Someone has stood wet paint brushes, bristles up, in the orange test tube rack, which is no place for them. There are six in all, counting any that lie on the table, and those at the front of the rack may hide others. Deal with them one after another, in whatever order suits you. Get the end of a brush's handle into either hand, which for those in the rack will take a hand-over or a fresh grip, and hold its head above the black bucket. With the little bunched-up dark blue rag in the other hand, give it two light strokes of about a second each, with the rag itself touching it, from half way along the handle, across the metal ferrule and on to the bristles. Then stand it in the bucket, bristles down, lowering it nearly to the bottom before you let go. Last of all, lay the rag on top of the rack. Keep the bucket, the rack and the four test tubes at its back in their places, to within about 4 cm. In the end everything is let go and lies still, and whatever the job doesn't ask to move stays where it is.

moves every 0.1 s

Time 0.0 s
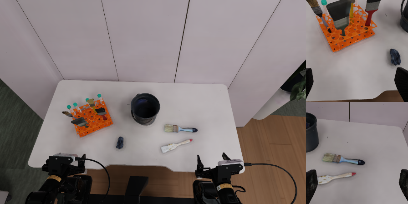C560 R564695297498545589600494506100 L413705299504561579600500495099

R500505504496502503500 L503503503496503499500
R499510507491503506500 L507506505492505498500
R498527519476510515500 L517517513479510497500
R497541529462516522500 L526525520468514496500
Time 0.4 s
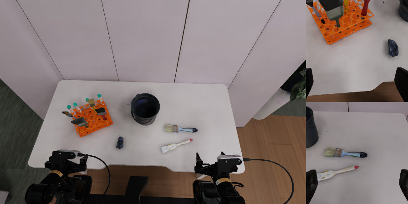C560 R564700300498559581600504500100 L416710301509574567599497489099

R495549534454522526460 L533529525464513497463
R496531524470517518460 L527517521477509499463
R497528526471519518463 L528518523477505501477
R496534531467523519482 L532526530475502505495
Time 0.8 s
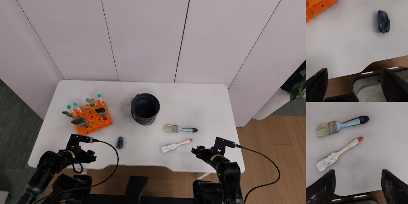C560 R563715308494587549593522471052 L425719307514593534597494479063

R495544538460529521493 L541535536471502506500
R493551543460536521500 L551542541475497506500
R493555547460540519500 L554546544480493506500
R492563549464543516500 L557548546488490504500
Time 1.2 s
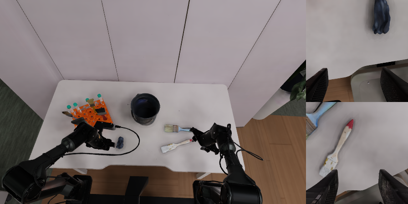C560 R561733321482598506568517428048 L440733319502600503598498482063

R491569550468545513500 L555547546493488503500
R490564538478536508500 L544536536498490502500
R489557527485526504500 L532526527500492501500
R492535514493514502500 L518513515501496500500
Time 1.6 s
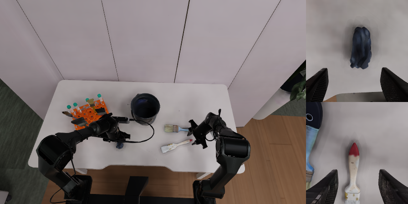C560 R559755332472596490534500406048 L453746329499600498600501493063

R496517507497507501500 L510505508
R497504504 L505501504
R498501503 L504500503
R498501502 L504500503
R498501502 L504500503
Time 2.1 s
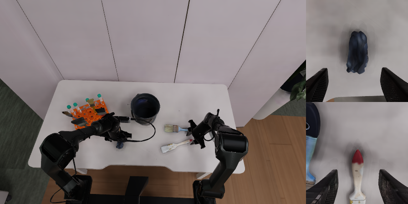C560 R558757333472595490531499405048 L454747330499600498600501494063

R498500502 L503500503
L502500502
hold
hold
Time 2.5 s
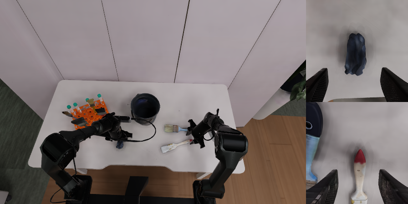C560 R558757334471595490531499405048 L455747331499600499600501494063

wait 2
R499504498 L500505500
R498509498 L500511500
R496515497 L500526500
R495520495 L500539499499501500500
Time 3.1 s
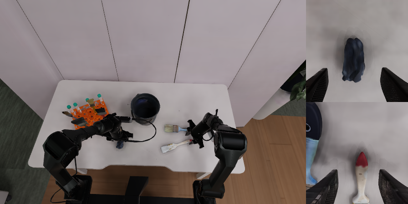C560 R557760334471595490530499404048 L456751332500600500600500494063

R496516494 L499538498
R498509495 L498529498
R500504496500499500460 L498516498
R500503496500499500460 L497508497
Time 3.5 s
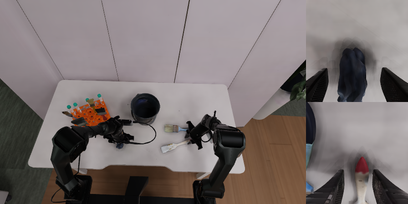C560 R556763334471595490530499404024 L456760332500600500600500493063

R500502496500499500467 L496504497500501501460
R500502497500499500486 L496503496499501501460
R500501497500499500487 L496502496499501501460
R500501498500499500487 L496502496499501501471
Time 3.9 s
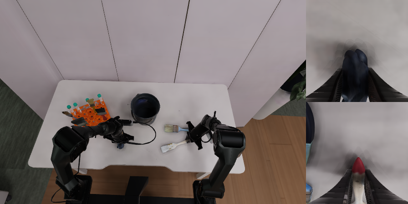C560 R556763333471595490530500405013 L456760332500600500600500493027

R500501498499500500487 L497502496499500501474
R500501498 L497502496499500501474
R500501498 L497501496499500501474
R500501498 L497501496
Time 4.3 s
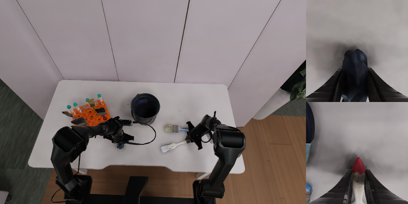C560 R556763333471595491530500405013 L456760332500600501600500493026

R500501498 L497501496
R500501498 L498501497
R500501498 L498501498
R500501498 L498501498
L498501498
L498501498
L499501498
L499501498
L499501499
L499501499
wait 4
R500494499 L499487499500499499490
R500487500 L500474500501498498490
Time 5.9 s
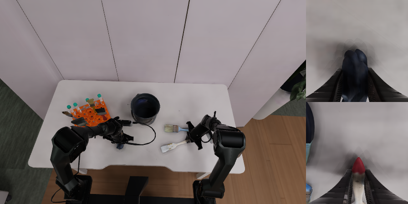C560 R556763333471595490530499405013 L455759330499600499600501492026

R500469498505496497490 L503449505506493491490
R501451499511493495490 L511425516513488483490
R500436502529482489490 L519411525515479475490
R499431502543473484490 L522407529514473470490
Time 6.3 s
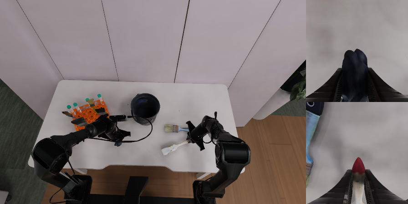C560 R555750329479598500542509409013 L455740331511599506599488505026

R496429502555467481490 L527405535509467465490
R494427507562464481490 L531404540504464462490
R488423511566463483490 L535406545496463458490
R482420513567462485490 L537408548489463455490
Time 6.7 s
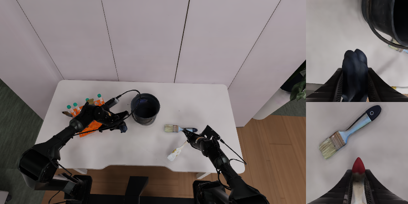C560 R553730328489585552577540451013 L464716341542590513579456543026

R473415515567461485490 L541412553480465450490
R465412516567460484490 L543418556473469448490
R452410519563459483490 L537433549474477454490
R442409520560458481490 L530444541478484461490
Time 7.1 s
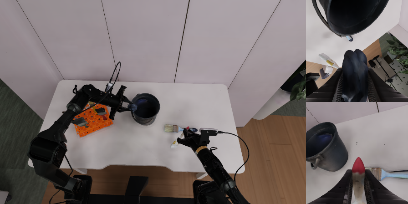C560 R542709333470543585593533516013 L477697356576564508533450580026

R433415524554457482490 L519459526489491475490
R427423526548456484490 L510470516497495486490
R422434530542455488490 L504476510503497493490
R421442531539453491490 L502478509505497495490
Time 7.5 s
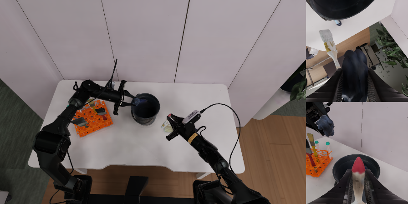C560 R519693344435517574574497567013 L481694359584555505524456587026

R423452532536453495490 L502479509505497496490
R427457530534454498490 L501480509505497496490
R446466520527465501490 L501483507504497497490
R463467509522474503490 L500488505503498498490
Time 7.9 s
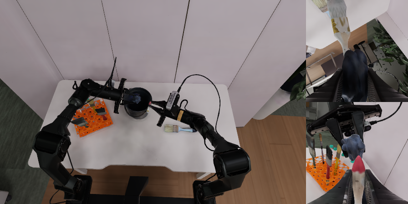C560 R498688356409507541538474589013 L482691360585552507522453586026

R481471499515485504490 L499492503502498499490
R492475497510492503490 L499495502
R497477496508496503490 L499497501
R498477497508498503490 L500499501
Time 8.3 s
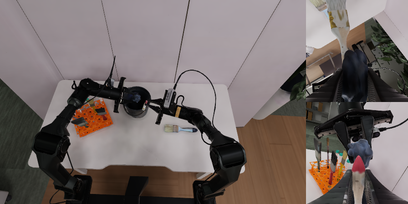C560 R495687356406504534531470590013 L482689361585551509520452585026

R498477497507498503490
R499478498507498503490
R499481497506498503490
R500486497504499502490
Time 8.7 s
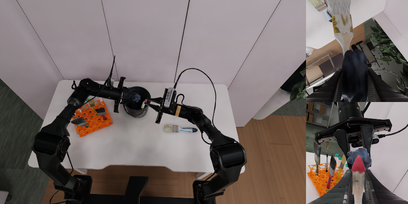C560 R494683356405501532530467589013 L482689361585551509520452585026

R500491498
R500495500
R500498500
hold
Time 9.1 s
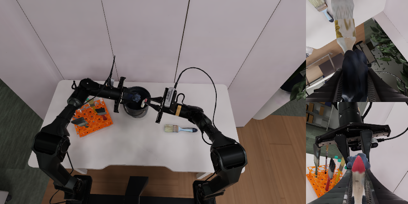C560 R494681356405500532530465589013 L482689361585551509520452585026

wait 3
L502503499500498497490
L504505498500496494490
L510508497500494491490
L514509497500493489490
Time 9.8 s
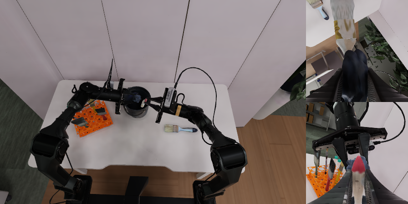C560 R494681356405500532530465589013 L483690361588546514511452587026

L516507497501496492490
L517504497501499496490
L511507500
L506512501
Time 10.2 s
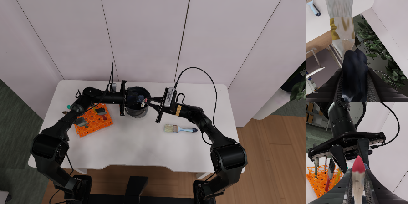C560 R494681356405500532530465589013 L486691361589541519505450586026

L503525506
L501537510
L499546514
L497550514
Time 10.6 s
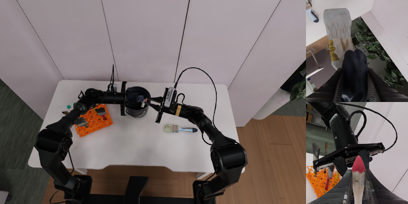C560 R495682356405500533531465589013 L486700366590540519504449586026

L497549513
L498547512
L498544511
L497542511
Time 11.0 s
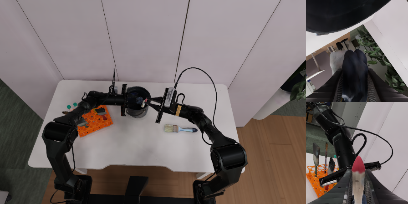C560 R495682356405500533530465589013 L484714371589541519504450586026

L494530506
L491517503
L490500498500503499490
L489491494500503498490
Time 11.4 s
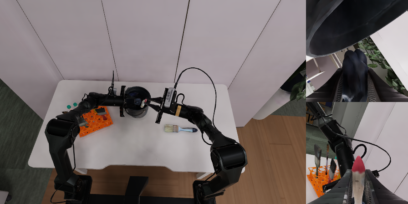C560 R494681355405500531530465589013 L481719373589542519504451587026

R501500502 L497469482500503499490
R501500502 L505448471500503499490
R501500502 L512434462499504499490
R501501502 L515431458498504499490
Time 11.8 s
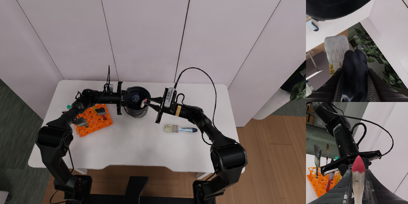C560 R494681355405500531530465589013 L480701368589540521503449586026

R501501502 L518452465498504500490
R501501502 L519472475498504500490
R501501502 L518492485499503501490
L516504493
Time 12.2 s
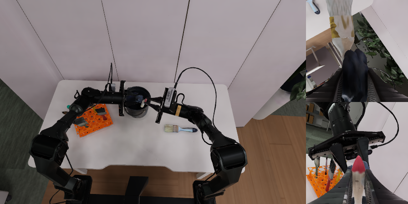C560 R494681355405500532530465589013 L486691360590539518504450587026

L509512500
L505518503
L503529507
R499499498 L502540512
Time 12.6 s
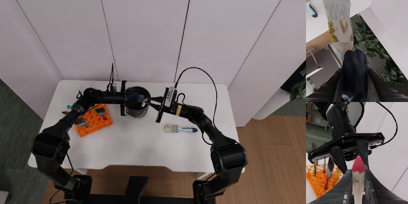C560 R495682356406501533531465588013 L487694363590539520503448586026

R498499497 L499548514498502501490
R498499497 L498550513498503501490
R498499497 L498549512498503501490
R498499498 L499547511499503501490
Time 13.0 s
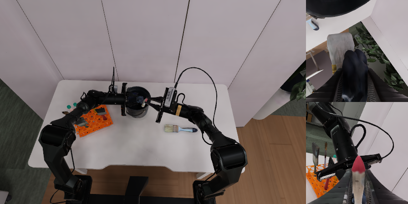C560 R495682356406501533531465589013 L485708369589540520503449586026

R499499498 L499544509499503500490
R499499498 L499541509499503500490
R499499498 L494528504499503500490
L488515500499504500490
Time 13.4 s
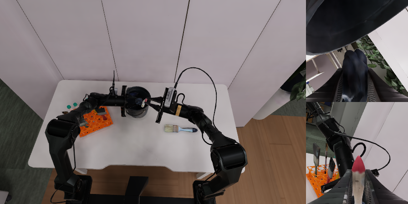C560 R494681355405500532530465589013 L483719373589541521503450587026

L485504498499504499490
R501501502 L484500496499504499490
R502501504 L490501496500504499490
R502502504 L496501495500504500490
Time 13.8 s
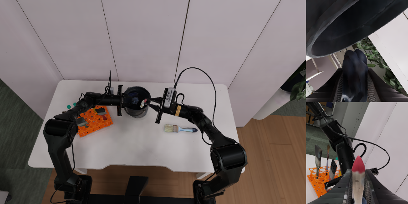C560 R494681355405499531529465589013 L477719374589541521503450587026

R502502503 L501501494500504500490
R502502503 L503501494500504500490
R502501503 L503501494500504499490
R501501502 L503501494500504499490
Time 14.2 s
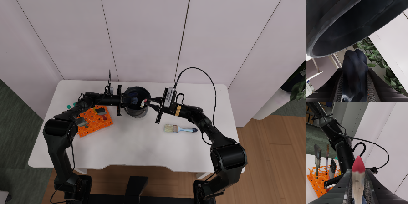C560 R494681355405500531530465589013 L477719374589541520504450587026

L502501495500503499490
L501502497
L501502498
L500502499
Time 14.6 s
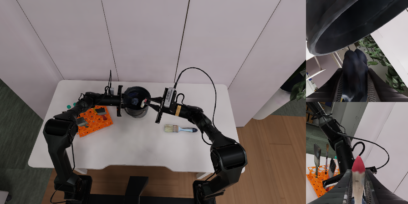C560 R494681355405500532530465589013 L478719373590540518505450586026

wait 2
L499494500
R500500500 L498488500
R496499506 L493463500499498501490
R492497512500499502490 L488438500499496502490
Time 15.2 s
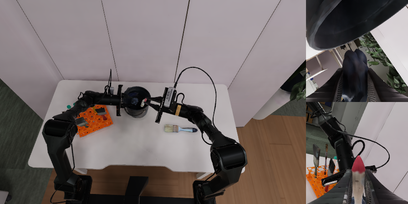C560 R494680356405499532530464588013 L477714373589541517506451587026

R481495528501498504490 L485422500500494503490
R471495539500496506490 L483418500501492503490
R474497531500497505490 L487441500500493503490
R482500519499497503490 L491462499500495502490
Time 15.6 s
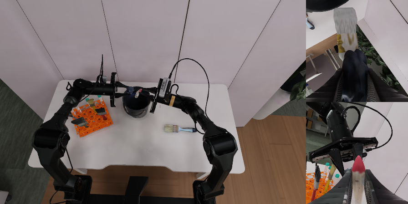C560 R488678368405494530530464588013 L473691373587544523503450586026

R490502508 L495483500499497501490
R494503503 L497492501
R496504500 L498494501
R496505499 L498495501
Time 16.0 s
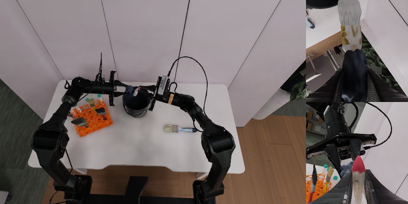C560 R487678369405493530530464588013 L473689373586545523503451587026

R496505498 L498495502
R496505498 L498495502
R497504498 L498495501
R498502499 L499495501
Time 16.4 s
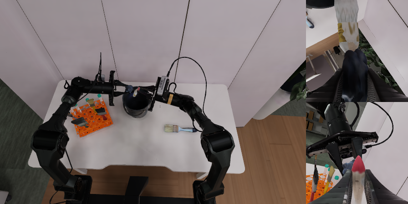C560 R486679369405493529530465589013 L472689373586545523502451587026

L499497501
L500498501
hold
hold
L505501500503497499490
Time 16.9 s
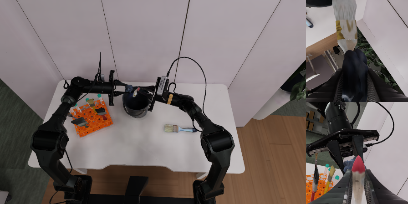C560 R486679369404494529529465589013 L472688373586545524502451587026

L509501499505495498490
L515503499505495498490
L521505498503497498490
L517505499
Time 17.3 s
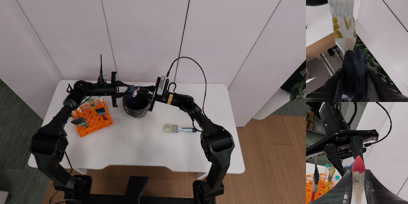C560 R486679369404494529529465589013 L476688373585542530497446584026

L510506500
L504516506
L501527510
L498538515
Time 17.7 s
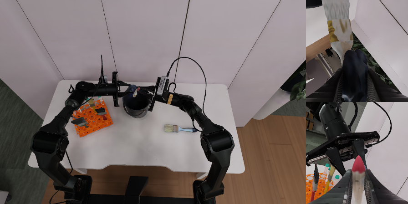C560 R486679369404494529529465589013 L476691375586541532496444583026

L496546517
R500498499 L495549518
L495547517
L494546517
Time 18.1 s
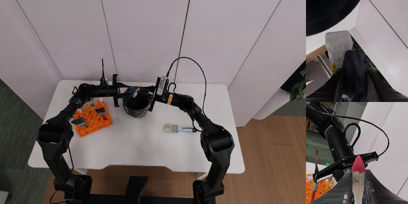C560 R486679369404494529529465589013 L474704382585541532495445584026

L494545517
L494536513
L495526509
L491511504
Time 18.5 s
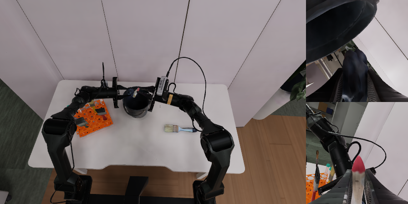C560 R485679369404494528529465589013 L471715386585543532496446584026

L485501501
L493482490
L502468481
L513448469
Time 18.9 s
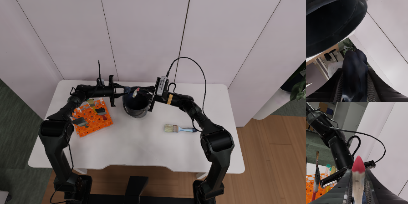C560 R485679369404494528529465589013 L468708385584542534494445583026

L520436459498503499490
L522443460498503499490
L520455465497502499490
L521480479498502500490
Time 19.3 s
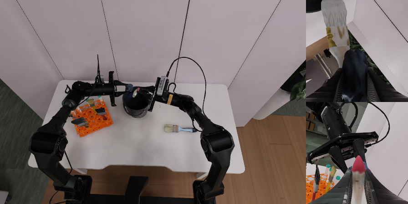C560 R485679369404493528529465589013 L473688374585541532494445583026

L522499490
L516509498
L508511503
L503523508
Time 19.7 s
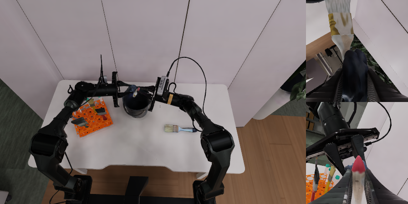C560 R486679369404494529529465589013 L477688373586541532495445583026

L501534513
L498543517
R499500498 L497548518
R499500498 L496548517
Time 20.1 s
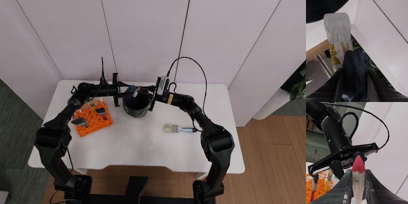C560 R486679370405494529530465589013 L475698379585541533495445583026

R498499498 L496547517
R499499498 L496547517
R499499498 L495546516
R499499498 L495535512
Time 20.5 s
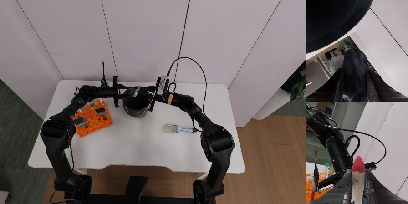C560 R486679369405494529529465589013 L473712385585542532495446584026

L494523507
L487509503
L481501500
R501501502 L485499498499503498490
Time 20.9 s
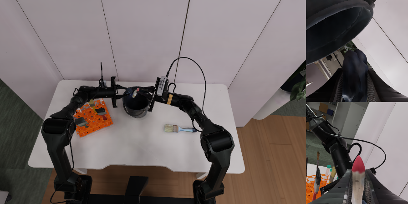C560 R485679368404493528528465589013 L468714387585542533494446584026

R502501503 L491501498
R502501503 L499502497
R502501503 L503504496
R501502503 L503505495
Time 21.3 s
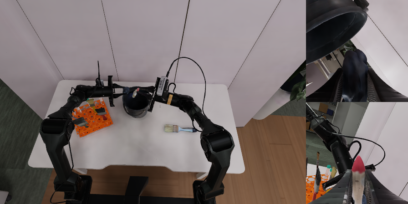C560 R485679368404493528528465589013 L465713388585541533494445584026

R501501503 L503505496
R501501502 L503505496
R501501502 L503504496
R501501502 L502502498
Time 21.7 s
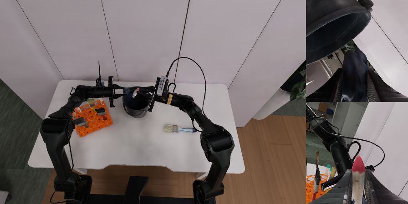C560 R485679369404493528529465589013 L466714387586541531495446584026

L501501499
hold
hold
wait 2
L498496495501499500490
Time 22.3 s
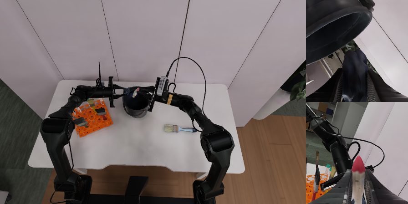C560 R485679369404494528529465589013 L466715387586541530496447585026

L495492491
R498502506496506497490 L483477475502495500490
R497503512491511494490 L471462463504492500490
R495506525482524490490 L456460455504487501490
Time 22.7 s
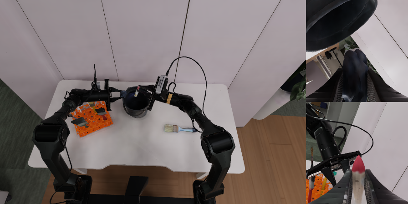C560 R485680372407500537535469588013 L461707377584541534492446584026

R492507533475533488490 L446465454504483501490
R492508540472541492490 L454500476496485500490
R494508544473546496490 L466533499489489499490
R496509544477550502490 L481537509489494498490
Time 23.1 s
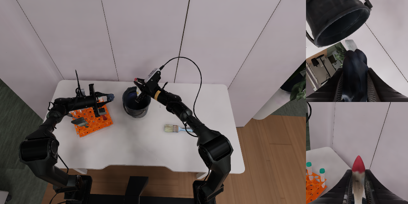C560 R482681386433522571570488570013 L447706371579543544481449584026

R497510544480553507490 L490529508492497499490
R499514540487550511490 L495513504496498500490
R501516535493546512490 L496505503
R501530526496530507490 L496502502
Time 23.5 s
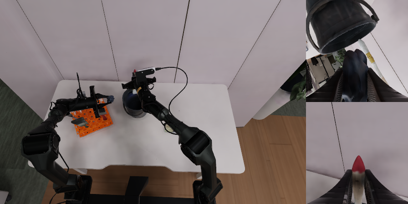C560 R481686398475530592597507524013 L446711371579544542479454586026

R501543519496517502490 L496502502
R498556516495506498490 L497502502
R496561516494502496490 L497502502
R497557515495500496490 L497502502
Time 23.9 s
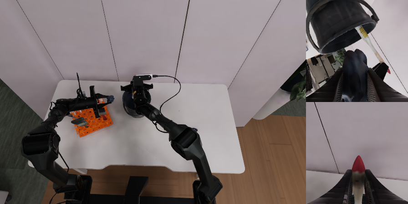C560 R480705403484537591599509514013 L446711372579544542479454586026

R498551514495499496490 L498502502
R498537511497498497490 L498502502
R497526509499498498490 L498502501
R498515506 L498502501
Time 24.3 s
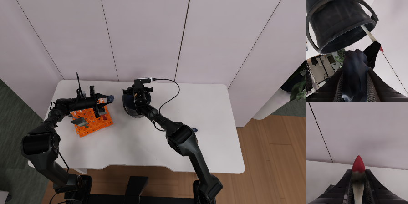C560 R481718406485542589599508513013 L446711372579544543479454586026

R497509504500499499490 L498502501
R498504503 L499502501
R499501502
hold
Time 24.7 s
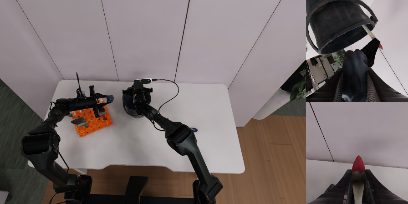C560 R480720407484543589599509514013 L446711372579545543479454586026

hold
R500500502501499498524
R500501502502499497524
R500500501501499498518
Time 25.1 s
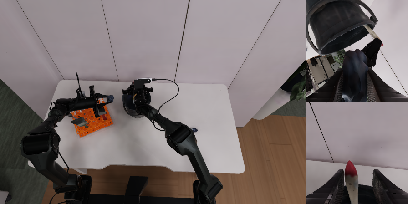C560 R480720407484542589599508514035 L446711372578545543479454586026

R500501499
R504489488
R507478476
R518473469493503500500
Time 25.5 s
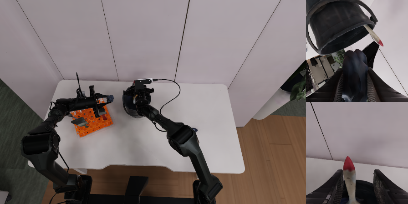C560 R482717404484543589599507514036 L446711372578545543479454586026

R527471468487507501500
R539494469475508501500
R547519470465508500500
R542537474465505500500
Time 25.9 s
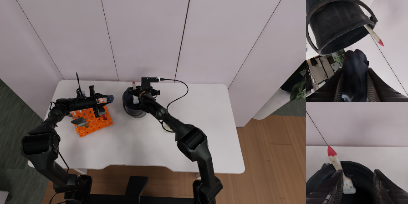C560 R493714394490564576599512504036 L446711372578545543479454586026

R536544479468503500500
R519529486480501501500
R508515490490500501500
R500506494496499501500
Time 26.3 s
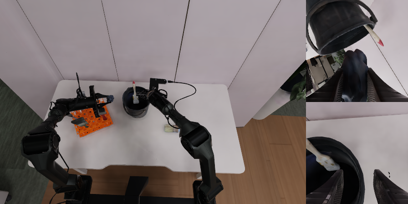C560 R501722391491579561599513498036 L446711372578545543479454586026

R499504496
R500504496
R500503497
R500502498
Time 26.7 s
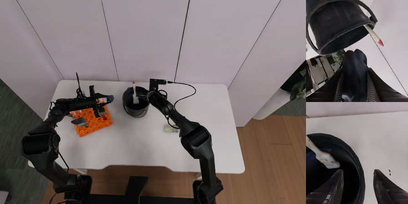C560 R500723390490580560599513498036 L446711372578545543479454586026

hold
hold
hold
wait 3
R500503500
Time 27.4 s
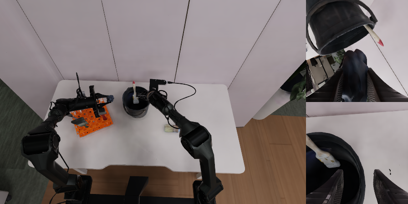C560 R500723390490580560599514498036 L446711372578545543479454586026

R500507500
R500519500
R500529501
R500529501
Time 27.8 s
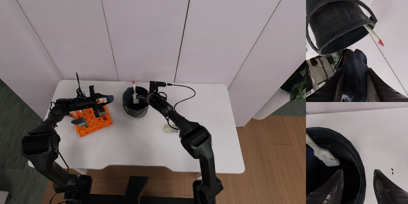C560 R500728389489579560599515499036 L446711372578545543479454586026

R500526501
R501517501499501499484
R501510502500500499484
R501506502500500499485
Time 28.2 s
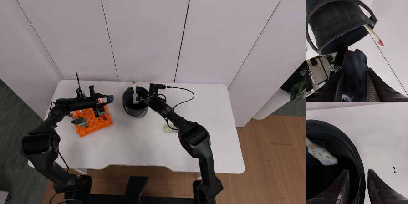C560 R500732389489579560599515499019 L446711372578545543479454586026

R501506502500500499492
R501506501499500498492
R501506501499500498495
R501505501500500499494
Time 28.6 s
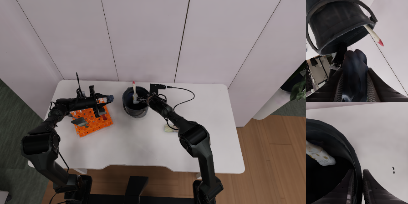C560 R500733390489580559599514498009 L446711372578545543479454586026

R500502501
hold
hold
R501500500
R502501499
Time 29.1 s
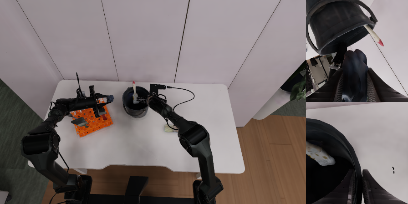C560 R501733390490580559599514498008 L446711372578545543479454586026

R506501495
R510500491
R514500487
R517500484
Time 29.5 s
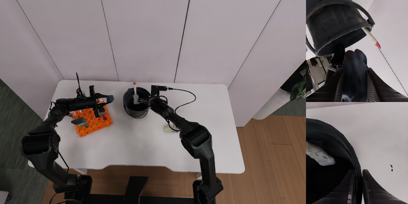C560 R502733387489579560599515499008 L446711372578545543479454586026

R516500485
R514500488
R510500492
R506500495
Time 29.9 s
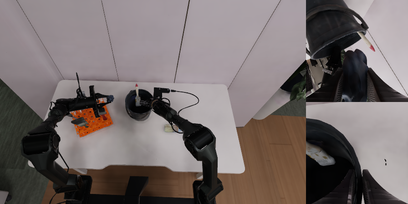C560 R505733384489579560599515498008 L446711372578545543479454586026

R505500496
R505500497
R505500497
R504500497
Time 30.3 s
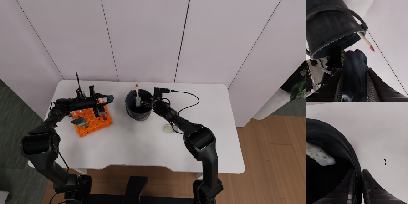C560 R505733384489579560599515498008 L446711372578545543479454586026

R504499497
R503499498
R502500499
hold
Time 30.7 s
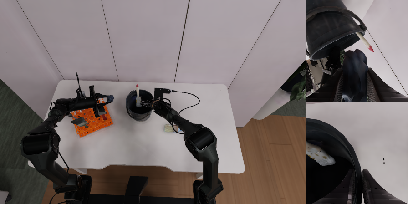C560 R506733384489579560599515498008 L446711372578545543479454586026

hold
R502500499499500498500
R503500498
R503500499
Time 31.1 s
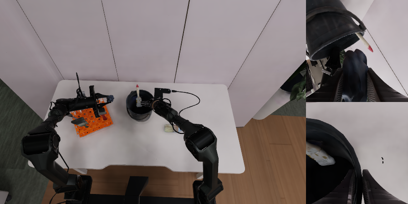C560 R506733383490580559599514499008 L446711372578545543479454586026

R503500499
hold
hold
R501501500500500500524
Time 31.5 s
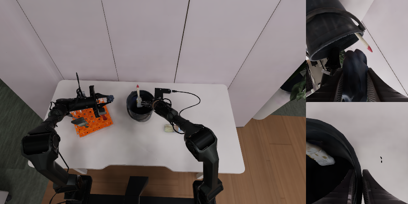C560 R507733383490580559599513499012 L446711372578545543479454586026

R501501500500500500524
R499500501500501501515
R497498502501502503500
R497491502501502503500
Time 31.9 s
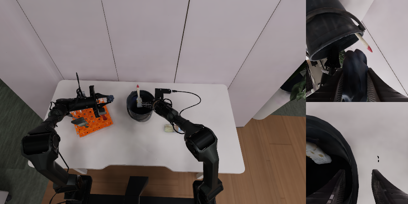C560 R508734383491581559599511500031 L446711372578545543479454586025

R497483502501502503500
R498465501
R500450500500501502500
R515462492493508505500
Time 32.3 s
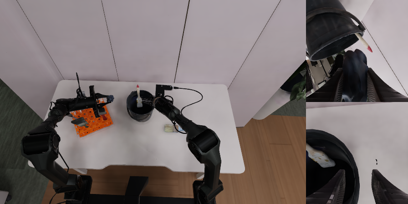C560 R509724383492580559599512497031 L446711372578545543479454586025

R529482485487515509500
R548511476479526513516
R561529470474534515516
R567539465471540518508
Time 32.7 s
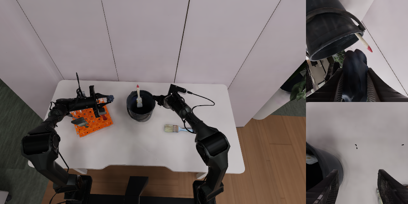C560 R526726375495590543592521466046 L446711372578545543479454586025

R568541464470544519500
R566539464471547521500
R565538464472550521500
R564539464472554523500
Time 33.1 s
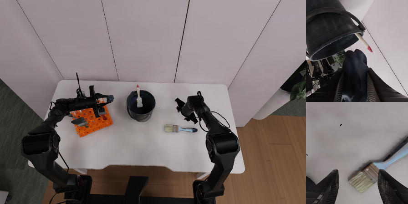C560 R550738362491598516555519419047 L446711372578545543479454586025

R562540465472556524500
R547546470476550521500
R532552475480542519500
R513540485488526512500
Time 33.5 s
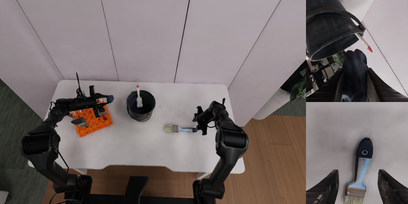C560 R567752351474597501502502400047 L446711372578545543479454586025

R502526494494514507500
R498512501498506503500
R497507501499504502500
R496505500499503502500
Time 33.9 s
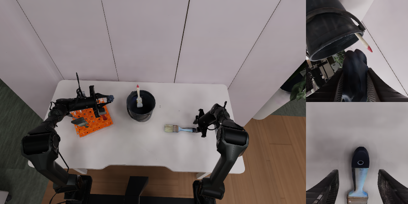C560 R568756351471596501496500400047 L446711372578545543479454586025

R496505500
R497504500
R497505500
R497504500
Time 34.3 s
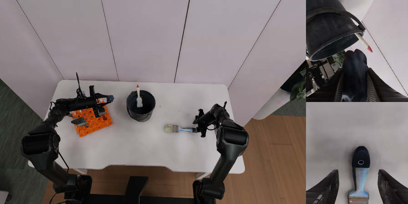C560 R567756351470595501494500400047 L446711372578545543479454586025

R498503500
hold
hold
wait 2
R498504498
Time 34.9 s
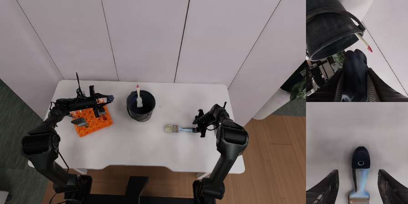C560 R567757351470595501493499400047 L446711372578545543479454586025

R496508496500499500500
R495514497
R494518499
R494514501
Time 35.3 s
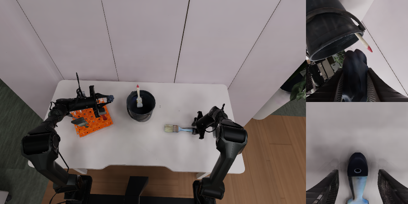C560 R566762350470595501492498400047 L446711372578545543479454586025

R496507501
R497502501501498500460
R498500501501498500460
R498500500501498500468
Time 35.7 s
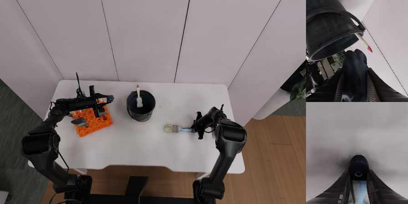C560 R565763350470595501492499400019 L446711372578545543479454586025

R498500500500498500481
R498500500500498499481
R498500500500499500481
hold
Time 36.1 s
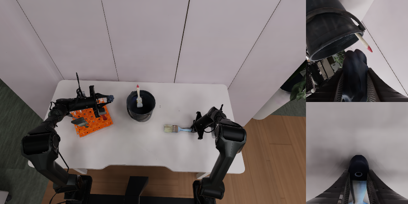C560 R565763350470595501493499400019 L446711372578545543479454586025

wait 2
R500494500
R500488500
R498468499504496497490
R496449500508493495490
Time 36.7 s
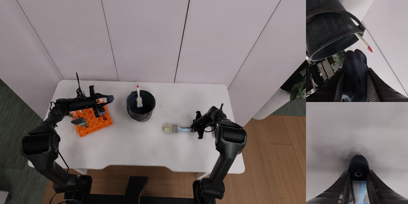C560 R564758350471596502496501400019 L446711372578545543479454586025

R488433499521484489490
R481426495530476483490
R475421494540469480490
R473418498547466479490
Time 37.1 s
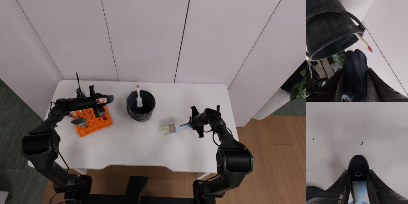C560 R557734349484595528526531409019 L446711372578545543479454586025

R471415500552465480490
R469414500554464480490
R465413501555464481490
R462413502555464482490
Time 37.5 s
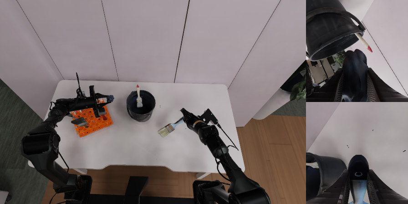C560 R545708348482570570567560457019 L446711372578545543479454586025

R457413502556464482490 L500499500
R453413501557465481490
R446416502558464479490 L511487497502504500490
R441419502558464477490 L522475495503508501490
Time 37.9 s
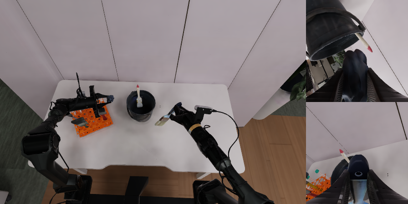C560 R529684350461528588585546523019 L447711372579545542480454587025

R433431504558461475490 L538454492506514503490
R427444506557459473490 L552434489509519504490
R424463510555454475490 L559419486512520504490
R425479513552451477490 L562414481512521504490
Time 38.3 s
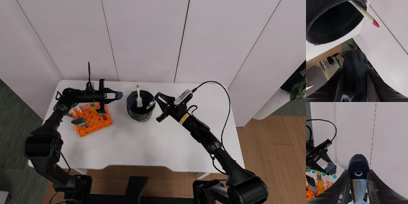C560 R505670356425499566566491575019 L461697371582548531498448585025

R438495511543455483490 L554425480510518504490
R451505508534460488490 L544435481509515503490
R474504503521475493490 L527455484506510501490
R490498500512487497490 L515470488503506500490
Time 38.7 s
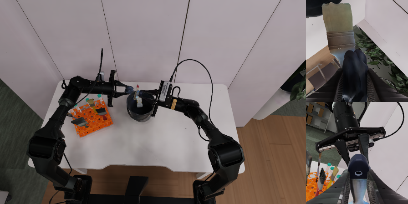C560 R488674359405497530528457586019 L473682368583550524512441580025

R499493499506495500490 L507481490502504499490
R502490500504498502490 L505484491501503499490
R503491501503499502490 L504484491502503499490
R504491501503500501490 L504484491502503499490
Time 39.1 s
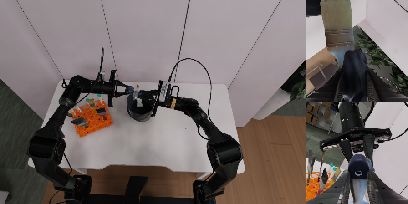C560 R488673359404496527525455586019 L474682368583550524513441580025

R504491502 L505484491502503498490
R503492501 L504486492502503498490
R501494500 L503488494
R501496499 L501491497
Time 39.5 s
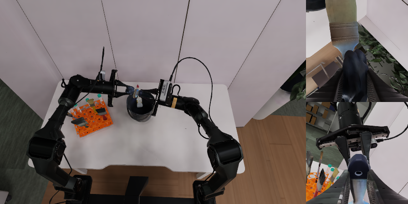C560 R489672360404495527526454585019 L475679366584550522514440579025

R501497499 L501494499
R501498499 L501497500
R500498499
hold
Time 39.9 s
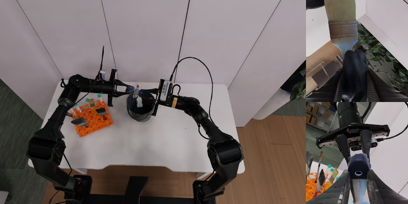C560 R489672359404495527526454585019 L475678366584549522514440579025

hold
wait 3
L503502498500498499490
L506505497500496497490
L512508496500496497490
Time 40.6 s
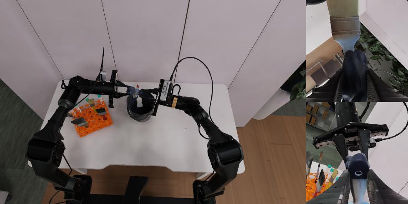C560 R489671359404495527526453585019 L476678364585547523512440579025

L515510500501496498490
L511509503501497499490
L505507504
L500516509
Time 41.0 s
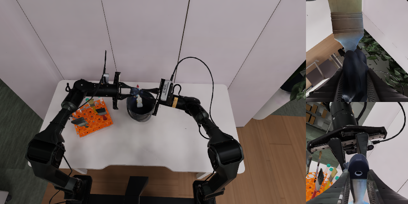C560 R489672360404495527526453584019 L480679364586545525509439579025

L496526515
L493536521
R498499498 L491545525
R498499498 L489548526
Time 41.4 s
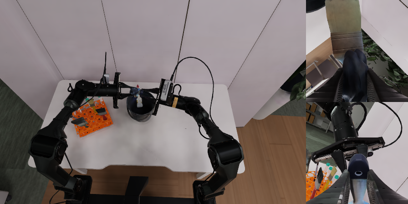C560 R490672360404496528527453584019 L478687369586544526508438578025

R498499497 L489547525
R499498498 L489547525
R499498498 L489547524
R499498498 L489540520
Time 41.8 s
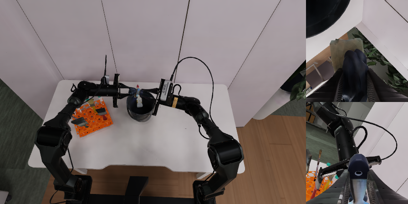C560 R489672360404496528526453584019 L475699377586544526508439579025

R499498498 L490532516
R500498499 L486518510
R500499499 L481507505
L488489493
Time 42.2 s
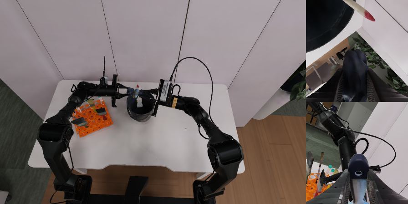C560 R489671359403495526525453585019 L472703380585545527507439579025

R502501503 L496475482
R502502505 L507456468
R502502504 L515444457
R502502504 L518449457
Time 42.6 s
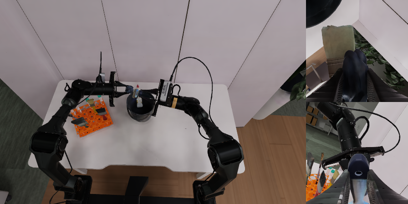C560 R489671359403495526525453585019 L474687371586544528506438578025

R502502504 L517458462
R502502504 L516482479
R501502503 L517501492
R501501501 L511512501
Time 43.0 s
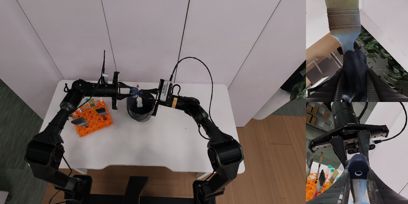C560 R489671359404495527526453585019 L480678363586544525508439579025

L504514506
L498524512
L495535517
R499500498 L493544523
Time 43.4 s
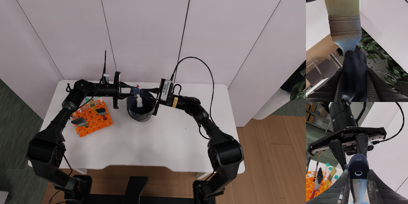C560 R490672360404496528527453584019 L480681366586544526508438578025

R498500497 L491548525
R498499497 L490549526
R498499497 L490548525
R497499496 L490547524
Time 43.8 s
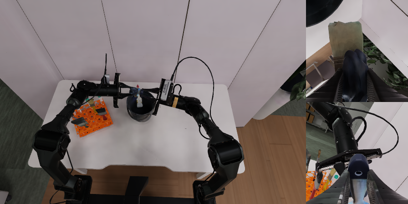C560 R490672360404496529527453584019 L477693374586544526508438578025

R498499497 L490547523
R498499497 L490538518
R498499497 L490530514
R499499498 L483516508
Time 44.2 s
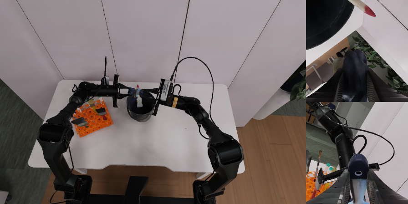C560 R489672360404496527526453584019 L474703380585545527507439579025

L476506504
L480503501
R502501504 L486503500
R503502505 L493505499
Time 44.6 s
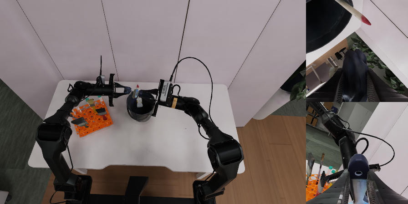C560 R488671358403494525525453585019 L469703381585544527506439579025

R503502505 L497505498
R502502505 L497505498
R502502504 L497505498
R502501503 L498505499
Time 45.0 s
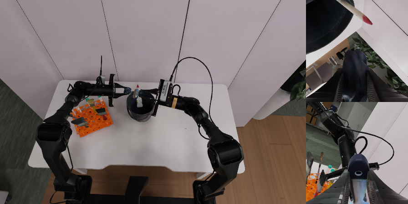C560 R489671359404495526525453585019 L469703380585545526507439579025

R501500502 L499504499
L499503500
L500502500
hold
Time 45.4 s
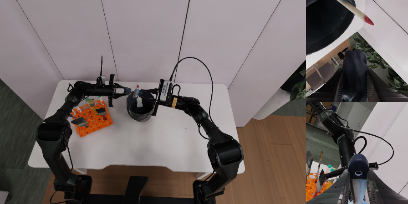C560 R489671359404495527526453585019 L469704380585545526508439579025

hold
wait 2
L498500494502501503490
L495500488504502507490
R507508507491505501490 L487501465512508519490
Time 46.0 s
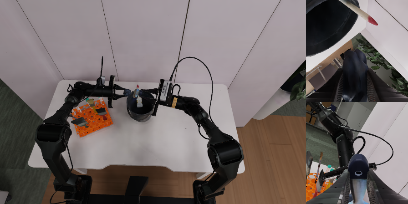C560 R489671359404495527526454585019 L467704377584549525513438577025

R513515514482510500490 L479501445519513529490
R525530527467520502490 L473512433526522540490
R534540535456528503490 L472522429529530546490
R531547530463525504490 L476540434527540549490
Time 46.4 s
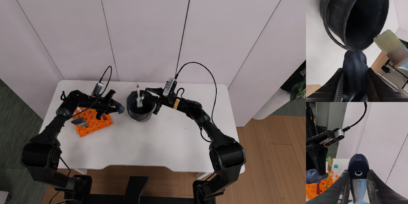C560 R496681368412506547546484587019 L458708355565574520559436549025

R524549522473518504490 L478552442523545550490
R514556509487509502490 L483565456517551547490
R507565503494504501490 L487572467512555545490
R504569499 L492577480506556540490
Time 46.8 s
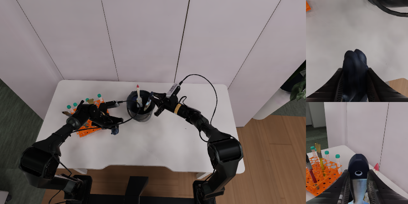C560 R502699372419513557557501582019 L452728339528596506596473490025

R502565497 L496582488501554536490
R502549496 L498575496500540525490
R502536496 L500566500500526516490
R501523496 L501551502502513507490
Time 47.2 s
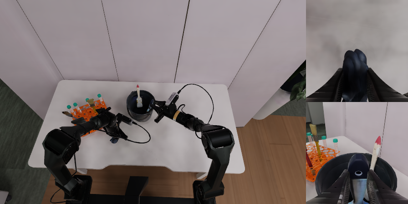C560 R503716372419513557558501582019 L451752337500600497586499450025

R500517496 L502541503503506502490
R500510496 L502525503503502499490
R500506496 L503513503
R500503495 L503505502502501499532
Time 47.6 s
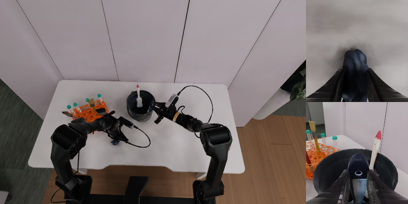C560 R503718372419513557558500582019 L451760337499600498585500447028

R500502495 L502503501502500499532
R500502495 L502503501501500499525
R499502495 L502503501501500500506
R499502496 L501502500
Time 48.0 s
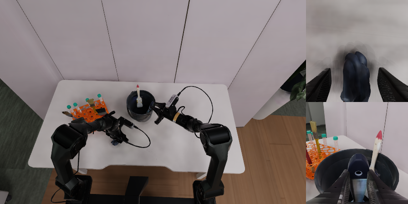C560 R503719371419512557557501582019 L451760338499600499585500447055

R499502498
hold
hold
hold
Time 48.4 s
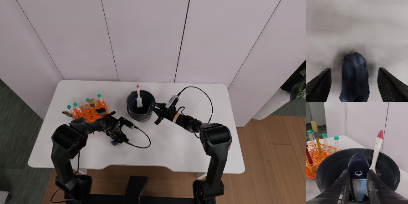C560 R503719371418512557557501582019 L452760338499600499585500447055

hold
R500500500500500499524 L500491500
R500500500500500499524 L500481500501500499500
R501499499500500500519 L496469504508491491500
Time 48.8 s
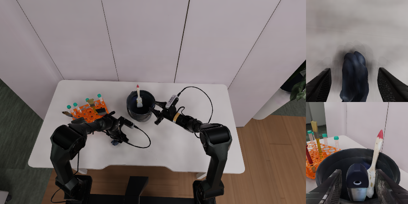C560 R503719371418512557557501582041 L452758338500600501585500447055

R501498499 L492461508514482483500
R512487491 L486466513525471475491
R522476484500501500500 L483472520535463470491
R533469471500509502500 L480475524542463475495
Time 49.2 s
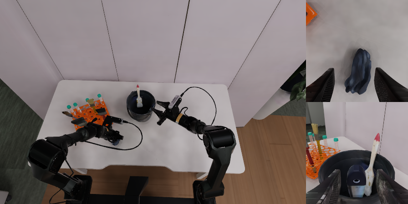C560 R507714368420511558559501581042 L447749339521593530596486474047

R538469460499517504500 L476474527544465482500
R536476460500520504500 L473471528544470493500
R532482466502520503500 L472470527543474501500
R519490481502513501500 L471471525540478511500
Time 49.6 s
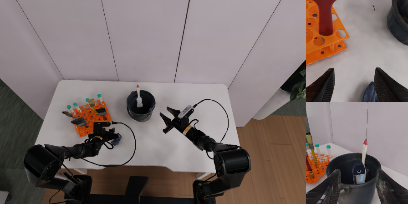C560 R518706355432508573574503568042 L440743346513566574599484497047

R509495491501507500500 L471474521537481518500
R502498498 L478480515526486516500
L484485509517491512500
R499501498 L490492504508495507500
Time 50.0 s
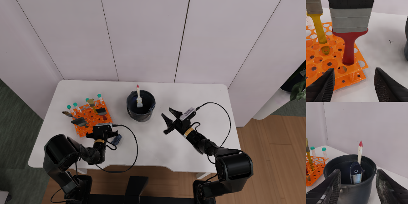C560 R520705354435506576576503565042 L435738350494543590600498507047

R499502498 L494496502504497504500
R500502499 L496497501502498502500
R500501499 L497498501
L497498501
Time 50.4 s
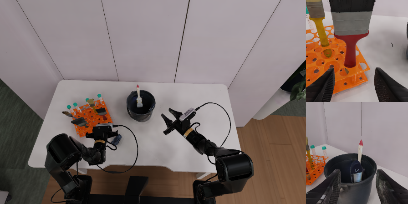C560 R520705353436507576576503564042 L434738350493542591600500508047

L497498501
L498498501
L498499501
hold
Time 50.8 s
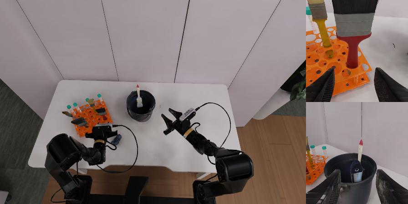C560 R520705353436507576576503564042 L434737351492541591600501509047

hold
hold
L500502505
L499503510
L498508523
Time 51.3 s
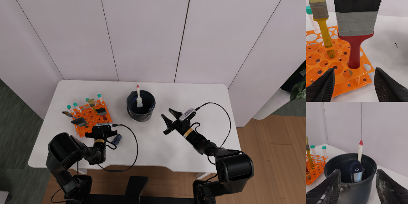C560 R520705353436507576576503564042 L433738352490541591599502510047

L498512534501500500500
L499514539
L499513538501502500500
L500508526
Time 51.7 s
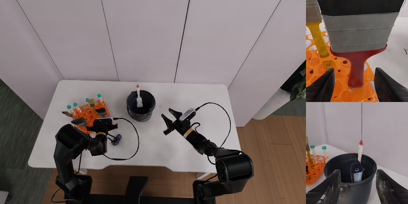C560 R520705353436507576576503564042 L431743363489541591599503511047

L502504515
L503502507500501499485
L503501504500501499485
L503500503500501499488
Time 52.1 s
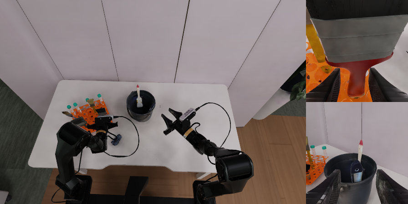C560 R520705353436507576576503564042 L431744366489541591599503510032

L503500502500501499494
L503500502500501499492
L503500502500501499494
L502500502500501499475
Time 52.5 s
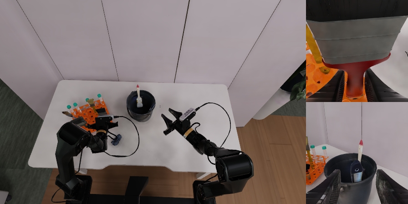C560 R520705353436507576576503564042 L432744366490540591599503510022

L502500501499500499477
L501501501499500499480
L501501501499500499480
L500501500499500500480
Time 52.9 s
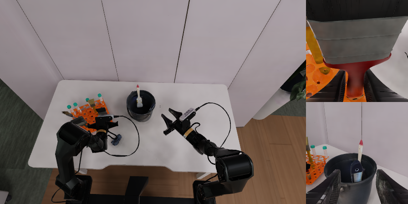C560 R520705353436507576576503564042 L432744366490540591599503510021

hold
hold
hold
hold
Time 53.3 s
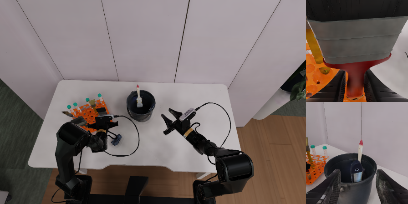C560 R520705353436507576576503564042 L432744367490541591599503510021

L500494498
L500488497
L500469495
L500452492
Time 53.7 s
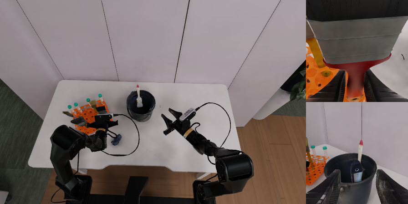C560 R520705353436507576576503564042 L433738366491542590600501509021

L503450490501500498490
L505456488500500495490
R498499501500501500500 L517467485497498476490
R496499501499502499500 L529473483494496459490
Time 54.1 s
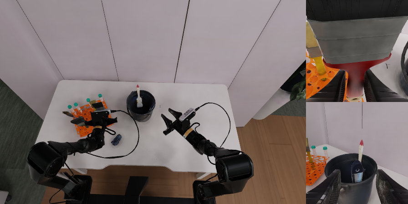C560 R519705353436507576576503564042 L436725362497545589599487509021

R485496500495507497500 L535479483489492444490
R476493500490512495500 L536482483484488436490
R468490501479514498500 L533484484478484433490
R465489502470515503500 L529485485474482433490
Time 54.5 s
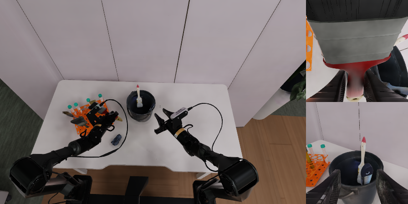C560 R510703353445520581583509555042 L449720356522557579567432530021

R461491499458511512500 L525486486469480435490
R458493495451507518500 L524487487466480437490
R459494492448502523500 L524487488463480440490
R468496492462498520500 L517490492474486460490
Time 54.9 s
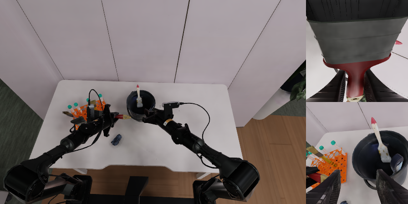C560 R497699352444547569581550531042 L457716351546563563504428569021

R466498491460494525500 L516490492472486461490
R465496493462491530500 L516490492466486459490
R462491494462489536500 L519488491457484451490
R473490496476491526500 L520490491455485453490
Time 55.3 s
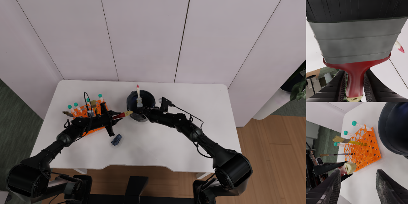C560 R487700350425549544557582507042 L463712348564560547465468588021

R484492498487494516500 L518491491457487458490
R493494501496497507500 L512494495471492472490
R496496501499498503500 L507495498483495484490
R498497503 L503497501493497493490
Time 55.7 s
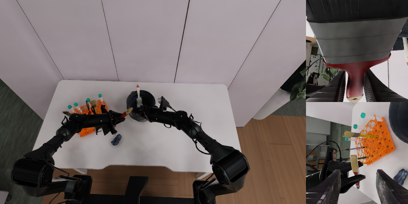C560 R485699350419545539549587502042 L466710346577554535454507589021

R498497503 L501498503497498496490
R498498502 L501499503498498497490
R499499501 L501499503499499498490
R499500501 L501499502
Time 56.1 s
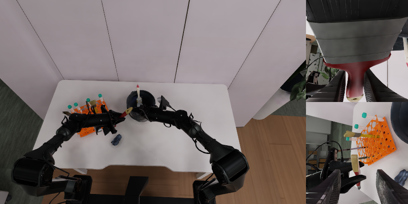C560 R484698350419544538549587503042 L466710346577553535454509588021

L501499502
hold
hold
hold
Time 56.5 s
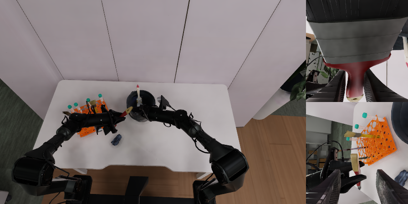C560 R484698350419544538549587503042 L467710346577552535453510588021

hold
R492501503500500497500
R484503507501501495500
R476509511501502494500
R472515511501501494500
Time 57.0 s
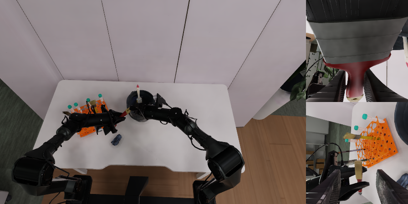C560 R479699353420547538552586503042 L467710346578552535453510588021

R476514510501501496500
R482512508
R490506505
R495502503
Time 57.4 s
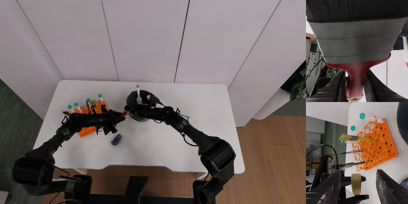C560 R473703356421549538554584503042 L467710346578552535453510588021

R498500501501501500460
R498500500501501500460
R498500500501501500472
R499501500500501499490
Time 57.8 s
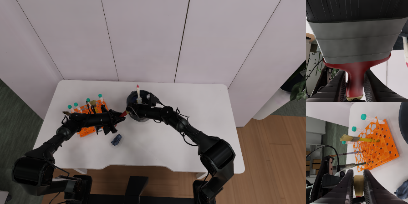C560 R473703356421548539553584504011 L467710346578552535453510588021

R500501500500501499490
R500501500500501499490
hold
hold
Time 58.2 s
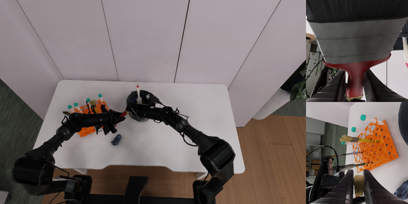C560 R473703356422548539554584504011 L466710346577553535453510588021

hold
hold
L499500500500499500530
R500501500 L499500500500499500530
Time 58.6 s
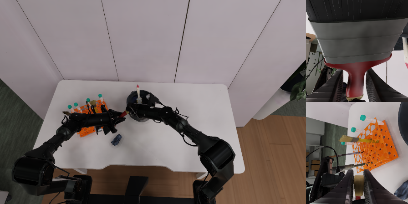C560 R473703356422549540554584503011 L466710346578552535453511588035

L496498499500499500524
L492496497501500500505
L479486488
L467479480
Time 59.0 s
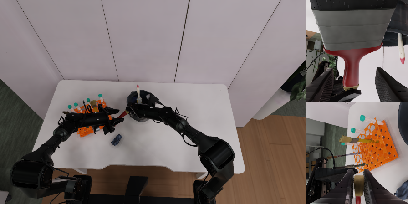C560 R473703356422549540554584503011 L462706346577551538451511586050

R506499503 L473484479
R512498508 L484494483498503502500
R530494519 L494500489499503502500
R547489530 L498502493
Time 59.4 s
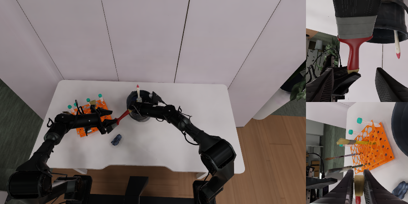C560 R478703359423550539555584502011 L456702343578551537452511587050

R546470526505499499490 L499503495501503502500
R537453517509497498490 L500505496501503503500
R523430502514497496490 L500515495508514514500
R515416492518497494490 L499525494515524524500
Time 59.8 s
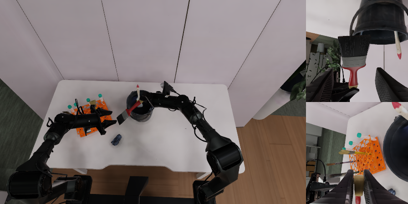C560 R490689365424549543558580511011 L456704342577554534456505590050

R512409488520501491490 L499536493523538534500
R511408487521504488490 L498543492527547540500
R511415489520510486490 L497547493529554541500
R512422492520515486490 L495547495529558540500
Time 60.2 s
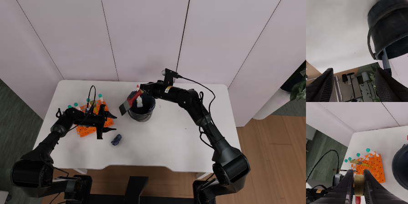C560 R492661362433548556570566527011 L456716339564575515512471595050

R510443498517522487490 L495546496528561537512
R508460503515526488490 L494544497526563535512
R505488510514530487490 L494543497523565533507
R501511516514532485490 L494542498521566531500
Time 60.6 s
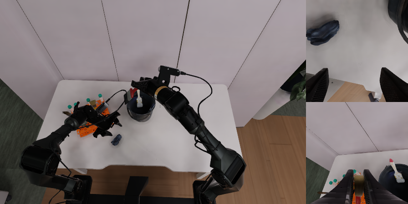C560 R493650361459546579586549516011 L454730337540592500578466552062

R497534520516530482490 L494541499519568529500
R495548521517527480490 L495540500517570528500
R496538516514518485490 L495536500513567525500
R498522511510511491490 L496533501510564523500
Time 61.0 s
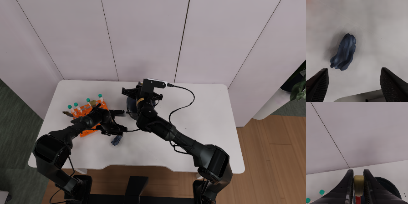C560 R490665367490539591596527498011 L452742336511599496597488479062

R502504505506505497490 L497523502507545516500
R503496502504503499490 L498515504505529509500
R503496501503502500490 L499507505503515504500
R503496501 L500504504502508502500
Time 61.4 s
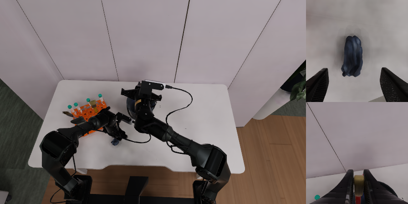C560 R490665367493536593597526497011 L451746336501600497587498451062

R502497501 L500503503502506501500
R502497501 L501502503502504501500
R502498500 L501502503502504501500
L500502503502504501500
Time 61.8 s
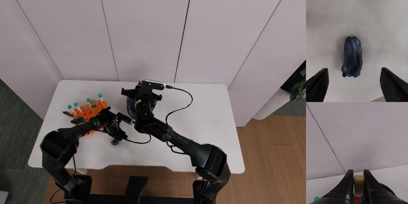C560 R491665367494535593597526496011 L451746337500600498586499449062

L500502503502503501500
L500502502
hold
hold
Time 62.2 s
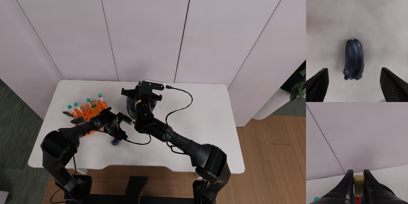C560 R491665367494535593597526496011 L452747338500600500585500448062

hold
hold
L498509496
L496519494
L496530493499499500500
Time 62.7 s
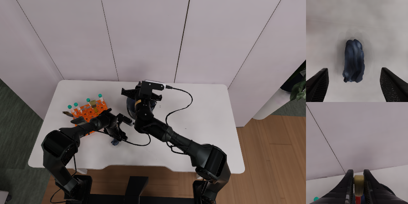C560 R491665367494535593597526496011 L451750337500600500585500447062

L496537494
L497531497
L498524499
L498512500
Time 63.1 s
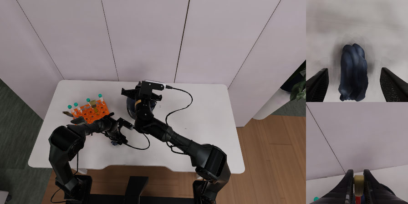C560 R491665367494535593597526496011 L451760336500600499585500447062

L498506500
L497502499499499500460
L497502498499499500460
L497501498499499501460
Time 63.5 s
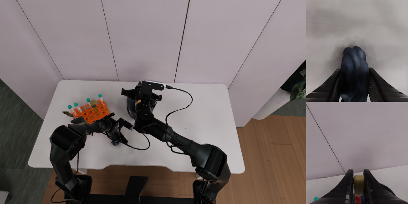C560 R491665367494535593597526496011 L451760336500600500585500447028

L497501499499499501471
L497501498499499500474
L498501498499499500475
L499501498499499500475
L498501498
L499501498
L499501499
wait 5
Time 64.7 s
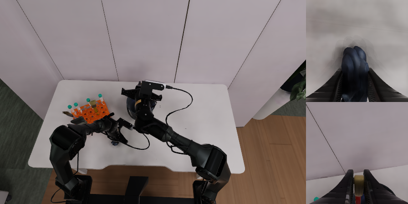C560 R491665367494535593597526496011 L450760336500600499585499448026

L500488500501498499490
L501475502501495498490
L507450510504481490490
L514429520506468483490
L522415530507457475490
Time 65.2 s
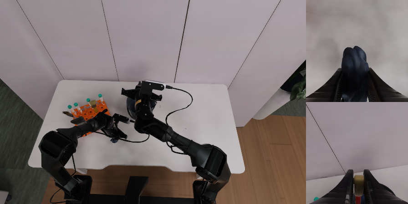C560 R491665367494535593597526496011 L451747338510600503594492468026

L525411534506452470490
L525410534501451466490
L525409534498452464490
L526408534494455461490
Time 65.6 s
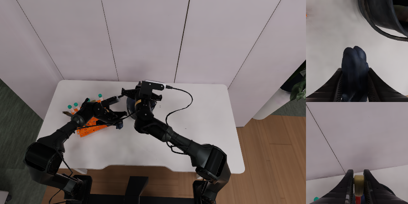C560 R491665367494535593597526496011 L459722348538591515589460522026

L527408534491458460490
L528408534486462457490
L528408534482466455490
L528411534478471454490
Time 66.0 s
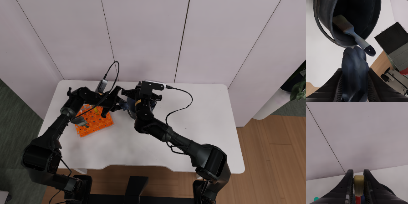C560 R491665367494535593597526496011 L468696359566571524543437565026

L528416534475477454490
L523435525479485464490
L517452517485492474490
L511471506493497486490
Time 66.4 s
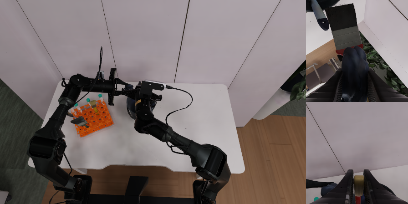C560 R491665367494535593597526496011 L474679369583550525506447585026

L507481501498500493490
L504485498501501497490
L503486498502501498490
L503487498502501498490
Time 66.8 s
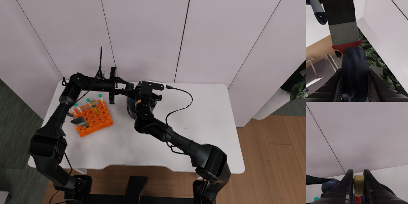C560 R491665367494535593597526496011 L475678369584548524504449586026

L503487498503501498490
L503489498
L502492498
L501495498
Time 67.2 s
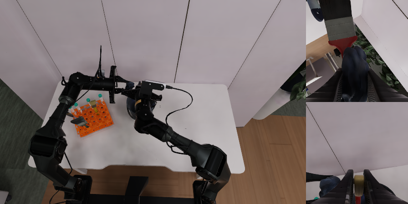C560 R491665367494535593597526496011 L476676369585547525504448585026

L500496498
L500497499
L500498499
hold
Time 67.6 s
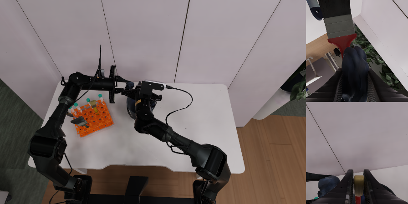C560 R491665367494535593597526496011 L476675369585546525504447585026

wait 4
L504502502499503501490
L509504504499507502490
L515507504498507502490
L520513502497505502490
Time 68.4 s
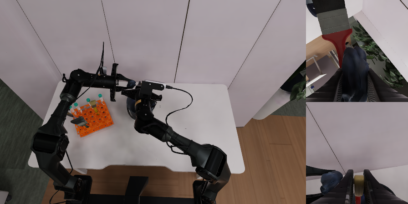C560 R491665367494535593597526496011 L478674370586546521508446584026

L516514500497503502490
L510513501498501502490
L501521507
L497531512
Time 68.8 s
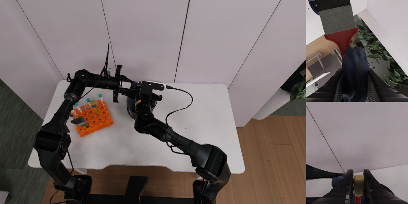C560 R491665367495535593597526496011 L481676369587547518511447584026

L493542516
L491548519
R498499500 L490549519
R498499500 L489548519
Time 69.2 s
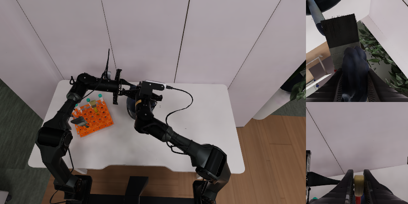C560 R491665367495535593597525495011 L478689373586547517512447584026

R498499500 L489547518
R498499500 L489547518
L491539515
L491532512
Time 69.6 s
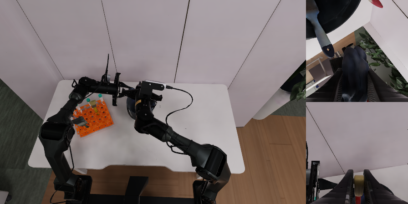C560 R491665367495535593597525496011 L475700378586547518512447584025

L487519507
L481509505
L490490496
L499474489
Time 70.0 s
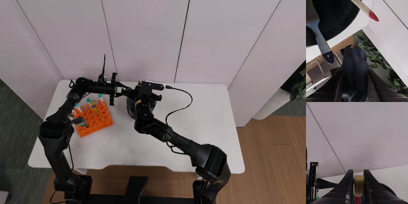C560 R490665367494535593596526497011 L471701380586547520510447584025

L511450479
L520433472
L522437472
L521448475
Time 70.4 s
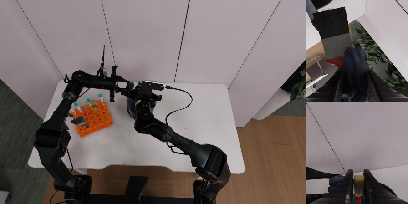C560 R490665367494535593596526497011 L476679373586546520510446584025

L519477485497501502490
L520500493497500502490
L513512498
L507514502
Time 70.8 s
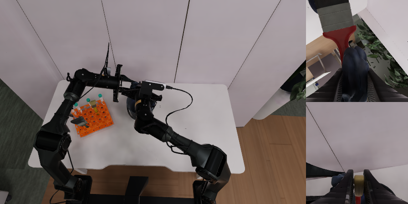C560 R491665367495535593597526496011 L481675369587547517512447584025

L500525508
L497535512
L494544516
R498499500 L491549519
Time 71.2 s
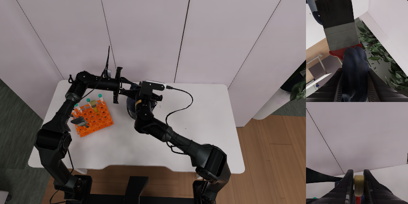C560 R492665367496535593597525495011 L480683371586547518512447584025

R497499500 L491550519
R497499500 L491549518
R498499500 L491548517
R498499500 L491548517
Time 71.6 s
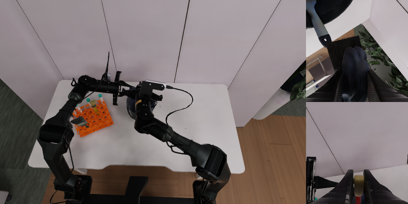C560 R491665367495535593597525496011 L476696376586547518512447584025

R498499500 L491539514
L491530510
L484517506
L477508505
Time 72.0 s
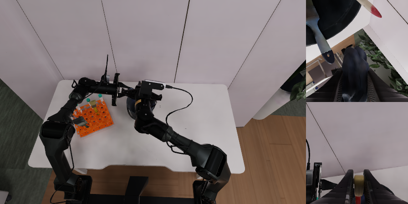C560 R490664367493535594597526497011 L473702379586547519511447584025

L483505501
R503503500 L488505500
R503503500 L495506499
R503502500 L499506498
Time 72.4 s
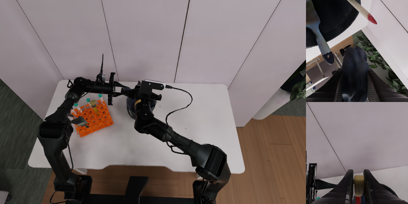C560 R490664367493534594596527497011 L469702380586547520509447585025

R503502500 L500506499
R503502500 L500506499
R502502500 L500506499
R501502500 L499505499
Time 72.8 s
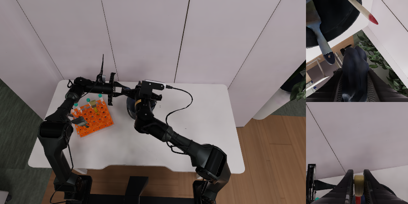C560 R491664367494535594596526496011 L469703380586547519510448585025

L500504499
L500502500
hold
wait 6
L498500494502501503490
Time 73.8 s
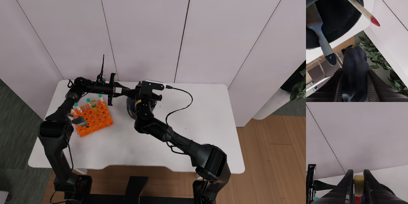C560 R491665367494535594597526496011 L468703380586548518511448585025

L495500488504502506490
R501505506496497496490 L487501465513508518490
R503510511492494493490 L479502445521514528490
R504521523486485488490 L474513432529524539490
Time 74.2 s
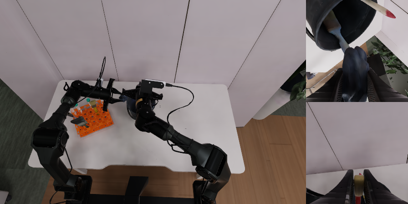C560 R492667369493541591598520499011 L463704367577562516531441575025

R505530533482479484490 L472523428533531545490
R504535539484472484490 L475540435531541547490
R502537540487468486490 L476552443528547547490
R501533535493471492490 L482565457521554544490
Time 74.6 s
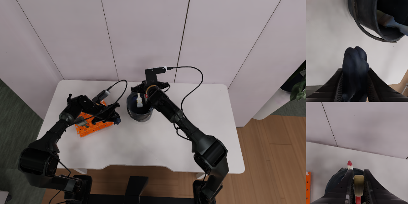C560 R496679381479561576597503524011 L455716345546588510584453527025

R500529529497476497490 L486572467515557542490
R501536521499486503490 L491578480508558538490
R502546514499493506490 L495583487503557535490
R505558511498497508490 L497577494501543525490
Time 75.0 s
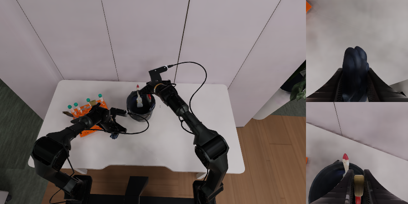C560 R499694387467564569592504540011 L452740338509600499593491464025

R507561511498500510490 L499568498501530515490
R506552511499500509490 L500553502502515507490
R507543512500502508490 L501544503502507502490
R506530510501502507490 L502527502502503500490
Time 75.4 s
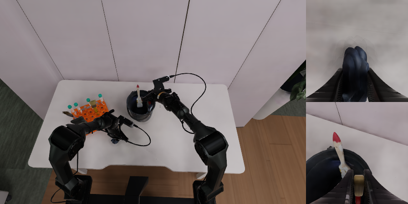C560 R501713388462565566591511541011 L451758337499600497586500448025

R505522509501502506490 L502516501502502499490
R504512508501502505490 L501507500502502499532
R503506507501502504490 L501504500502502500532
R503502507502503503490 L500504499501502500525
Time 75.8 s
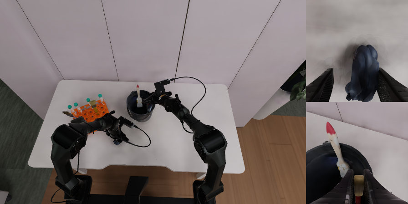C560 R501718388460564566590514542011 L451760338499600498585500448053

R503499506502503503490 L500503499501501500506
R503498506501503503490 L500503499
R503498506501502502490 L500503499
R503498506501503502490 L500502500
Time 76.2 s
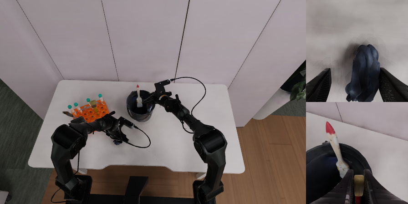C560 R502719388459563566590514542011 L451760337500600499585500447056

R502498506501503502490
R502498505501503503490
R502497504
R501498503
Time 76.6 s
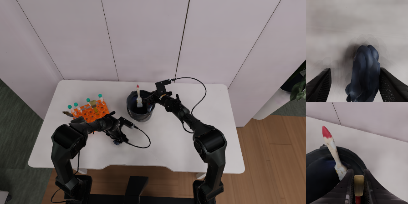C560 R502718390460562568591516540011 L451760338499600499585500447056

hold
hold
hold
R499500500500500500524 L500490499
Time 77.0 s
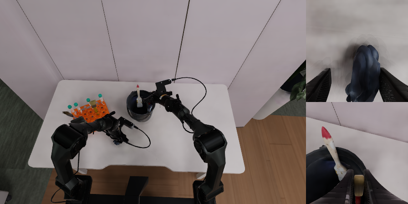C560 R502718390460562568591516539014 L451760338500600499585500447056

R499500500500500499524 L499481499
R500499499500500500518 L485466493506497498500
R501498499 L472454488512494495500
R509487491 L451453483525487491519
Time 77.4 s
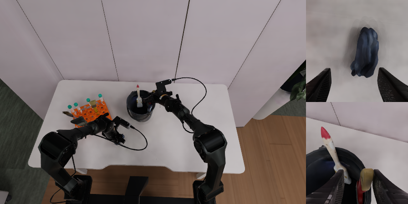C560 R503718390460562568591516539034 L446750334503600507586501449060

R517475482500500499500 L437457483535481487519
R537471475500503497500 L431456491547475484510
R552473472500506496500 L431452499555472483500
R538482461501502495500 L435447512557470487500
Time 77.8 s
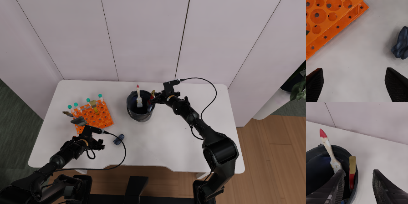C560 R514708383464561571593514535034 L422737329510582556597504477074

R515487451501496495500 L437443520555470490500
R499494461500494496500 L454452521541478494500
R494497476500495498500 L470463518528486497500
R497501488499497498500 L486477512515494498500
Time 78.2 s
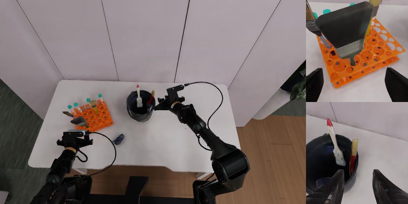C560 R516705373464561570592510538034 L408725335497551586600501503074

R498502492 L494487507508497499500
R498501494 L498493503504498499500
R499501494 L498495502
R499501494 L498495502
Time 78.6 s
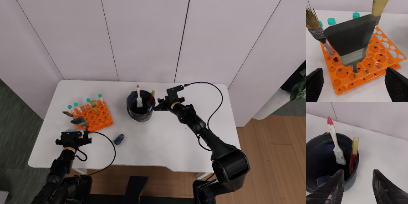C560 R516705373464561570592510539034 L407723336496548588600501504074

R499501495 L499495502
R499501496 L499496501
R499501497 L499497501
R500501498 L500498501
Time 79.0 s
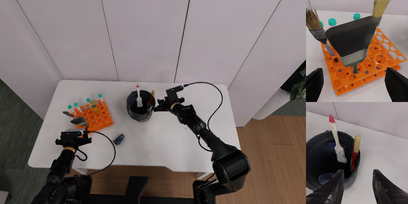C560 R515705371463562569591509540034 L407723336496547588600500505074

hold
hold
hold
hold
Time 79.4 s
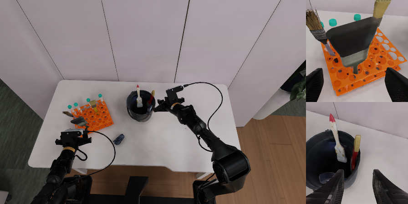C560 R515706371463562569591509540034 L407723336495547588600500505074

L500502508500500499500
L499505515500500497500
L498509527501499497500
L497512535501499497500
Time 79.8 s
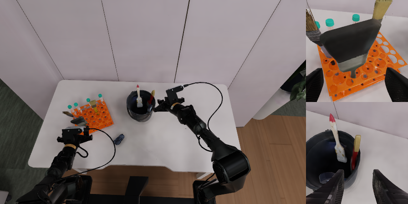C560 R515706371463562569591509540034 L407726341497548588600497505074

L495510533
L496508527
L498504516502500500486
L500502508501500500486
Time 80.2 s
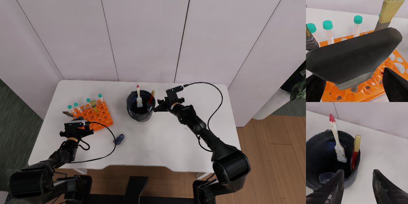C560 R515706371463562569591509540034 L406729348497548588600496506065

L500500504501500500487
L500500502500500500494
L500500502500500500492
L500501502500500500494
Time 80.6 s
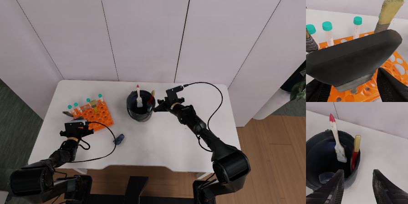C560 R515706371463562569591509540034 L406729349497547588600496506053

L500501502500500500460
L499501501500500500460
L500501500499500500460
L500501500499500500460
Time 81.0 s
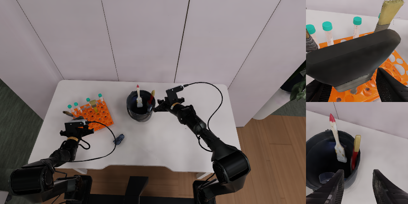C560 R515706371463562569591509540034 L406729349497547588600496506052

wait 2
L499495499
L499489498500499500490
R500500500500500501506 L499470494500498500490
R500500500500500501506 L499453492500498500490
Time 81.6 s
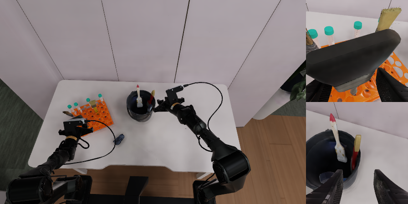C560 R515706371463562569591509541038 L406723349496547588600496507052

L500452491499497496490
L502459491498496493490
L514479491493492477490
L525493491489488462490
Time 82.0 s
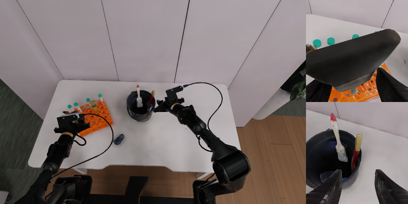C560 R515706371463562569591510541039 L408712347497552585598484514052

R497499499499501502500 L533502491483481447490
R494498497498502504500 L537504491479476438490
R476495485488506519500 L540504492474474436490
R457492473479509533500 L542506492471473436490
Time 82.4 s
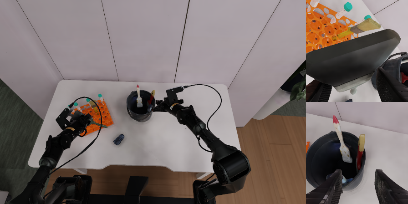C560 R512705369459562567591522535039 L420713344515569571562438547052

R438490460467511546500 L541506491467472438490
R429488452459512553500 L540505491465472440490
R427488450454511552500 L539504491462472441490
R428488450453510550500 L539503491461473442490
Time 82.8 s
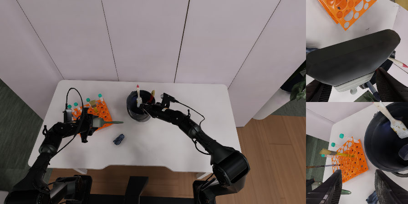C560 R490701356433554552564577502039 L434715341543576549498446584052

R446493463463506535500 L536501491460476445490
R463499475474503523500 L535499491460478448490
R481503486486500511500 L526496493470485461490
R490504492493499505500 L518495495480491473490
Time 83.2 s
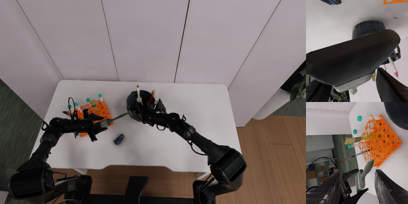C560 R479699350423546545540589477039 L443715339568565534460494592052

R493505493497497501500 L510495497490496486490
R494505494498497500500 L505497497495498493490
R494505494498497500500 L503497497497499496490
R494506494498497499500 L503497497498500497490
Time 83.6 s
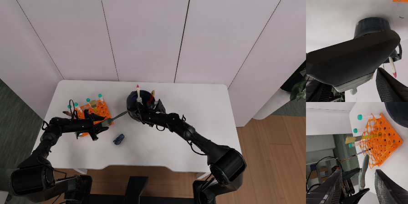C560 R479699349423546544540589476039 L444715339571562533458501591052

R495504495499497500500 L503497497498500497490
R497502497 L503497497498500497490
L502498497
L501499498
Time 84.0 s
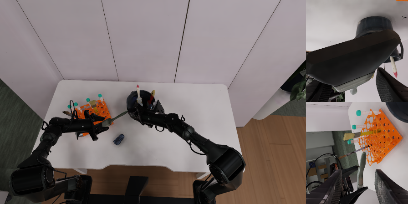C560 R477700348422546542540589477039 L445714339572561532458503591052

hold
hold
hold
hold
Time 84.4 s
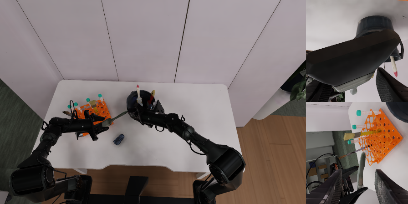C560 R477700348422546542540589477039 L445714339573561532458503591052

R495506504
R489512507
R480517512500501501500
R474516515
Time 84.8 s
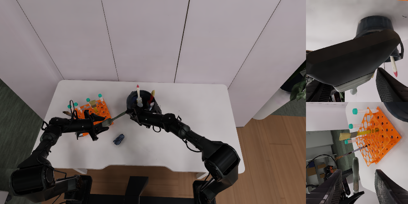C560 R473705350421547540540588475039 L445714339573561532458503591052

R476510515
R481506513
R489501509
R494498506
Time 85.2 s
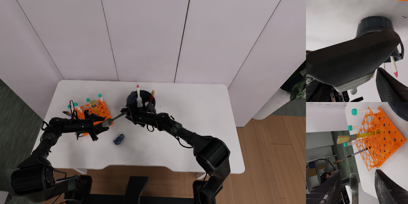C560 R468709353422547541540588475039 L445714339573561531458504591052

R498496504502501500461
R499495504502501500461
R499495503502501500476
R501498503501501500491 L500498501
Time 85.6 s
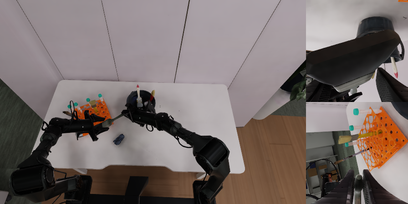C560 R467709353421546541539589476009 L445714338573561531458504591052

R501498503501501500491
R501498503501501500491
R501498503
R501499503
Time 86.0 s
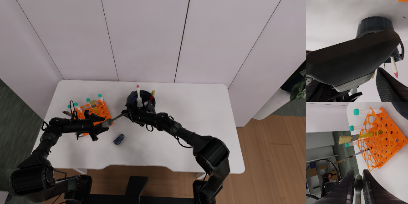C560 R467708354421546541539589476009 L445714338573561531458504591052

R501499502
hold
hold
hold
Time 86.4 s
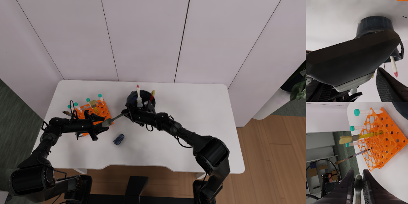C560 R467708354421546541539589476009 L445714339573561532458503591052

L500500500500500500530
R500499501 L501500500500500500530
L497497498500500500524
R498498498 L493495497501501500506
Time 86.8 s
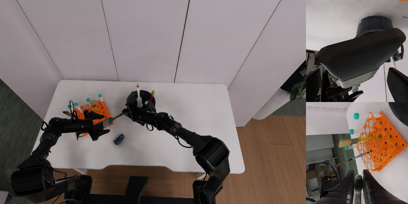C560 R468708355423546543540589477009 L445713338573561532457505590080

R498499497 L483486492
R499499497 L474480487
R511494499500501501491 L479485488
R523488502501504501491 L489494491
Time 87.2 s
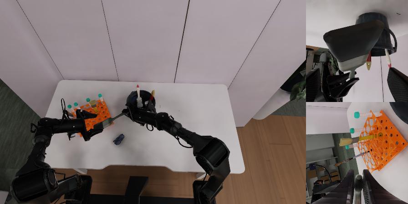C560 R469708355422546543539589476009 L438707336574559533456504590081

R541477505503507502491 L497502495500503503500
R554468508504510503491 L499504497501504504500
R548452504508506503491 L503513498506517513500
R535440498512500503491 L507522499511530522500
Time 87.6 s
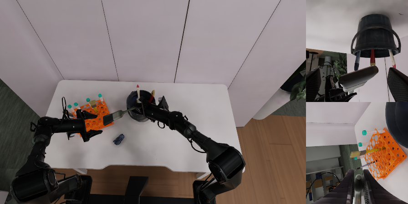C560 R484696358425540553534592479009 L439708335573563528465500594081

R524428493516495500491 L511533499518545530500
R519420490519492497491 L510541501522553534500
R518416492520494490491 L510544503525559534481
R519418493520496485491 L509544504525563533481
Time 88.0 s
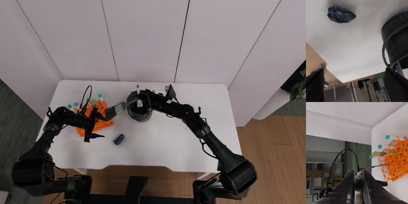C560 R489669355422533554540592502009 L443719334559581504527476593068

R519431498518502480491 L509543504525565531490
R518443501516507478491 L509542505524566529500
R516462506512514477491 L510541506523568526500
R512477510509519478491 L510540508522569524500
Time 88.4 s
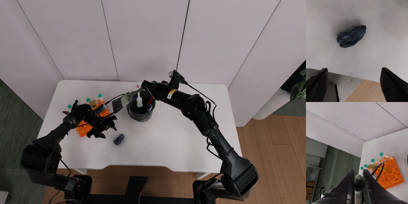C560 R494649355435541564562578512009 L447732334531595492587475542062

R508500516508525478491 L511540508520571522500
R506515520508529477491 L511539508518571521500
R503531523512532476491 L510533508515563518500
R502540525516532474491 L509528509512553515500
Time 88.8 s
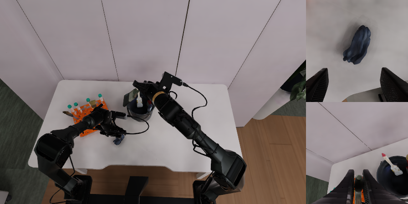C560 R496655360472549583582556495009 L450743335506600494595492469062

R499539521518526476491 L506518509508534509500
R498536517517519479491 L503510508506520505500
R497521509512509487491 L502505507504510502500
R498508504507503494491 L502503506503506501500
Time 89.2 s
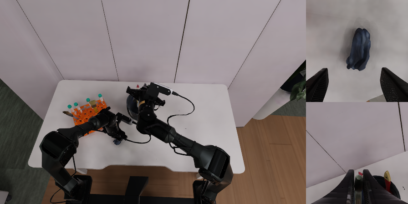C560 R496667365500539592590539483009 L451746336500600497587499451062

R498499501504500497491 L502503505503505500500
R498498499502499498491 L502503505502505500500
R497499499 L501503504502504500500
R496499499 L500502502
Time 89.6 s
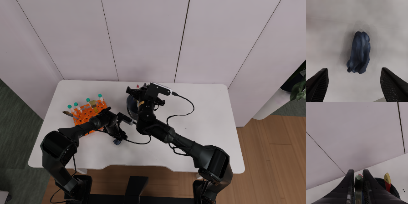C560 R496666365501538593591539484009 L451746337500600499585499448062

R497500499
hold
hold
hold
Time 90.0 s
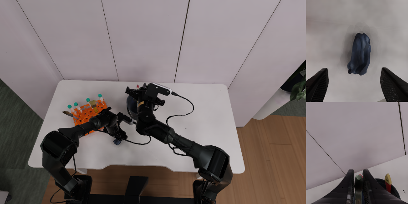C560 R496666365500537593591538484009 L451746337500600499585500447062

hold
hold
hold
L503510498500503500500
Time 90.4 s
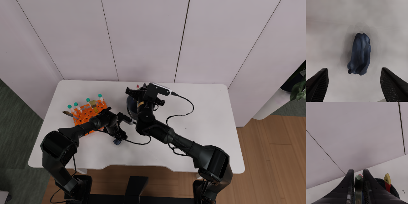C560 R496666365500537593591538484009 L452747337500600499585500447062

L507519496499506500500
L507529496499506501500
L505535497500505501500
L502531499
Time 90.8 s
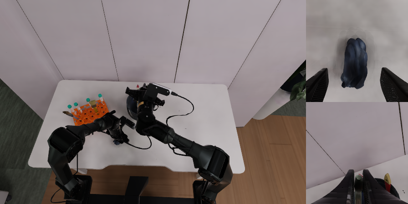C560 R496666365500537593591538484009 L453756336499600499581500442062

L501524500
L500513501
L500506501
L500502500500499500460
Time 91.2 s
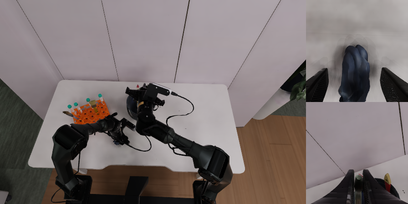C560 R496666365500537593591538484009 L454760336499600499581500441055

L499501499500499500460
L499501499499499500460
L499501499499500500471
L499501499499500500474
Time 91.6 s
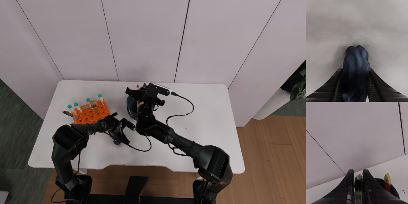C560 R496666365500537593591538484009 L454760337499600500581500441026

L499501499499500500474
L499501499500499500475
hold
L499488500500496499490
L499475501500493498490
L503450504500475490490
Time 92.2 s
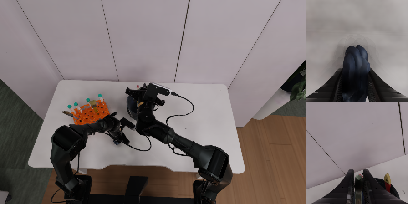C560 R496666365500537593591538484009 L453757336501600500583499444026

L508429508501458482490
L514415515500444474490
L518411519498439469490
L521410523494441466490
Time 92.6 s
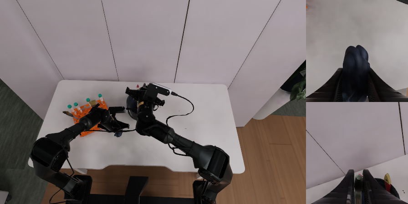C560 R496666365500537593591538484009 L457733341525597507597475499026

L523410526491444464490
L526411529488451463490
L527412531487456462490
L529413533485463462490
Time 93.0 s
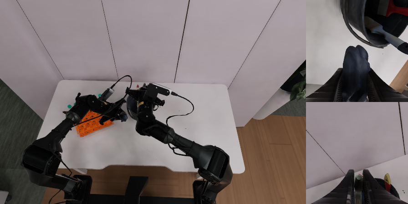C560 R496666365500537593591538484009 L465708350553583517565447554026

L530414534484468462490
L531417536483475464490
L532422537482480465490
L526438529485487472490
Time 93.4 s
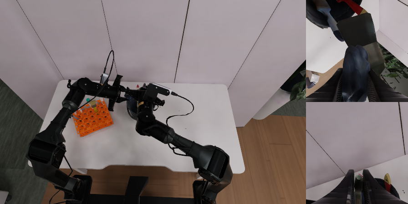C560 R496666365500537593591538484009 L476684364574563523524443579026

L520452520489493478490
L511470508494497487490
L506482501497500493490
L503488497499501497490
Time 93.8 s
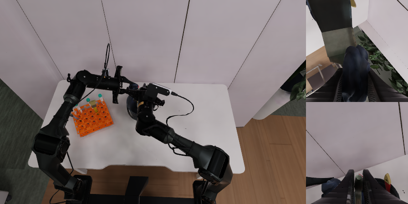C560 R496666365500537593591538484009 L480677368581555523512448584026

L502490497
L502490497
L502490497
L501492497
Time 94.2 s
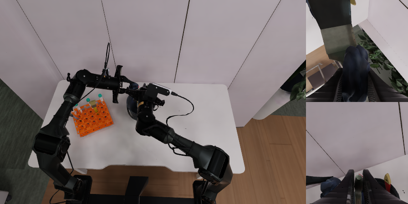C560 R496666365500537593591538484009 L480676368581554522512448585026

L501494498
L500496498
L500497499
L500498499
L500498499
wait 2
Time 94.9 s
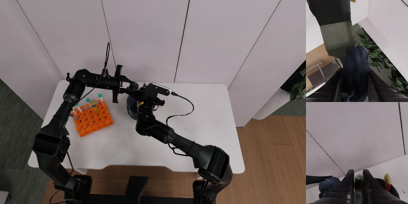C560 R496666365500537593591538484009 L480675367582554522512448584026

hold
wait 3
L506500499501500499490
L512500498502500498490
L515503498
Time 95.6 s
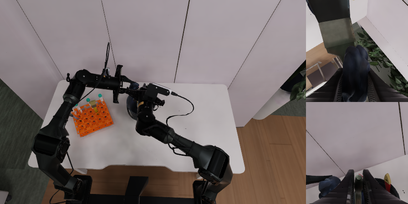C560 R496666365500537593591538484009 L482674367582553522511447584026

L519506498
L513508501
L506509503
L498521509
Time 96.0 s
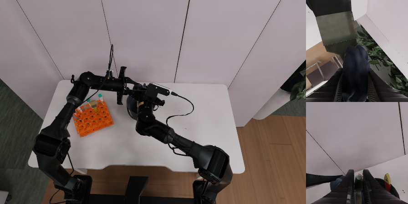C560 R496666365501537593591537484009 L485675366583551522511446584026

L493532513
L488541517
L485545519
L485547520
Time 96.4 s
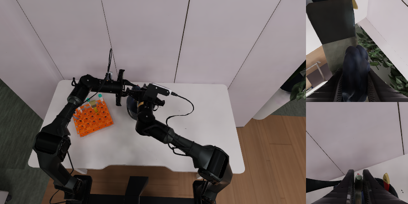C560 R496667365501538593592537484009 L481684370583550523510445583026

R499498500 L485549519
R499497500 L486550519
R499497500 L487549518
R499497500 L488538514
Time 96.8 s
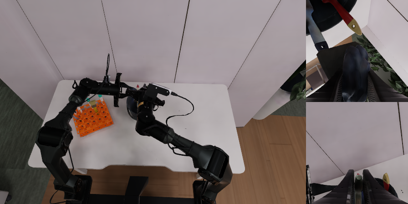C560 R496667365501538593592536484009 L477698376583550523510445583026

R500497500 L489527510
R500498500 L486513506
L483503503
L494483494
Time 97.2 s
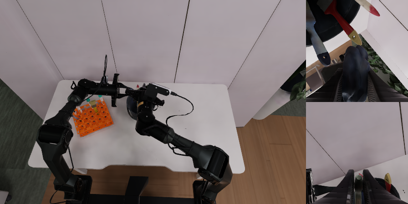C560 R495667365500537593591537485009 L472700378583551524509445583026

L507464485
L521444476
L531432468
L529443470
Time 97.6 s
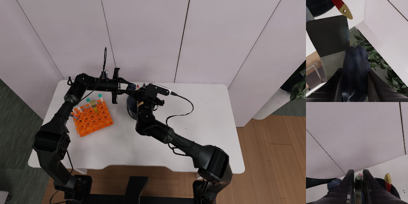C560 R495666365500537593591537485009 L478681372583550525508445583026

L524457475
L520484486
L518504494498501502490
L511514500
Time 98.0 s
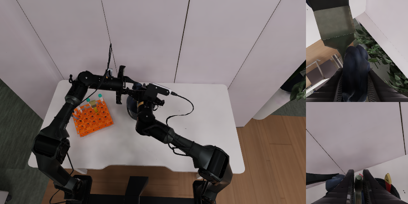C560 R495666365500537593591538485009 L485673365584550522511446583025

L505516505
L497528511
L493538515
L489546519
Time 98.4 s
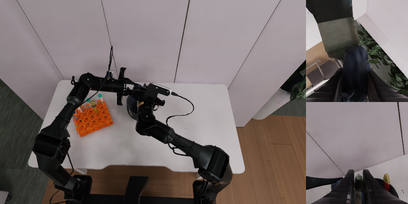C560 R496666365501537593591537484009 L484679367584550522511445583025

L486549520
L485549520
R497499500 L486549519
R497499500 L488551518
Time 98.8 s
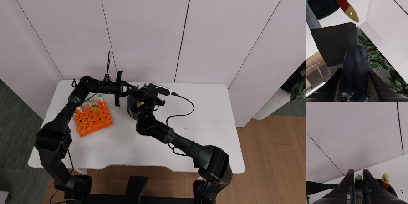C560 R496667365502538593592537484009 L479691373583550523510445583025

R497499500 L488550517
R498499500 L488539513
R498499500 L488527509
R498499500 L484514505
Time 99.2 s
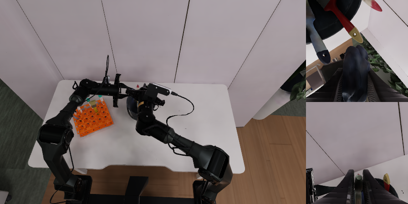C560 R496666365500537593592537485009 L475701377583550523510445583025

L478504504
L484503501
R502501500 L490503500
R502502500 L496504499
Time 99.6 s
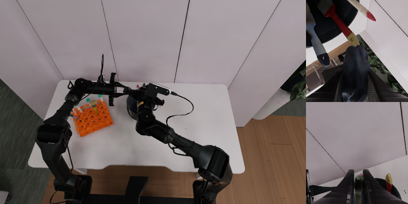C560 R495666365500537593591538485009 L470700379583550525508446584025

R502502500 L500505498
R502502500 L500505498
R502501500 L500505499
R502501500 L500505499
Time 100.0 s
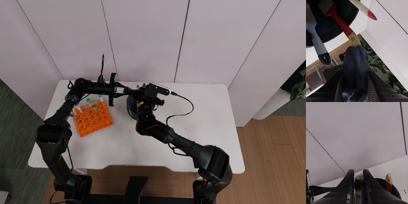C560 R495666365500537593591538485009 L470700378583550524509446584025

L500504500
L500503500
hold
hold
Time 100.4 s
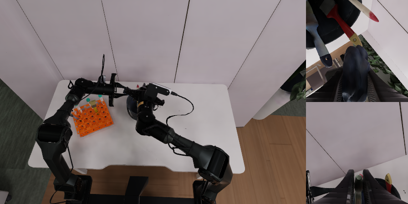C560 R495666365500537593591538485009 L470701378583551523510446584025

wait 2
L497500494502501504490
R500501500 L495499488504502507490
R499503500497496496491 L486502465513509518490
R497505501493493492491 L478503445521515528490
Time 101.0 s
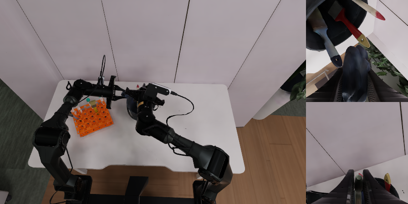C560 R495667365499539592593535486009 L466702372578558522522442578025

R494508501487483484491 L473515432528525538490
R491509502483474480491 L471526429531532545490
R487511502484465477491 L473544438529541547490
R484512501487460477491 L475555446524547547490
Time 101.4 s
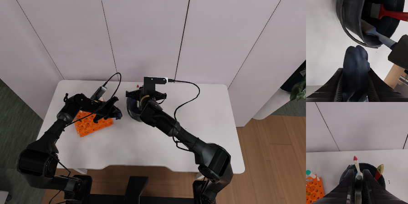C560 R494670365486557581599512508009 L457710349553583517574445539025

R481512501492456480491 L481568459517553544490
R480512501495453483491 L485575468511557543490
R478513502500452486491 L491580481505557538490
R477514502504452489491 L495584489500555535490
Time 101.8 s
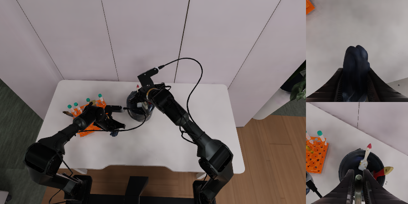C560 R489675366463569562583495556009 L452734338517599503596484475025

R474516503509453494491 L497577496499540524490
R473517504511454497491 L499568499500527515490
R474518505511462501491 L500553501501513506490
R475520505509470502491 L501542502502505502490
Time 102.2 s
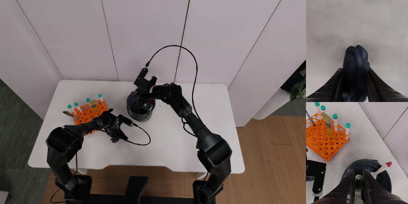C560 R482681366440567544545483588009 L451755337499600498585499448025

R483517505506483503491 L502526501
R490514505503493503491 L502515501
R495529504501499503491 L502507500501501500532
R497545504500501503491 L501504499501501500532
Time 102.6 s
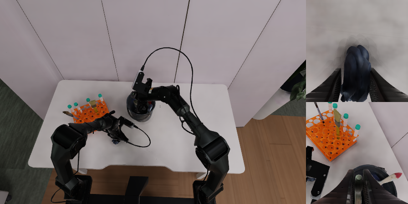C560 R479690366435566538534481592009 L451760338499600498585500447041

R497558503501502503491 L501503499501501500525
R498560503501502503491 L501503499501500500506
R498551505502503503491 L501503499
R499544506501503502491 L501502499
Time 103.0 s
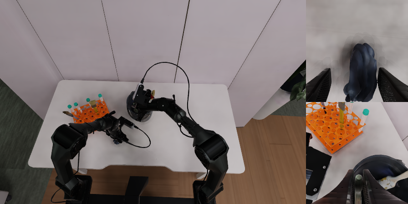C560 R478709365434566537533481592009 L452760338499600499585500447056

R500532506501504502491 L500502499
R500525506501503502491
R500516505500503502491
R501510504499503502491
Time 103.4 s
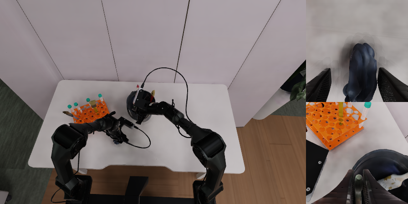C560 R478717365434565539533479592009 L451760338499600499585500447056

R501506504499503501491
R502504504499503501491
R502504503499503501491
R501504503499503501491
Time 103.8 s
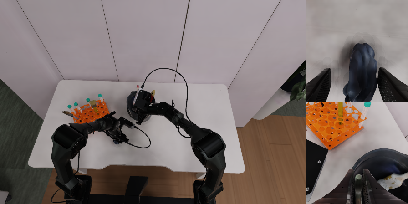C560 R478717365434564539534479592009 L451760338499600499585500447056

R501503504498503501491
R501502503499502501491
R501501502
hold
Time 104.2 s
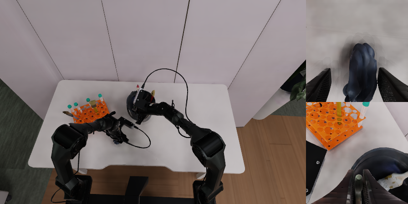C560 R478718366434564539535480591009 L451760338499600499585500447056

hold
hold
hold
R500501500500500500525 L499490500501500499500
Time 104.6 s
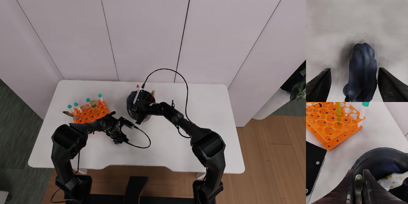C560 R478718366434564539536480591012 L451760338499600499585500447056

R500501500500500500525 L499481500
R501500500500500500518 L485465504512502497500
R501499499 L470453507523503496500
R512487491498501500500 L448454511538502494482
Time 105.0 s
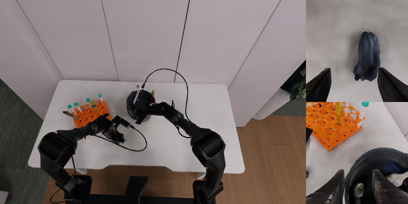C560 R478718365434564540536480591033 L446750338503599514584505446052

R522475483497502500500 L433458519549501491482
R533469469493508500500 L425466522551495490491
R538469457490513499500 L424469522549492490500
R533479460490514499500 L427474521541488489500
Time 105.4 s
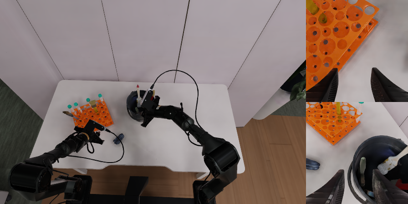C560 R489708357439567542546487588033 L419742343510578561589520460039

R524486466492511500500 L431477520535486488500
R512494479495506500500 L434484518530485482500
R505498488497502499500 L433491516527484477500
R501499494 L447495512522488477500
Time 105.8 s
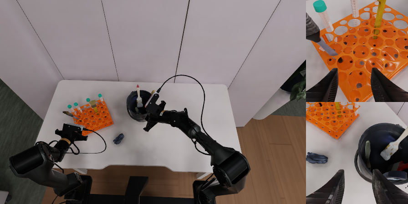C560 R493706351442569543553492584033 L397740348509554584598508484039

R500499495 L460495510519492480500
R499498496 L477493508513496489500
R499498496 L488493505508498495500
R499498497 L494494504504499499500
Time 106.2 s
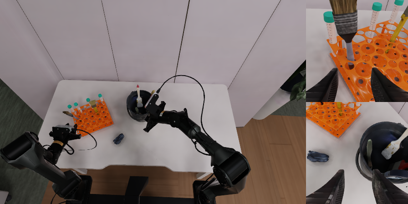C560 R493706350442569543552492585033 L390740350511542590599496490039

R499498499 L495496503
L495496503
L495496503
L496497502
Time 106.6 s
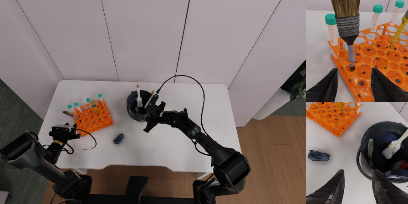C560 R493706349442570542552492585033 L389739351511541590599496490039

L498498501
hold
hold
hold
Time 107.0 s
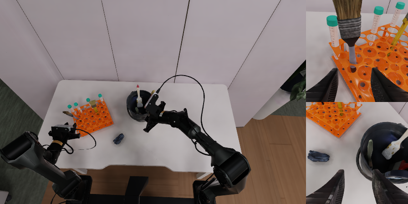C560 R493706350442570543552491585033 L389739351511541591599496490039

hold
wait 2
L500503509500499499500
L500506518500499497500
L499510529500498496500
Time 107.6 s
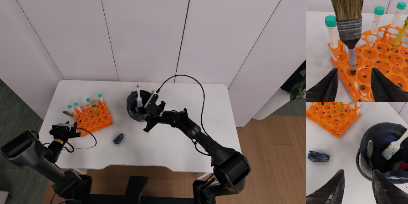C560 R493706350442569543552491585033 L389740354512541591599495490039

L499513536500497495500
L499512531499497497500
L499511524499497498500
L499508513499497499485
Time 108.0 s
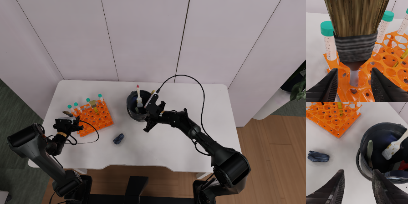C560 R493706350442569543552491585033 L390743364512540591599492491035

L499507506498498500485
L499504502498499500487
L499503501499499500494
L499503500498499500492
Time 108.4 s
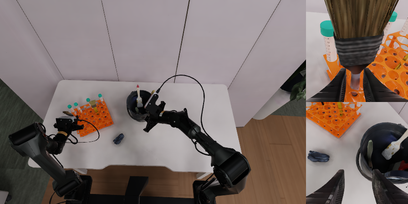C560 R493706350442569543552491585033 L390744365511540591599491492018

L500503500498499500494
L500503500499499500484
L499502500499499500486
L499501500499500500490
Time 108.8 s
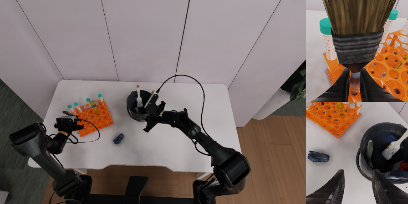C560 R493706350442569543552491585033 L390745365510541591599491493011

L499501500500500500490
L499501500500500500490
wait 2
L499495499500499500490
L499489497
R500500500500500500507 L498470493500495501490
R500500500500500500507 L498452489502491501490
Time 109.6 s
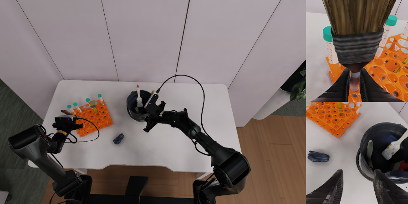C560 R493706350442569543552491585037 L389739364507541591600493496011

L499447486502489499490
L500450486502487498490
L516464487498485489490
L533477488495484480490
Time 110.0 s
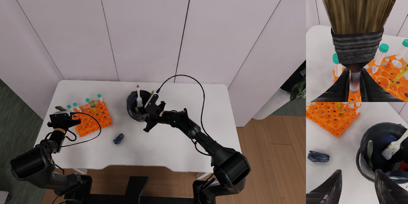C560 R493706350442569543552491585039 L391724361495540591599489510011

L552484487489480461490
L563486485486476447490
R497498500496504505500 L564487485481474437490
R494497500493507509500 L563487486479474434490
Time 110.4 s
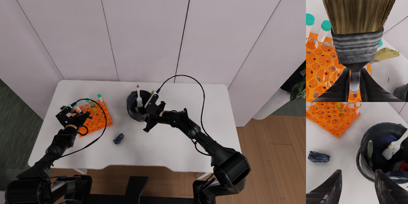C560 R493705349441569542553493584039 L410720356499559581574446541011

R484491501480517522500 L561487487476475433490
R476487502469526533500 L559487487473477434490
R470484504458533541500 L558486488470479435490
R469483506454535544500 L557486489468481436490
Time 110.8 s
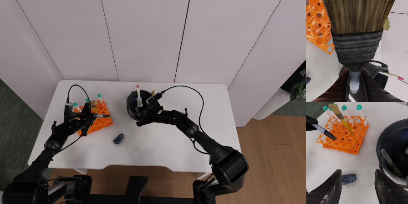C560 R485702349430559539568540561039 L431716351529574561510434575011

R469482506452534543500 L554488489465483437490
R469482505453531542500 L552487489463485438490
R477487504464522531500 L549486490463488441490
R485492504475515521500 L546485490463490443490
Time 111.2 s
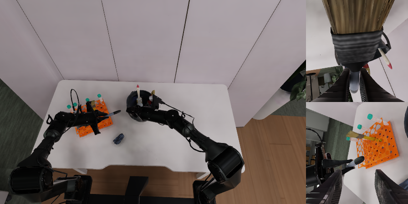C560 R476697351419544540552585511039 L447712348566564539463483591011

R493497503487508510500 L533487493472494457490
R497500503494504504500 L521488496481496470490
R499501502498502502500 L510493497491498484490
R500501502 L505496498496499492490
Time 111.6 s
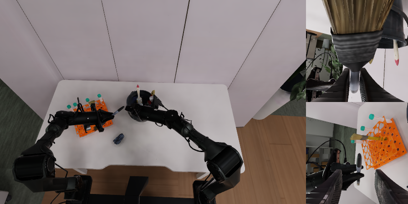C560 R475696351419542541547588502039 L454708347582548531458514590011

R500502501 L503499497498500496490
R500503501 L502500497
R500503501 L501500496
R500503500 L501500496
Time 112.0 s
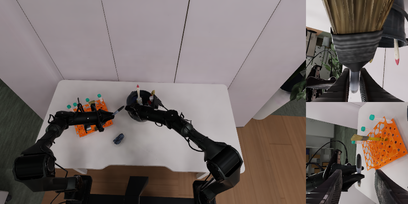C560 R475696352419542541546589502039 L454708347582547531458515589011

R500502500 L501500497
hold
hold
hold
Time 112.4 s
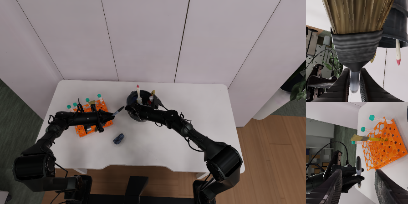C560 R475696352419542541547588502039 L454708346583547530458516589011

hold
R499502499498500498500
R497502499496501496500
R493501501493504494500
R490498504491506493500
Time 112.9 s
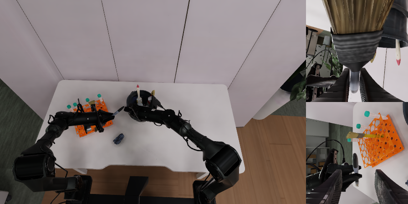C560 R473698351421548539550586496039 L454708346583547530458516589011

R488497506490507492500
R488498507490508491500
R485504508493506493500
R483511509495505495500
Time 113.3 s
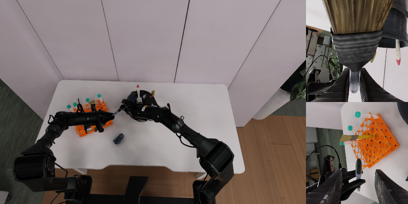C560 R468699353429558540557581484039 L454708346583547530458516589011

R482514511498503498500
R482513511
R487505510
R493498508
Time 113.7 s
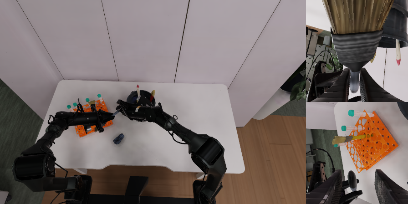C560 R463705355431561538558579480039 L454708346583547530458516589011

R497494506503500501461
R499493505503500501461
R499493504502500501476
R501496504501501500491
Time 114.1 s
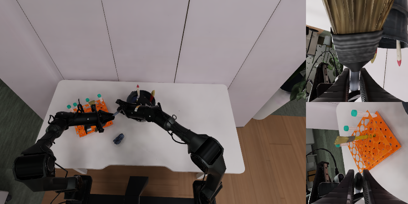C560 R462704355430560539558580481009 L454708346583547530458517589011

R502497504501501500491
R502497504501501500491
R501497504
R501497503
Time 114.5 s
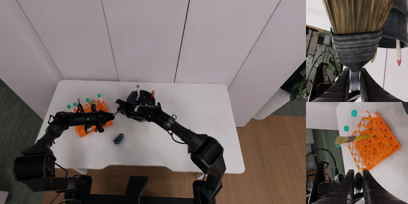C560 R462704355430560539558579482009 L454708346583546530458517589011

R500497502
R500498501
R500498501
hold
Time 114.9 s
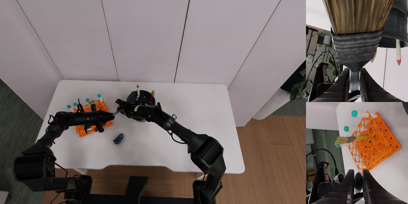C560 R462703356430560539558579482009 L454708346583546530458517589011

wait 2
L500501500500500501530
L500501500500500501530
L496498499500500501522
L492496497
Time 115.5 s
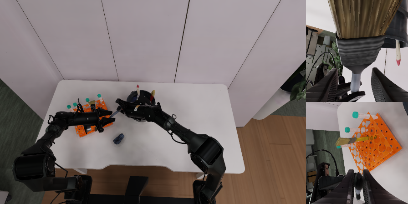C560 R462703356430560540558580482009 L453708346583547531458516589040

L481489492
L472482486
R512498506501501497491 L480485487
R523497513503502494491 L491491490
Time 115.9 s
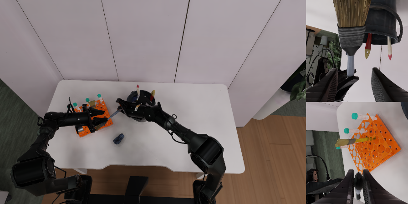C560 R464703357431560541559579482009 L445704345582547532456516588040

R541491522505505489491 L500497494500503500500
R553485527507507486491 L502500496501504501500
R551468514509506489491 L505510495508515512500
R544454499511504494491 L507520493515525523500
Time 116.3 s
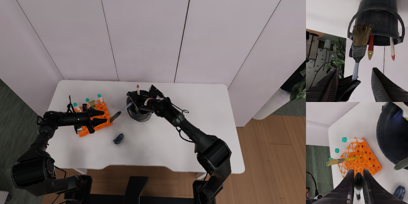C560 R480696365442564551567573484009 L445705343581551528463509592040

R537438483513502498491 L509532492522539532500
R534432474514501500491 L508541492527546538500
R534430472516502497491 L507544493529553538500
R532430472518503495491 L506544494529556537500
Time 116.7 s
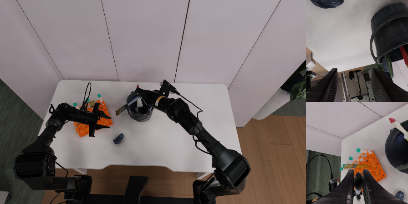C560 R491671358444554563567574496009 L448717340566575507518475595040

R526443484519508486491 L506544495528560534522
R521452495521514478491 L505543495526562532522
R510483513522522470491 L505542496524564529511
R501509526522528465491 L505540497523565527500
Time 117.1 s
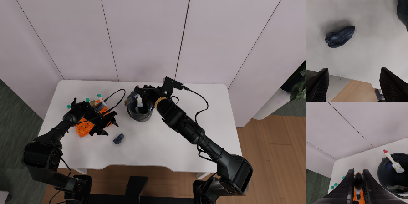C560 R496656357468547582583556501009 L449731337538592494582470550061

R494526529520526468491 L505539498520567525500
R492528525518521473491 L506539498518568524500
R496516515512513484491 L506535499515564522500
R500506506507507492491 L506532500513560519500
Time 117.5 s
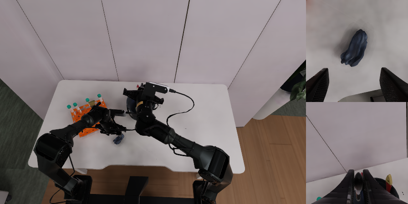C560 R493664364497537593594532490009 L450742337509599495597490476061

R502500501502503497491 L504522501508542513500
R502499499 L502514501505526508500
L500508500502512504500
R501503499 L501505499501505502500
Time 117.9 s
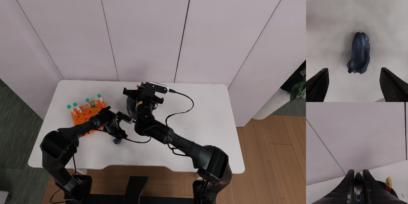C560 R493663365498536593594532490009 L451746338500600499586500449061

R500503499 L501505498500503501500
R500502499 L501505498
L501504499
L501503499
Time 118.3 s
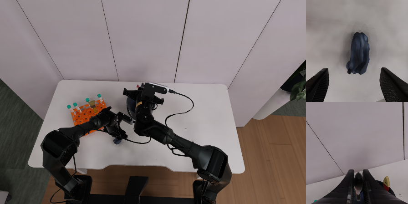C560 R494664364499536593595531489009 L451746338500600499586500448061

L500502499
hold
hold
hold
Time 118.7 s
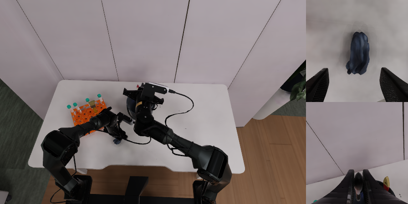C560 R494664364500536593595530489009 L451747337499600499585500447061

L503509499500501500500
L505519499500502500500
L505530499
L504535500500502499500
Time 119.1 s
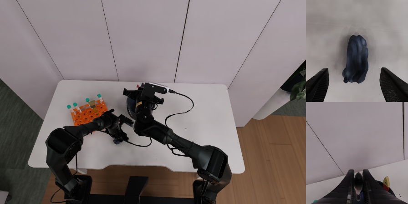C560 R494664364500536593595530489009 L453754337499600498584500446061

L503529501
L502522501
L501511501
L500504501
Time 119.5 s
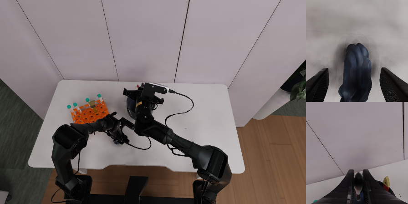C560 R494664364500536593595530489009 L453761337499600499583500444061

L500501501501499500460
L500500500500499500460
L500500500500499500460
L500500500500499500471
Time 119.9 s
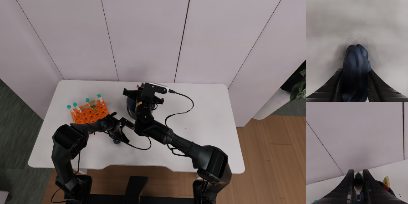C560 R494664364500536593595530489009 L453761337500600499583500444026

L500500500500499500475
L499500500500499500475
L500488500500496499476
L500475501500493498490
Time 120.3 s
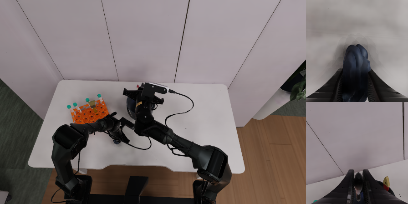C560 R494664364500536593595530489009 L453760337500600500584500445025

L503450504500476490490
L506430507500459482490
L512417513499445473490
L515412517497439468490
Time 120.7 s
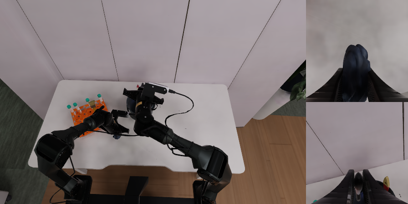C560 R494664364500536593595530489009 L455740339518598504598483486025

L519411521493441464490
L521411524490445462490
L524412527487452461490
L526412529486457460490
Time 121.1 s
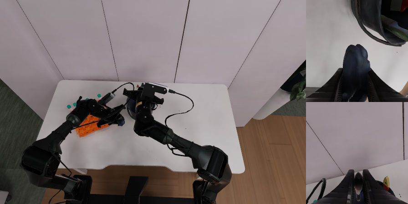C560 R494664364500536593595530489009 L462714347549586514573451547025

L528412532484464460490
L528413534483470460490
L529417535482477462490
L530422536482483463490
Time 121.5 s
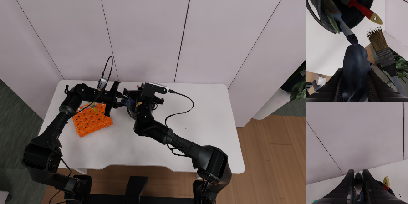C560 R494664364500536593595530489009 L472688359573564522528442577025

L524439528486489471490
L518454520490494478490
L510473509494498487490
L505484502497500493490
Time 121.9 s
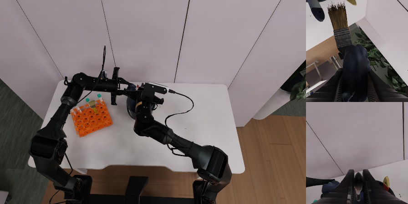C560 R494664364500536593595530489009 L478677367583551523508448585025

L502490498499501496490
L501491498
L500490498
L500491498
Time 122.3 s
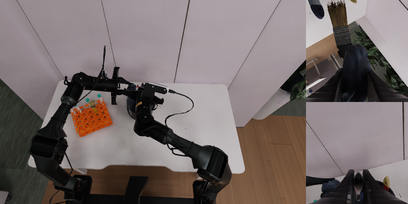C560 R494664364500536593595530489009 L478676367584550523507449586025

L500492498
L500495499
L500497499
L500498499
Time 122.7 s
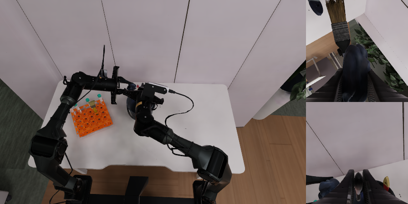C560 R494664364500536593595530489009 L478675367585548522507449586025

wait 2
L504498498503498499490
L508496496505495497490
L514498496506494496490
L520500498505493496490
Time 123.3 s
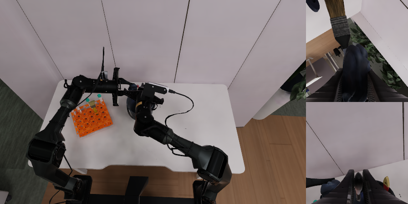C560 R494664364500536593595530489009 L481674365585545527503445584025

L517502500504495498490
L512502501502496499490
L504510505
L499518509
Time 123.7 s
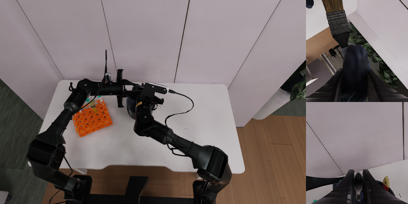C560 R494664364500536593595530489009 L484675365585543530499443582025

L495529513
L492538517
L491546519
L490547520
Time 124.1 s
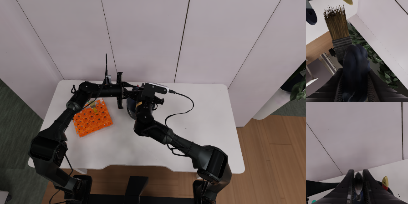C560 R494664364500536593595530488009 L482685369586542530499442582025

L489546520
R498499500 L489545519
R498499500 L490541516
R498499500 L491538514
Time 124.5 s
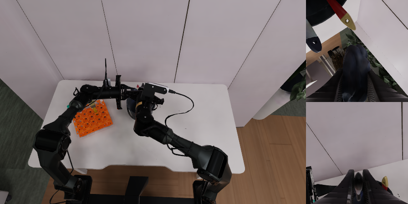C560 R494664364500536593595529488009 L479697375585542532498442581025

R499498500 L487525509
L483514504
L488497496
L493485490
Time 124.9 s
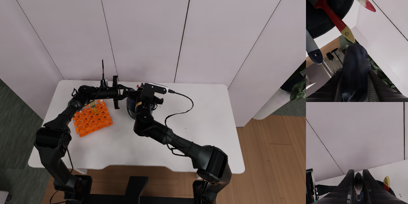C560 R493664364499536593595530489009 L475699377584542533497442581025

L506461479
L515442470
L520433467
L521434467
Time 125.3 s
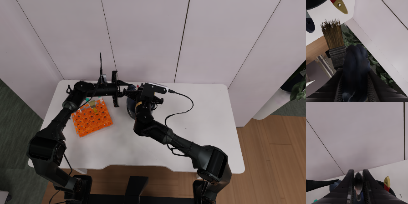C560 R493664364499536593595530489009 L478680370585541533497442581025

L521462478
L521487488
L516504496
L510509501
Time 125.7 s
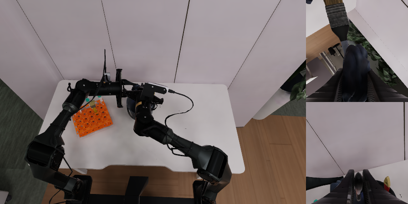C560 R493664364499536593595530489009 L484673364586542530499443582025

L502517509
L498526513
L495537516
L493544518
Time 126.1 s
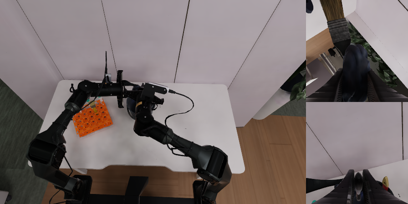C560 R494664364500536593595530488009 L484679367585542531499442582025

L492547519
R498500500 L491547520
R497500499 L490546520
R497500499 L490546519
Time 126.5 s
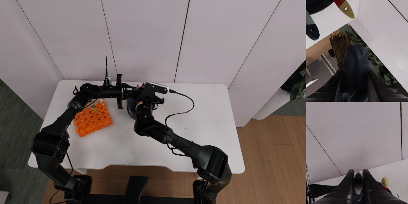C560 R495664365501536593595529488009 L481692372586541531499442582025

R497500499 L491542516
R497500499 L492537513
R497500499 L486523507
R498500499 L478511502
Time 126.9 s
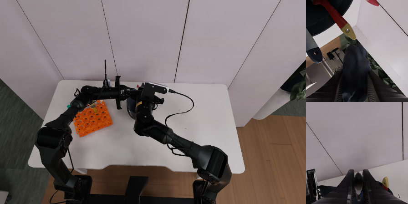C560 R494664364500536593595530489009 L477700377585542533497442581025

L481505499
L485503497
R504501501 L492503495
R504501501 L498504494499502502490
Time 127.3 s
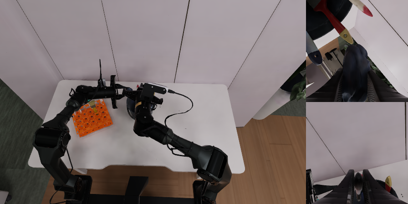C560 R493664364498536593595531490009 L472700378585541534496442582025

R504501501 L500504494499503502490
R503501501 L500504495
R503501501 L500503495
R503501501 L501502496
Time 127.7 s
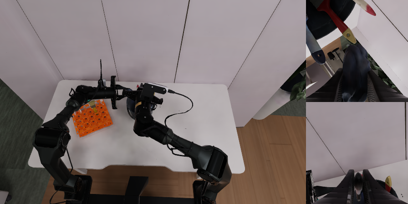C560 R493664364498536593595531490009 L472701377585542532498443582025

R502500501 L501502498
hold
hold
hold
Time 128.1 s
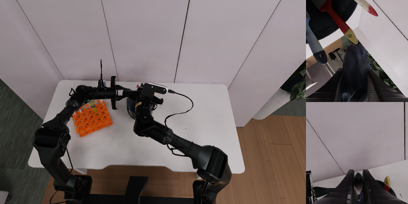C560 R493664364499536593595530490009 L472701376585543531499443582025

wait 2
L497499494503501503490
R499500500 L494499488505502506490
R494508507496498496492 L484503466514509519490
R489515514492496491492 L474508447521515531490
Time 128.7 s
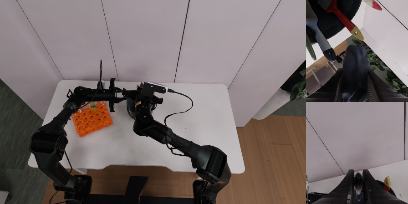C560 R492664365499537593595528490009 L469700369582549529511437577025

R476532529484488483492 L468520435528525543490
R465547540478481477492 L465531434531532550490
R460553544478473477492 L468547442528540552490
R459554542481468479491 L473558449523546552490
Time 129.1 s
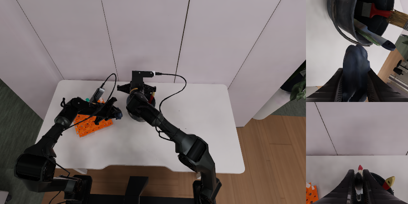C560 R483677379493558581600505505009 L458709348559578521568438539025

R467553528488475486492 L478569462516551549490
R476552515494483491491 L483575471511555547490
R481557506498492496491 L488582482505557543490
R481562501500496499492 L492586489500556540490
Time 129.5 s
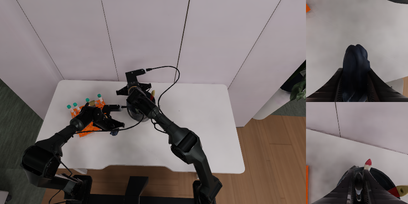C560 R478696386487567574597494522009 L452732338521598504596480479025

R484563501500498499491 L495580495499543530490
R485561500501499499492 L498572500499531520490
R486546498 L500558503501517509490
R487533497 L501548503501509503490
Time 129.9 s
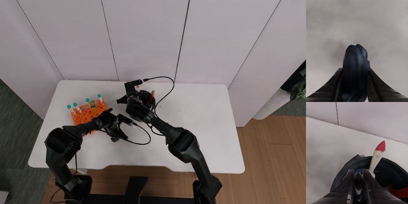C560 R476715386489567573597491522009 L451754338500600498586499449025

R489521497 L502532501501504501490
R491514497501498501491 L502519501
R492509497 L502510500501502500532
R493506497 L501507499501502500532
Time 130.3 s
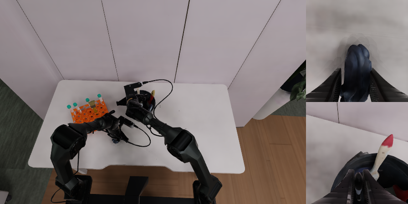C560 R475718386489566574597491522009 L451759338499600498585500448040

R493504497 L501506499501502500525
R494504497 L501506498501502500506
R494503496 L500506498
R494503496 L500506498
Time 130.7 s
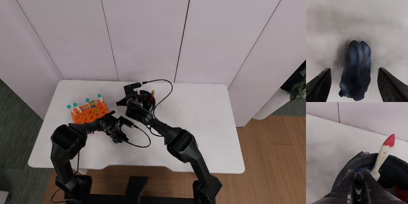C560 R474719386489566574597491523009 L451760338499600499585500447055

R495503497 L500505499
R497502498 L501503499
hold
hold
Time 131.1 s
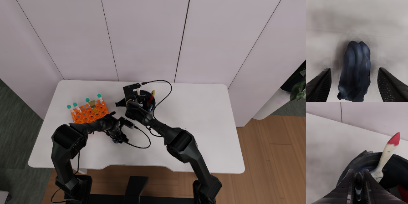C560 R473719386488566574597492524009 L452761338499600499585500447055

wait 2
R500501500500500500525 L499491500500499499500
R500501500500500500525 L499481500
R500499499500500500518 L493466506507490491500
R500498499 L487453512514481483500
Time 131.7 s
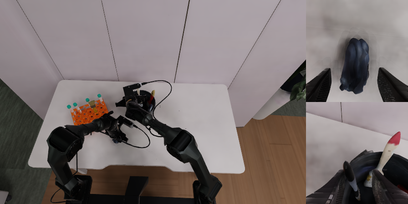C560 R473720385487566574597492524032 L451755338504600504586499450055

R503484488 L476453522526468475489
R507470477499499500500 L470458532537460470489
R517455464497494500500 L464465540544457475494
R525446457494490500500 L459467544546457483500
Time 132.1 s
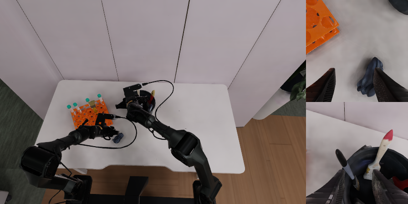C560 R475711378484567572596492528032 L441744346522587545597483485045

R528469458490487496500 L456473546544460496500
R527496461487486493500 L451477544541462508500
R520511475489490493500 L449486540535464521500
R513511488493495496500 L450494535529466529500
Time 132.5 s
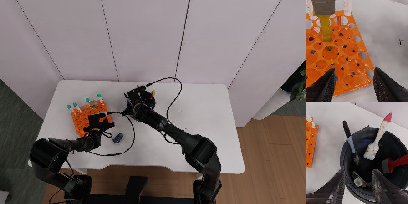C560 R481708366478576561590491543032 L428741359490559580598492518045

R507503497497499499500 L463496523520475525500
R505497500 L476493516514483518500
R504495500 L488493509508491508500
R504495500 L495494505504495503500
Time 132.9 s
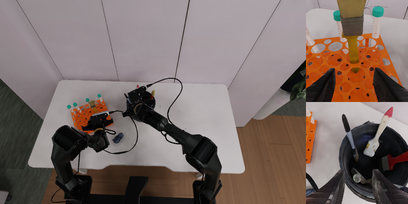C560 R482708365479577560590491543032 L421740363466542584594508534045

R504496501 L497495503502497500500
R503497501 L499496503
R503499500 L499496503
L499496503
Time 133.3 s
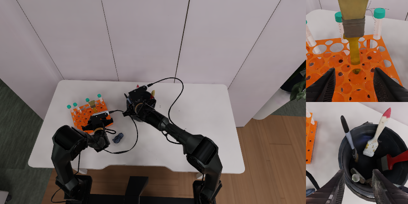C560 R482708365478577560590492543032 L421740364465542584593508535045

L499497502
L499498501
L499498501
hold
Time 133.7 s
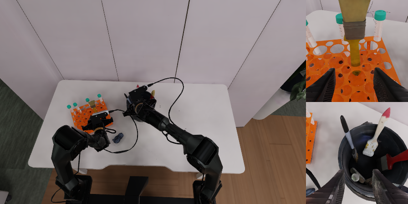C560 R482708365478577560590492543032 L421739364464541584593508536045

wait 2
L498501504
L496503509
L491509520501500500500
L488516530501500499500
L488517533
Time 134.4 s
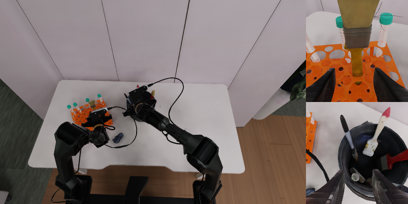C560 R483708365478577560590492543032 L417742371463540584592507538045

L490516531
L495512519
L499510509499502498500
L501508503498501498484
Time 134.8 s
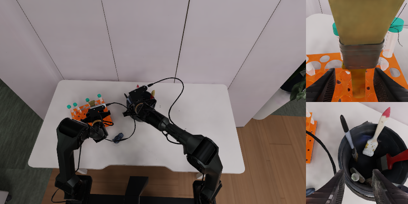C560 R483708365478577560590492543032 L414744377462539584592506538041

L503507501498501498484
L503506500498501498487
L502506500498501498494
L502506500498501498492
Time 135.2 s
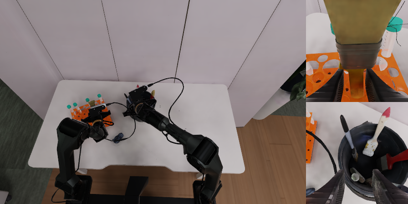C560 R483708365478577560590492543032 L415745378463539584592506538024

L502505500498501499494
L502503500499501499478
L501502500500501500480
L500501500500500500484
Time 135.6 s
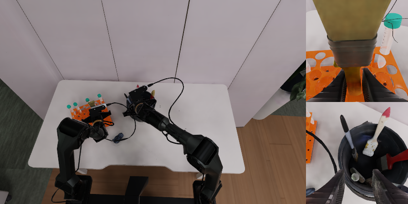C560 R483708365478577560590492543032 L415746378464541584593505537017

L500501500500500500484
L500501500500500500484
hold
L500495499
L501489498
R500500500500500500507 L503470495
R500500500500500500507 L503451493
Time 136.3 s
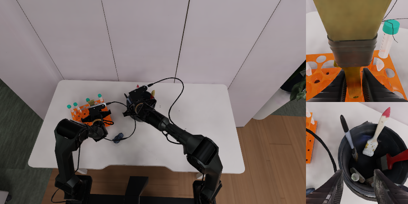C560 R483708365478577560590492543037 L416741378465541584593504537017

L507444490501499495490
L509445487501499489490
R500500500499500500500 L519457483502498469490
R500499499498500501500 L528465481504498451490
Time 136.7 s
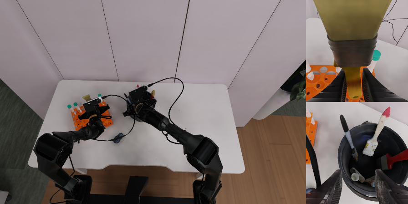C560 R483708365478577560590492543039 L420724374472545585591485538017

R500496495491500510500 L536472479503496437490
R499492491484499519500 L540476477500494430490
R498487486479499530500 L541479475494492427490
R496485483476500537500 L542481474489491427490
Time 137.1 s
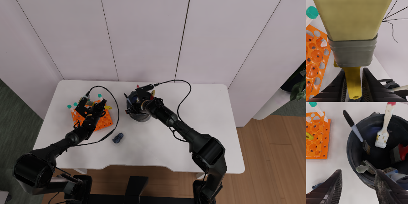C560 R484706362462580545589519541039 L433717367505557582553429546017

R495485482477502541500 L545483473483491428490
R495484482479505542500 L547482474479492429490
R495483483482509542500 L548483474472492432490
R496481484484513541500 L548483474465492434490
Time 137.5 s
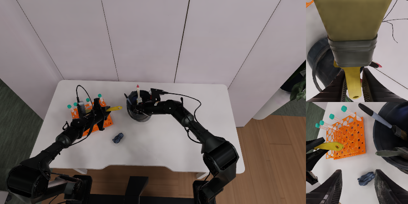C560 R484703355430564532571566524039 L448714359541560568485431571017

R497482487487514534500 L548487473459494439490
R499483491490514528500 L547491473455497443490
R500488496494510518500 L541495476455498452490
R500493500498506510500 L535495480458499459490
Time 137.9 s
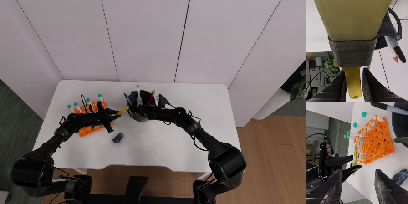C560 R483699352418545537551586507039 L461712350572556541455492589017

R500496501500503504500 L523493487473500474490
L513492493486500485490
L507491498495500492490
L504491501499500495490
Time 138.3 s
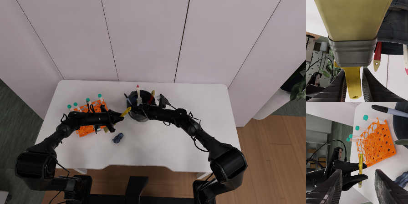C560 R484698352418543538549587507039 L465712347580552531456515588017

L503492501500500496490
L503492500500500496490
L503492500500500497490
L503493500
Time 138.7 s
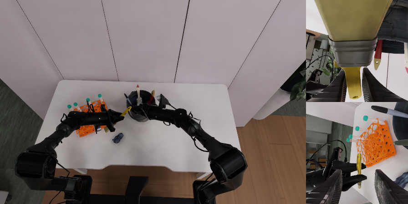C560 R484698352419543539549587507039 L465711348581551531456517588017

L502495500
L501497500
hold
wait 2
R492503504502498500500
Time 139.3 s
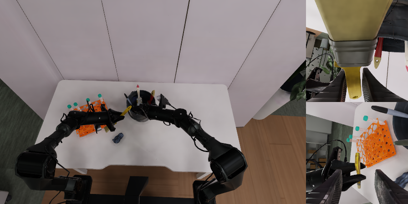C560 R484698352418543539549587507039 L466710348581550531456517588017

R484506508505497501500
R474511512506496501500
R467513513505496500500
R471511511503498500500
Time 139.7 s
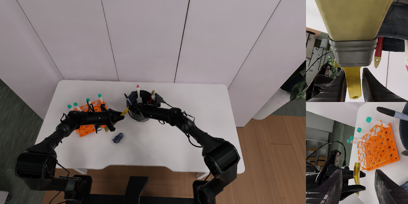C560 R477701356417541538549586513039 L466710348581550531456517588017

R478508508
R487504505
R492502502
R494500501500499500461
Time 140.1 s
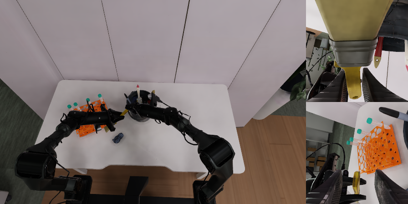C560 R474703358417541539549586513031 L466710348581550531456517588017

R494500500500498500461
R495501500500499500476
R496503500500499500492
R497503499501498499492
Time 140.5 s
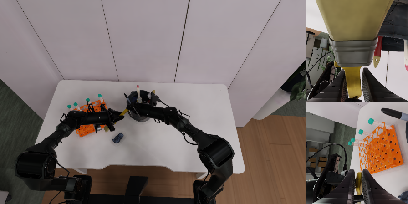C560 R473702358417540539548587513008 L465710348581550532455517588017

R497503499501498499492
R498503499
R498502498
R499502498 L501500498
R499502498 L501500498
R499502498
R499502498 L501500499
R499502498 L501500499
R499501498 L501500499
R499501498
R499501498
R499501498
R499501498
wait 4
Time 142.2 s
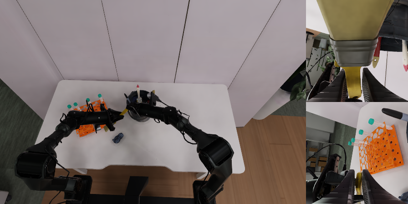C560 R473702358417540539548587513008 L465710348580550532455516588017

L501500499500500499530
L502500499500500499530
L498498498501500499523
R504495505496504503493 L490498500501499501505
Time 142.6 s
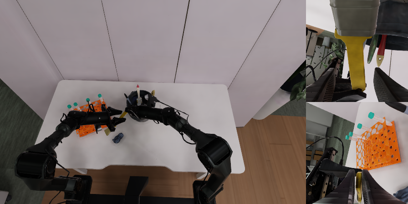C560 R471705356416542535550584519008 L466709347583548530458518589046

R505492507496505504493 L473490494
R505493507497505503493 L459483488501498502500
R508489511499506502493 L464487489501498503500
R511487515502508501493 L476494492501499503500
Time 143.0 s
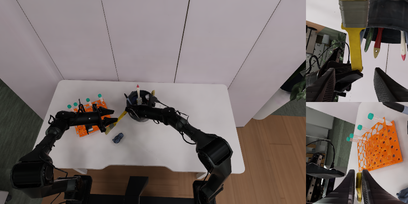C560 R472704357417541537549586514007 L457703344583547531457518588046

R522476531508516499493 L487502497501499503500
R532466544513522496493 L492504501501499504500
R539453541516525496493 L494512501507506511500
R541444531517525497493 L494520501512513519500
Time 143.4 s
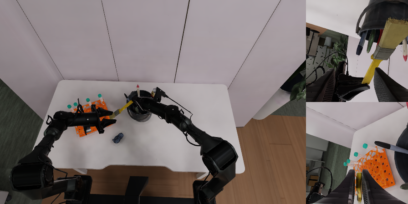C560 R482694368429538559555583512007 L456703342582549528460515591046

R544443512518530494493 L493531500523527530500
R547445499519535490493 L493541500530538538500
R544463492516539486493 L492547501534547541500
R543481492513541482493 L491548502535551541500
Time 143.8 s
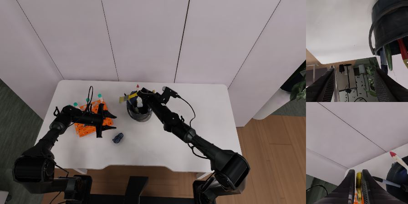C560 R495677367460530586567574505007 L456714339570570511506480598046

R535496494509535483493 L491547503533555538516
R529500496507529485493 L491545504532558535516
R516501499504518490493 L491544505530561532508
R508499500503509494493 L491542505528563531500
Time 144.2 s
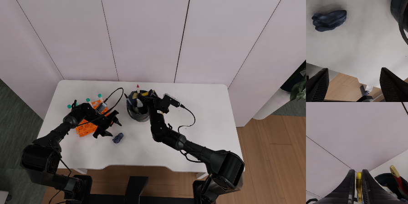C560 R503677365491529595576564488007 L454728336544590495573467560061

R503498501502504497493 L492541507526565528500
R501498501 L493540508524566526500
R500497501 L494538508520567524500
R499497501 L496536509517567523500
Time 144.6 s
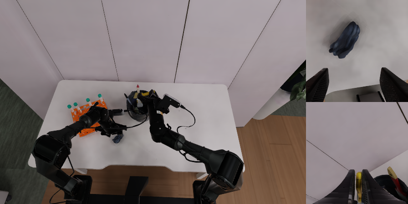C560 R503677365493528596577563487007 L452741335514599492598485487061

R499498501 L497527510513553517500
L498520512510538511500
L500511513508521505500
L501506512506511502500
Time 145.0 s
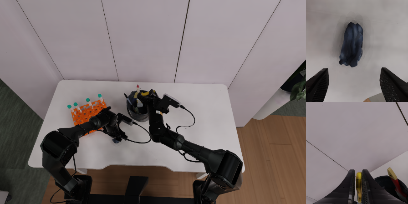C560 R503677365494528596577562487007 L451746335499600495586499450061

L501503511505506500500
L502503511505504499500
L502503511505503499500
L502503511505503499500
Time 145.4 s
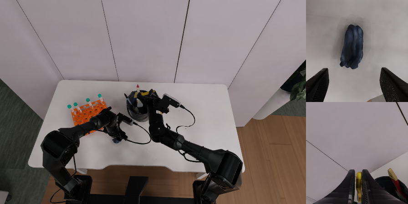C560 R503677365494527596577562487007 L451746336499600497586499448061

L501502509504503499500
L501501505
L500501502
hold
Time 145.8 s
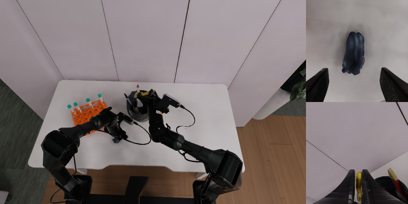C560 R503677365494527596577562487007 L452747338500600500584500446061

hold
hold
hold
L499510500499503500500
L500519502499508500500
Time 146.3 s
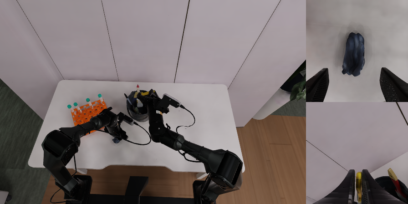C560 R503677365494527596577562487007 L452748338500600500583500444061

L501530502499508500500
L501536502500507500500
L500530501
L500522501
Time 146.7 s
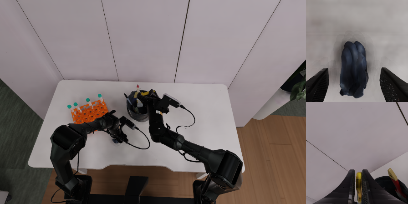C560 R503677365494527596577562487007 L452759338499600499578500438061

L500511501
L500505500
L499502500500499500460
L499501499500499500460
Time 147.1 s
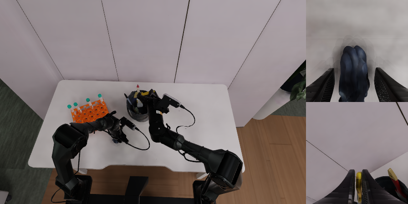C560 R503677365494527596577562487007 L453761339500600500578500438039

L499501499500499500460
L499501499499499500470
L499501499499500500473
L499501499500500500473
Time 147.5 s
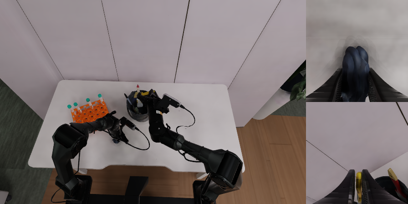C560 R503677365494527596577562487007 L453760339500600500578500438027

L499501499500500501474
hold
hold
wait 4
L499487498500497499490
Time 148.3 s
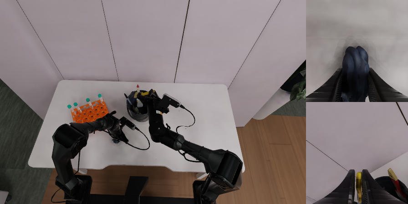C560 R503677365494527596577562487007 L452760339500600500579500438027

L499474498500493498490
L502448495501476491490
L506427494503461485490
L515414499502447477490
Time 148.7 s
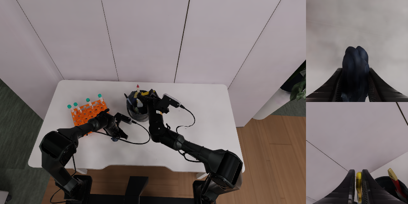C560 R503677365494527596577562487007 L452745338508600504592495461027

L521410503501442472490
L528411514498444469490
L533411523496447467490
L537414532494454466490
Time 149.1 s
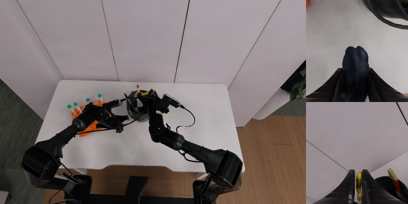C560 R503677365494527596577562487007 L460720342531594514592466522027

L539417535492459467490
L542420539491465468490
L543425542490470469490
L544430544489475470490
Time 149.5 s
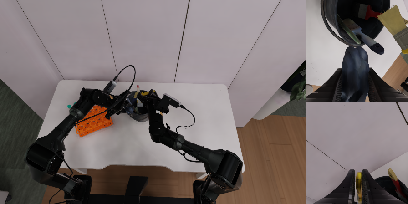C560 R503677365494527596577562487007 L474698356552582523560446559027

L543434545490479471490
L536446536492485476490
L527458526495491482490
L516472511497496489490
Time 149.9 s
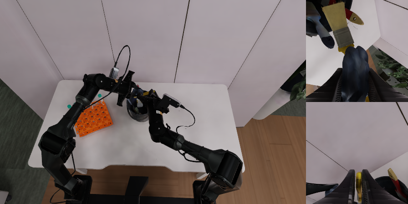C560 R503677365494527596577562487007 L485685369564572527535441573027

L509481502499499493490
L505485497500501496490
L504486497501501496490
L504486497501501497490
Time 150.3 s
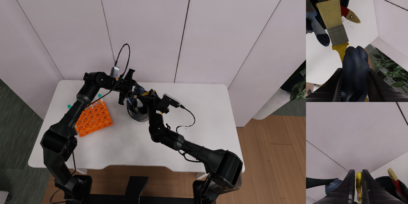C560 R503677365494527596577562487007 L486684369565571527533442575027

L504486497501501497490
L503488497501501497490
L502493497
L501496498
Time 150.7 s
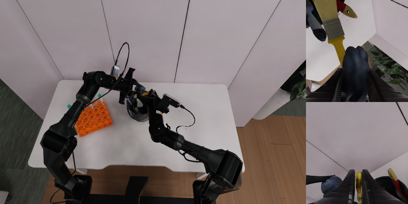C560 R503677365494527596577562487007 L487682369567569527531441575027

L500497499
L499497499
L499498499
hold
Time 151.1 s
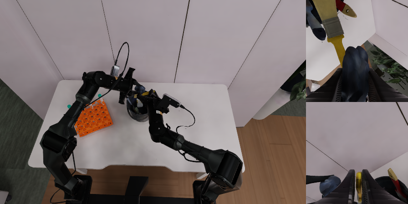C560 R503677365494527596577562487007 L487681369567569527531441574027

hold
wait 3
L503506502
L505510504498500499490
L510515505
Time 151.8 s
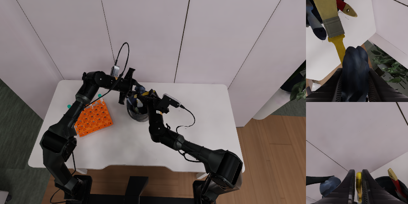C560 R503677365494527596577562487007 L487682368567569526532441574027

L515518506499500498490
L513517506
L511513504
L502516507
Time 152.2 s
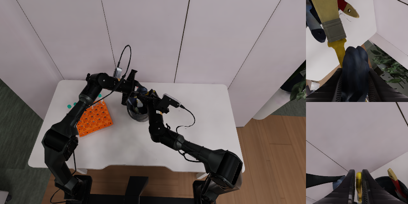C560 R503677365494528596577562487007 L489685369568568526531441575027

L495522511
L488530515
R500498499 L484537517
R500498499 L481539519
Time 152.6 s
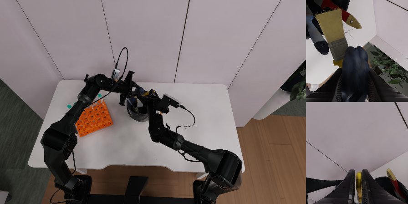C560 R503678365495528596578561486007 L485692373569567526530440574027

R500498499 L480539520
R500498499 L480539519
R500498499 L481539518
R500498500 L483534516
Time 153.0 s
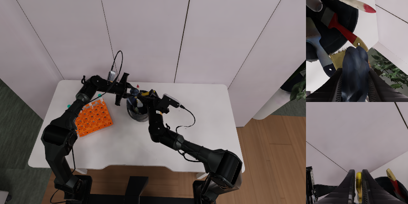C560 R503678365495528596578561486007 L478702379569567526530440574027

R500498500 L486530514
L486516510
L485504506
L495489498
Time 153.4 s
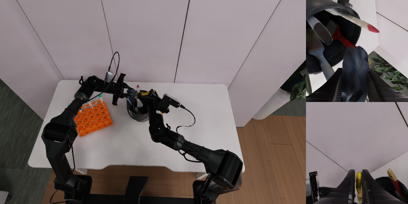C560 R503677365494527596577562487007 L473706382569567527529440574027

L506477491
L523458480
L539445471
L543445468
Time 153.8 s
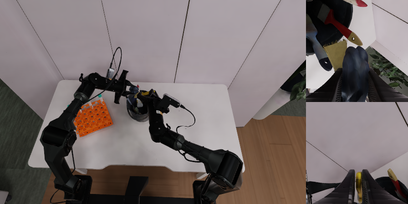C560 R503677365494527596577562487007 L480693376569567527529440574027

L539451470
L528478482
L520501492
L511511498
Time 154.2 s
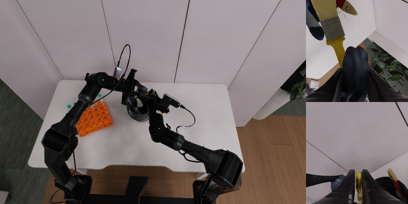C560 R503677365494527596577562487007 L490684369570567525530440574027

L505512503
L497520509
L491528512
L485536516
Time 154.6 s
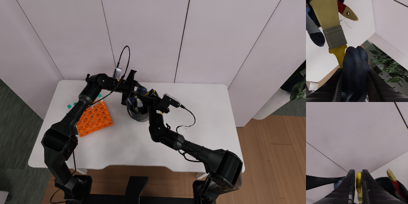C560 R504677365495528596577562486007 L488688371569567527530440574027

L483540517
L481541519
L481541519
L481541518
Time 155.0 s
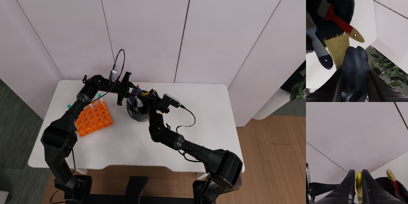C560 R504677365495528596578561486007 L481698377569567527530440574027

L482541518
L485534514
L487527511
L485513507
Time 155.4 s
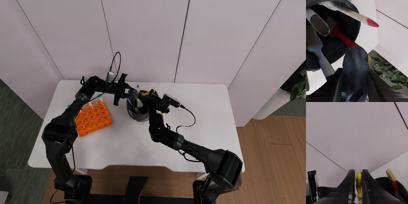C560 R504677365495528596578561486007 L475706381569567527530440574026

L481500505
L485497502
L491496501
L497498501
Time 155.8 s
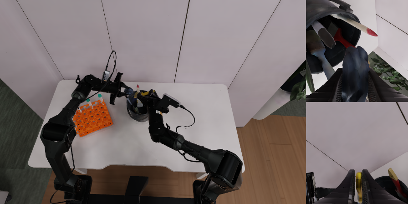C560 R503677365494527596577562487007 L470706382569567527529441575026

hold
hold
hold
hold
hold
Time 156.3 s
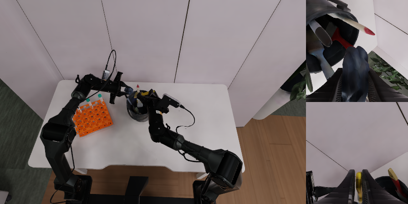C560 R503677365494527596577562487007 L471705383569567527529440575026

L500502500
L500503500
L500503500
hold
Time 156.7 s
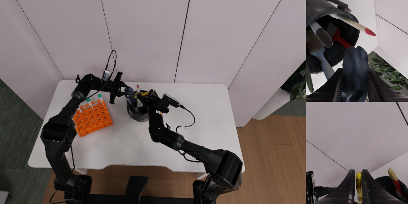C560 R503677365494527596577562487007 L470705383569567527530440575026

hold
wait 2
L494501497500500503490
L488502495500500506490
R501500501502493498493 L465508487500500515490
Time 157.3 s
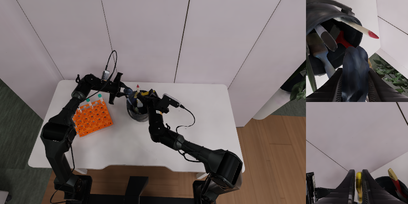C560 R503677365493527596578562488007 L468706382566571526533442575026

R503501503505486496493 L444513479501500522490
R501502510507473492493 L428522473499500529490
R498503516507464488493 L421530472497500531490
R485502520502459482493 L421538472493501531490
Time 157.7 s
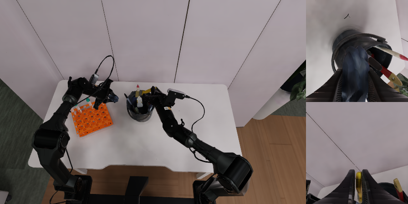C560 R504676370468522592583554516007 L447713374542587524550455575026

R474502521498457476493 L423543471490502531490
R461500518497461471493 L427548472486503529490
R469506511496474476493 L452533480490503519490
R465512511494477471493 L452536481488503519490
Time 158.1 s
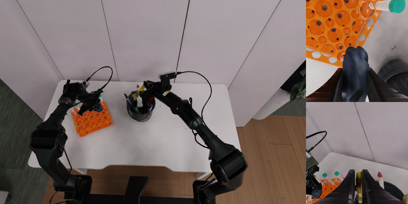C560 R494675376441537572581532549007 L425725367516598513561480576026

R457517510494480467493 L458536482488503516490
R448519507496481463493 L459537482486503516490
R451524499497488466493 L472526486490502510490
R456527495498493470493 L485514491494501505490
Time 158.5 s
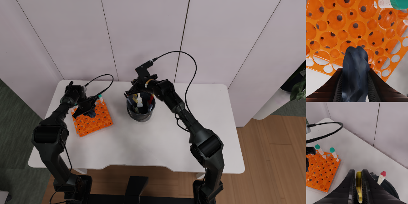C560 R478679380447562558576503565007 L415734364501600502566497575026

R471527495498497481493 L494506495498500502490
R483526497499499490493 L497503496
R489539498500501495493 L498503496
R489551499501501497493 L498503496
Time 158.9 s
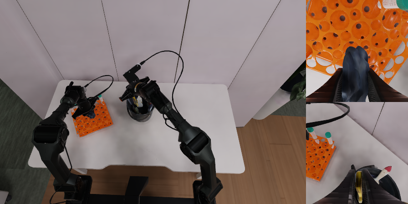C560 R473690378457571556574492567007 L414735363501600501566499575026

R486562498502500498493 L498502498
R485562497503500499493
R485550498503500501493
R486541498502500501493
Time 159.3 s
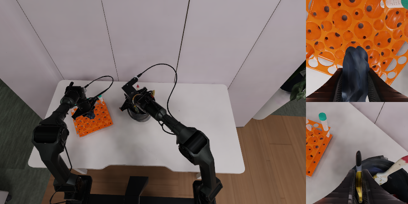C560 R471710378460571558574487566007 L414735363500600500566500575026

R488532498
R490526497501499501493
R491518497
R492512497
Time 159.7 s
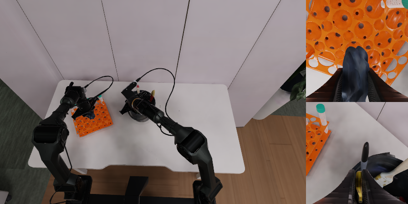C560 R470716378461571559573485567007 L414735363500600500566500575026

R492508497
R493506497
R493505497
R493505497
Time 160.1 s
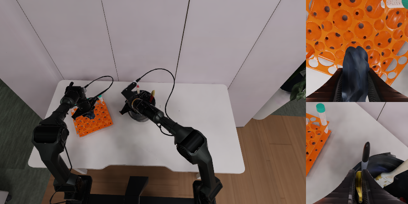C560 R470717378461570559573485567007 L414735363500600500566500575026

R493505497
R494505497
R495504497
R497503497
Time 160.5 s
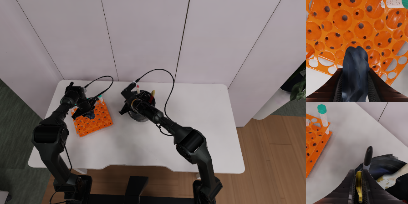C560 R469718378460570559573485567007 L414735363500600500566500575026

R498502497
R498502497
R499502497
R499502497
R499501498
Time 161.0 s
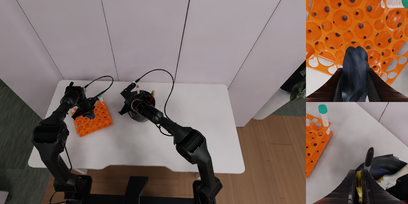C560 R468718378459570559573485567007 L414735363500600500566500575026

R499501498
hold
hold
hold
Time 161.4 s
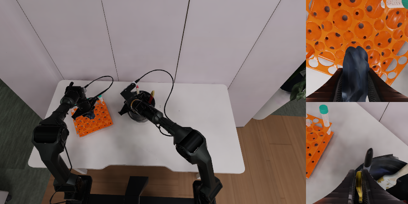C560 R468718377459570559573486567007 L414735363500600500566500575026

hold
hold
R501501500499501500527
R501501500499501500527
R502499501500500500519
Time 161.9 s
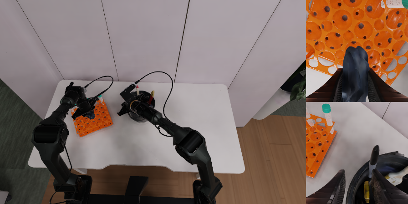C560 R467719376459571557574490566032 L414735363500600500566500575026

R505496504
R514484494502499498500
R521472484
R533467467500498499500 L500503500
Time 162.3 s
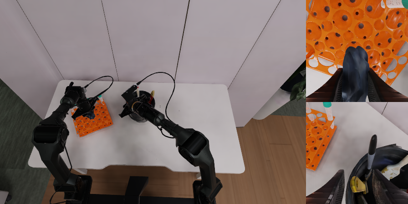C560 R471716371460572556574489566033 L414735363500600500566500575026

R539469453498497499500 L500506500
R545477442497496499500 L500516500
R548483436496495499500 L500525502
R543486443498495500500 L500530503
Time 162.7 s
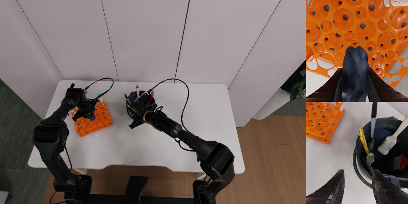C560 R485709351459576551572493569033 L414740362500600500566500575026

R537487452500496501500 L500531503
R523490471501497501500 L500521503
R512492487 L500513503
R504494497 L500507502
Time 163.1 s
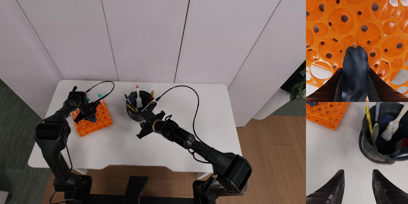C560 R492707341457576549570494571033 L414745362500600500566500576026

R502495500 L500505502
R502495501 L500505501500501500531
R502495501 L500504501500501500531
R502495502 L500505502500501500524
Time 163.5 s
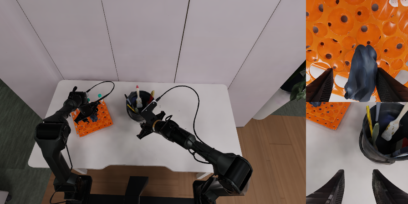C560 R492707341457576549570494571033 L414746362500600500566500576053

R501496502 L500504501499500500506
R501497502 L500502501
R501498502
R501498502
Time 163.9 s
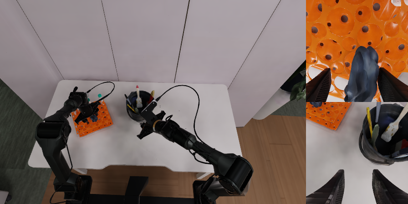C560 R492706341456575549569493572033 L414747362500600499566500576056

L500498501
L500499501
hold
hold
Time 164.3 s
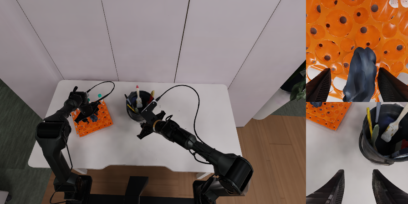C560 R492706341456575549569493572033 L414747363500600500566500576056

hold
L501490499
L501481498
L501465482501500500500
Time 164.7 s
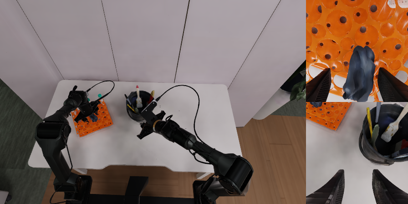C560 R492706341456575549569493572033 L414744362500600500566500575056

L500451468
L500453454503500500500
L500462446503500500500
L500479458
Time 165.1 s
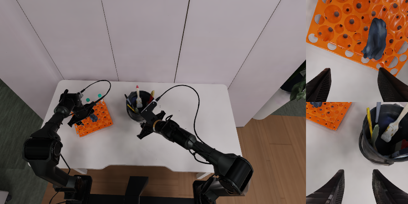C560 R492706341456575549569493572033 L413729350500600505566496575056

L500490475
L500497488
L500499493
L500500494
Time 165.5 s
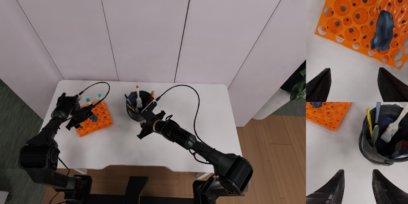C560 R492706341456575549569493572033 L413727347500600506566495575056

L500500495
L500500495
L500500495
L500500496
L500500497
hold
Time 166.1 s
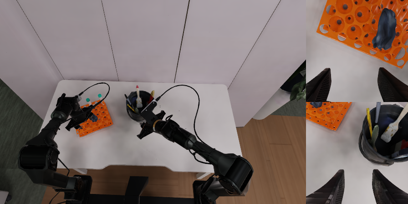C560 R492706341456575549569493572033 L413727346500600505566496575056

hold
hold
hold
hold
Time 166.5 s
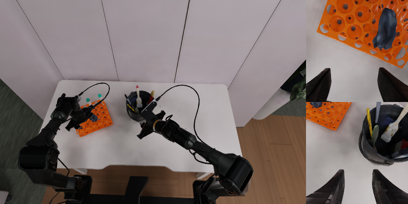C560 R492706341456575549569493572033 L413727345500600505566496575056

hold
hold
hold
hold
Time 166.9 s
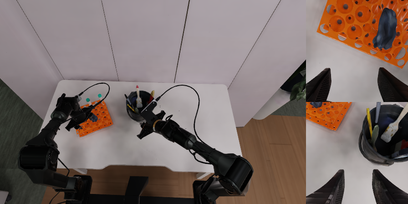C560 R492706341456575549569493572033 L413727345500600505566496575056

hold
hold
hold
hold
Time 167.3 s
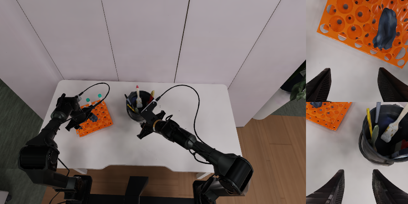C560 R492706341456575549569493572033 L413727345500600505566496575056

done
